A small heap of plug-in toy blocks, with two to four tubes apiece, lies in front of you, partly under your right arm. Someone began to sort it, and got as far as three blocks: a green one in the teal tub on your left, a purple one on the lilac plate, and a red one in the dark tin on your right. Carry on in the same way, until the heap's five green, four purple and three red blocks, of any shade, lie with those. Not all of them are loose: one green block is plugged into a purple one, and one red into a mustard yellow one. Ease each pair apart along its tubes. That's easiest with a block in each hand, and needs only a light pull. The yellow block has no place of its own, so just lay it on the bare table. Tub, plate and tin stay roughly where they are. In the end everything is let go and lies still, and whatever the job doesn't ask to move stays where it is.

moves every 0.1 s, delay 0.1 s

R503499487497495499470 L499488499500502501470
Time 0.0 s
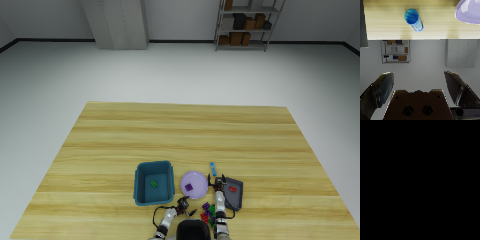C548 R560773371504518598400499505080e552748283 L521791329582534545450505587080e469753270

R507498475495489498470 L497476499500503501470
R508494469494485497482 L497462499500505502483
R507490471495485498500 L497458500500505502500
R504491473495487499500 L498458499500505501500
R505492473495487499500 L497459498500505501500
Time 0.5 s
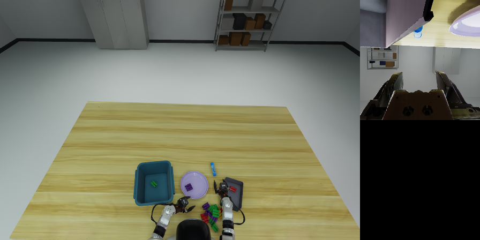C548 R563774359490527596401503488050e558750272 L520780328584537540455504589050e465753268

R507493472495487499500 L496458499500504501500
R509494471495488499500 L495455500500504501500
R511494470495488499500 L492456498499505501500
R512493470495488499500 L487458496499506502500
R512494471494488498500 L485460495499506502500
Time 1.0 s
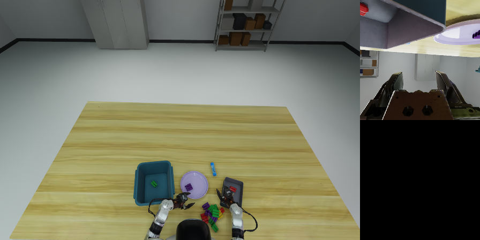C548 R564773346471536588406504467050e566748262 L517762328586540533463502593050e460751272

R513494469494488498500 L475473492499506502500
R513494468494488498500 L466486489499507502500
R513493470495490499500 L464493489500506502500
R513492473496490499500 L472502493501506501500
R513492475497490498500 L479511496501504500500
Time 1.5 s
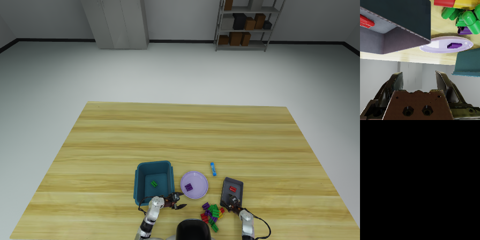C548 R568772332455546576414502449050e573742254 L506754323587544523473503596050e451747274

R513493477497492498500 L483516498501503500500
R513494481497494498500 L485513499502502501500
R511495488499497499500 L488508501
R511495490499498499500 L491506502502501501500
R510496490499498499500 L493506503
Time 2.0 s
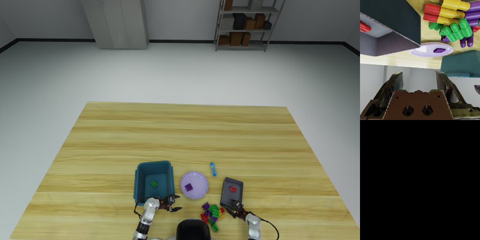C548 R569771323446551567422500438050e577738251 L501760321588544518479502598050e449746270

R511496490499498499500 L493507503
R510495491499499499500 L494507502
R511495492499499499500 L495506501500500502500
R510495492499499498500 L495506501
R510496493500499499500 L495506501
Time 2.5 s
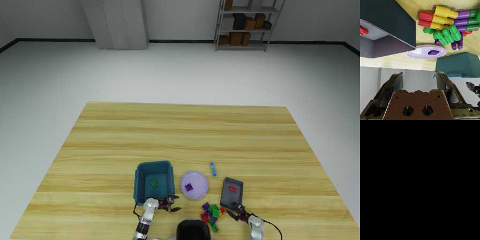C548 R571770319443553563425499433050e578736250 L499763321588544517480502598050e449746269

R509496495 L495504502
R509496498 L496502502
R508496499 L497501502
R508497499 L497500502
R508497499 L497500502
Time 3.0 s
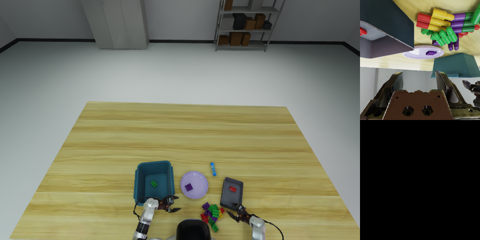C548 R571770318441553561427498432050e578736249 L499764321588545517480502598050e449746269

R508496500 L496500502
R506497500 L497500502
R504498500 L497500502
R502500500 L498500501
hold
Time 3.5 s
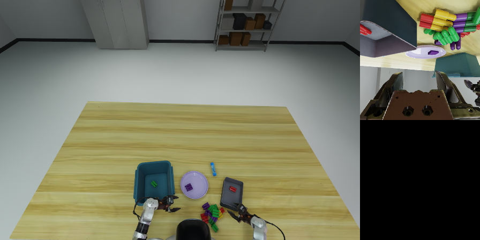C548 R573769318443553563426499433050e578735249 L499764322588545517480502598050e449746269

hold
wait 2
R499500501500499499500e501498500
R495498504500499498500e504496502
R488498508499498496500e506492503
R479499510498497495500e509488505
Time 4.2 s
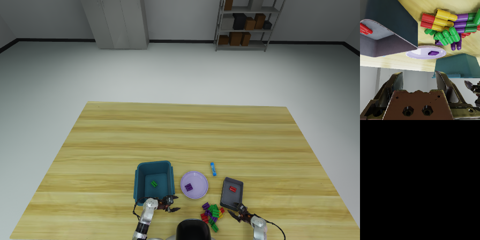C548 R572769318444554562426501432050e579734249 L498764322587545518479502598050e449746269

R473502507496496494500e511484506
R467506503495496494500e512481507
R465512495492496493500e512478508
R465518485489496492500e511476509
R468523474486497491500e510475509
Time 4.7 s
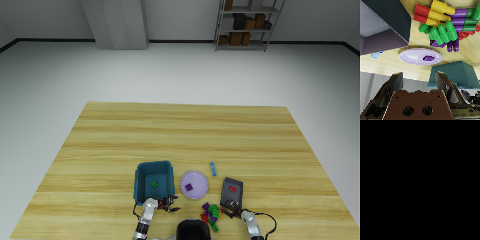C548 R562770321448565555431505428050e584726252 L498764322587545518479502598050e449746269

R474526464484499489500e508475509
R481527455482499488500e507475508
R489525450483500487500e505476508
R495521449484500487500e503478507
R499516452485500488500e502482505
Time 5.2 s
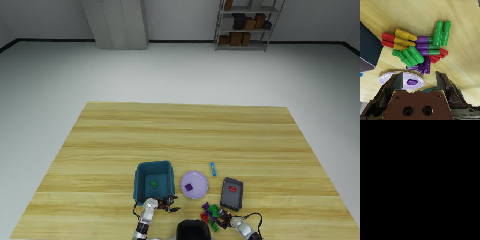C548 R554780305461584537433502426050e588714256 L498764322587545518479502598050e449746269

R502511460488500491500e501487504
R502507473492500494500e500492502
R500505485495500497500e500497501
R499503493
R500502495
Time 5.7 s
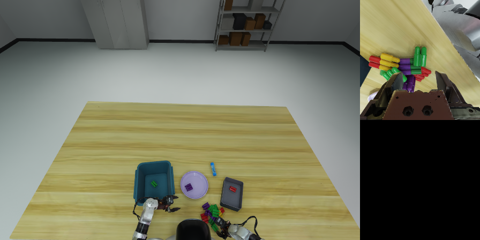C548 R555783294471592526433500426050e589709258 L498764322587545518479502598050e449746269

R500502495
R500502496
R499502497
R499501498
hold
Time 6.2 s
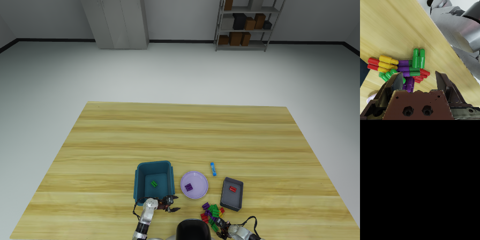C548 R555783293471593524433499426050e589710258 L498764322587545518479502598050e449746269

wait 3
R499510501500500501494
R498520503501500501494
R499527505
R500529504
R500526504
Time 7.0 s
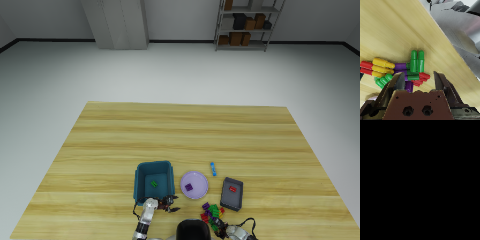C548 R552790294469591526432498426045e588717257 L498764322587545518479502598050e449746269

R499524503
R500518502
R500514502
R502508501500500498460
R502504501500500499460
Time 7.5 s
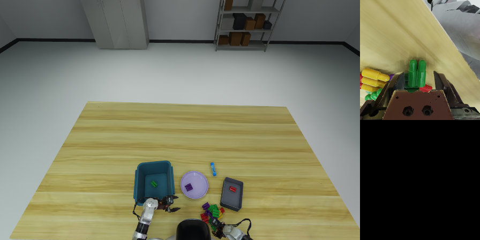C548 R551798295470592525433498426038e585726258 L498764322587545518479502598050e449746269

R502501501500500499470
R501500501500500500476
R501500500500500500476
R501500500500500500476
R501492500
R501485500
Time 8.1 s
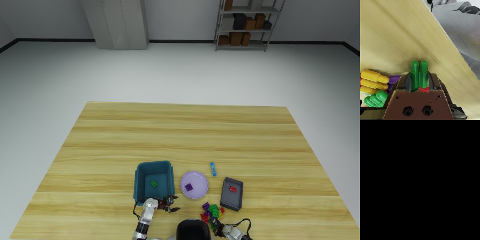C548 R551798295470592525433498426025e585725258 L498764322587545518479502598050e449746269

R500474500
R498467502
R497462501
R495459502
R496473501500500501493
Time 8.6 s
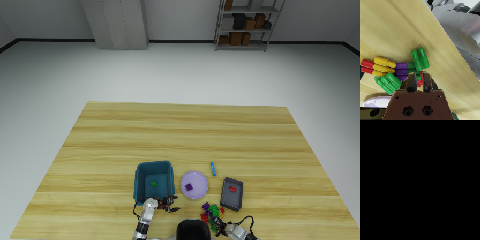C548 R552787295472593524433499426004e588717258 L498764322587545518479502598050e449746269

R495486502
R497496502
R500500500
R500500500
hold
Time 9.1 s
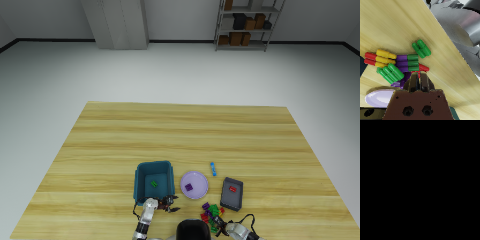C548 R551782294471593524433498426000e588712259 L498764322587545518479502598050e449746269

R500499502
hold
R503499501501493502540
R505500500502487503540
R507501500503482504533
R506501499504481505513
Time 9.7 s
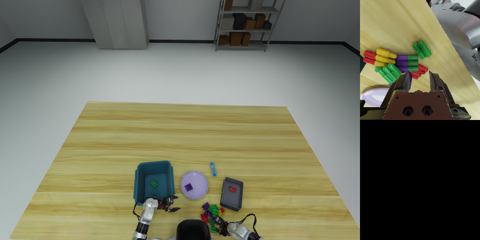C548 R553782294466591522439497420035e589710258 L498764322587545518479502598050e449746269

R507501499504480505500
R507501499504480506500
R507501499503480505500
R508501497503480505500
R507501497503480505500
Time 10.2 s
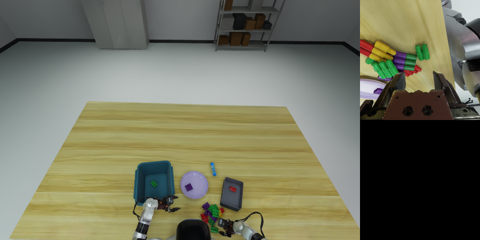C548 R555783294453587515465498406043e589709258 L498764322587545518479502598050e449746269

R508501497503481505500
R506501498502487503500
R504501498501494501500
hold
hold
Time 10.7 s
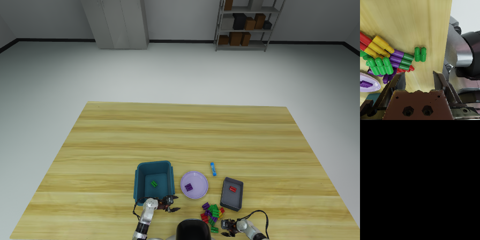C548 R557783293447584508484500401043e588712258 L498764322587545518479502598050e449746269

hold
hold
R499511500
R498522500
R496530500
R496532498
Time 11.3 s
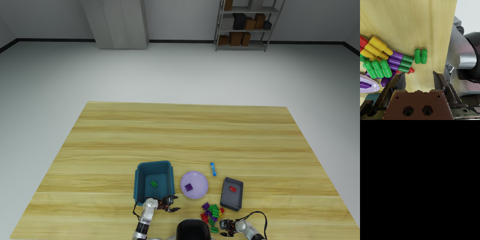C548 R556787293445583509484500401043e588716258 L498764322587545518479502598050e449746269

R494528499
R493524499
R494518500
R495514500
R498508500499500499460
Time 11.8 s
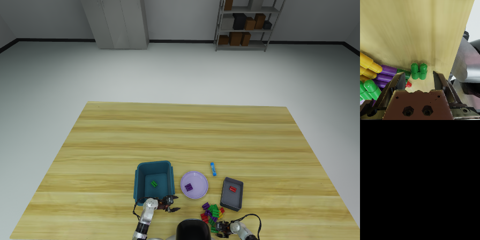C548 R552798293446584508485499401043e585726259 L498764322587545518479502598050e449746269

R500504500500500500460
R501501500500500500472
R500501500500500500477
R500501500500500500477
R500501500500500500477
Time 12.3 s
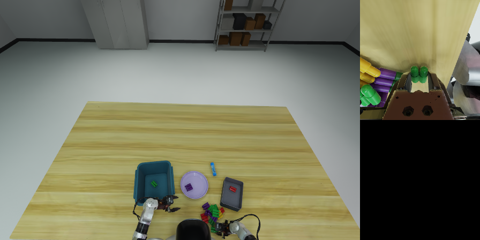C548 R552799293446584507485499401024e585727259 L498764322587545518479502598050e449746269

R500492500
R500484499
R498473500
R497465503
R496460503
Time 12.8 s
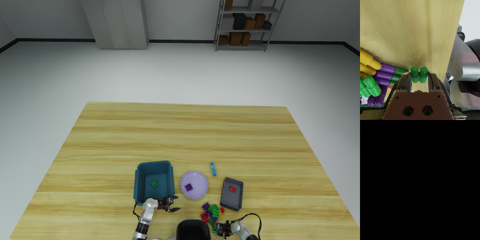C548 R553794292448585506486498401024e586723258 L498764322587545518479502598050e449746269

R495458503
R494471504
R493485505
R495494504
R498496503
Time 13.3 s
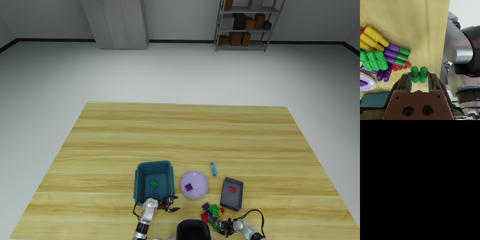C548 R553783292447584507486499401024e588712258 L498764322587545518479502598050e449746269

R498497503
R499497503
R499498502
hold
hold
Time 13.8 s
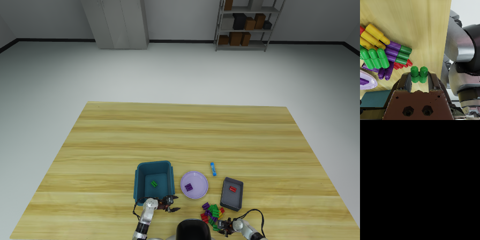C548 R552782293446584507485499401024e588712258 L498764322587545518479502598050e449746270

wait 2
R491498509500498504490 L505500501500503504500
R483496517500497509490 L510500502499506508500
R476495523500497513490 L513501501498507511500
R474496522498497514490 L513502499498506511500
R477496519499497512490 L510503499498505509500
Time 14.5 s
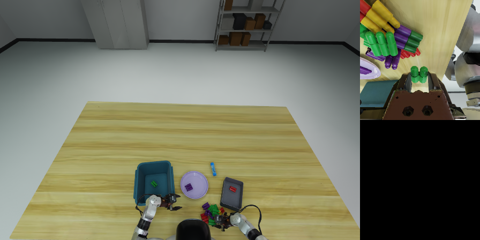C548 R545780301437577508488501401024e587719261 L502763323584552513485500599050e449745275

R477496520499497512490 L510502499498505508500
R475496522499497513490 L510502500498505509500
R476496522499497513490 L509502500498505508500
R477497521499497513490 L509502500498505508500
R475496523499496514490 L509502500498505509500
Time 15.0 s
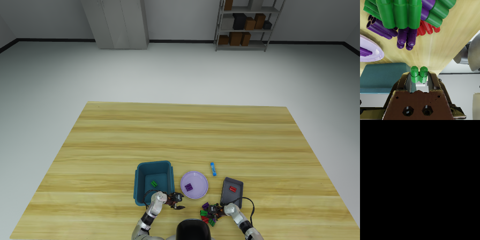C548 R534777312422563505494500400024e582730270 L506763323578562505493500600050e450743282

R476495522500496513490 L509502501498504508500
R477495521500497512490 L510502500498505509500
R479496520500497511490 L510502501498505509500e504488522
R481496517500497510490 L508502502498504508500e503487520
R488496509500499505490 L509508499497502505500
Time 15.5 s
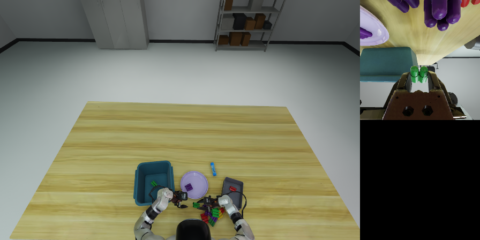C548 R524775322412547501499500400024e575737279 L510763323569572499502500600050e452740290

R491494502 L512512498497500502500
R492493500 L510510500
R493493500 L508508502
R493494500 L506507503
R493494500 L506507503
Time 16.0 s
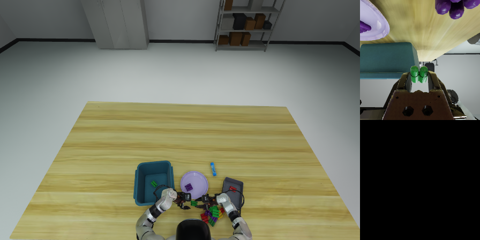C548 R521773323410544500499499400024e573737281 L514767322567574496503503600050e455739292

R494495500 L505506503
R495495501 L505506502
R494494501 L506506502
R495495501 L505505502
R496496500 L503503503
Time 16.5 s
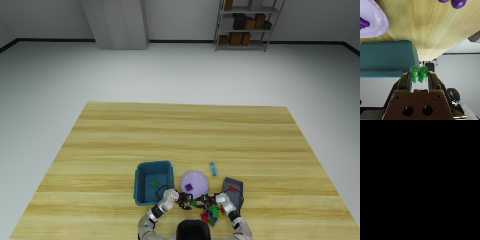C548 R520772323410544500499499400024e573737281 L516770322567574496503503600050e456740292

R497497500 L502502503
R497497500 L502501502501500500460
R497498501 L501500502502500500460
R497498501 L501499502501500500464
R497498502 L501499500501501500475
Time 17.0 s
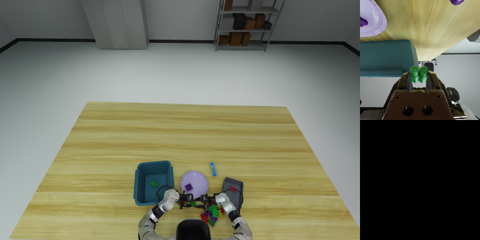C548 R519772322410544499500499400024e573737281 L517771323567574497502502600025e457741292

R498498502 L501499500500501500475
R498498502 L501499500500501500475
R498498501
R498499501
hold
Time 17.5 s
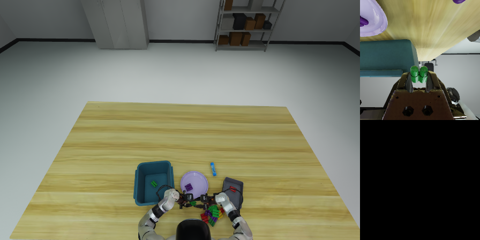C548 R519771323410544500500499400024e573737281 L517770323567574497502502600025e457741292

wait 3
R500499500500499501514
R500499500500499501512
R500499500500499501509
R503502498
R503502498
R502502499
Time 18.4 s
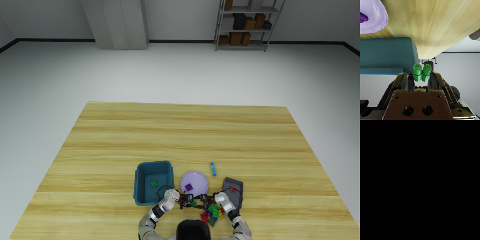C548 R518771323410543500500500400035e573737282 L517770322567574496503502600025e457740293

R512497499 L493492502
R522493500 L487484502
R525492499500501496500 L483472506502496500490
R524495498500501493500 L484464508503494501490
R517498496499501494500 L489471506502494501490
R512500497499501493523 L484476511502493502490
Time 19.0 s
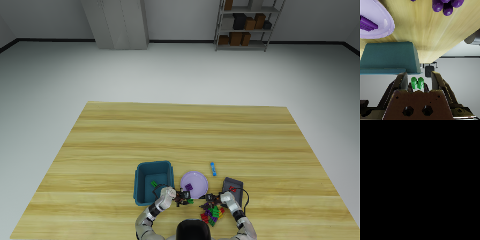C548 R527769323413549501499500400035e577733280 L512761325565576501499499600025e453737294

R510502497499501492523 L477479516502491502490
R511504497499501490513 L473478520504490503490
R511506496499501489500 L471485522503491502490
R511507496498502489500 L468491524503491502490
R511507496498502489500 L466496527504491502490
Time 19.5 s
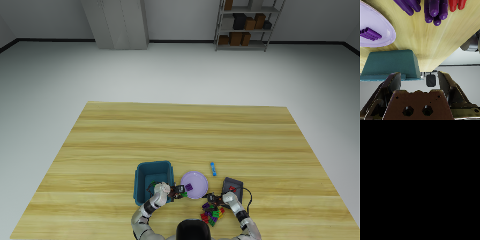C548 R532769322419558501497498400058e580729278 L502754332561578512487495599025e449731296

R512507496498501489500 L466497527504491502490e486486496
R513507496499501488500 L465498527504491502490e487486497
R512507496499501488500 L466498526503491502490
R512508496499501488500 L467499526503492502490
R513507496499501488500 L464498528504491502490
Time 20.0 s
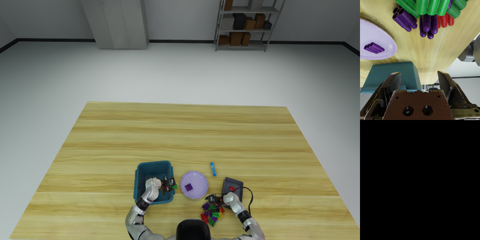C548 R537771320429570501495497400058e582726277 L487754343556580523475490596025e444727295

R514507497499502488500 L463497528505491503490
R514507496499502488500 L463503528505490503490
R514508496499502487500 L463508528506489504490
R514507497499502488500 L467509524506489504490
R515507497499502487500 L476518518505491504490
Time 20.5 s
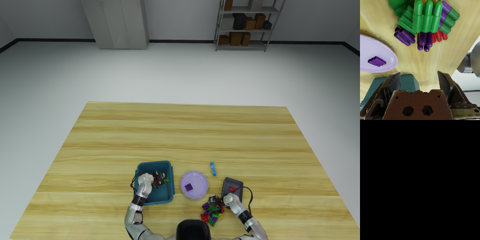C548 R542774319441581502492496400058e584723277 L474757354549580533464484592025e443725295

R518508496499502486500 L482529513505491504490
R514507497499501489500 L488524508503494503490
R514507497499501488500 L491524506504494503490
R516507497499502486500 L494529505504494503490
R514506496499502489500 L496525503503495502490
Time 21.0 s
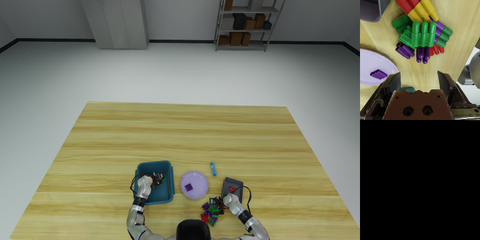C548 R547776317455589501489496401058e584721277 L470768357543580541456479587025e445729294

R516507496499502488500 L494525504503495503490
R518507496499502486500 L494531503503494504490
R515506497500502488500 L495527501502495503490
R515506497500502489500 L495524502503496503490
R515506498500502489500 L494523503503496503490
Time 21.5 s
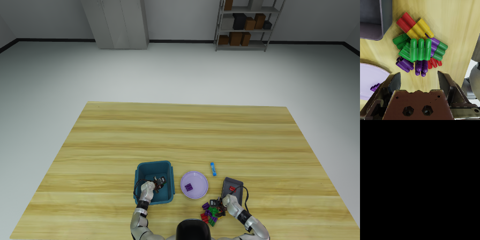C548 R552778315469595500487496401058e584719278 L470781358538580547450476583025e449735292

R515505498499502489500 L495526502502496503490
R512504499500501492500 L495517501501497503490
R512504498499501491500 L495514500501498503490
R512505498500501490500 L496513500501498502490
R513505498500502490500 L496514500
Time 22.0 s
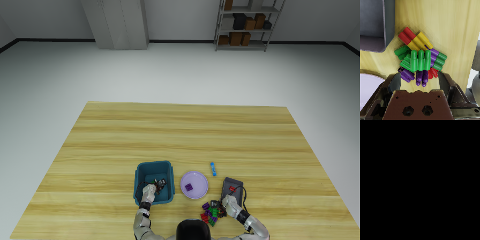C548 R556780315481598500484497401058e584719279 L469789358535579550447473580025e452738292

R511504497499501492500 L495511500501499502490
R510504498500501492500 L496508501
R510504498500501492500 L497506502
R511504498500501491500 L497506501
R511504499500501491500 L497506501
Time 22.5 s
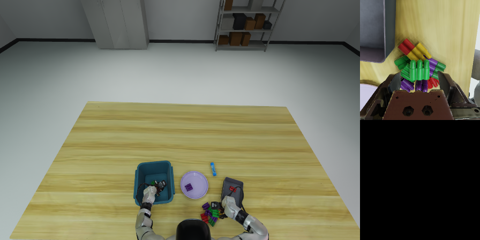C548 R560781314492600499483497402058e584719280 L469794358534579551446472579025e454739292

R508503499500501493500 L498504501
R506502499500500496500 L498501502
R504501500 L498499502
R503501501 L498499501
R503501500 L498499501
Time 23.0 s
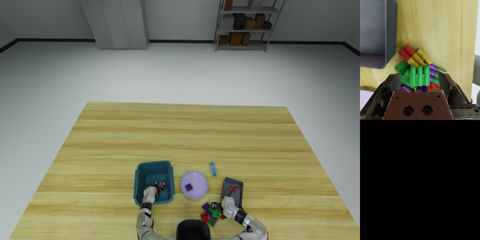C548 R561782313497600498482498402058e583719281 L469795358533579551445472579025e454739293

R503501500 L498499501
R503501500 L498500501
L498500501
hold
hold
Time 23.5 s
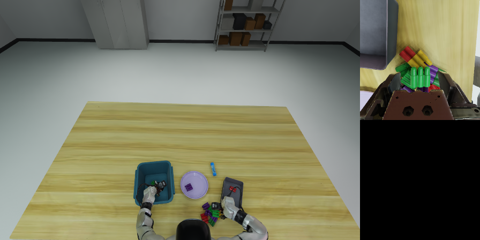C548 R562782313499600499482499402058e583719281 L469795358533579551446471579025e454739293

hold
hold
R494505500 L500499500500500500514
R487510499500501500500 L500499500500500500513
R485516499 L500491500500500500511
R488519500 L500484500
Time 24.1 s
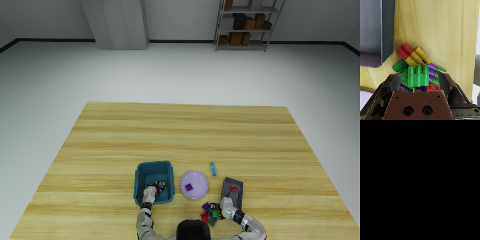C548 R559784313498600498482498402058e582721282 L468794358533579551446471579036e454738293

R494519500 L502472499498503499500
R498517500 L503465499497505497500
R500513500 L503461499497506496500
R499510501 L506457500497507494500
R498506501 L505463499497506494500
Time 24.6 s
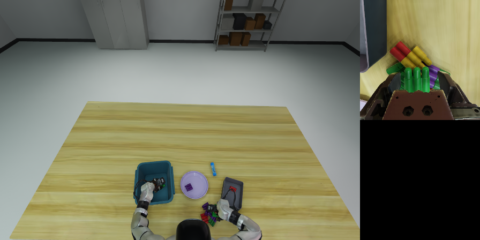C548 R558791312499600498480498402058e580726283 L467782358535581547452473583037e449735292

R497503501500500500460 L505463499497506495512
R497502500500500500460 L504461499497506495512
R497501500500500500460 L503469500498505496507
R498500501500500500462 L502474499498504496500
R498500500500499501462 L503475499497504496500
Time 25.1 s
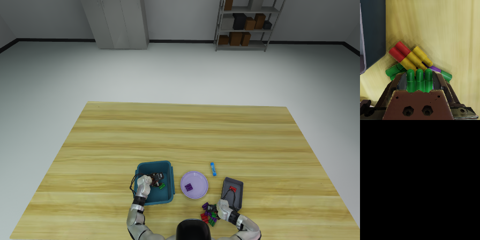C548 R557793313500600498481498402039e579727283 L468767358542581540459478589049e445728295

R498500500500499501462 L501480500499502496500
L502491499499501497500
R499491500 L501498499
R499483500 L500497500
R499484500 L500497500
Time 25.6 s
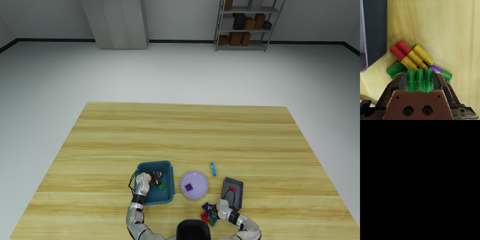C548 R557791313500600499482499402039e579727283 L468762358545581537462480590050e445726296

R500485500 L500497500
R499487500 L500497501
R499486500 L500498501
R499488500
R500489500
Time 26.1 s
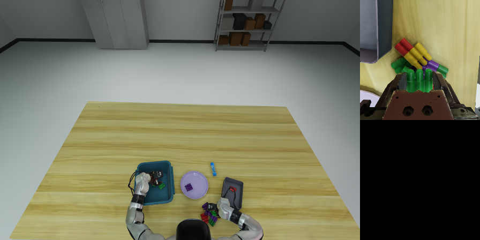C548 R557785313500600499482499402039e581723284 L468761358546581537461481590050e445726296

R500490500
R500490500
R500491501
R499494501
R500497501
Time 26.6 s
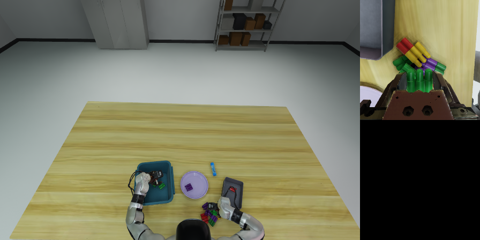C548 R557782313500600499482499402039e581721284 L468761358546581537461481590050e445726296

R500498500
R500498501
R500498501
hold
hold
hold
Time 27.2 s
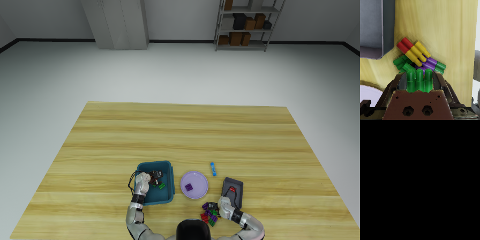C548 R557781313499600499482499402039e581721284 L468761358546581537461481590050e444726296

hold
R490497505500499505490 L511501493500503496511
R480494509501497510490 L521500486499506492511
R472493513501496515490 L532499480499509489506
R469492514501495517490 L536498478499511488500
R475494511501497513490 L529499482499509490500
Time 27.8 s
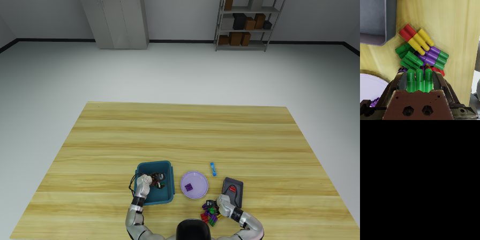C548 R551779316488599500484498401039e581721285 L475761353555577532466485593060e444728294

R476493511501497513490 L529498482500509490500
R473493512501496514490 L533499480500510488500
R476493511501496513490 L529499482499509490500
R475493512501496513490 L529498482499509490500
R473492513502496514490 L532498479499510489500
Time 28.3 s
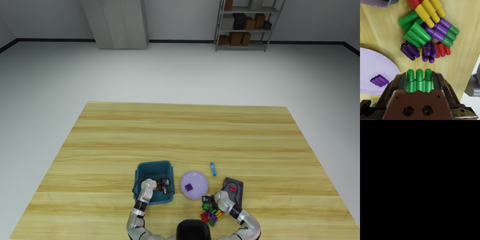C548 R541777321469595500489497401039e579724287 L488761345570567523477491597060e445733291

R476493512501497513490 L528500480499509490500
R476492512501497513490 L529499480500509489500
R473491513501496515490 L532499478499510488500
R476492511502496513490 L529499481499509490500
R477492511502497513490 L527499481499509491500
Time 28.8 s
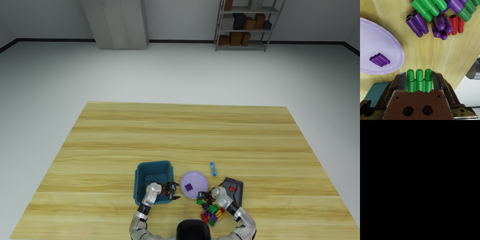C548 R530774327451587500495497400039e575726290 L501760337583555511490495599060e448737288

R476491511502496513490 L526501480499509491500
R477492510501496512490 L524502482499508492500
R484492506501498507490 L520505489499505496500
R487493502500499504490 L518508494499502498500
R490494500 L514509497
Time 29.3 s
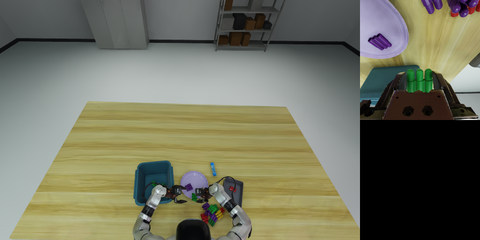C548 R523772331440580499499498400039e572728292 L510760331589546502499497600060e451740288

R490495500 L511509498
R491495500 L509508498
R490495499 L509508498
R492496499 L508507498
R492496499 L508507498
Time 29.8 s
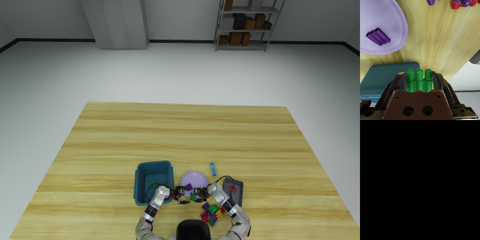C548 R520770331439579499499498400039e571728293 L514762331589545502499498600060e454742288

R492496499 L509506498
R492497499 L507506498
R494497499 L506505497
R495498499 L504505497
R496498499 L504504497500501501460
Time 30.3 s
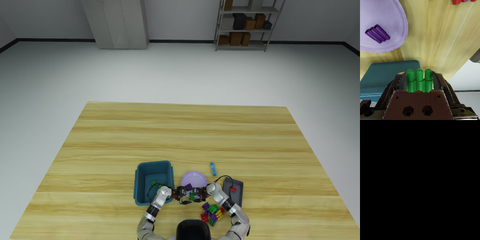C548 R519770331439579499499498400039e570728293 L517764331589545502499498600060e455742289

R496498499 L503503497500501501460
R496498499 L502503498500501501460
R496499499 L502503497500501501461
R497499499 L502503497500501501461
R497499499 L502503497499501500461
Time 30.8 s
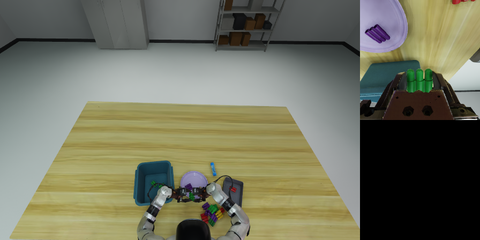C548 R519770331439579499499498400039e570728294 L517764331589545503499497600039e455742289

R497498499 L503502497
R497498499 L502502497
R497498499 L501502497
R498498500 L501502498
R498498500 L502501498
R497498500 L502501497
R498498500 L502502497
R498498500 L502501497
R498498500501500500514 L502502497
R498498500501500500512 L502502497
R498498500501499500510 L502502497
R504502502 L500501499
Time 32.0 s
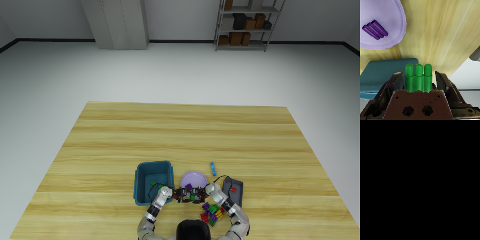C548 R517769330438578498500498400050e570728294 L517764331589545502499497600039e455742289

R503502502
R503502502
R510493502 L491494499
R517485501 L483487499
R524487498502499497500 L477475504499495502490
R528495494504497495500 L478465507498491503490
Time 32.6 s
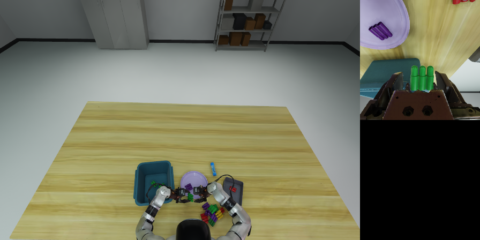C548 R521766331439579500500500400050e572726293 L514763330588547502499498600039e453741288

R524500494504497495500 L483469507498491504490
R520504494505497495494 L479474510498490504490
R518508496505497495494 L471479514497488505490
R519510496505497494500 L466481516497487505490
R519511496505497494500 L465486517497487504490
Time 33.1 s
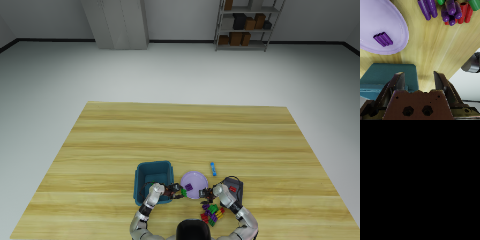C548 R529766328444583501507506400045e578724288 L503753334583555512485501599039e447736289

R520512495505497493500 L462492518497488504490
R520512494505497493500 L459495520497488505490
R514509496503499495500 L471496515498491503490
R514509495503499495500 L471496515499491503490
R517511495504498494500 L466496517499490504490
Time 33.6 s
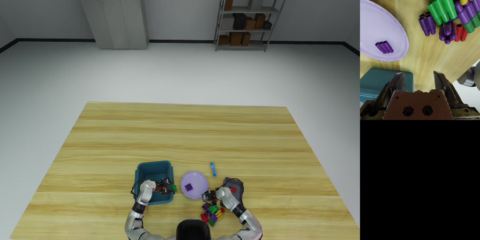C548 R535769326449586505513513402045e580723285 L490751340577561521471505595039e443731289

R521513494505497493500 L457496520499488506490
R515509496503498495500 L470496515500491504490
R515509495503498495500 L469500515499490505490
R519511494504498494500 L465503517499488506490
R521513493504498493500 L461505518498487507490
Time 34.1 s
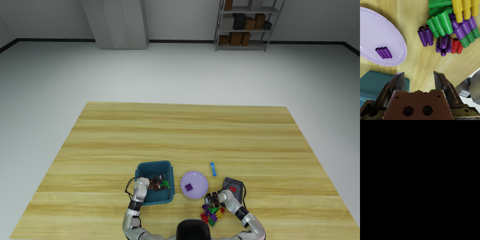C548 R540772325455589509518519404045e582722281 L478752346570566528458506591039e441728290

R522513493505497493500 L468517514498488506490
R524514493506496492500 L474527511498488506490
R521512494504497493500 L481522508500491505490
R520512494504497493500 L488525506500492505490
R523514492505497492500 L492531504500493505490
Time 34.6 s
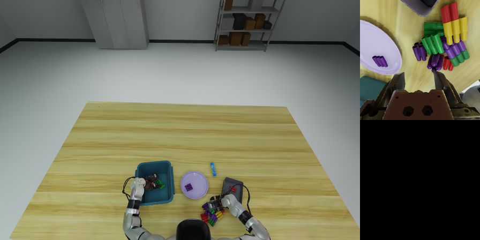C548 R547776322461591514526526407045e585720277 L468761351560572535445506583039e442729290

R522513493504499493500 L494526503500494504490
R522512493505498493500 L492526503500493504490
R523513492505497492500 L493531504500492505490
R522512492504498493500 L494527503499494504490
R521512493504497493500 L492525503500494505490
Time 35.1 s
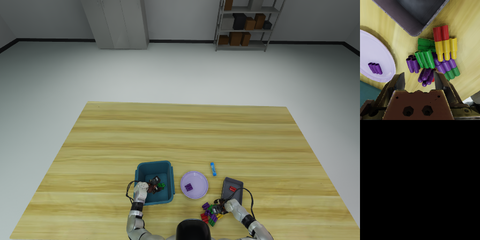C548 R554780320468593520533531411045e586718273 L468775351554575538438505578039e445734289

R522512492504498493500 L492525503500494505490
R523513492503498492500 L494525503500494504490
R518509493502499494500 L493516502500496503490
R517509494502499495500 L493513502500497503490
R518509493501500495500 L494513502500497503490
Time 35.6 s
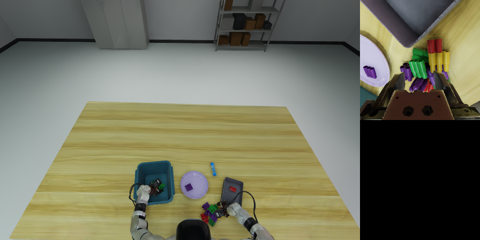C548 R559783319473593526540535415045e587717271 L468785351549578540433504574039e448737289

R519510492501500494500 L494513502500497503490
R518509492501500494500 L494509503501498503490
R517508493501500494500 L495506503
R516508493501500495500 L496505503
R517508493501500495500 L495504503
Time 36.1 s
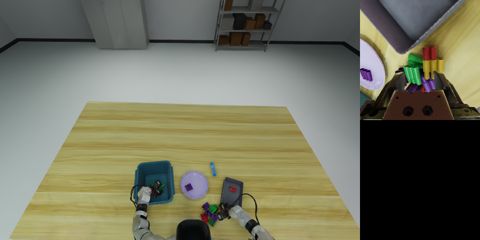C548 R563785318476593529543537418045e587717269 L468790351547579540431504572039e450738290

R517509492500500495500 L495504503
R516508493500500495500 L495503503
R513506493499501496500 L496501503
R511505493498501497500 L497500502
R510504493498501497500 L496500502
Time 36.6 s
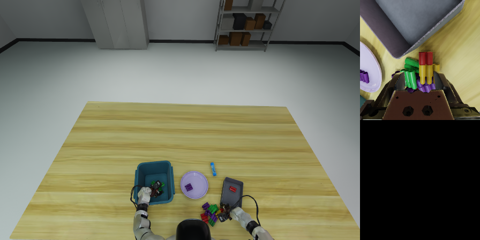C548 R565787317478592531546538420045e587716268 L467792351547578541431503572039e451738291

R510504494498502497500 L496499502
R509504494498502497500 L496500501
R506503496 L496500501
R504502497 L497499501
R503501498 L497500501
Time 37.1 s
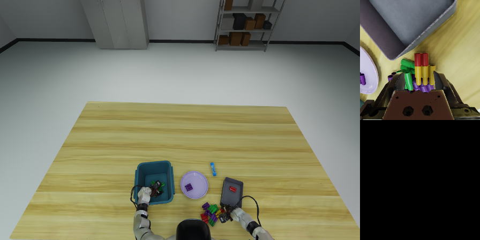C548 R567787316480593530546536419045e588716268 L467792351546579541431502572039e451738291

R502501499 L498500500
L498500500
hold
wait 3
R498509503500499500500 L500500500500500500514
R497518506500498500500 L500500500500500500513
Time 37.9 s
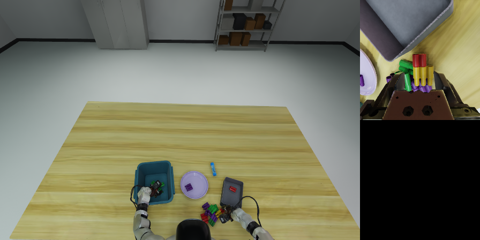C548 R567788316480594529546535419045e587717268 L467792352545579541431502572040e451738291

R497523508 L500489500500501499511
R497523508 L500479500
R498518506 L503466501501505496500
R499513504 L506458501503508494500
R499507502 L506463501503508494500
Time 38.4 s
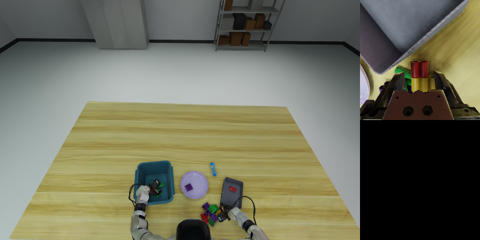C548 R566797318481594529547535419045e585724272 L465785351546579540433501574051e448736290

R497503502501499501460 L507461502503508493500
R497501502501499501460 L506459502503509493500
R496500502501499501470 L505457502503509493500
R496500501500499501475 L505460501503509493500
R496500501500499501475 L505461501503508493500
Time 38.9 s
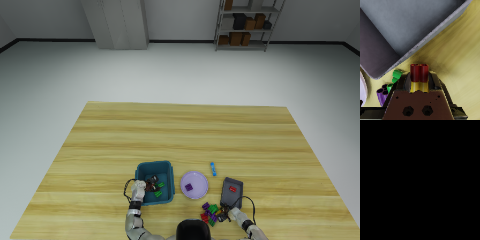C548 R566798319481594530547535419026e584725272 L465769351556575536444503583051e443731290

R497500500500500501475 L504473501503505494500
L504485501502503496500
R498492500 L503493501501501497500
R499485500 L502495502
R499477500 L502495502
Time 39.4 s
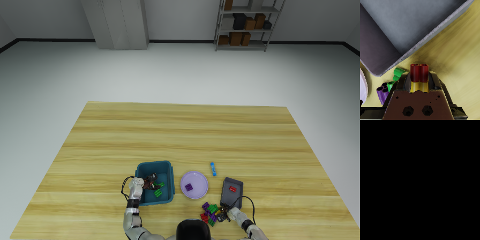C548 R565797319480594529548535420026e585724272 L466762351561572533448504586051e442728291

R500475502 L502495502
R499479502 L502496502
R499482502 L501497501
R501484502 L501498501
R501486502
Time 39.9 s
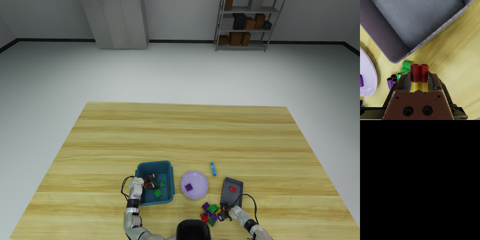C548 R565789318480594529549535420026e587719270 L466761352562571534448504586051e442728291

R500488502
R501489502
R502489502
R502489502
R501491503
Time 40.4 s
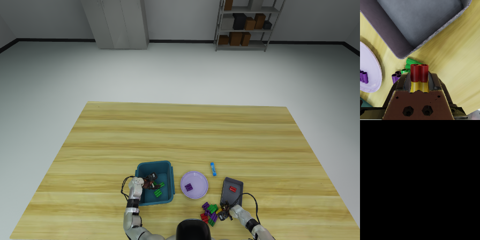C548 R565785318480594529548535420026e587716270 L466761352562571534449504586051e442728291

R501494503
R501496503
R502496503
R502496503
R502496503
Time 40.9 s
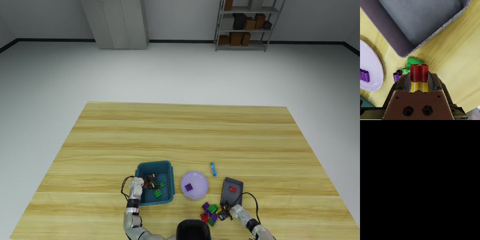C548 R565784318480594528548535420026e588715270 L467761352562571534449504586051e442728291

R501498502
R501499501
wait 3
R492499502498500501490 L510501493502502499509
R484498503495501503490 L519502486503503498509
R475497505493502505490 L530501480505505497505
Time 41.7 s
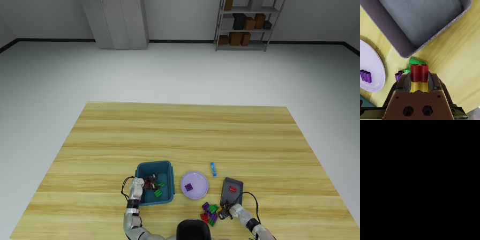C548 R564783319480594528547535419026e587715270 L468762350563570533450505586057e442729290

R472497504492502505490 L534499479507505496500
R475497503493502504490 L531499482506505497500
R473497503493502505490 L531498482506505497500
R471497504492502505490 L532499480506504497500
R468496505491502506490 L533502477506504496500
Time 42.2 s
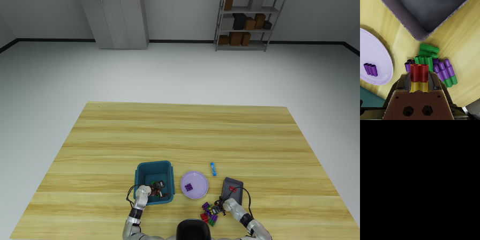C548 R553781322474594520542530414026e585720276 L481763341569564533456501590060e441735282

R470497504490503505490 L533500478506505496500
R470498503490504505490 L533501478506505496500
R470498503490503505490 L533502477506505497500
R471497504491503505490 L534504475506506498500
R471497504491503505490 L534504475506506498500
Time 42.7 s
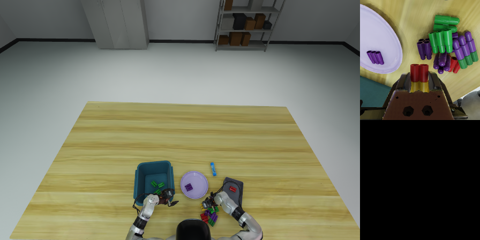C548 R539779325466593509536522409026e580725284 L495763331576556533462497592060e444741275

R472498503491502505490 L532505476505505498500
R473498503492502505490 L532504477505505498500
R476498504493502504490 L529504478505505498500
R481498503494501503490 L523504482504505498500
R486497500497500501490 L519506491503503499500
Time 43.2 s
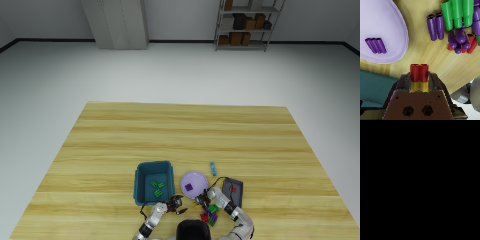C548 R528778328458591500531514406026e573728291 L508764322580551532468492594060e447745270

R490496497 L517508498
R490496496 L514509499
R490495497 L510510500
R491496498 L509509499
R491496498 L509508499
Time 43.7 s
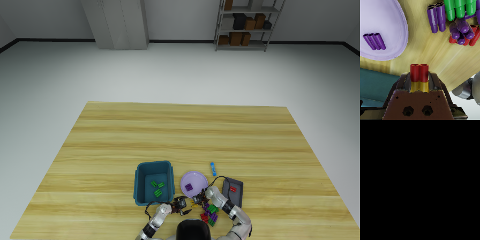C548 R525776327458591499530512405026e572728292 L514766322581549532469490595060e450747271

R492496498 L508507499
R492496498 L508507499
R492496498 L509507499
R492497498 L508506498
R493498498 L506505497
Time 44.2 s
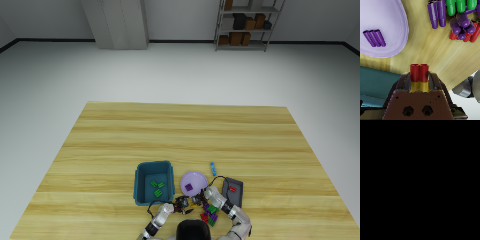C548 R523775326458591499530512405026e571728293 L516768323581549532469490595060e453748272

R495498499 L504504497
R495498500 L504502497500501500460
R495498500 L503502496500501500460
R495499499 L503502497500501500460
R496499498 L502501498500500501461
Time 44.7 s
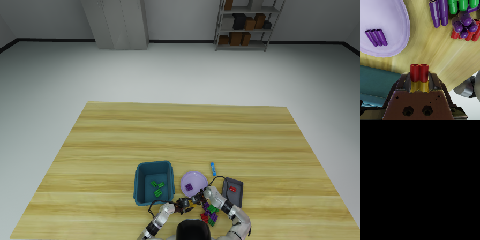C548 R523775327458591500529513405026e571728293 L517769323581550531470490595039e453748273

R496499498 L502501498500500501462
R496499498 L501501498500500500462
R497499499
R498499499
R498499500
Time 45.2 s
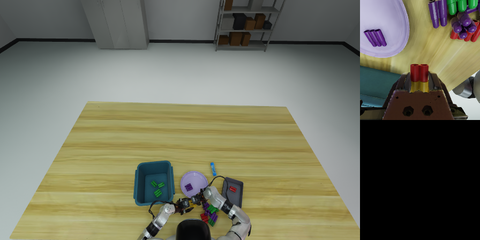C548 R523775327459591500529513405026e571728293 L517769322581550531470490595039e453748272

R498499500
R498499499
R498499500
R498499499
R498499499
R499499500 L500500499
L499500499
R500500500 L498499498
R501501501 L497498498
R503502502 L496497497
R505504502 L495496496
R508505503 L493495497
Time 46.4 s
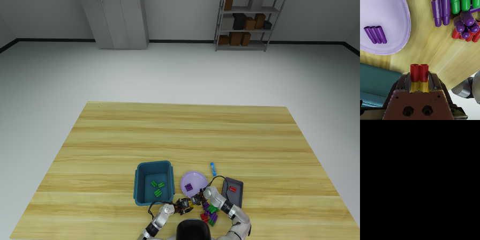C548 R522775327457590499533514407026e571728293 L517769322581550531470489595038e453748272

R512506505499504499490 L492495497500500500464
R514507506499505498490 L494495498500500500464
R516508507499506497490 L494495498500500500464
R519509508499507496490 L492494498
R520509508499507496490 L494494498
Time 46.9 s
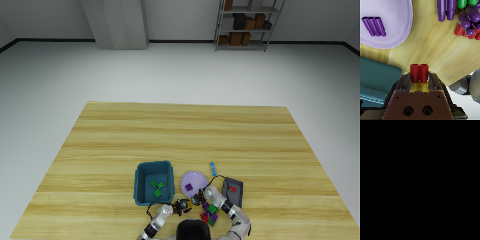C548 R520775326453588497537516408026e571728293 L514768321580551532470489595036e451747270

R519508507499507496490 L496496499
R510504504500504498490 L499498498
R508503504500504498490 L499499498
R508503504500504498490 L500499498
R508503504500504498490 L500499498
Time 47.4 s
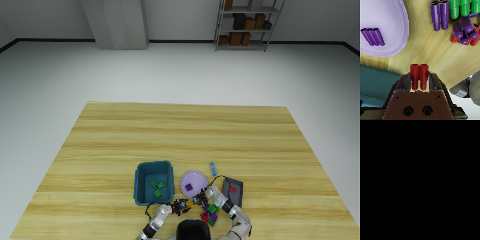C548 R524777327456590496534513407026e571728292 L513767321580550532470488594036e450747270

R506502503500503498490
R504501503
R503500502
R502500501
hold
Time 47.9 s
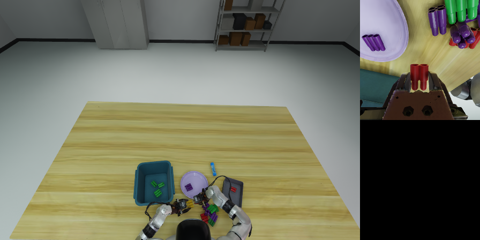C548 R526778328457590497531512406026e572728292 L513767321581550532470489595036e450747269

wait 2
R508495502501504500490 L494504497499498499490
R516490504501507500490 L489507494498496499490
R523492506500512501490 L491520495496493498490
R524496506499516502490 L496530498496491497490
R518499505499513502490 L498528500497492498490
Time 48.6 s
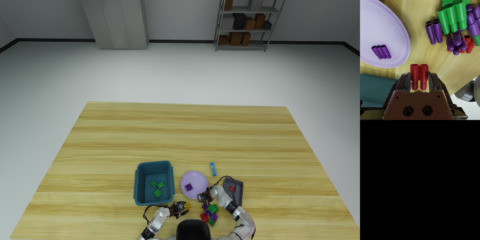C548 R533776329459591503521513403026e575726290 L510771318580550534464494593036e450747265

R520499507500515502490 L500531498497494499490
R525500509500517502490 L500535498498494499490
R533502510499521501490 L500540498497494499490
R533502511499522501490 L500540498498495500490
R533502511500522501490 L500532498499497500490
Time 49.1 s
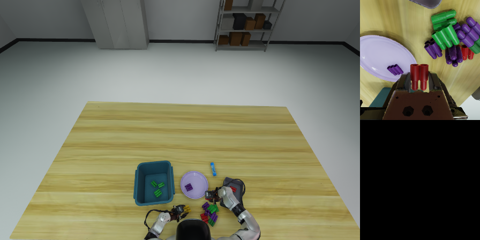C548 R545776332461591513496513401026e579725285 L510786318577550540453501588036e454749261

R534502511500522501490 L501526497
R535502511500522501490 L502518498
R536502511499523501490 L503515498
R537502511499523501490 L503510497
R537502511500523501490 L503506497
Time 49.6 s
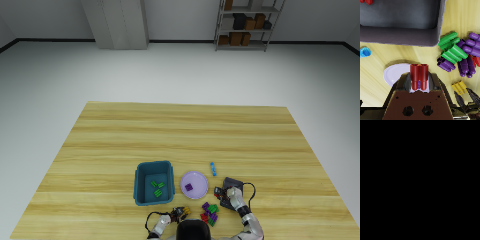C548 R560777337467591526464513408026e581724282 L509795319576549542451502587036e457750262

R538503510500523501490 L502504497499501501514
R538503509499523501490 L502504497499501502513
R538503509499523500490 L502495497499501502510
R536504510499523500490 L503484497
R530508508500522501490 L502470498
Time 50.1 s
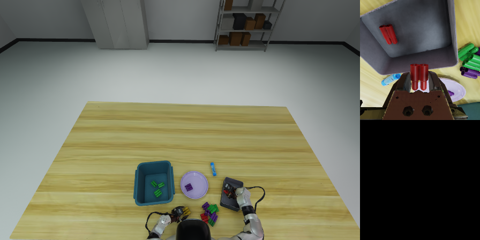C548 R576778341478591535436513425026e581724282 L509794318576550542451502587048e457750262

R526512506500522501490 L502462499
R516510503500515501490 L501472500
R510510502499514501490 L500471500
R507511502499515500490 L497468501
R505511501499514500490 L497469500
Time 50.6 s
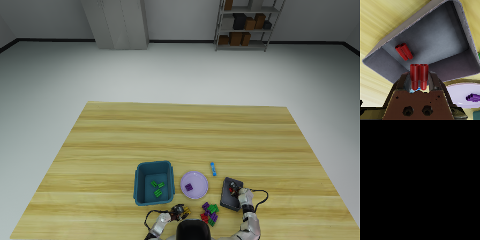C548 R585782343487591540418513444026e579726284 L509782318575551542452500587048e453748260

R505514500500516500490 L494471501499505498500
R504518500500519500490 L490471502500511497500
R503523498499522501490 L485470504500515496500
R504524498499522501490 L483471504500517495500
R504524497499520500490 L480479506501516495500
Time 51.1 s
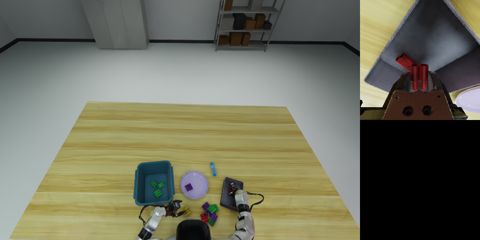C548 R585789344498591542406513468026e575731286 L505769319581549531464501593048e447745265

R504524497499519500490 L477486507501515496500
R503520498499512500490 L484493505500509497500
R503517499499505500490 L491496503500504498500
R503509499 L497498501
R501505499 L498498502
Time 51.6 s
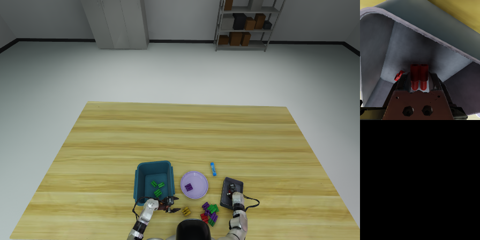C548 R586797345505591542401512487026e570734289 L499765321587546516480502598048e443741270

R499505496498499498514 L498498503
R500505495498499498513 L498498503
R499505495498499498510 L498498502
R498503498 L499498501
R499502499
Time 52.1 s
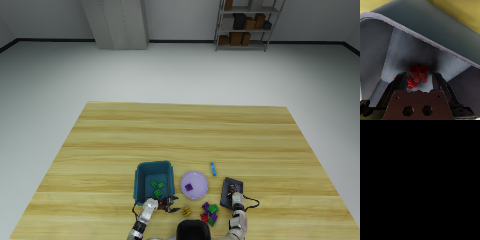C548 R586798344506591542402512487037e570734289 L498764321587546517480502598048e443741270

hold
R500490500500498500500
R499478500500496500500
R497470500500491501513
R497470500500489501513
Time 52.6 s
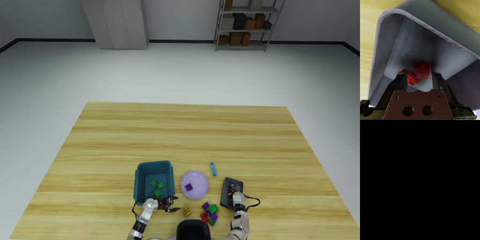C548 R587794344506591541402514483040e572733288 L498764321587545517480502598048e443741270

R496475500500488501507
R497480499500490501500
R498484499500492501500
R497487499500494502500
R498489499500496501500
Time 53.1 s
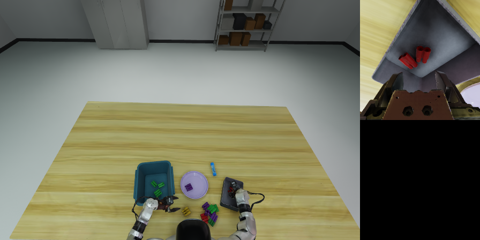C548 R586784344499591542406514468050e577729285 L498764321587545517480502598048e443741270

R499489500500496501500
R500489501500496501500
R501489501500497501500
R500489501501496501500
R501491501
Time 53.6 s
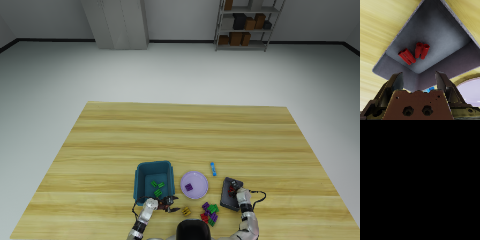C548 R586781343496591540408512462050e579727285 L498764321587545517480502598048e443741270

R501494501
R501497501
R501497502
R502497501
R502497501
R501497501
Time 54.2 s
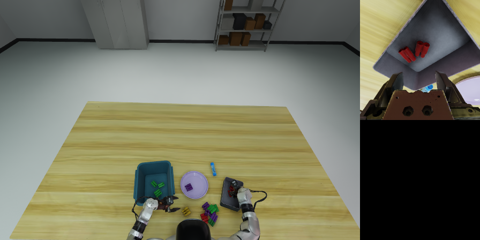C548 R586779343495591541409513460050e579726284 L498764321587545517480502598048e443741270

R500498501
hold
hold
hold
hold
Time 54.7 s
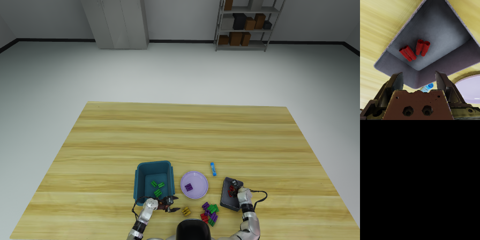C548 R586779344495591541409512461050e579725284 L498764321587545517480502598048e443741270

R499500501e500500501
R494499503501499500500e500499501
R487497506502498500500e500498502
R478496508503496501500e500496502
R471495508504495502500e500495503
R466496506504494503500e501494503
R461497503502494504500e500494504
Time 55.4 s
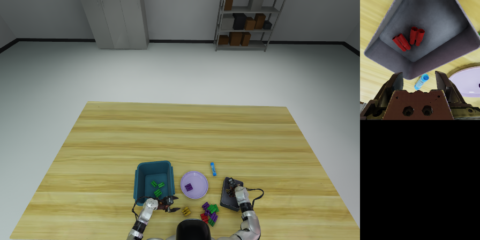C548 R579777347492588546410514458050e579724285 L498764321587545517480502598048e443741270

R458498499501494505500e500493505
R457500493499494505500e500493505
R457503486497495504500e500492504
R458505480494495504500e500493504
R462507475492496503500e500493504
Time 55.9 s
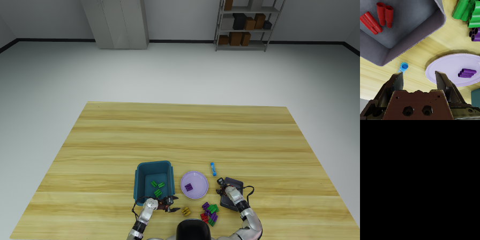C548 R561775346483587546413509451050e580721287 L498764321587545517480502598048e443741270

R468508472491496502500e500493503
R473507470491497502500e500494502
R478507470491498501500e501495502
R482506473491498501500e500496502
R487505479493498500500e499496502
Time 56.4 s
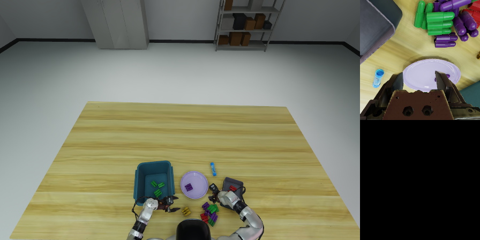C548 R549778336479591536416501446050e580718288 L498764321587545517480502598048e443741270

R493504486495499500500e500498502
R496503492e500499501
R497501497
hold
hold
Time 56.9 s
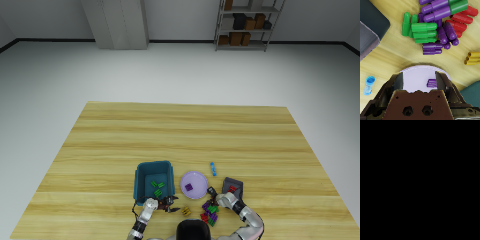C548 R546779331478593530416498445050e580717288 L498764321587545517480502598048e443741270

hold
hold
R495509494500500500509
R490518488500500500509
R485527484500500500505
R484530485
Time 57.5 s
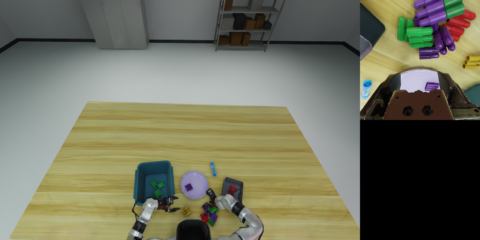C548 R544783328478593530416498446058e580720288 L498764321587545517480502598048e443741270

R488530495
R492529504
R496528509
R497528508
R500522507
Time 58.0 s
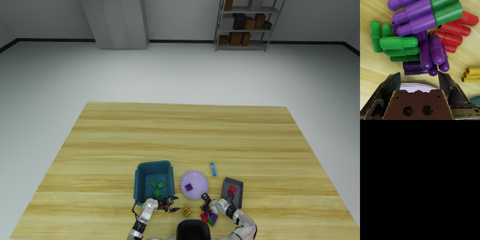C548 R539795327478593530416498446058e575728288 L498764321587545517480502598048e443741270

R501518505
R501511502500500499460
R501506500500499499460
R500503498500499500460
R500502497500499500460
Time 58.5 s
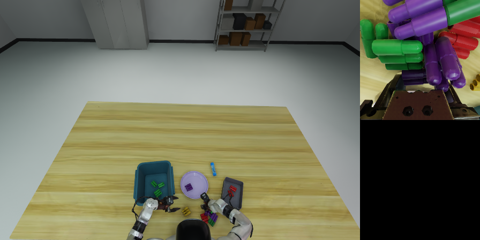C548 R539800330479593531416498446042e572731290 L498764321587545517480502598048e443741270

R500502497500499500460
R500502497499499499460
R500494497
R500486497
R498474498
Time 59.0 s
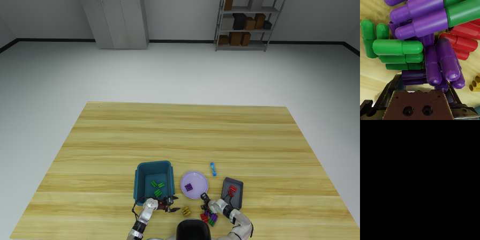C548 R539799329479593530416499445042e573730290 L498764321587545517480502598048e443741270

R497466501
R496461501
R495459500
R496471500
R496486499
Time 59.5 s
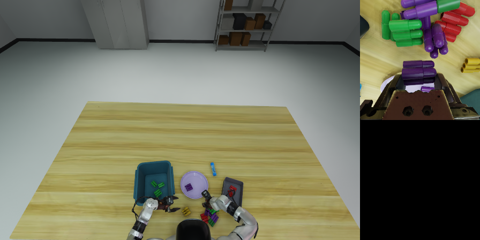C548 R539786329480593530416500445042e576724290 L498764321587545517480502598048e443741270

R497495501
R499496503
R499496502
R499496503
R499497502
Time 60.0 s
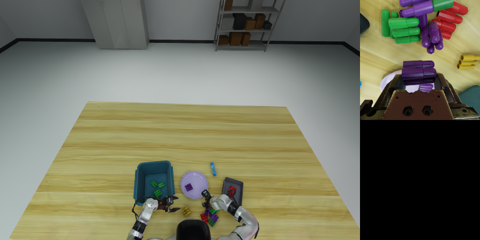C548 R539784328479593529416498445042e577722290 L498764321587545517480502598048e443741270

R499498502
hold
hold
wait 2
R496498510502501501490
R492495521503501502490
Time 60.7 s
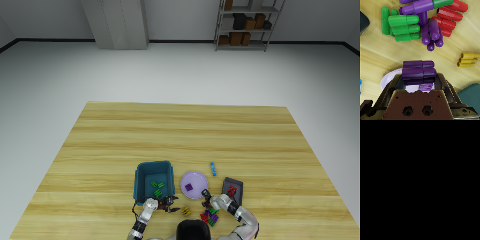C548 R538783329478593530416498445042e576722291 L498764321587545517480502598048e443741270

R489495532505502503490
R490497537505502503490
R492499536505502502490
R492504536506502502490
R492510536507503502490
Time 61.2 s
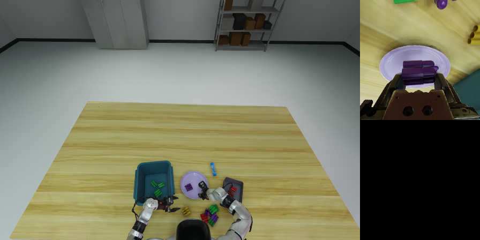C548 R533781343474589537415497447042e570723297 L498764321587545517480502598048e443741270

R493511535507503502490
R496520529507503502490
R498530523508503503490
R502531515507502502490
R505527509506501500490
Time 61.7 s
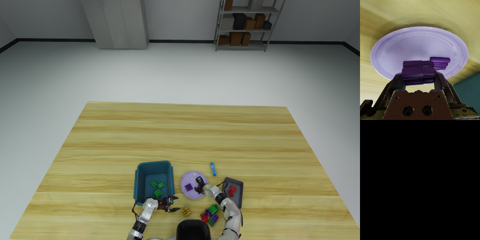C548 R529789355470584546413496451042e561728300 L498764321587545517480502598048e443741270

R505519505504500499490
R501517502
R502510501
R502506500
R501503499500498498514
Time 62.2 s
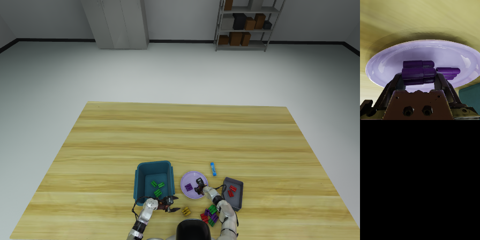C548 R529796357470581550412497452042e556732300 L498764321587545517480502598048e443741270

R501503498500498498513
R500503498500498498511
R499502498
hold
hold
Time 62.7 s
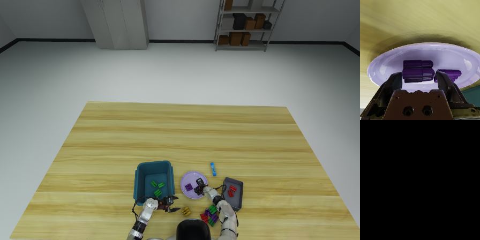C548 R530797356471582549413498451053e556732300 L498764321587545517480502598048e443741270

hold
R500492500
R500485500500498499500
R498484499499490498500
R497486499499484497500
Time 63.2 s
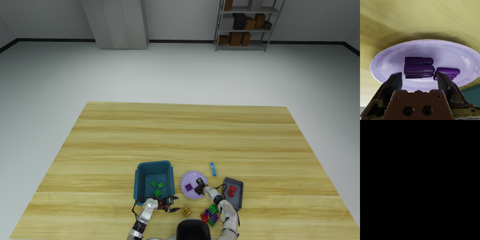C548 R530794356471582549414500448053e558731300 L498764321587545517480502598048e443741270

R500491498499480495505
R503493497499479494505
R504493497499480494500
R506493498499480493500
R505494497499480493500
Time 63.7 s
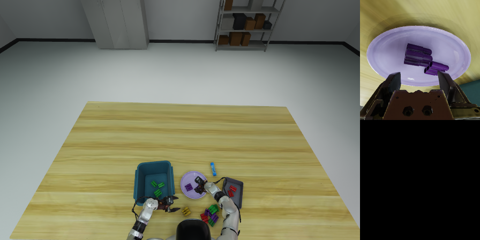C548 R529789355463585537434504425058e558725303 L498764321587545517480502598048e443741270

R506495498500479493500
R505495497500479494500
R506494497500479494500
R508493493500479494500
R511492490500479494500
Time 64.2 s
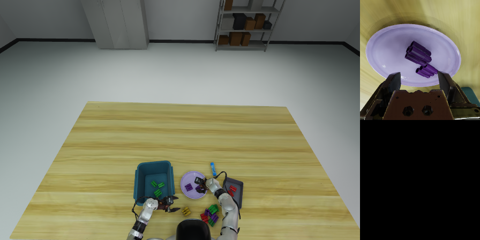C548 R530787353460589523462507408058e558722305 L498764321587545517480502598048e443741270

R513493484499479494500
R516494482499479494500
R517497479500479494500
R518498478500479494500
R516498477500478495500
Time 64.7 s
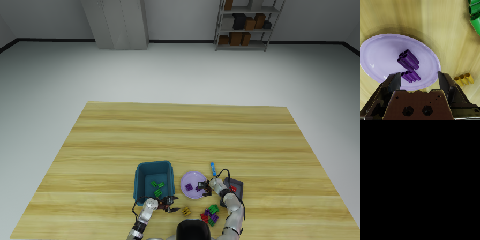C548 R537785346463592510493508401058e563718303 L498764321587545517480502598048e443741270

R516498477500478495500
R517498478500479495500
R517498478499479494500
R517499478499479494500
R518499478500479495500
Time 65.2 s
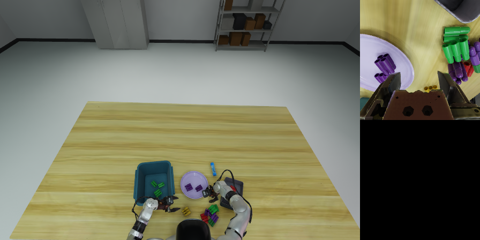C548 R544784335470595497526505404058e569714300 L498764321587545517480502598048e443741270

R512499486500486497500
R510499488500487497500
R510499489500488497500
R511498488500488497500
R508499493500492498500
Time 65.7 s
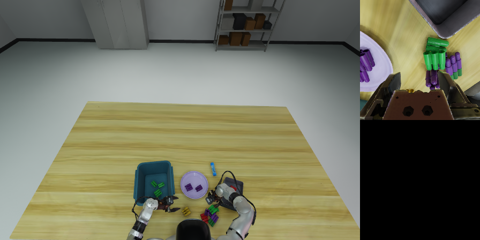C548 R549784328477597489548502412058e572712299 L498764321587545517480502598048e443741270

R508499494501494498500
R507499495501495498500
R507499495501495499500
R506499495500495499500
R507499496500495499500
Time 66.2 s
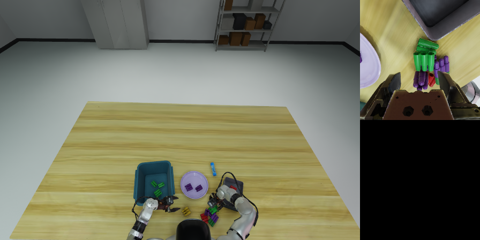C548 R552784324481597486558499418058e574711297 L498764321587545517480502598048e443741270

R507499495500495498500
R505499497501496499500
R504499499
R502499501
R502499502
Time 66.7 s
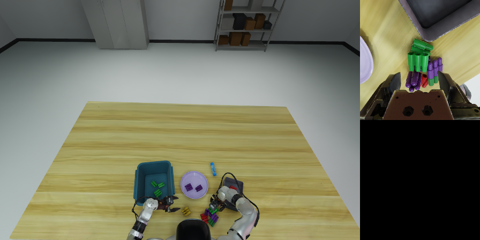C548 R553784321484597484564498423058e575710297 L498764321587545517480502598048e443741270

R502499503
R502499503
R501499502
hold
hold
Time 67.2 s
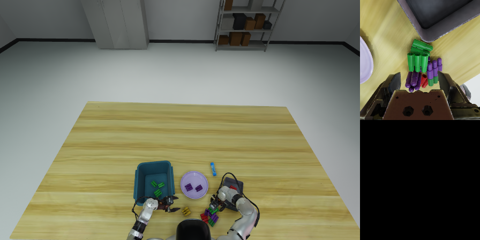C548 R554784322484597485563498423058e575711297 L498764321587545517480502598048e443741270

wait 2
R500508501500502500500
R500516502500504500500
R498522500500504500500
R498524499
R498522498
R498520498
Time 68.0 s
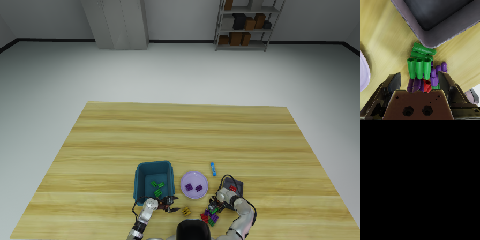C548 R553791322482597486560499420058e573715297 L498764321587545517480502598048e443741270

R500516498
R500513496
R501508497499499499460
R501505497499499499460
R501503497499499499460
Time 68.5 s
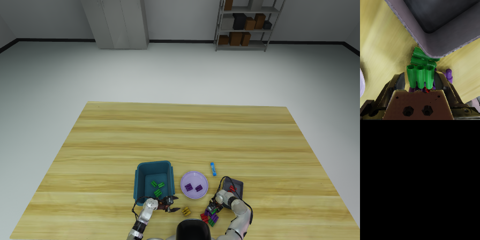C548 R552796322482598487559500420042e571719298 L498764321587545517480502598048e443741270

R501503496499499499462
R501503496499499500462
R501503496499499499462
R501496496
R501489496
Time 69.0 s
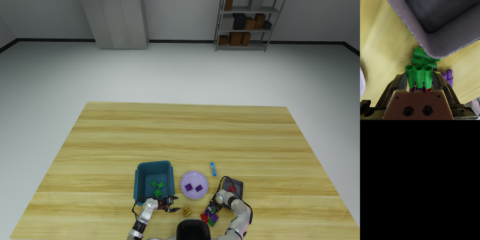C548 R552796322483598487560500420039e571718298 L498764321587545517480502598048e443741270

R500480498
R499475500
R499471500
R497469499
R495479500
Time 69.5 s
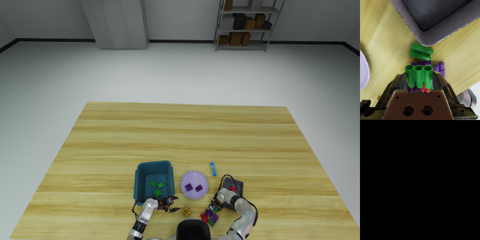C548 R554787321485598487561498420039e574712297 L498764321587545517480502598048e443741270

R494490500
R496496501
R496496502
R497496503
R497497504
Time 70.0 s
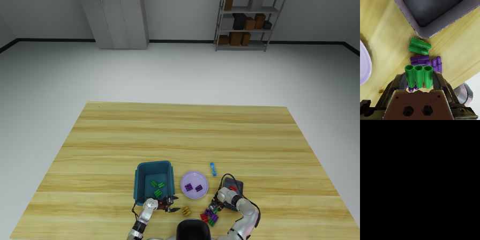C548 R553784320485598486561498421039e575709296 L498764321587545517480502598048e443741270

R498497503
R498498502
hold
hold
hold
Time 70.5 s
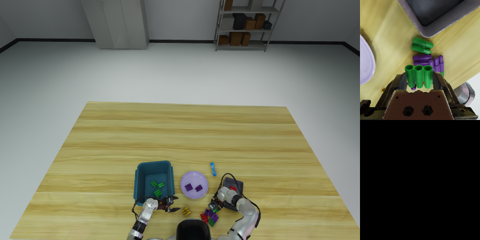C548 R553783321484598486560499420039e575709296 L498764321587545517480502598048e443741270

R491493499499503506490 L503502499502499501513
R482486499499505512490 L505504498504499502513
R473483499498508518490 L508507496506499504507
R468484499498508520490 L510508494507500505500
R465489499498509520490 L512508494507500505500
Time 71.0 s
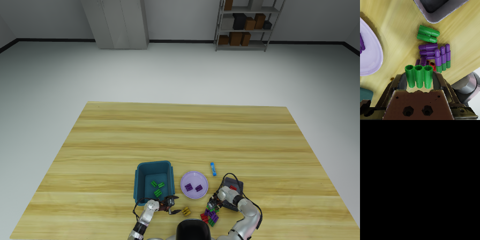C548 R547779321470594487554506416039e577709295 L500765320586547520479498598060e444742269

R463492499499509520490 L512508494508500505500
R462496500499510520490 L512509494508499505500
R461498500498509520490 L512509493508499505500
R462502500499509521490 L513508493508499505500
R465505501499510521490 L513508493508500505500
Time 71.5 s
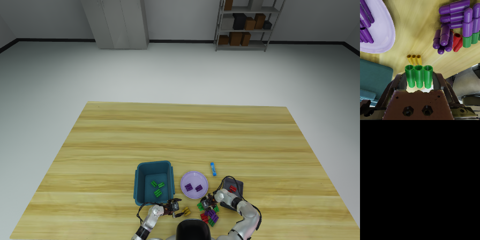C548 R531778321442581491539518410039e576713294 L504769318582550527477485596060e445743265

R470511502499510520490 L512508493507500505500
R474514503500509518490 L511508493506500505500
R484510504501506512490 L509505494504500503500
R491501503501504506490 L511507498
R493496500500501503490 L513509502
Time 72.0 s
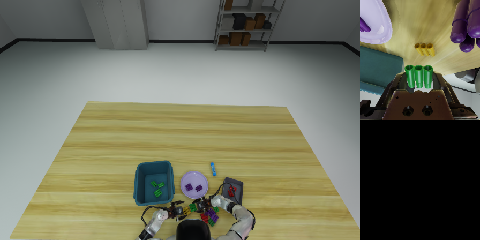C548 R519783321423564499522525406039e573723294 L508772317579552533477475594060e447745263

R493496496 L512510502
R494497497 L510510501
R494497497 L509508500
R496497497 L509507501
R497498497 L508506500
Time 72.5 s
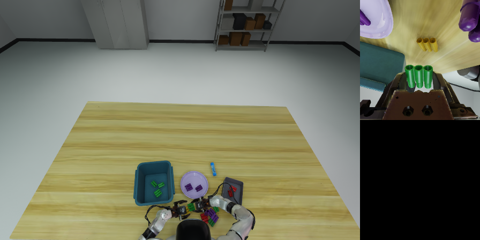C548 R517781321422563499521525406039e573723294 L512774318579552533477474594060e450747265

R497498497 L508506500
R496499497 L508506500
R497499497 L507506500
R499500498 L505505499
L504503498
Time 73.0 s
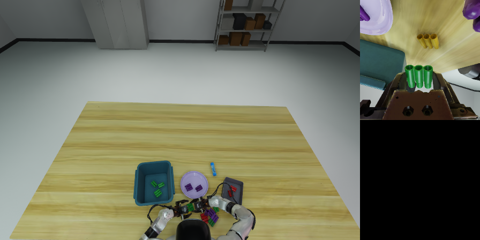C548 R515780320422562499521526406039e574722294 L514776319578552533477475594060e452748267

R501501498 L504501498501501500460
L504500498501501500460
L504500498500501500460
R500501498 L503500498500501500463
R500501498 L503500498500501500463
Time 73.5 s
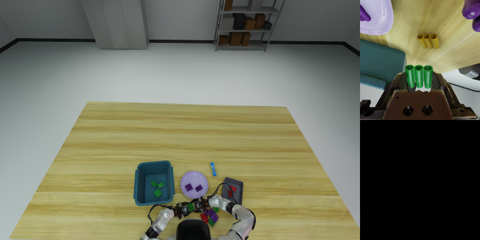C548 R515780320422562500521526406039e574722294 L515777319578553533477475594037e452748267

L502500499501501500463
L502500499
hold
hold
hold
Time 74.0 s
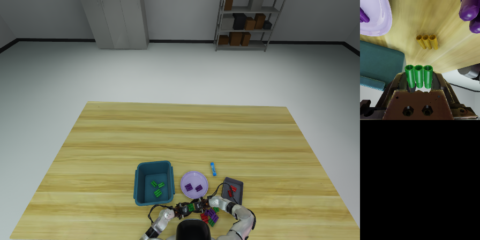C548 R516780320422563500521525406039e574722294 L515777319578553533478474594037e452748267

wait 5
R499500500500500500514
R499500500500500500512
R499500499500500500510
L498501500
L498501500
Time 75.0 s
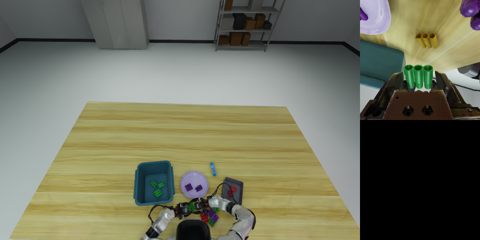C548 R515780320422562499521525405049e574722294 L516777319579552533478473594037e452748267

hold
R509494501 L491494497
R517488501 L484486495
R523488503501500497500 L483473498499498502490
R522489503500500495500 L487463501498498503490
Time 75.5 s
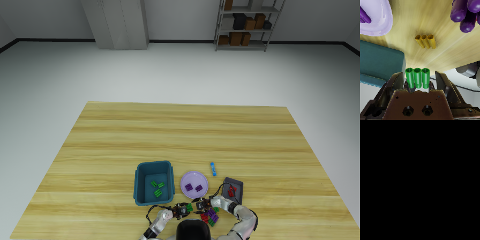C548 R519778320423564499521525405049e576720293 L512774318578554533479473594037e450747266

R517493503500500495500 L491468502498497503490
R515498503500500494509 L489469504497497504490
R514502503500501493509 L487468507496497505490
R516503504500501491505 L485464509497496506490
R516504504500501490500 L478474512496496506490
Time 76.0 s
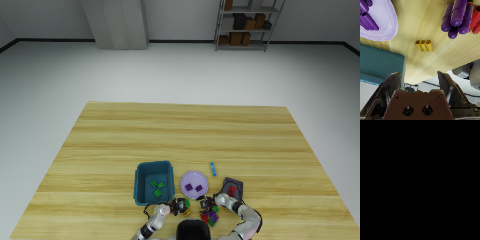C548 R526776321428569499523523406058e578715292 L508758320573559534478473594037e447744273

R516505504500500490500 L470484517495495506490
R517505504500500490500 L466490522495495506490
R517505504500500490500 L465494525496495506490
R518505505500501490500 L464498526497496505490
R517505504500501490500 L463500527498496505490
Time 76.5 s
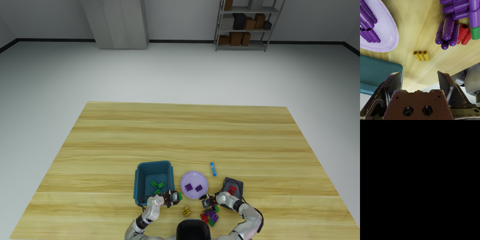C548 R531777322437578499526519405058e579713292 L496752328565568534476475594037e443737281

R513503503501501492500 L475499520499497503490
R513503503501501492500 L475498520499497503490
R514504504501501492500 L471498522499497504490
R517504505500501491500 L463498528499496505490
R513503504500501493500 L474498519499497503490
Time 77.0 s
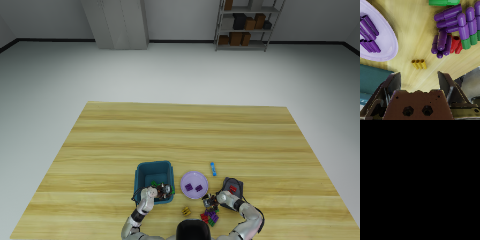C548 R536778322445584498528517405058e579711292 L485753337559573534475476594037e440732284

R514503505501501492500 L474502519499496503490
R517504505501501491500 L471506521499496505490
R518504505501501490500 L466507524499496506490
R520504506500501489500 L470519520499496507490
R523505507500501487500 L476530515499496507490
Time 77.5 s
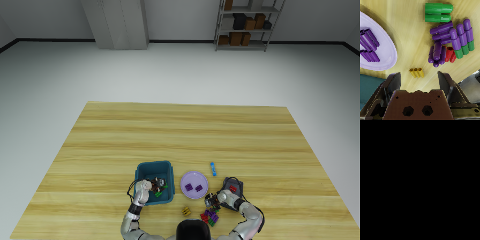C548 R541779323454589498530513405058e579710292 L474755346554577534474477594037e440729287

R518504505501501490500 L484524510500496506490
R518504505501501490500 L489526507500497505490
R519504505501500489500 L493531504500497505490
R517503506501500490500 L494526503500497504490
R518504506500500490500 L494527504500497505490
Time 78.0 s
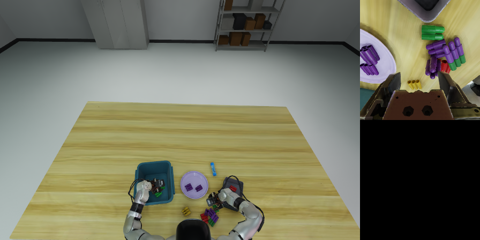C548 R547781325467594498531509405058e578709293 L471769348548581533473478594037e442732288

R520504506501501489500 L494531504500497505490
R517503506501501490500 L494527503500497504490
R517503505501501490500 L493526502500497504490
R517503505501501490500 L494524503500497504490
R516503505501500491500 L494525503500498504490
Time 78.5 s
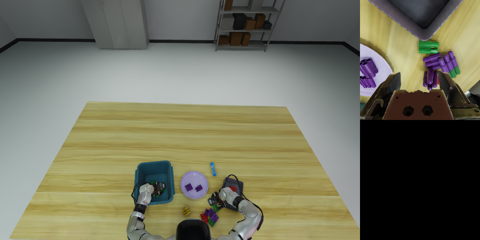C548 R553782326479598498532505405058e577708294 L471781348543584533471478593037e445735288

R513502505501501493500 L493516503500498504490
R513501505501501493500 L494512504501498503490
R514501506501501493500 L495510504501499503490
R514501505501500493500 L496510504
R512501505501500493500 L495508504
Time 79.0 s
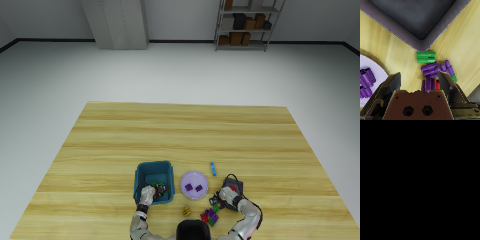C548 R557783326487599498532502405058e577708295 L470790348539586533471478593037e448737289

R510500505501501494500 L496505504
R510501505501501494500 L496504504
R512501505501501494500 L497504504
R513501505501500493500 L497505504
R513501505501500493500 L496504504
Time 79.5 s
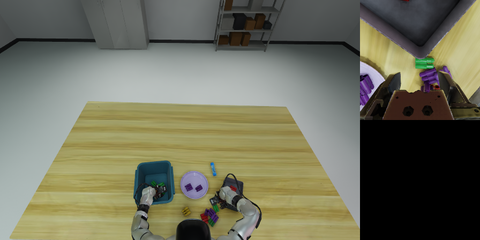C548 R560784327494600497533499406058e576708296 L470793348539586533471478593037e449738289

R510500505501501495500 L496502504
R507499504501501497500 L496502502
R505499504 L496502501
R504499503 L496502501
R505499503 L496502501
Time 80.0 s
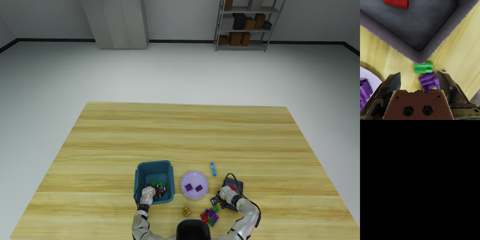C548 R562784327497600497533498406058e576708296 L470793349540586533472477593037e450738290

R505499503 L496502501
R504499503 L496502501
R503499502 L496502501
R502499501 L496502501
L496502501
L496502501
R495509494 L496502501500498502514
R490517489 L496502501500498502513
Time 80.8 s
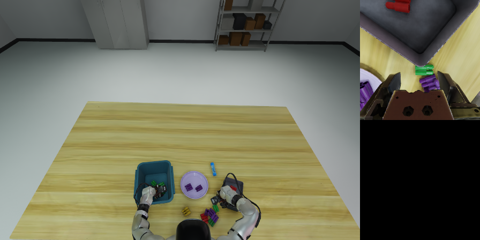C548 R563784328499600498532498405058e575709296 L470793349539586533472477593037e450738290

R486526484 L496491501500498501511
R486530484 L498477502501499499500
R491527489 L499465502502500497500
R496523495 L500458503503501494500
R499517499 L501460503503501494500
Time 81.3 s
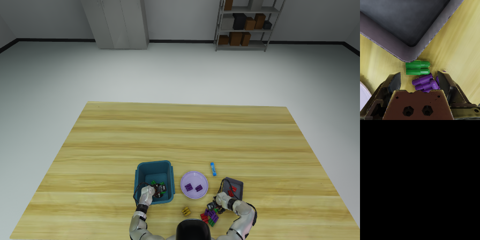C548 R558795322499600497532498405058e573714297 L469787348539586534472476593049e447736289

R500513500 L501459503503501493500
R499510499 L500457502502501493500
R499509499 L500456502502501493500
R499507498500500500460 L501456503503501493500
R499504498500499500460 L500457504503501493500
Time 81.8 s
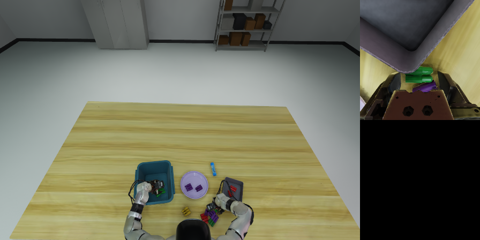C548 R558799323499600498532498405051e572718298 L469771348547582534473477593049e442732287

R499502497499499500460 L499471503502500495500
R499502497499499500460 L498483503502499497500
R499493497499500500460 L498492502
R499484497499500500460 L497494503
R498475497 L497495503
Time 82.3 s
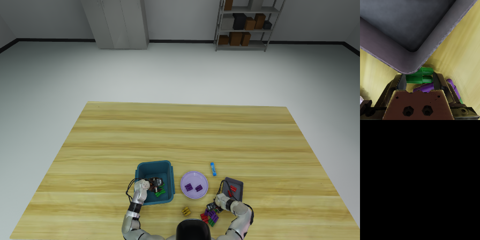C548 R558798324500600499532499405041e572717297 L470763348551579534474476593049e441730288

R497474496 L497495503
R497476495 L498496502
R496481495 L498497502
R498484496 L499498501
R497487497
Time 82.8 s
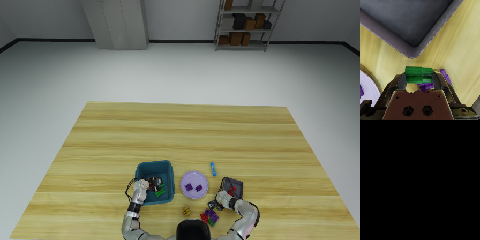C548 R559788324501600499533499405041e575710296 L469762349551578536472476593049e440729288

R497489498
R497491498
R497491499
R497490499
R497490499
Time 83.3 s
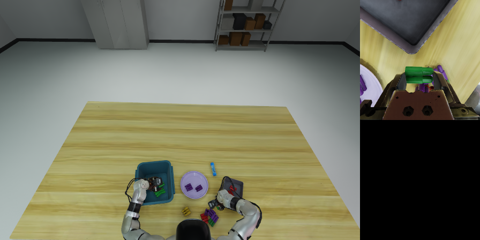C548 R559783323501600498533498405041e576707295 L469761349551578536472476593049e440729288

R497493499
R497496499
R497498500
R497498500
R497498501
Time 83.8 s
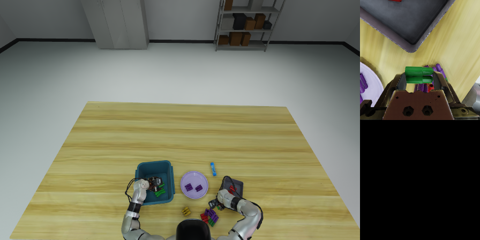C548 R559782323501600498532498405041e577705295 L469761349551578536472476593049e440729288

R497499501
R498499500
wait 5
R494495501503494505490 L506500498498501500500
R488490502506488510490 L512500495497503499500
R483488502508484513490 L520501493496504499500
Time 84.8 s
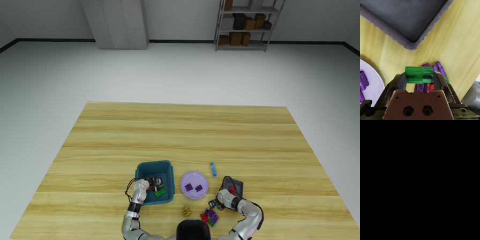C548 R558780323497600499534500406041e577705294 L470761349551578535472476593049e441729288

R479488502508482513490 L525502491495506499500
R478490502508482513490 L530501489494507499500
R479491502508482513490 L532502487493507499500
R478494502508482514490 L534502486492507499500
R479495501508482514490 L535502486492508499500
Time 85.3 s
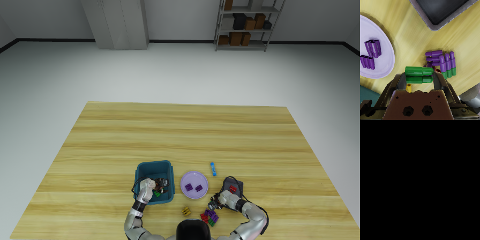C548 R549776324476597508553520418041e580703290 L481761344556580524480484597049e443730291

R479497502508483513490 L536502485492508499500
R478498502508483513490 L535503485492508499500
R478499502508483513490 L535503485492508499500e511497514
R477499501507483513490 L536503485492508499500e512496515
R478500501507483513490 L536506484491508499500
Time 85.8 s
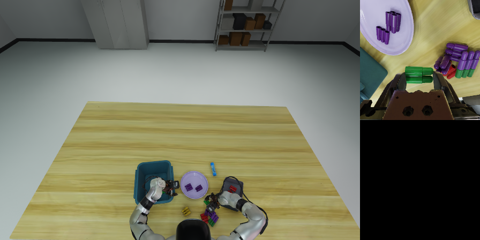C548 R540775325455588511565541437041e580706291 L496760338559580509492495600049e449730296

R479502501508483513490 L536509484491508499500
R481504501508483513490 L533514486491508499500
R483505501508484513490 L531517487491509499500
R485508501508484513490 L526520489492508499500
R487510500507484513490 L522521490493508499500
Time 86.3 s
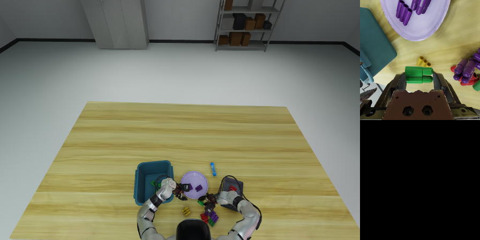C548 R530776326435576508567562460041e576712295 L511765332562578491504508600049e457731301

R488513500507483512490 L518521492495507499500
R491514501507484512490 L515519494496506499500
R495507501505490507490 L513518495498504500500
R497500500502496502490 L513516496e509501502
R499496501 L509512498e506500502
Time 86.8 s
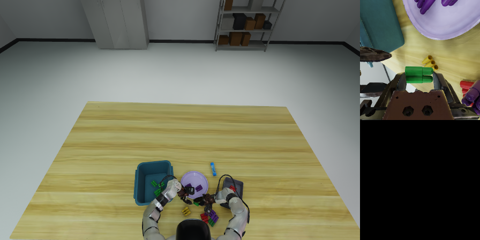C548 R524780327423563500562576481041e568720300 L518773329562576481511516598049e463734302

R496495500 L509510496
R496495502 L509509496
R495495501 L509508496
R496496502 L507508497
R496495501 L507508497
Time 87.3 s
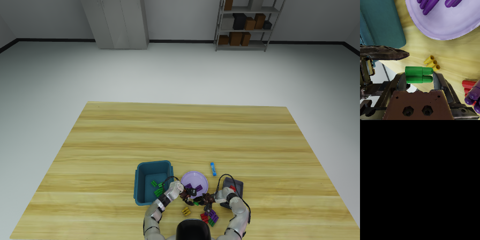C548 R523779327423564500563576481041e569719300 L521776328562576480511516598049e465734302

R497495502 L507508497
R497496501 L506507497
R498498501 L505505498
R499499501 L504505498
R499499501 L503503498501501501460
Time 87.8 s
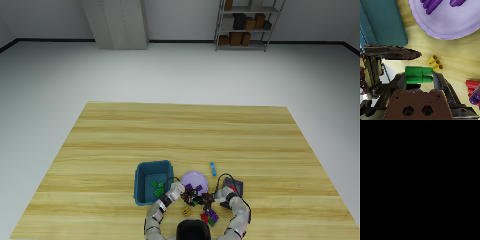C548 R522778327423564500562576481041e569718300 L523778327562576480511517598049e467735302

L503502498501501501460
R499499501 L503502498501502501465
R499499499 L502502499501501501474
R499499499 L501502499501501501474
R498498499 L501502499501501501474
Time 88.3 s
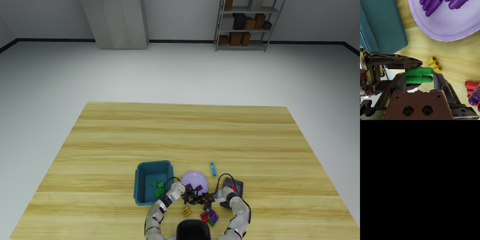C548 R523778328423564501563575481041e569718300 L523778327562576480512516598027e467735302

R498498499
R498498499
R498498500
R498498500
R498498500
R498498500
R498498500
R498498500
R498498500500499501514
R498498500500499501512
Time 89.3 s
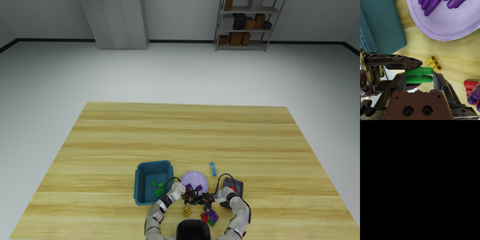C548 R523778328424565500563575481041e569718300 L523779327561576480513516598027e467735302

R499499500500500500510
R501502500
R501502500
hold
R510495500 L493491502
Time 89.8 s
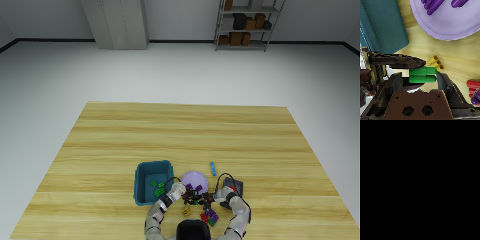C548 R522777328423564500562576481052e569718300 L523779327561577480513516598027e467735302

R518489500 L486483504
R521490498498502499500 L479473504499495502490
R522499496496504497500 L477467505499491503490
R518503496496504496500 L483471502498491503490
R514505497494507497491 L482472502498490503490
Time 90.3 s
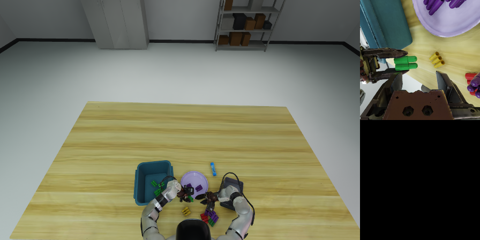C548 R526772327421561500559577478052e572715298 L515772330558580486504515599027e461732302

R514508496491510496491 L477472503498488504490
R513508496491511496495 L476473504498489504490
R513508495490512496500 L474477504498489504490
R512509495489512496500 L469481505498487505490
R512510496490511497500 L471485504498488505490
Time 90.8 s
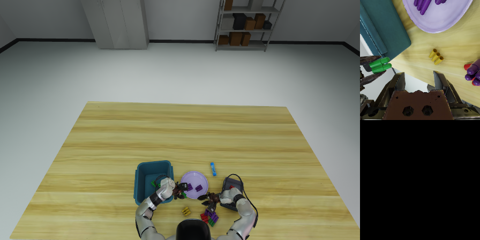C548 R529771326421561504555574462044e574714296 L503763332552585495485515598027e454727302

R512510496489512497500 L471489505499489505490
R514511495489512496500 L467492506499488505490
R513511495490512496500 L466494507499488505490
R513512494489512496500 L465495506499487505490
R514512494488512496500 L463497507499487505490e485485492
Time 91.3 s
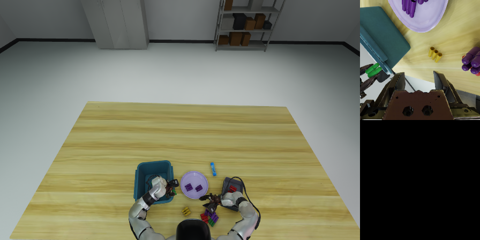C548 R531772325421561508547568444044e577714294 L489761335543590503466513593027e447722300

R513511494489511496500 L464497506499487504490e486485493
R513512493489512496500 L465498506498488504490
R514512492488512495500 L465498506498488505490
R514512493488511495500 L465497507499488505490
R513512492488511496500 L464498507499487506490
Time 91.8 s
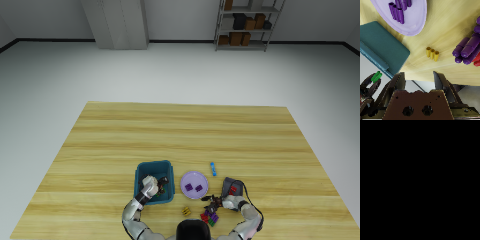C548 R533774323423562512536559428044e579713291 L472761339532594509447510584027e442718298

R514512492487513496500 L462498507499486506490
R513512491488512496500 L463498508500487506490
R513513491487512496500 L464505508500486507490
R514514489485514496500 L464512508500484508490
R514512491488510496500 L473509506500488506490
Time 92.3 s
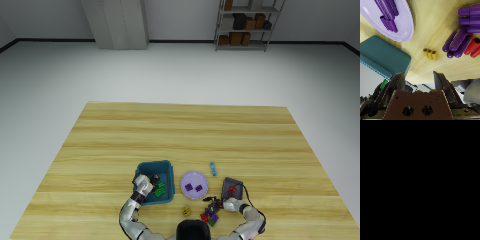C548 R535775322425564516523548415044e580712289 L458763342521597513431505572027e441716296

R514512490488511497500 L482519502499490505490
R514513489486512497500 L487529502500491505490
R513512489487510496500 L491525502500492503490
R512512489487510496500 L491523503501492504490
R514512488486511496500 L494528503501492504490
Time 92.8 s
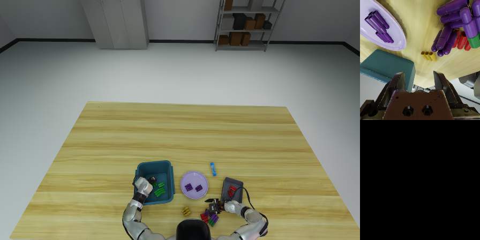C548 R537776321427566519508535407044e582711287 L452774343511598514422500563027e443722297

R513511490488510497500 L497525501501494503490
R513511488488510497500 L493522502502493503490
R512512488488510497500 L494521503502493503490
R512512487487509497500 L496523502501493503490
R511511488490506497500 L494514502501495503490
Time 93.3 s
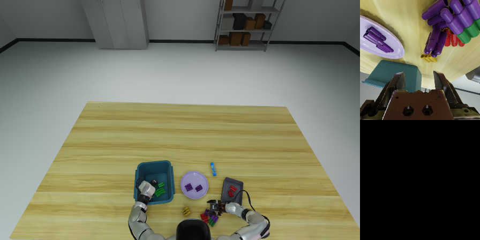C548 R539778319430568521493523403044e583710286 L452786343505599515417496556027e448728297

R511510488490507497500 L494512502500496502490
R511510488489507497500 L495511501500497501490
R511511488489507497500 L496511501500497501490
R511510488490506497500 L496507502
R510509488491505497500 L496506501
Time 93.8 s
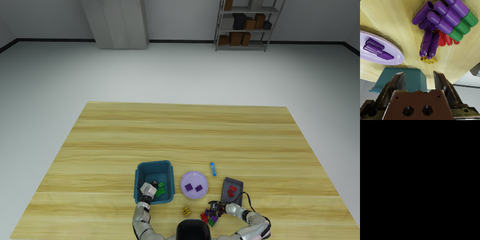C548 R541779318431569522482513402044e583710285 L452792343502599515415494552027e451731298

R511510487490506497500 L496506501
R511511487489507497500 L497507501
R512510487488509497500 L498507500
R511510487489507497500 L497505501
R509509488492504498500 L497501501
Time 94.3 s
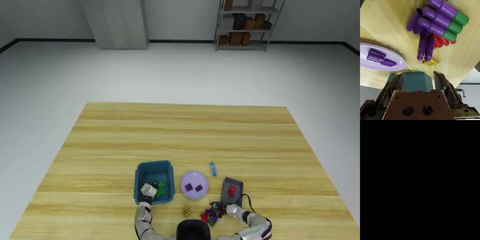C548 R543780317434572523471505404044e584709284 L451796343501599515414494551027e453732298

R507508489494501498500 L497500501
R507507490495499498500
R507507490496499497500 L498500499
R507507491496499497500 L498500499
R506506492497499498500
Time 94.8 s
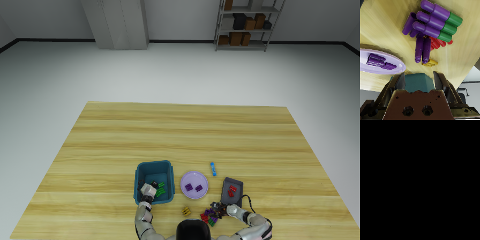C548 R543780316435572522469501405044e584709283 L451796343502599515414493551027e454732298

R504504495 L498500499
R502502497
hold
hold
hold
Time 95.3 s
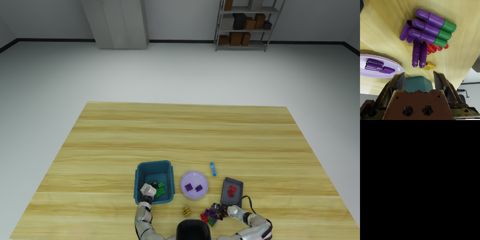C548 R544782315435574520469499405044e584710283 L451796343502599516414493551027e453732298

hold
R500509499500501500500 L499500500500499501514
R500517498500502500500 L500500500500499501513
R494521502 L500491500500500500510
R487520506 L502482501
R485518509 L504471502501504497500
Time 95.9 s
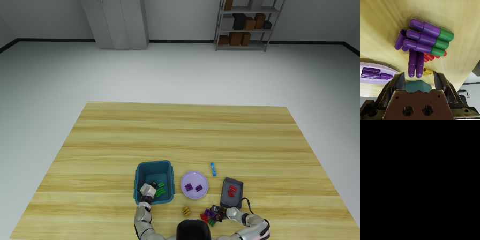C548 R543788313435574519469497405044e583714285 L450794343500599515414492550038e452732298

R485516508 L505465501500507496500
R490512508 L506460500500509495500
R493508506 L510458501500510493500
R496505505 L510465500500508493500
R497502504500501500460 L509465500500508493512
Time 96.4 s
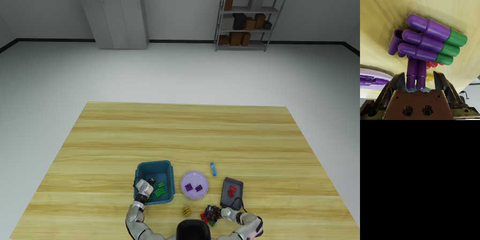C548 R538794315436574519470499405044e580719288 L449778343505599516419495558038e445724297

R498500504500501500460 L508463500500509493511
R498500503500501500471 L505469501501507495506
R498500503500501500473 L508475500500507495500
R498499503500501500473 L507475500500506495500
R498499502500501500473 L505481501500504496500
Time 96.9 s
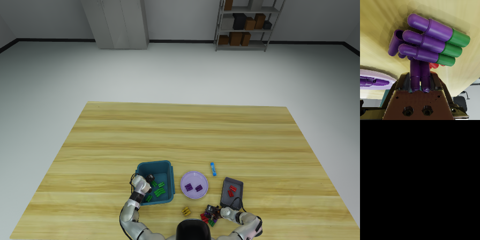C548 R538794316436574520469499405028e579720288 L450765343512598515425500566049e441717296

L505491501500502497500
R499491500 L505498501
R500483500 L504497502
R499484499 L504497502
R499487497 L504497502
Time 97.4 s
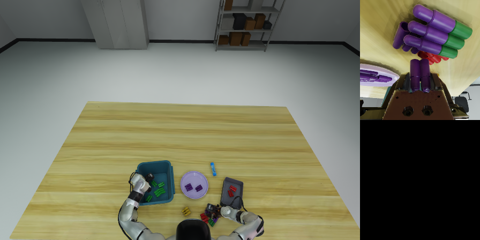C548 R538791317437574521468500405028e580717288 L450762343514598514426501567049e440714296

R499489496 L503498502
R500488497 L502499501
R500491497
R500491497
R500492498
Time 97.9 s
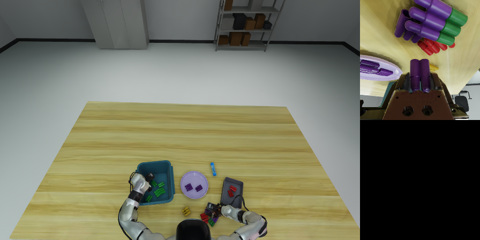C548 R538786317437574522468500405028e582713287 L451762344516598514426502568049e440714296

R500492498
R500493497
R501495498
R500498498
hold
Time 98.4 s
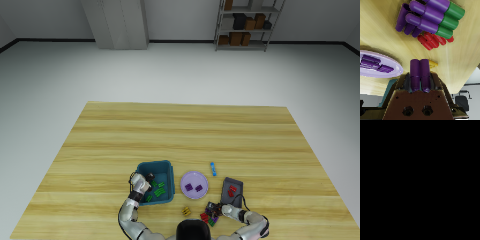C548 R538783317437574521468500405028e582711287 L451762344516598514426502568049e440714296

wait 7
R494501509501503499490
R488502518501506497490
R482503528502510494490
R479503534502513493490
R483503528502511494490
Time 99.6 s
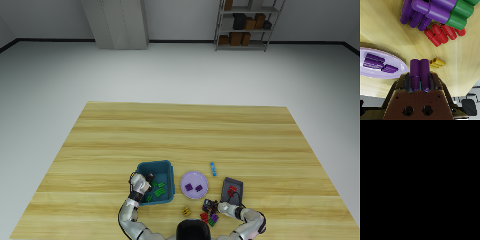C548 R533784323441577526461502408028e580712290 L451762343516598514426502568049e440714296

R484503530502512494490
R482502534503513494490
R481501534503512495490
R484501535503513494490
R482501537504514493490
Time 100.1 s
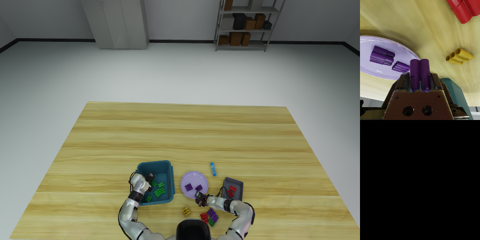C548 R525786335454581536447508415028e571715299 L451762343516598514426502568049e440714296

R483500535504513494490
R485507532503513495490
R487514531503513495490
R492518523503510496490
R501518515503507497490
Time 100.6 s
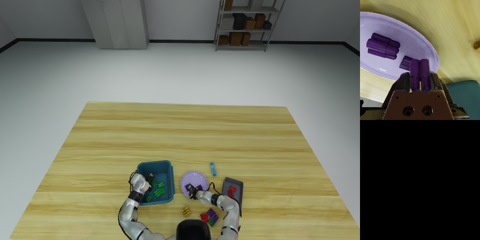C548 R517790347467583545435515425028e558721305 L451762343516598514426502568049e440714296

R504514509503504499490
R500511507
R499505505
R499501505
R499500502501499499514
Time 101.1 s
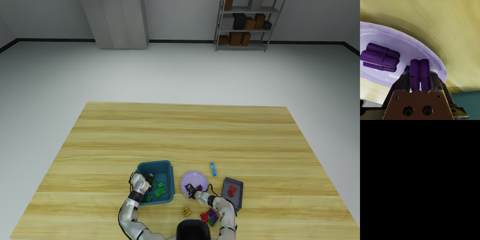C548 R517796349471583548431517429028e554726304 L451762343516598514426502568049e440714296

R499500501501499499513
R498500501501499499511
R498499501
hold
hold
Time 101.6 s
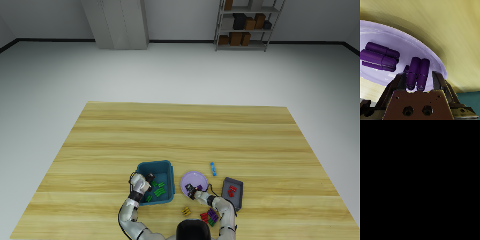C548 R517796349471583548432517429039e553726304 L451762343516598514426502568049e440714296

hold
R500489501
R499479501500499501500
R501471496499497502500
R503469490498495502500
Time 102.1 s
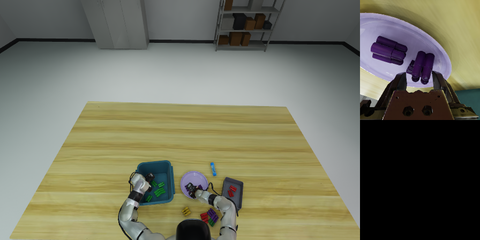C548 R519792351472582549433520429039e556723305 L451762343516598514426502568049e440714296

R509476485498489499523
R510484482499483497523
R516494479500479495513
R521499478500479495500
R523500478500479495500
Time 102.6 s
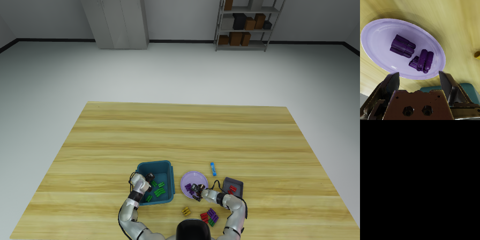C548 R526784345467584542448521417062e565714303 L451762343516598514426502568049e440714296

R522499477501478495500
R522499477501478494500
R524500477501478494500
R523501477500478495500
R524501477500478495500
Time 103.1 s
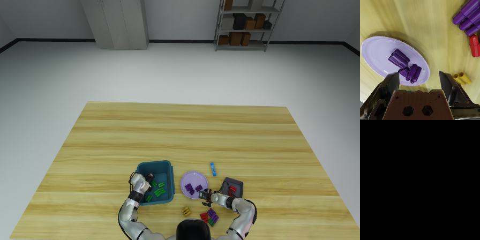C548 R537784335463587532478525406062e573709298 L451762343516598514426502568049e440714296

R525501478501479494500
R524501477501478494500
R526502477500479494500
R525503476500479494500
R526505478500479494500
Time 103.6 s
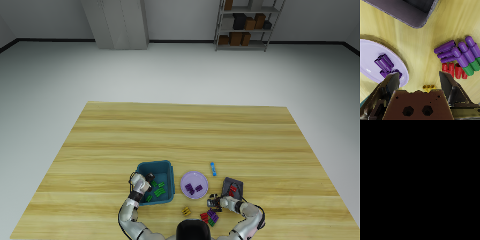C548 R548784326463590521510527404062e579705292 L451762343516598514426502568049e440714296

R527507478500479494500
R519506484500486496500
R518506484500488496500
R516506485499489496500
R517506485499489496500
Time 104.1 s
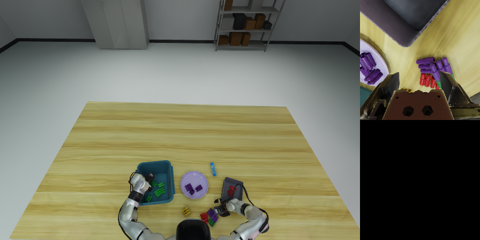C548 R557785319465593513536526410062e581705289 L451762343516598514426502568049e440714296

R513505489499493497500
R512505490499494498500
R511505490499495498500
R511504490499495498500
R510503491499496498500
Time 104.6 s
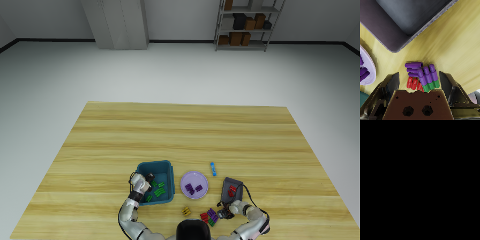C548 R561787316468594509548525416062e581705288 L451762343516598514426502568049e440714296

R510504491499496498500
R510504491499496498500
R509504492499497499500
R506503494
R504502495
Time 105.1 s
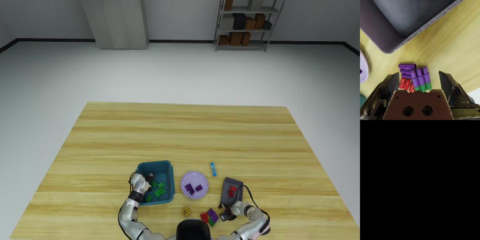C548 R564788314469595508554524419062e582705288 L451762343516598514426502568049e440714296

R503502495
R503502495
R503502496
R502501497
R502500498
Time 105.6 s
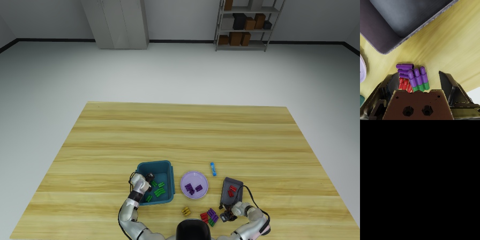C548 R565788313469595507554524419062e582705288 L451762343516598514426502568049e440714296

hold
hold
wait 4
R492503496502500497500
R484505492504501494500
R475507488506502491500
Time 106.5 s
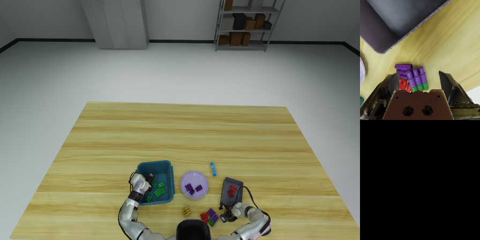C548 R564789312471595508554523419062e582705288 L451762343516598514426502568049e440714296

R472507486508503489500
R473510488508502490500
R475512490508502491500
R484514498506501494500
R491514504504501497500
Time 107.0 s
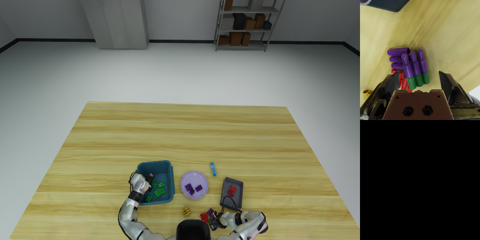C548 R552794305484597516555522419062e580709290 L451762343516598514426502568049e440714296

R496512507
R497510507
R498505505501501500460
R497502503501500501460
R497500501501500501460
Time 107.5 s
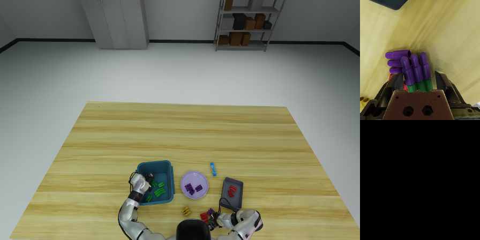C548 R552798307487597518555523420045e578714292 L451762343516598514426502568049e440714296

R497500501501500501460
R497500501500500501460
R497500500500500501460
R497491500
R498481500
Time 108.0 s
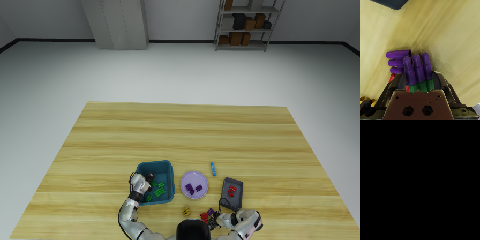C548 R551798307486597519555523420041e578713292 L451762343516598514426502568049e440714296

R498470499
R498466497
R497477495
R497491494
R499499496
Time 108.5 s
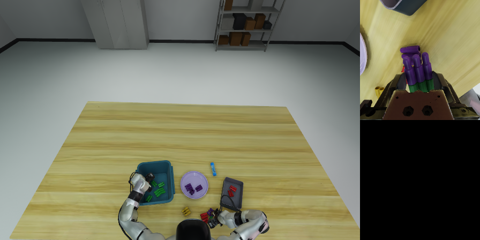C548 R551787308486597520553524419041e581705289 L451762343516598514426502568049e440714296

hold
hold
hold
hold
R491498503497502505490 L511500496502505498511
R482497505493506511490 L523500491504510495511
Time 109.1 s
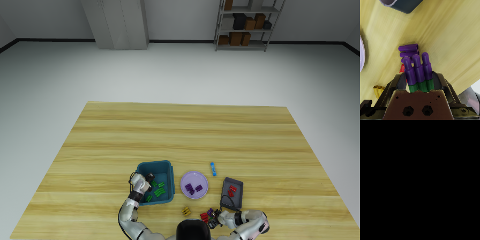C548 R551787307486597518554523419041e581705289 L451762343516598514427502568052e440715296

R477496508491509515490 L535498487505514492506
R475496509490509516490 L541496487507516491500
R482497507493507511490 L532495491506512493500
R482496507493507511490 L531495491506512493500
R479496507492508513490 L534496490506513492500
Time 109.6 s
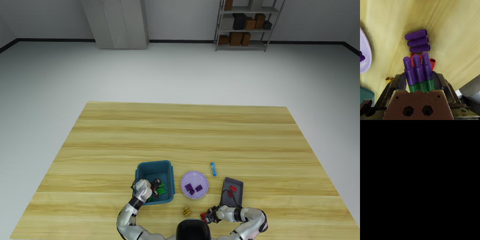C548 R543786309470595510541522412041e580706290 L464762337528595516441504581060e438718292

R482496507494506511490 L529498490505511494500
R481495509494507511490 L532497490505512493500
R479494509493508513490 L536497488506513492500
R482495508494507511490 L531498489505511493500
R482495510494507512490 L531497489505512493500
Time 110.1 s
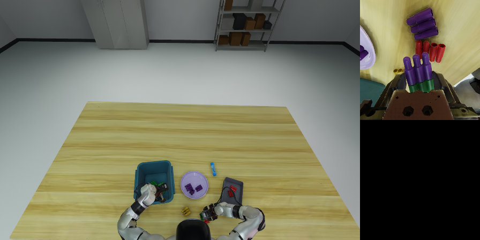C548 R536785311456590503529518406041e579708292 L477762331541590516456504590060e438722289

R479494510493507513490 L534497488506514492500
R482495509494507511490 L530498489504512493500
R481493511494508512490 L531498488505513493500
R479493511493508513490 L535499486506514492500
R482494510494507511490 L530500487505512494500
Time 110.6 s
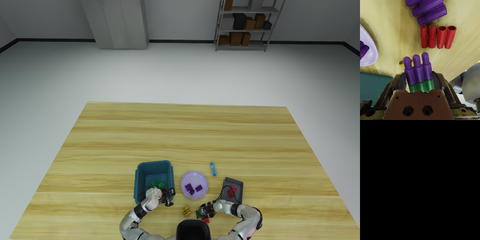C548 R529784313443582499518511402041e578712293 L489761327552584514473501596060e439726289

R482493511494508512490 L530503487505512494500
R480492512493509514490 L533506485505514493500
R482492511495507512490 L528506487504512494500
R482491513495508512490 L526508489505512494500
R481492512494508512490 L525510489504511494500
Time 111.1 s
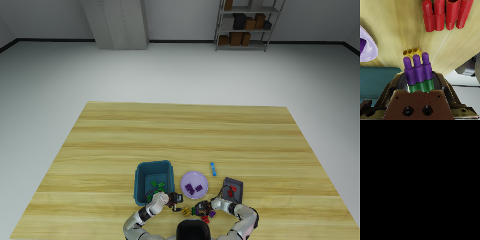C548 R522783316430571498507504400041e575717294 L502763321562578508490498599060e442731288

R483493511494507511490 L522510490504510495500
R486490509498505507490 L517511495502506498500
R490489507500503504490 L514513498501503499500
R491490504500502502490 L512512498
R493491505 L509510499
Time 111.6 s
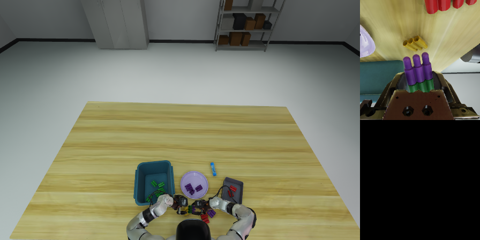C548 R517781317423564497502498400041e574719295 L509767318567574504499495600060e445735288

R494491505 L509509499
R495492505 L509508499
R495492505 L508507499
R495492505 L507506499
R494492505 L508506499
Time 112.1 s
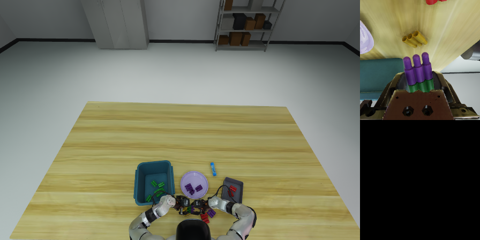C548 R515779317423564497501497400041e574718295 L512771318567574504499495600060e448737289

R495493505 L507504499
R496494505 L506503499
R497495506 L504502498
R497495506 L504501498501501500460
R497495506 L504500498501501500460
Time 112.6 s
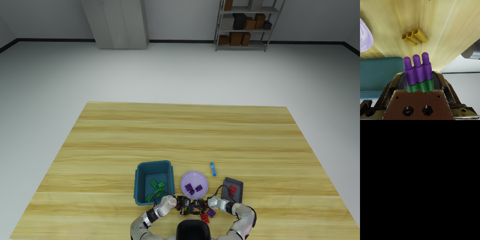C548 R515779317423564498500498400041e574717296 L513772318567574504499495600053e449738289

R497495503 L503499500501501500460
R496495500 L503499501502500500463
R496496500 L503499501502500500463
R496496500 L502500500502500500463
R496497500
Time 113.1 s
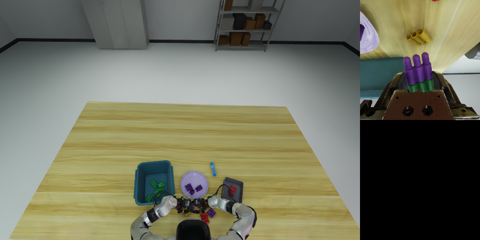C548 R515779319424565500498498400041e574717296 L514772318566575504500495600038e449738289

R496497499
R496497499
R497497499
R497497499
R497497499
R497497499
R497497499
R497498499 L501499500
R498499499
R498500500 L500498500
R499501500 L499496500
R501503500 L498494499
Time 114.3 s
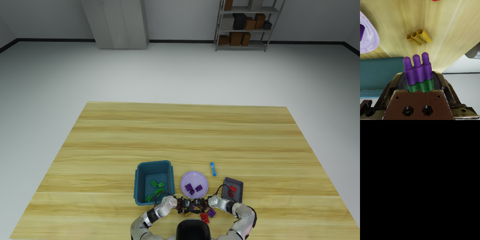C548 R515778319423564500498498400041e574718296 L514772318566575505500494600037e449738289

R503506500 L498493499
R505509500 L498491499
R508512500 L498490499
R510513500500500497490 L499491499
R513517500499501495490 L499490499
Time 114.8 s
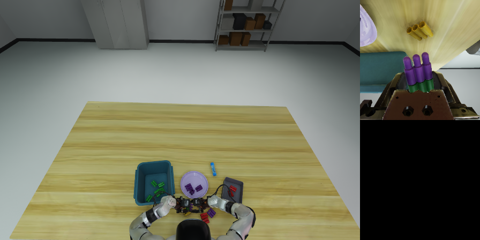C548 R513777319419559499500500400041e573719296 L512771318565576506499493600037e448737289

R516520500499502493490 L499488499
R516520500499502492490 L500489499500502498490
R518520500498503491490 L502491499500502497490
R519521500498503490490 L503492499500502497490
R516518499498503492490 L503493500501502498490
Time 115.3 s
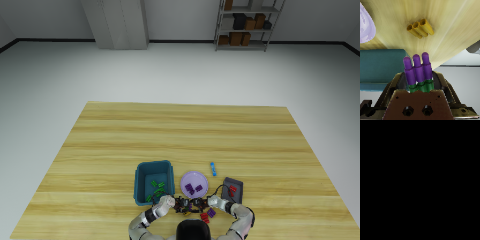C548 R512777320417556499502501400041e573721296 L510769318565576505499494600037e447736289

R515517499498503492490 L503494500
R512513499499502494490 L502496499
R509509502500502495490 L500499497
R507505502500502497490 L500500498
R504503501 L500501498
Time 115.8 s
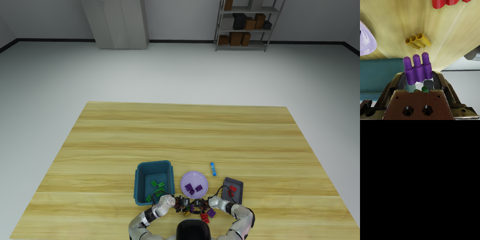C548 R515782319421562499500498400041e573721295 L511767319567574506500492600037e447736289

R502501501
hold
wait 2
R506497506500503500490 L494491500499499500490
R512494513500506500490 L488482500499498501490
R511494521501511501490 L484469505500496502490
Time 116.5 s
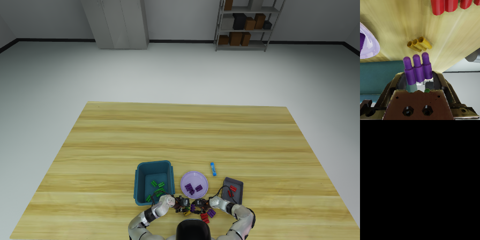C548 R518782320423563501498498400041e574721295 L510766318566575505499494600037e446735290

R507495528501515502490 L483463508501494504490
R505497527501515502490 L485466508501493504490
R505498527501515502490 L477475511500492504490
R504499527501515502490 L470482515499492504490
R504499528501515502490 L465484518500491505490
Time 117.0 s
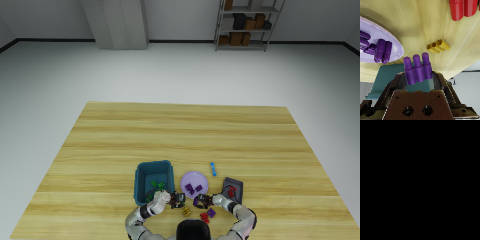C548 R522782329424563516479499402041e574721294 L502753322561579511492493599037e443728293

R505499529501515502490 L465488520501492504490
R505498529501515502490 L464493520501492504490
R505498529501515502490 L463496522501492504490
R505499529500515502490 L462498523501492504490
R505499528500515502490 L460498524502492504490
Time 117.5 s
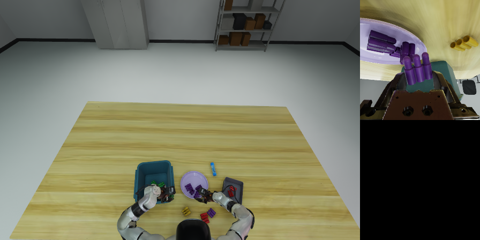C548 R525783340428562532459500409041e572723295 L487750329554583516481494598037e437721290

R505499528501515502490 L458498524503492505490
R506498529501516501490 L458498523503493505490
R506498529501516501490 L458498523502492505490
R507498529501516502490 L458498523502492506490
R507498531501516502490 L458503522502491507490
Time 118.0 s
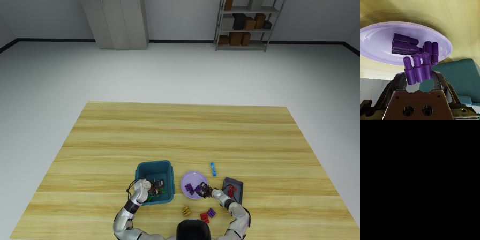C548 R527784351437562547440500420041e569725297 L471750338548585522471492595037e435717288

R508498531501516502490 L457508521502491507490
R508499528501515501490 L460510519501491507490
R507499525501516502490 L469519515501492507490
R506501523502518502490 L477530511501492507490
R505501516501514501490 L485524507502494505490
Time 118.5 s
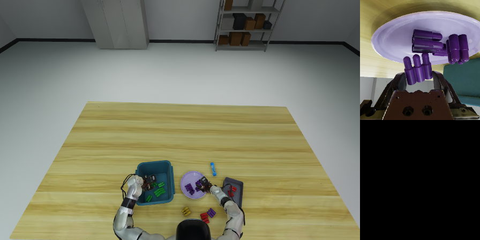C548 R530785361448560560424500435041e564728299 L457756346538589527461489592037e436717289

R502502510501514501490 L490526505502495505490
R503502507501516501490 L492530504502495505490
R499501504501513502490 L494526503501496505490
R497501503501514503490 L493527503501495505490
R498502504501516502490 L493531503502495506465
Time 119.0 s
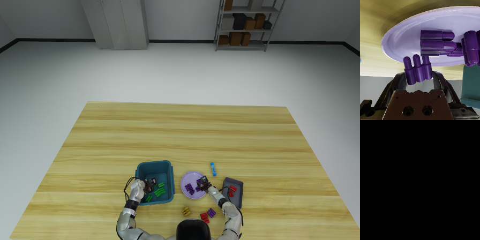C548 R533787365463559571412501453041e562731298 L456769346532590529456487589025e438723289

R497501503500513502490 L494527502501495505485
R497502504501512502490 L493527502501496505500
R500500500500500500490 L500500500500500500500
R500500500500500500490 L500500500500500500500
R500498501 L500496501
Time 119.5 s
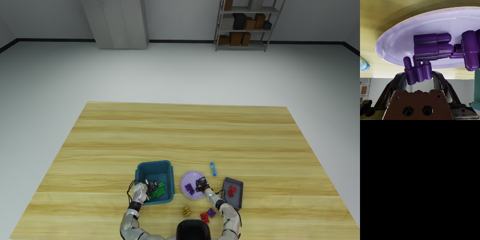C548 R533789365473559576406500467041e560733297 L456779346528591530453486587000e440727289

R496499501 L499499503
R497498501 L496498503
R497498501 L496498503
R497498501 L496498502
R497498501 L496498503
R497498501 L497498503
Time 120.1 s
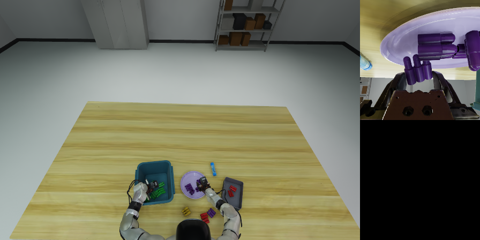C548 R533789365473559576406500467041e561733297 L456779346528591530453486587000e440727289

R498498501 L498498502
L499499501
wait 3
L499505498496495501540
L498511495492490502540
L497516492488486503540
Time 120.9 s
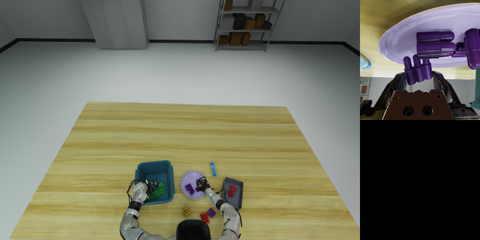C548 R533789365473559576406500466041e560732298 L456779347527592530450487585021e440727289

L495519489487485504529
L494519490487485504515
L494519490487486504505
L495521492489488504500
L497523493491491504500
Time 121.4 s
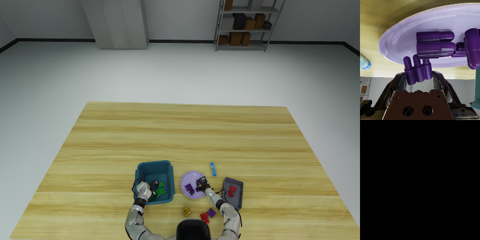C548 R533789365473559576406500466041e560732298 L455785344519596519433498575059e445729294

L496525496494495503500
L497525499497498503500
L498522501
L499520501
L499516501
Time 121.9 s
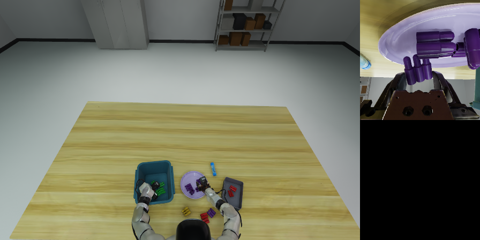C548 R533789365473559576406500466041e560732298 L456795344516598514428502570059e451732297

L499514500
L498509499499501502460
L498505498499502502460
L499502498499502502460
L500502498499502502460
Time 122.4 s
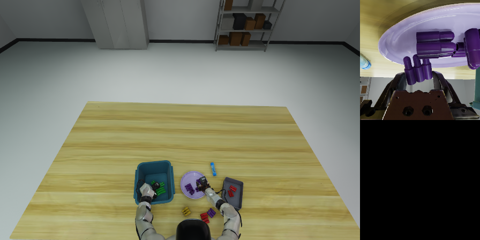C548 R533789365473559576406500466041e560732298 L455799344516598515428501569041e454732299

L500502498499502502460
L500502498499502502460
L500494499
L500486499
L501478502
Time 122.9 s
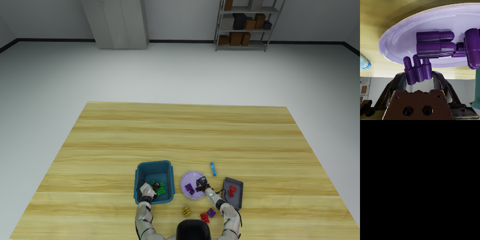C548 R533789365473559576406500466041e560732298 L455797344514598514429500570041e454732299

L501475504
L501483504
L501492502
hold
hold
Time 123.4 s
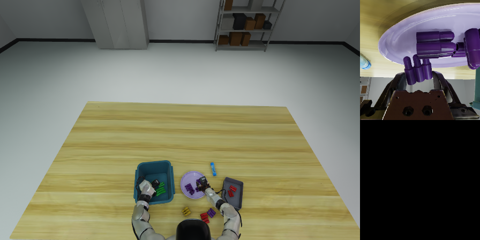C548 R533789365473559576406500466041e560733298 L455791346514598514430500571041e451730299

hold
R498501502501505501490 L497500504505502502490
R497502504501510502490 L493501508509505505490
R499506504501509502490 L491502511513508507490
R504510503501506501490 L491501513514509509490
R504509501 L491503512512508508490
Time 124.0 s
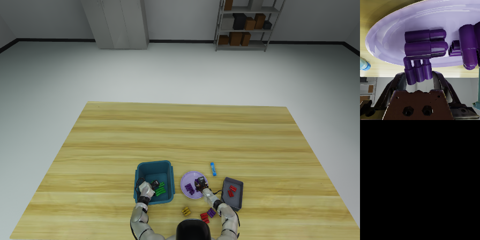C548 R531790366477558578404499473041e558734298 L452792347509597522434489574041e449731297

R505504501 L493505512510506506490
R503501500500500500514 L493509509506503503490
R502501499500500500513 L495513505
R502492499500500500511 L497513502
R502482499 L497510502
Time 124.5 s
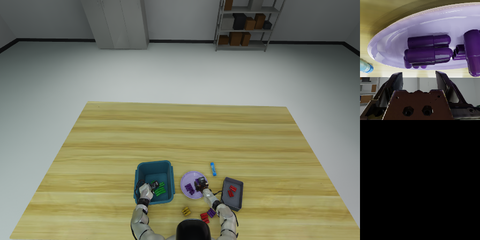C548 R532791366478557579403499474052e557735297 L450795351505595532440478577041e450733296

R502472492498499500500 L498506501
R502467485497497500500 L499503501
R496478485497496501500
R500489478496494500506 L500500501500500501514
R506495470494492498506 L501500501500500500512
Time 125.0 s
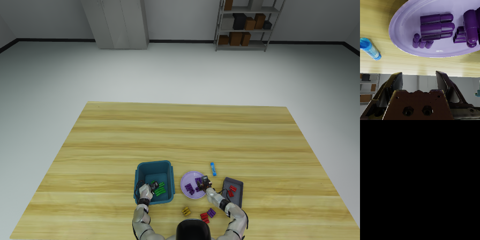C548 R535780363478559578404500472053e568727296 L449797351505595532440477577041e451733296

R511496466493491497500 L500500501500500500510
R507501460492489497500 L500494500
R510503459492489497500 L501487500
R512502460493490497500 L501483500
R509503459493489497500 L503480499500501497500
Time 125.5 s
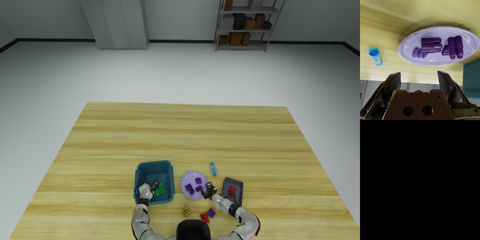C548 R541779348472567568408501461057e578721289 L449795352504594532441476577052e450732296

R512503459493489496500 L502475498500502495500
R511504459493489496500 L503473498500502494500
R512508460493489496500 L506469499501503493500
R514512459492489496500 L505464499501502492500
R512513461492489496500 L505463500501503492500
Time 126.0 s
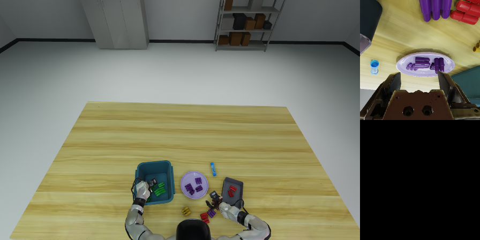C548 R546780331466575557415501448057e584714281 L448783351509594533443478579052e444728294

R511515465493490497500 L506465500501503492500
R509517470494492497500 L506468501501503492500
R509517475495493497500 L505472501501502493500
R510514480496495497500 L504477501501501494500
R509511485497496498500 L503483501501500495500
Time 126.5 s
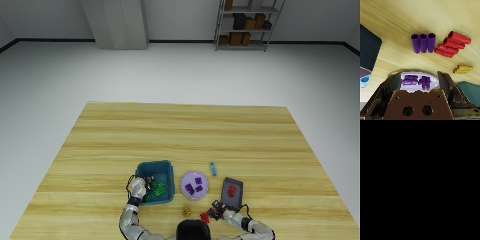C548 R550786319463581545422499437057e586713277 L449770351518593533445482582052e440722292

R508509487497497498500 L502485501501500496500
R508508488497498498500 L501486501501500497500
R507508488497498498500 L501487501501500497500
R507508488498498498500 L502488501501500497500
R507508488498498498500 L501488501501500496500
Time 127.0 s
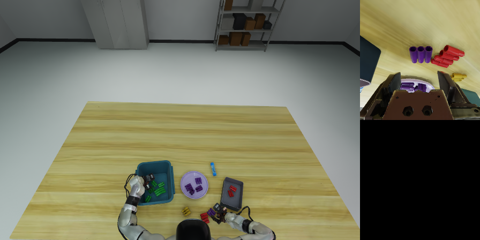C548 R551788315462583541425499434057e586713276 L450765351521592533445483582052e439720292

R506508488497499498500 L501488501501500496500
R507507490497499498500 L501489501501500497500
R506506491 L501492501
R505505492 L500494501
R504504494 L500495501
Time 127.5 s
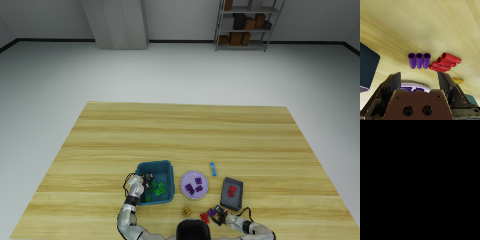C548 R552790313462584539427499432057e587713275 L450762351523592533446484583052e438719292

R503503495 L500495501
R503503495 L500496501
R502502496 L500496501
R501501497 L501497501
R501501498
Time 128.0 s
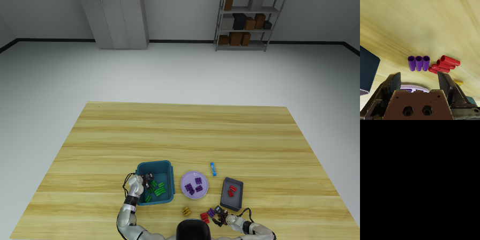C548 R553791312463585538427498432057e587713275 L450762351524591533446484582052e438718292

hold
hold
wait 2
R497508503
R494516507
R493520510
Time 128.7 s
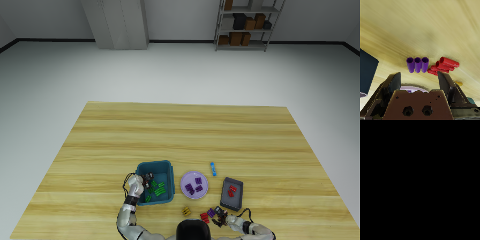C548 R552793311462585537427497432057e586715276 L450761351524591533445485582052e438718292

R494519511
R495515510
R497512509
R499506507502500500460
R499502505502500500460
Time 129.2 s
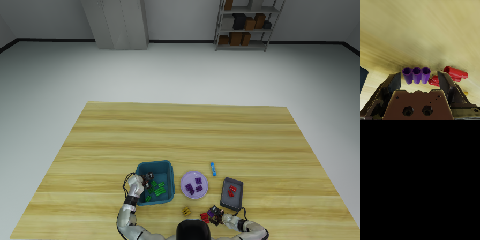C548 R549800314462585537427497432051e583722279 L450761351524591533445485582052e438718292

R500499504501500500460
R499500502500500500460
R499500503500500500460
R499500503501500500460
R500490502
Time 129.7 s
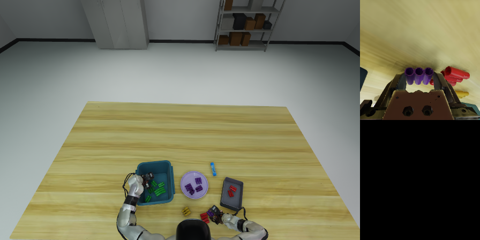C548 R549800315462585537427498431041e583722279 L450761351524591533445485582052e438718292

R500481501
R497470499
R495465498
R495475498
R494488498
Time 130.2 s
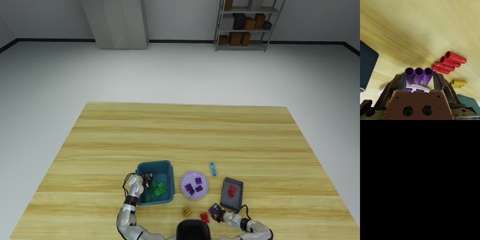C548 R551790315463585539428500431041e585715278 L450761351524591533445485582052e438718292

R496497499
R498498500
R499498501
R499498501
hold
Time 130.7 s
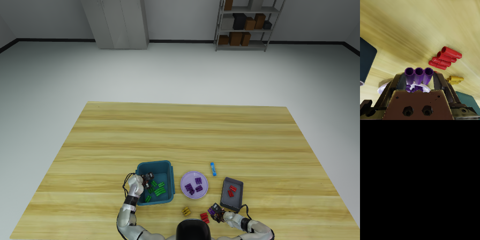C548 R550789315463585538428499431041e586714277 L450761351524591533445485582052e438718292

hold
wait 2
R493497508500502500490
R487495516
R479495523500504501490
R477495527500505501490
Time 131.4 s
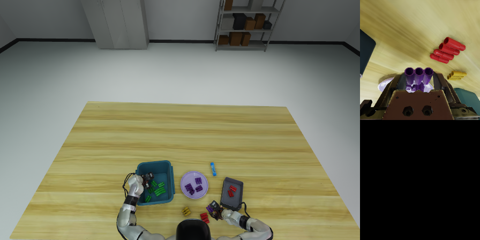C548 R546787319462584539427499432041e585714280 L450761351524591533445485582052e438718292

R481496524500505500490
R481498525499505500490
R480499528500506500490
R477499530500506500490
R479499531501507500490
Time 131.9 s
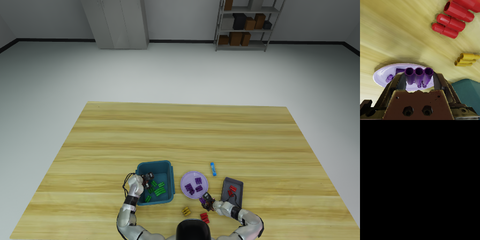C548 R536786331464584542422498437041e579718289 L450761351524591533445485582052e438718292

R478500533501507500490
R479499532501506500490
R480499534501506500490
R479499534501507500490
R479499533501507500490
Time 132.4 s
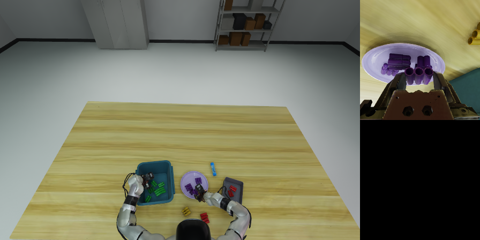C548 R526786344467583545418498443041e568723298 L450761351524591533445485582052e438718292

R479502532501506500490
R480507532502506500490
R489512524502506500490
R499515515502505499490
R505517505501502498490
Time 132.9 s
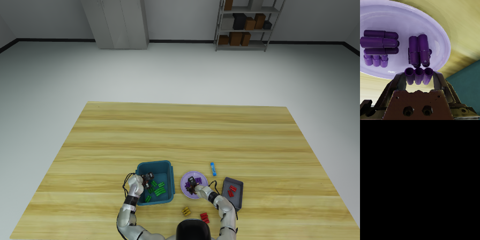C548 R516788356468581549413496450041e554726304 L450761351524591533445485582052e438718292

R505519499499500497490
R503513499
R500502503
R499500502501499499514
R499500501501499499513
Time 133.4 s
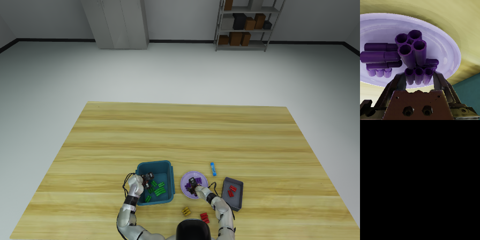C548 R518794356471582549412497452041e551729304 L450761351524591533445485582052e438718292

R499500501501499499511
hold
hold
hold
hold
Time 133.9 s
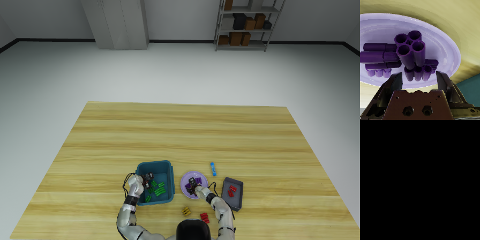C548 R517794356471582549413498452052e551729304 L450761351524591533445485582052e438718292

R499489501
R499478501
R502468490500499501500
R504463480501500502500
R510474469503502503506
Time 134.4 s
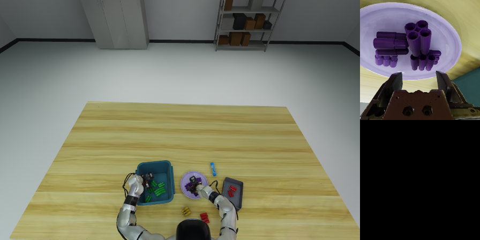C548 R521787356473582551412502452052e556726303 L450761351524591533445485582052e438718292

R502485460503501506506
R506491460505502507500
R501491477504501505500
R501491478505501505500
R509494475506503504500
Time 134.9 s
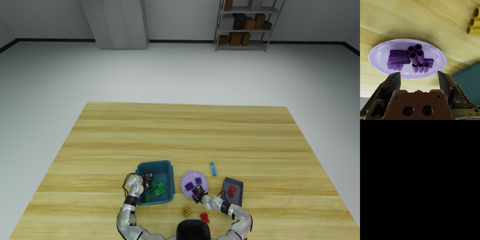C548 R526783341472579555411500455058e572725294 L450761351524591533445485582052e438718292

R513495465507504505500
R505493478505502504500
R505493478505501504500
R511497472505502503500
R516498464506503503500
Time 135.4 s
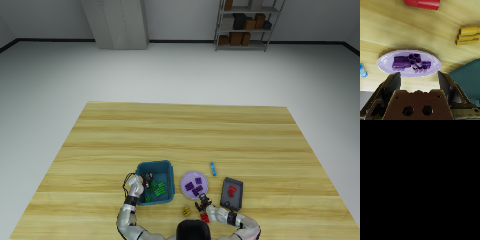C548 R531782330472574561409499459058e579725284 L450761351524591533445485582052e438718292

R514499464507503504500
R514502464507503504500
R514505465508504504500
R513508468507503504500
R512509473507503503500
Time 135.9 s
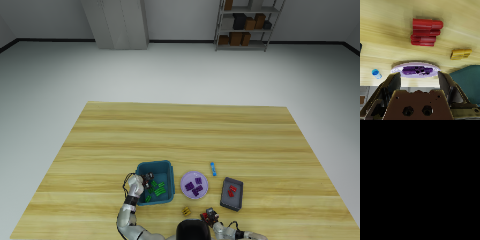C548 R538784314474567569406499466058e585725270 L450761351524591533445485582052e438718292

R512510477505502502500
R510509479503502501500
R506507483
R504507484501501502500
R503507485
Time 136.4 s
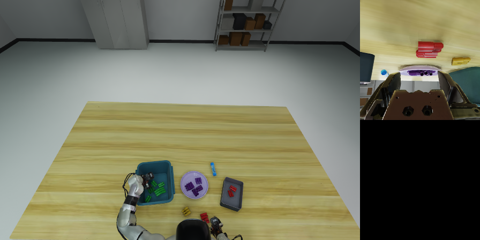C548 R543788306476561576405500469058e585727263 L450761351524591533445485582052e438718292

R503507485
R503506486499501501500
R503506485
R503506486499501501500
R503506486
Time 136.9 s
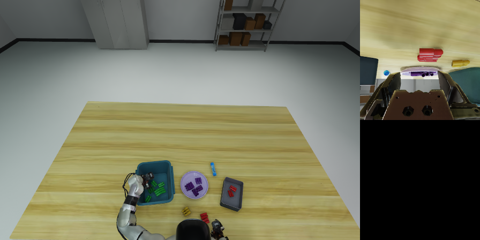C548 R544789303476559577404499471058e584728260 L450761351524591533445485582052e438718292

R502506487
R500504489
R499503491
R499503491
R499503490
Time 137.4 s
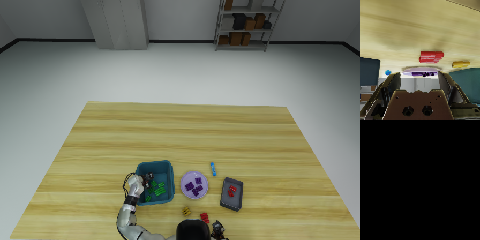C548 R545790302476558578404500471058e584729259 L450761351524591533445485582052e438718292

R499503491
R499502493
R499501496
R500501497
hold
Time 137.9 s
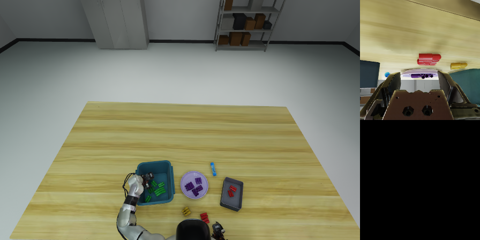C548 R545791300476559577404499471058e583729259 L450761351524591533445485582052e438718292

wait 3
R491505500
R482509499
R480515506
R485517513
R491518517
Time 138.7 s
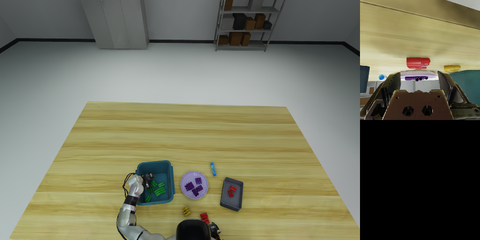C548 R538794301474559577405497470058e581734259 L450761351524591533445485582052e438718292

R496517519
R498513516
R498510514
R500506509500501499460
R501503506501501500460
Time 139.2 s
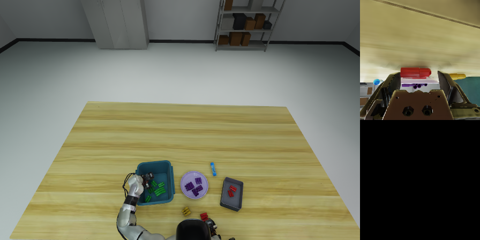C548 R536799307475559577405499469051e577739262 L450761351524591533445485582052e438718292

R501501503501501500460
R500500503500501500460
R500501502500501500460
R500501502500501500460
R501491501
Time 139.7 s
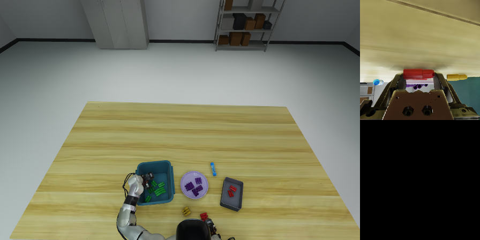C548 R536800308475558577405499470041e577739263 L450761351524591533445485582052e438718292

R501482500
R498470500
R496464500
R495474499
R496487498
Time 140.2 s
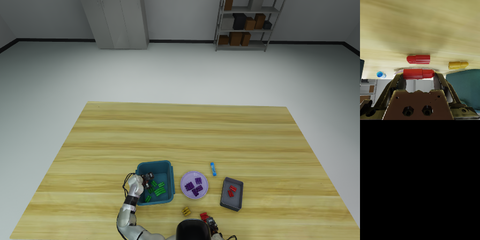C548 R537791308477559577404500471041e581734263 L450761351524591533445485582052e438718292

R497497499
hold
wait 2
R502488502497500499490
R506477504494501498490
R514465509488503496490
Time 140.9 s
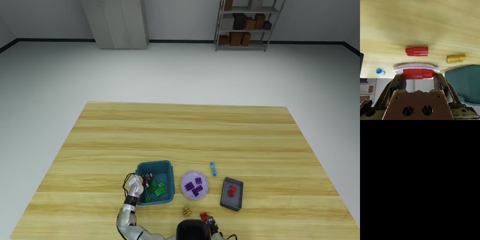C548 R538787308476560576405500470041e583730264 L450761351524591533445485582052e438718292

R518459513485504496490
R525469517484504496490
R526484516484503498490
R527493518486503499490
R531497522488504498490
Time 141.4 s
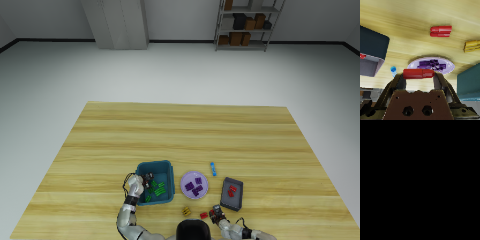C548 R549774315485575564403502475041e588711269 L450761351524591533445485582052e438718292

R534499524489504497490
R536500526489504496490
R526499518493503497490
R526499519493503497490
R528499522493503497490
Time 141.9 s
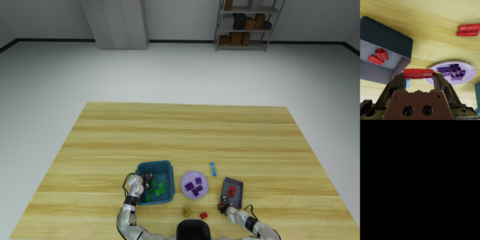C548 R562774323490586551403502478041e588706272 L450761351524591533445485582052e438718292

R537497529492504496490
R526497520494504498490
R529498520494504497490
R530498524493503496490
R536499530492504495490
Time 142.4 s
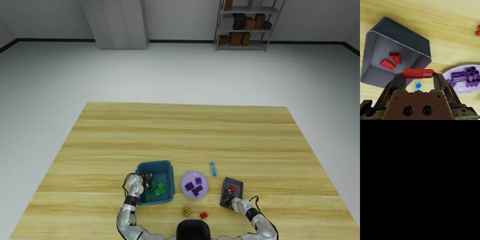C548 R572775330494592539402502480041e586707278 L450761351524591533445485582052e438718292

R537512522491505494490
R533525516492506494490
R523519511496504496490
R517520509498504496490
R511525508500503497490
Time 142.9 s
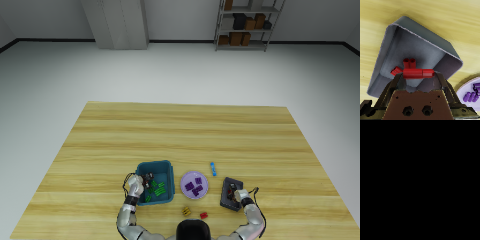C548 R582784336500597526402504483041e580714290 L450761351524591533445485582052e438718292

R503522508
R509516507501502497490
R507515507501502497490
R503516507
R508512506502502498490
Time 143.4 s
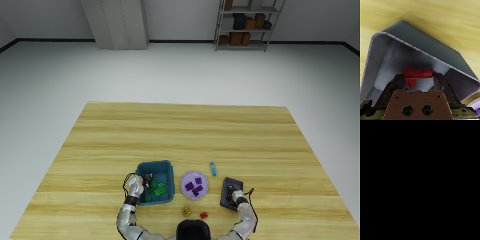C548 R582795336501597523402505483041e574721294 L450761351524591533445485582052e438718292

R508504506502502499490
R505499506
R505496506502501498514
R503496506502500499513
R502496506502500499511
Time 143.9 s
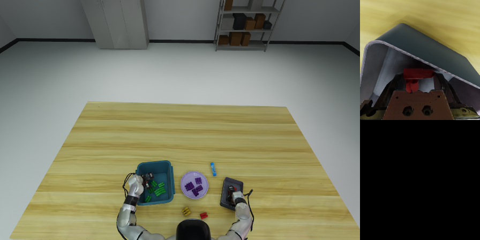C548 R583798336502597523401506484047e572724295 L450761351524591533445485582052e438718292

R502496506
R502496505
R502497503
R500498502
R500490502501498500500
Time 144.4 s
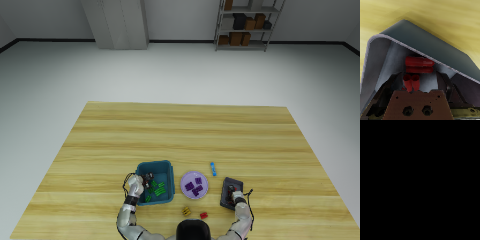C548 R584797337502597524401506484052e572723295 L450761351524591533445485582052e438718292

R500482501501497501500
R497480500501489503500
R495482499500483505500
R496484499501478505491
R498485498501478504491
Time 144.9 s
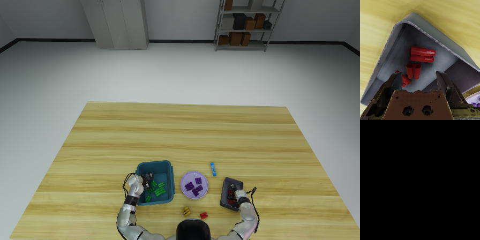C548 R584790338496596526404504471051e576718293 L450761351524591533445485582052e438718292

R497485497501478504495
R496486497501478504500
R496487497501478504500
R495488497501477504500
R495488496501478504500
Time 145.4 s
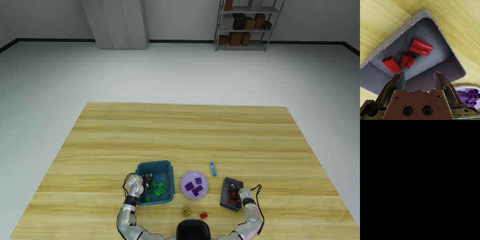C548 R582783337481595525419499442044e579714291 L450761351524591533445485582052e438718292

R496488495501478504500
R490488492502479504500
R484488489502479504500
R476491484501479504500
R467496482501478505500
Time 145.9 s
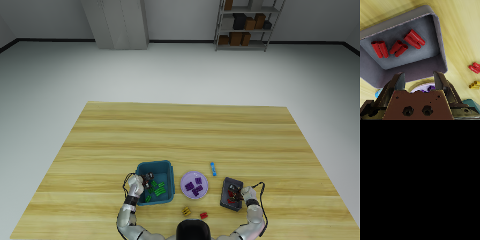C548 R578778335469593519442496419044e581712289 L450761351524591533445485582052e438718292

R465498480501478505500
R464499480501478505500
R464500480501478505500
R464500480502478506500
R466503481502478506500
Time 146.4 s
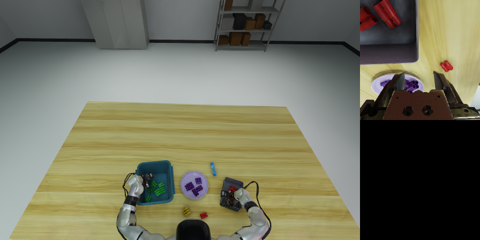C548 R564777326458590507472494404044e583709286 L450761351524591533445485582052e438718292

R467506481502478505500
R470512482501479505500
R470516482501478505500
R481512488501486504500
R487512491501489503500
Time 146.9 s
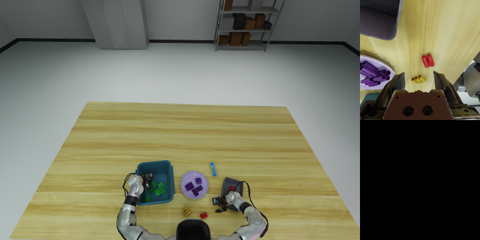C548 R550781319451587494504495400044e581712288 L450761351524591533445485582052e438718292

R487513492501489503500
R486514492501488503500
R490510494501492502500
R492509494500494502500
R493508495500494502500
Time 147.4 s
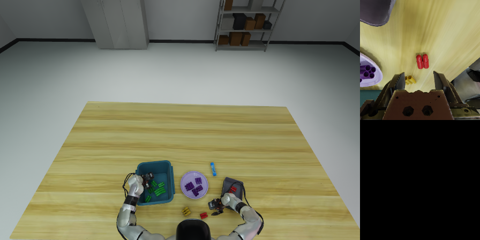C548 R545786316450586487520498402044e579717290 L450761351524591533445485582052e438718292

R492508495500494502500
R493506495500495502500
R493506495499496502500
R493506495499496502500
R494506495500496502500
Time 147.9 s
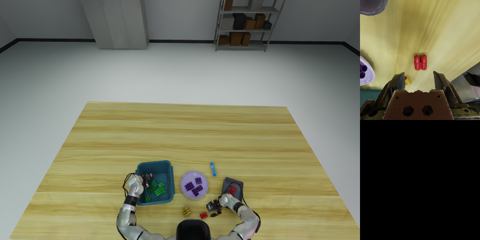C548 R542789315449585484528499404044e577719291 L450761351524591533445485582052e438718292

R496504496
R497502497
R498501498
R498501498
R498501498
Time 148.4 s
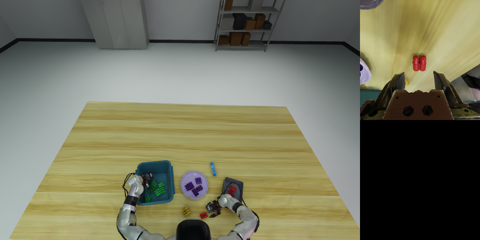C548 R542791314449584482532499405044e576721292 L450761351524591533445485582052e438718292

R498500499
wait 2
R494508498
R489517497
R489521497
R493520498
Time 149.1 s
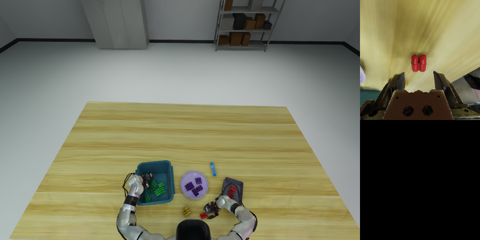C548 R538794313448583482532499405044e575723292 L450761351524591533445485582052e438718292

R496516498
R496513498
R499508499500500498460
R501504499500500498460
R502501500499500499471
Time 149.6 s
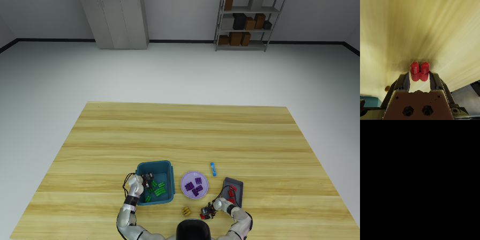C548 R535800312448584482532499405027e572728293 L450761351524591533445485582052e438718292

R502501500499500499476
R502501500500500499476
R502501500500500499476
R503492500
R503483500
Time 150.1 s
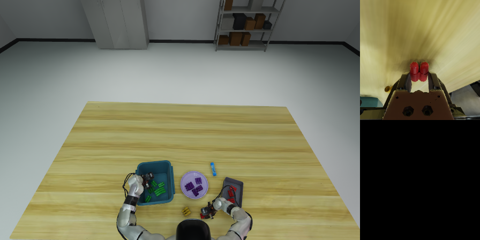C548 R535800312449584482532499405025e572727293 L450761351524591533445485582052e438718292

R500471498
R497464498
R494474497
R493487497
R495496498
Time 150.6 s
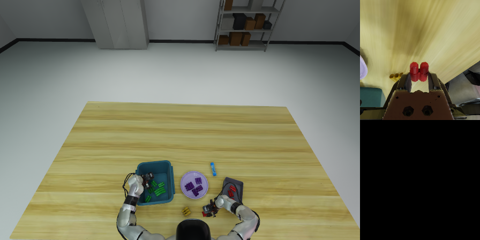C548 R537790313450585483532499405025e577719292 L450761351524591533445485582052e438718292

R497497501
R497497501
R498497501
R498497501
R498498501
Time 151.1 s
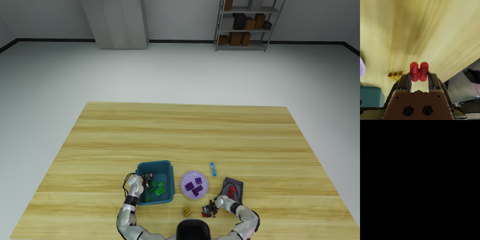C548 R536789312450585482532498405025e577719292 L450761351524591533445485582052e438718292

R499499501
hold
hold
hold
hold
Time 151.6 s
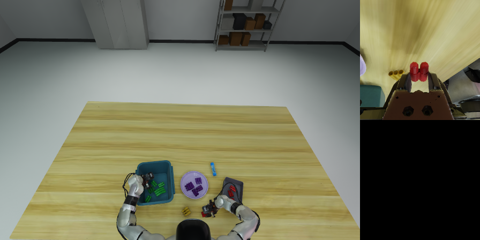C548 R536789312449584482532499405025e577718292 L450761351524591533445485582052e438718292

R506493506501507499490
R512487511502514499490
R516482513502519499490
R516481514502520500490
R517483516502521500490
R517485516502521500490
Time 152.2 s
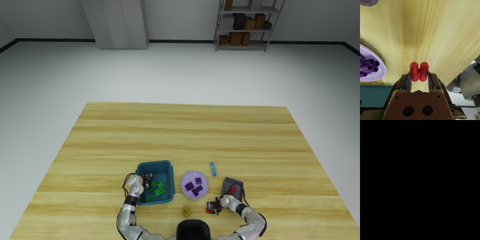C548 R543783317448586496509501400025e581713288 L450761351524591533445485582052e438718292

R520489517502521499490
R521491518503521499490
R521495519503521499490
R524497519502522499490
R525500520502522499490
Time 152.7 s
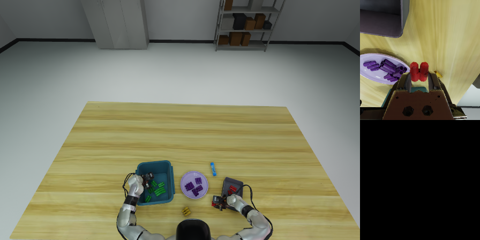C548 R552778325451586516478506403025e584709283 L450761351524591533445485582052e438718292

R528501521503523499490
R528501521503523499490
R529500521502523499490
R530500521502522498490
R530501520502522498490
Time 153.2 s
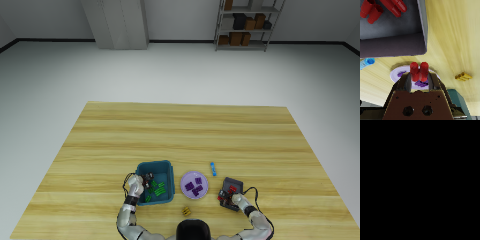C548 R563778333460585534448510415025e584710282 L450761351524591533445485582052e438718292

R528502520502522499490
R528502520503522499490
R528502519503522499490
R528502519502523499490
R526505517502523499490
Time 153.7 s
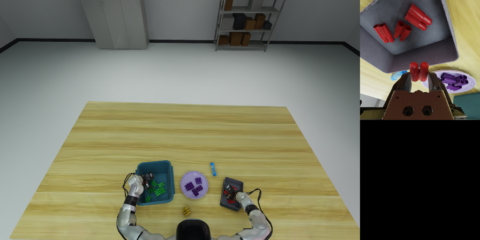C548 R575778342475584548424514436025e584712284 L450761351524591533445485582052e438718292

R525508515502523498490
R521519511502519498490
R517529509501515499490
R514530505501510499490
R509525504502507499490
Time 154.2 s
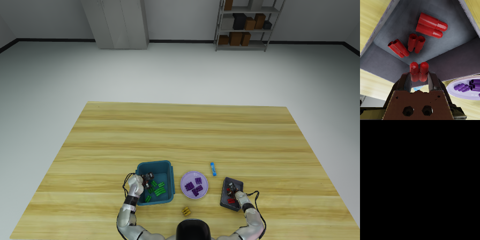C548 R581786347490583555410516459025e580718287 L450761351524591533445485582052e438718292

R509518502501504498490
R505516501
R506509500
R506505498
R504502498500500498514
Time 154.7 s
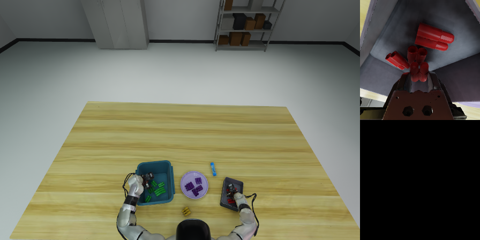C548 R583793348492582557408516464025e576725289 L450761351524591533445485582052e438718292

R502502497500500498513
R502502498499500499510
R502502498
R503501498
hold
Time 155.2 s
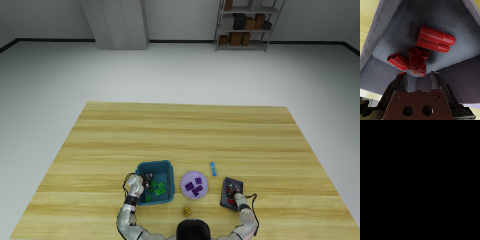C548 R583793348493582557408517465036e576725289 L450761351524591533445485582052e438718292

R501492499
R502484499500499499500
R500474499500497500514
R495470500499494501514
R495470499498494501508
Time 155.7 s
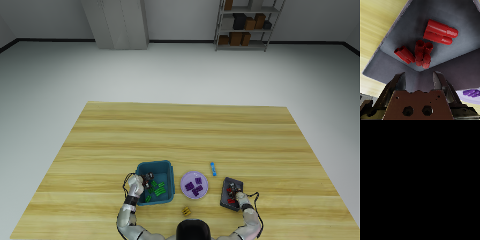C548 R585786348493582557409518463046e579720288 L450761351524591533445485582052e438718292

R495474498498494501500
R496487497498496501500
R496495498
R498500499
hold
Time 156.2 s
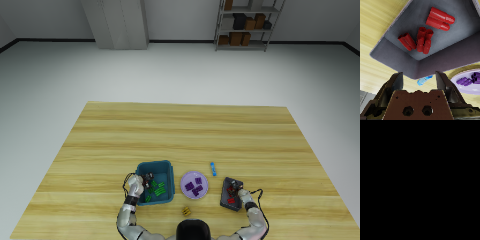C548 R584779348489583555411517457050e582714286 L450761351524591533445485582052e438718292

hold
hold
hold
hold
hold
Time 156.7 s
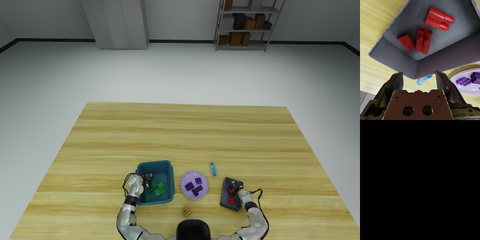C548 R583779348489583554411516457050e582714286 L450761351524591533445485582052e438718292

hold
hold
hold
hold
hold
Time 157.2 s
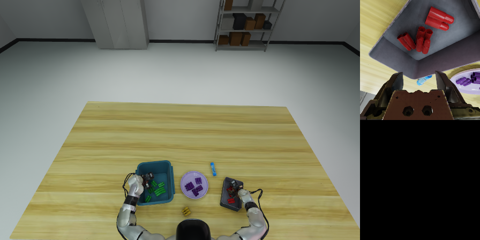C548 R583779348489583554411516457050e582714286 L450761351524591533445485582052e438718292

hold
hold
hold
hold
hold
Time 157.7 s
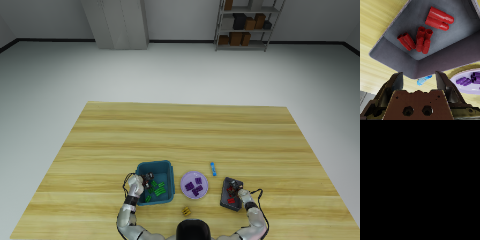C548 R583779348489583554411516457050e582714286 L450761351524591533445485582052e438718292

done
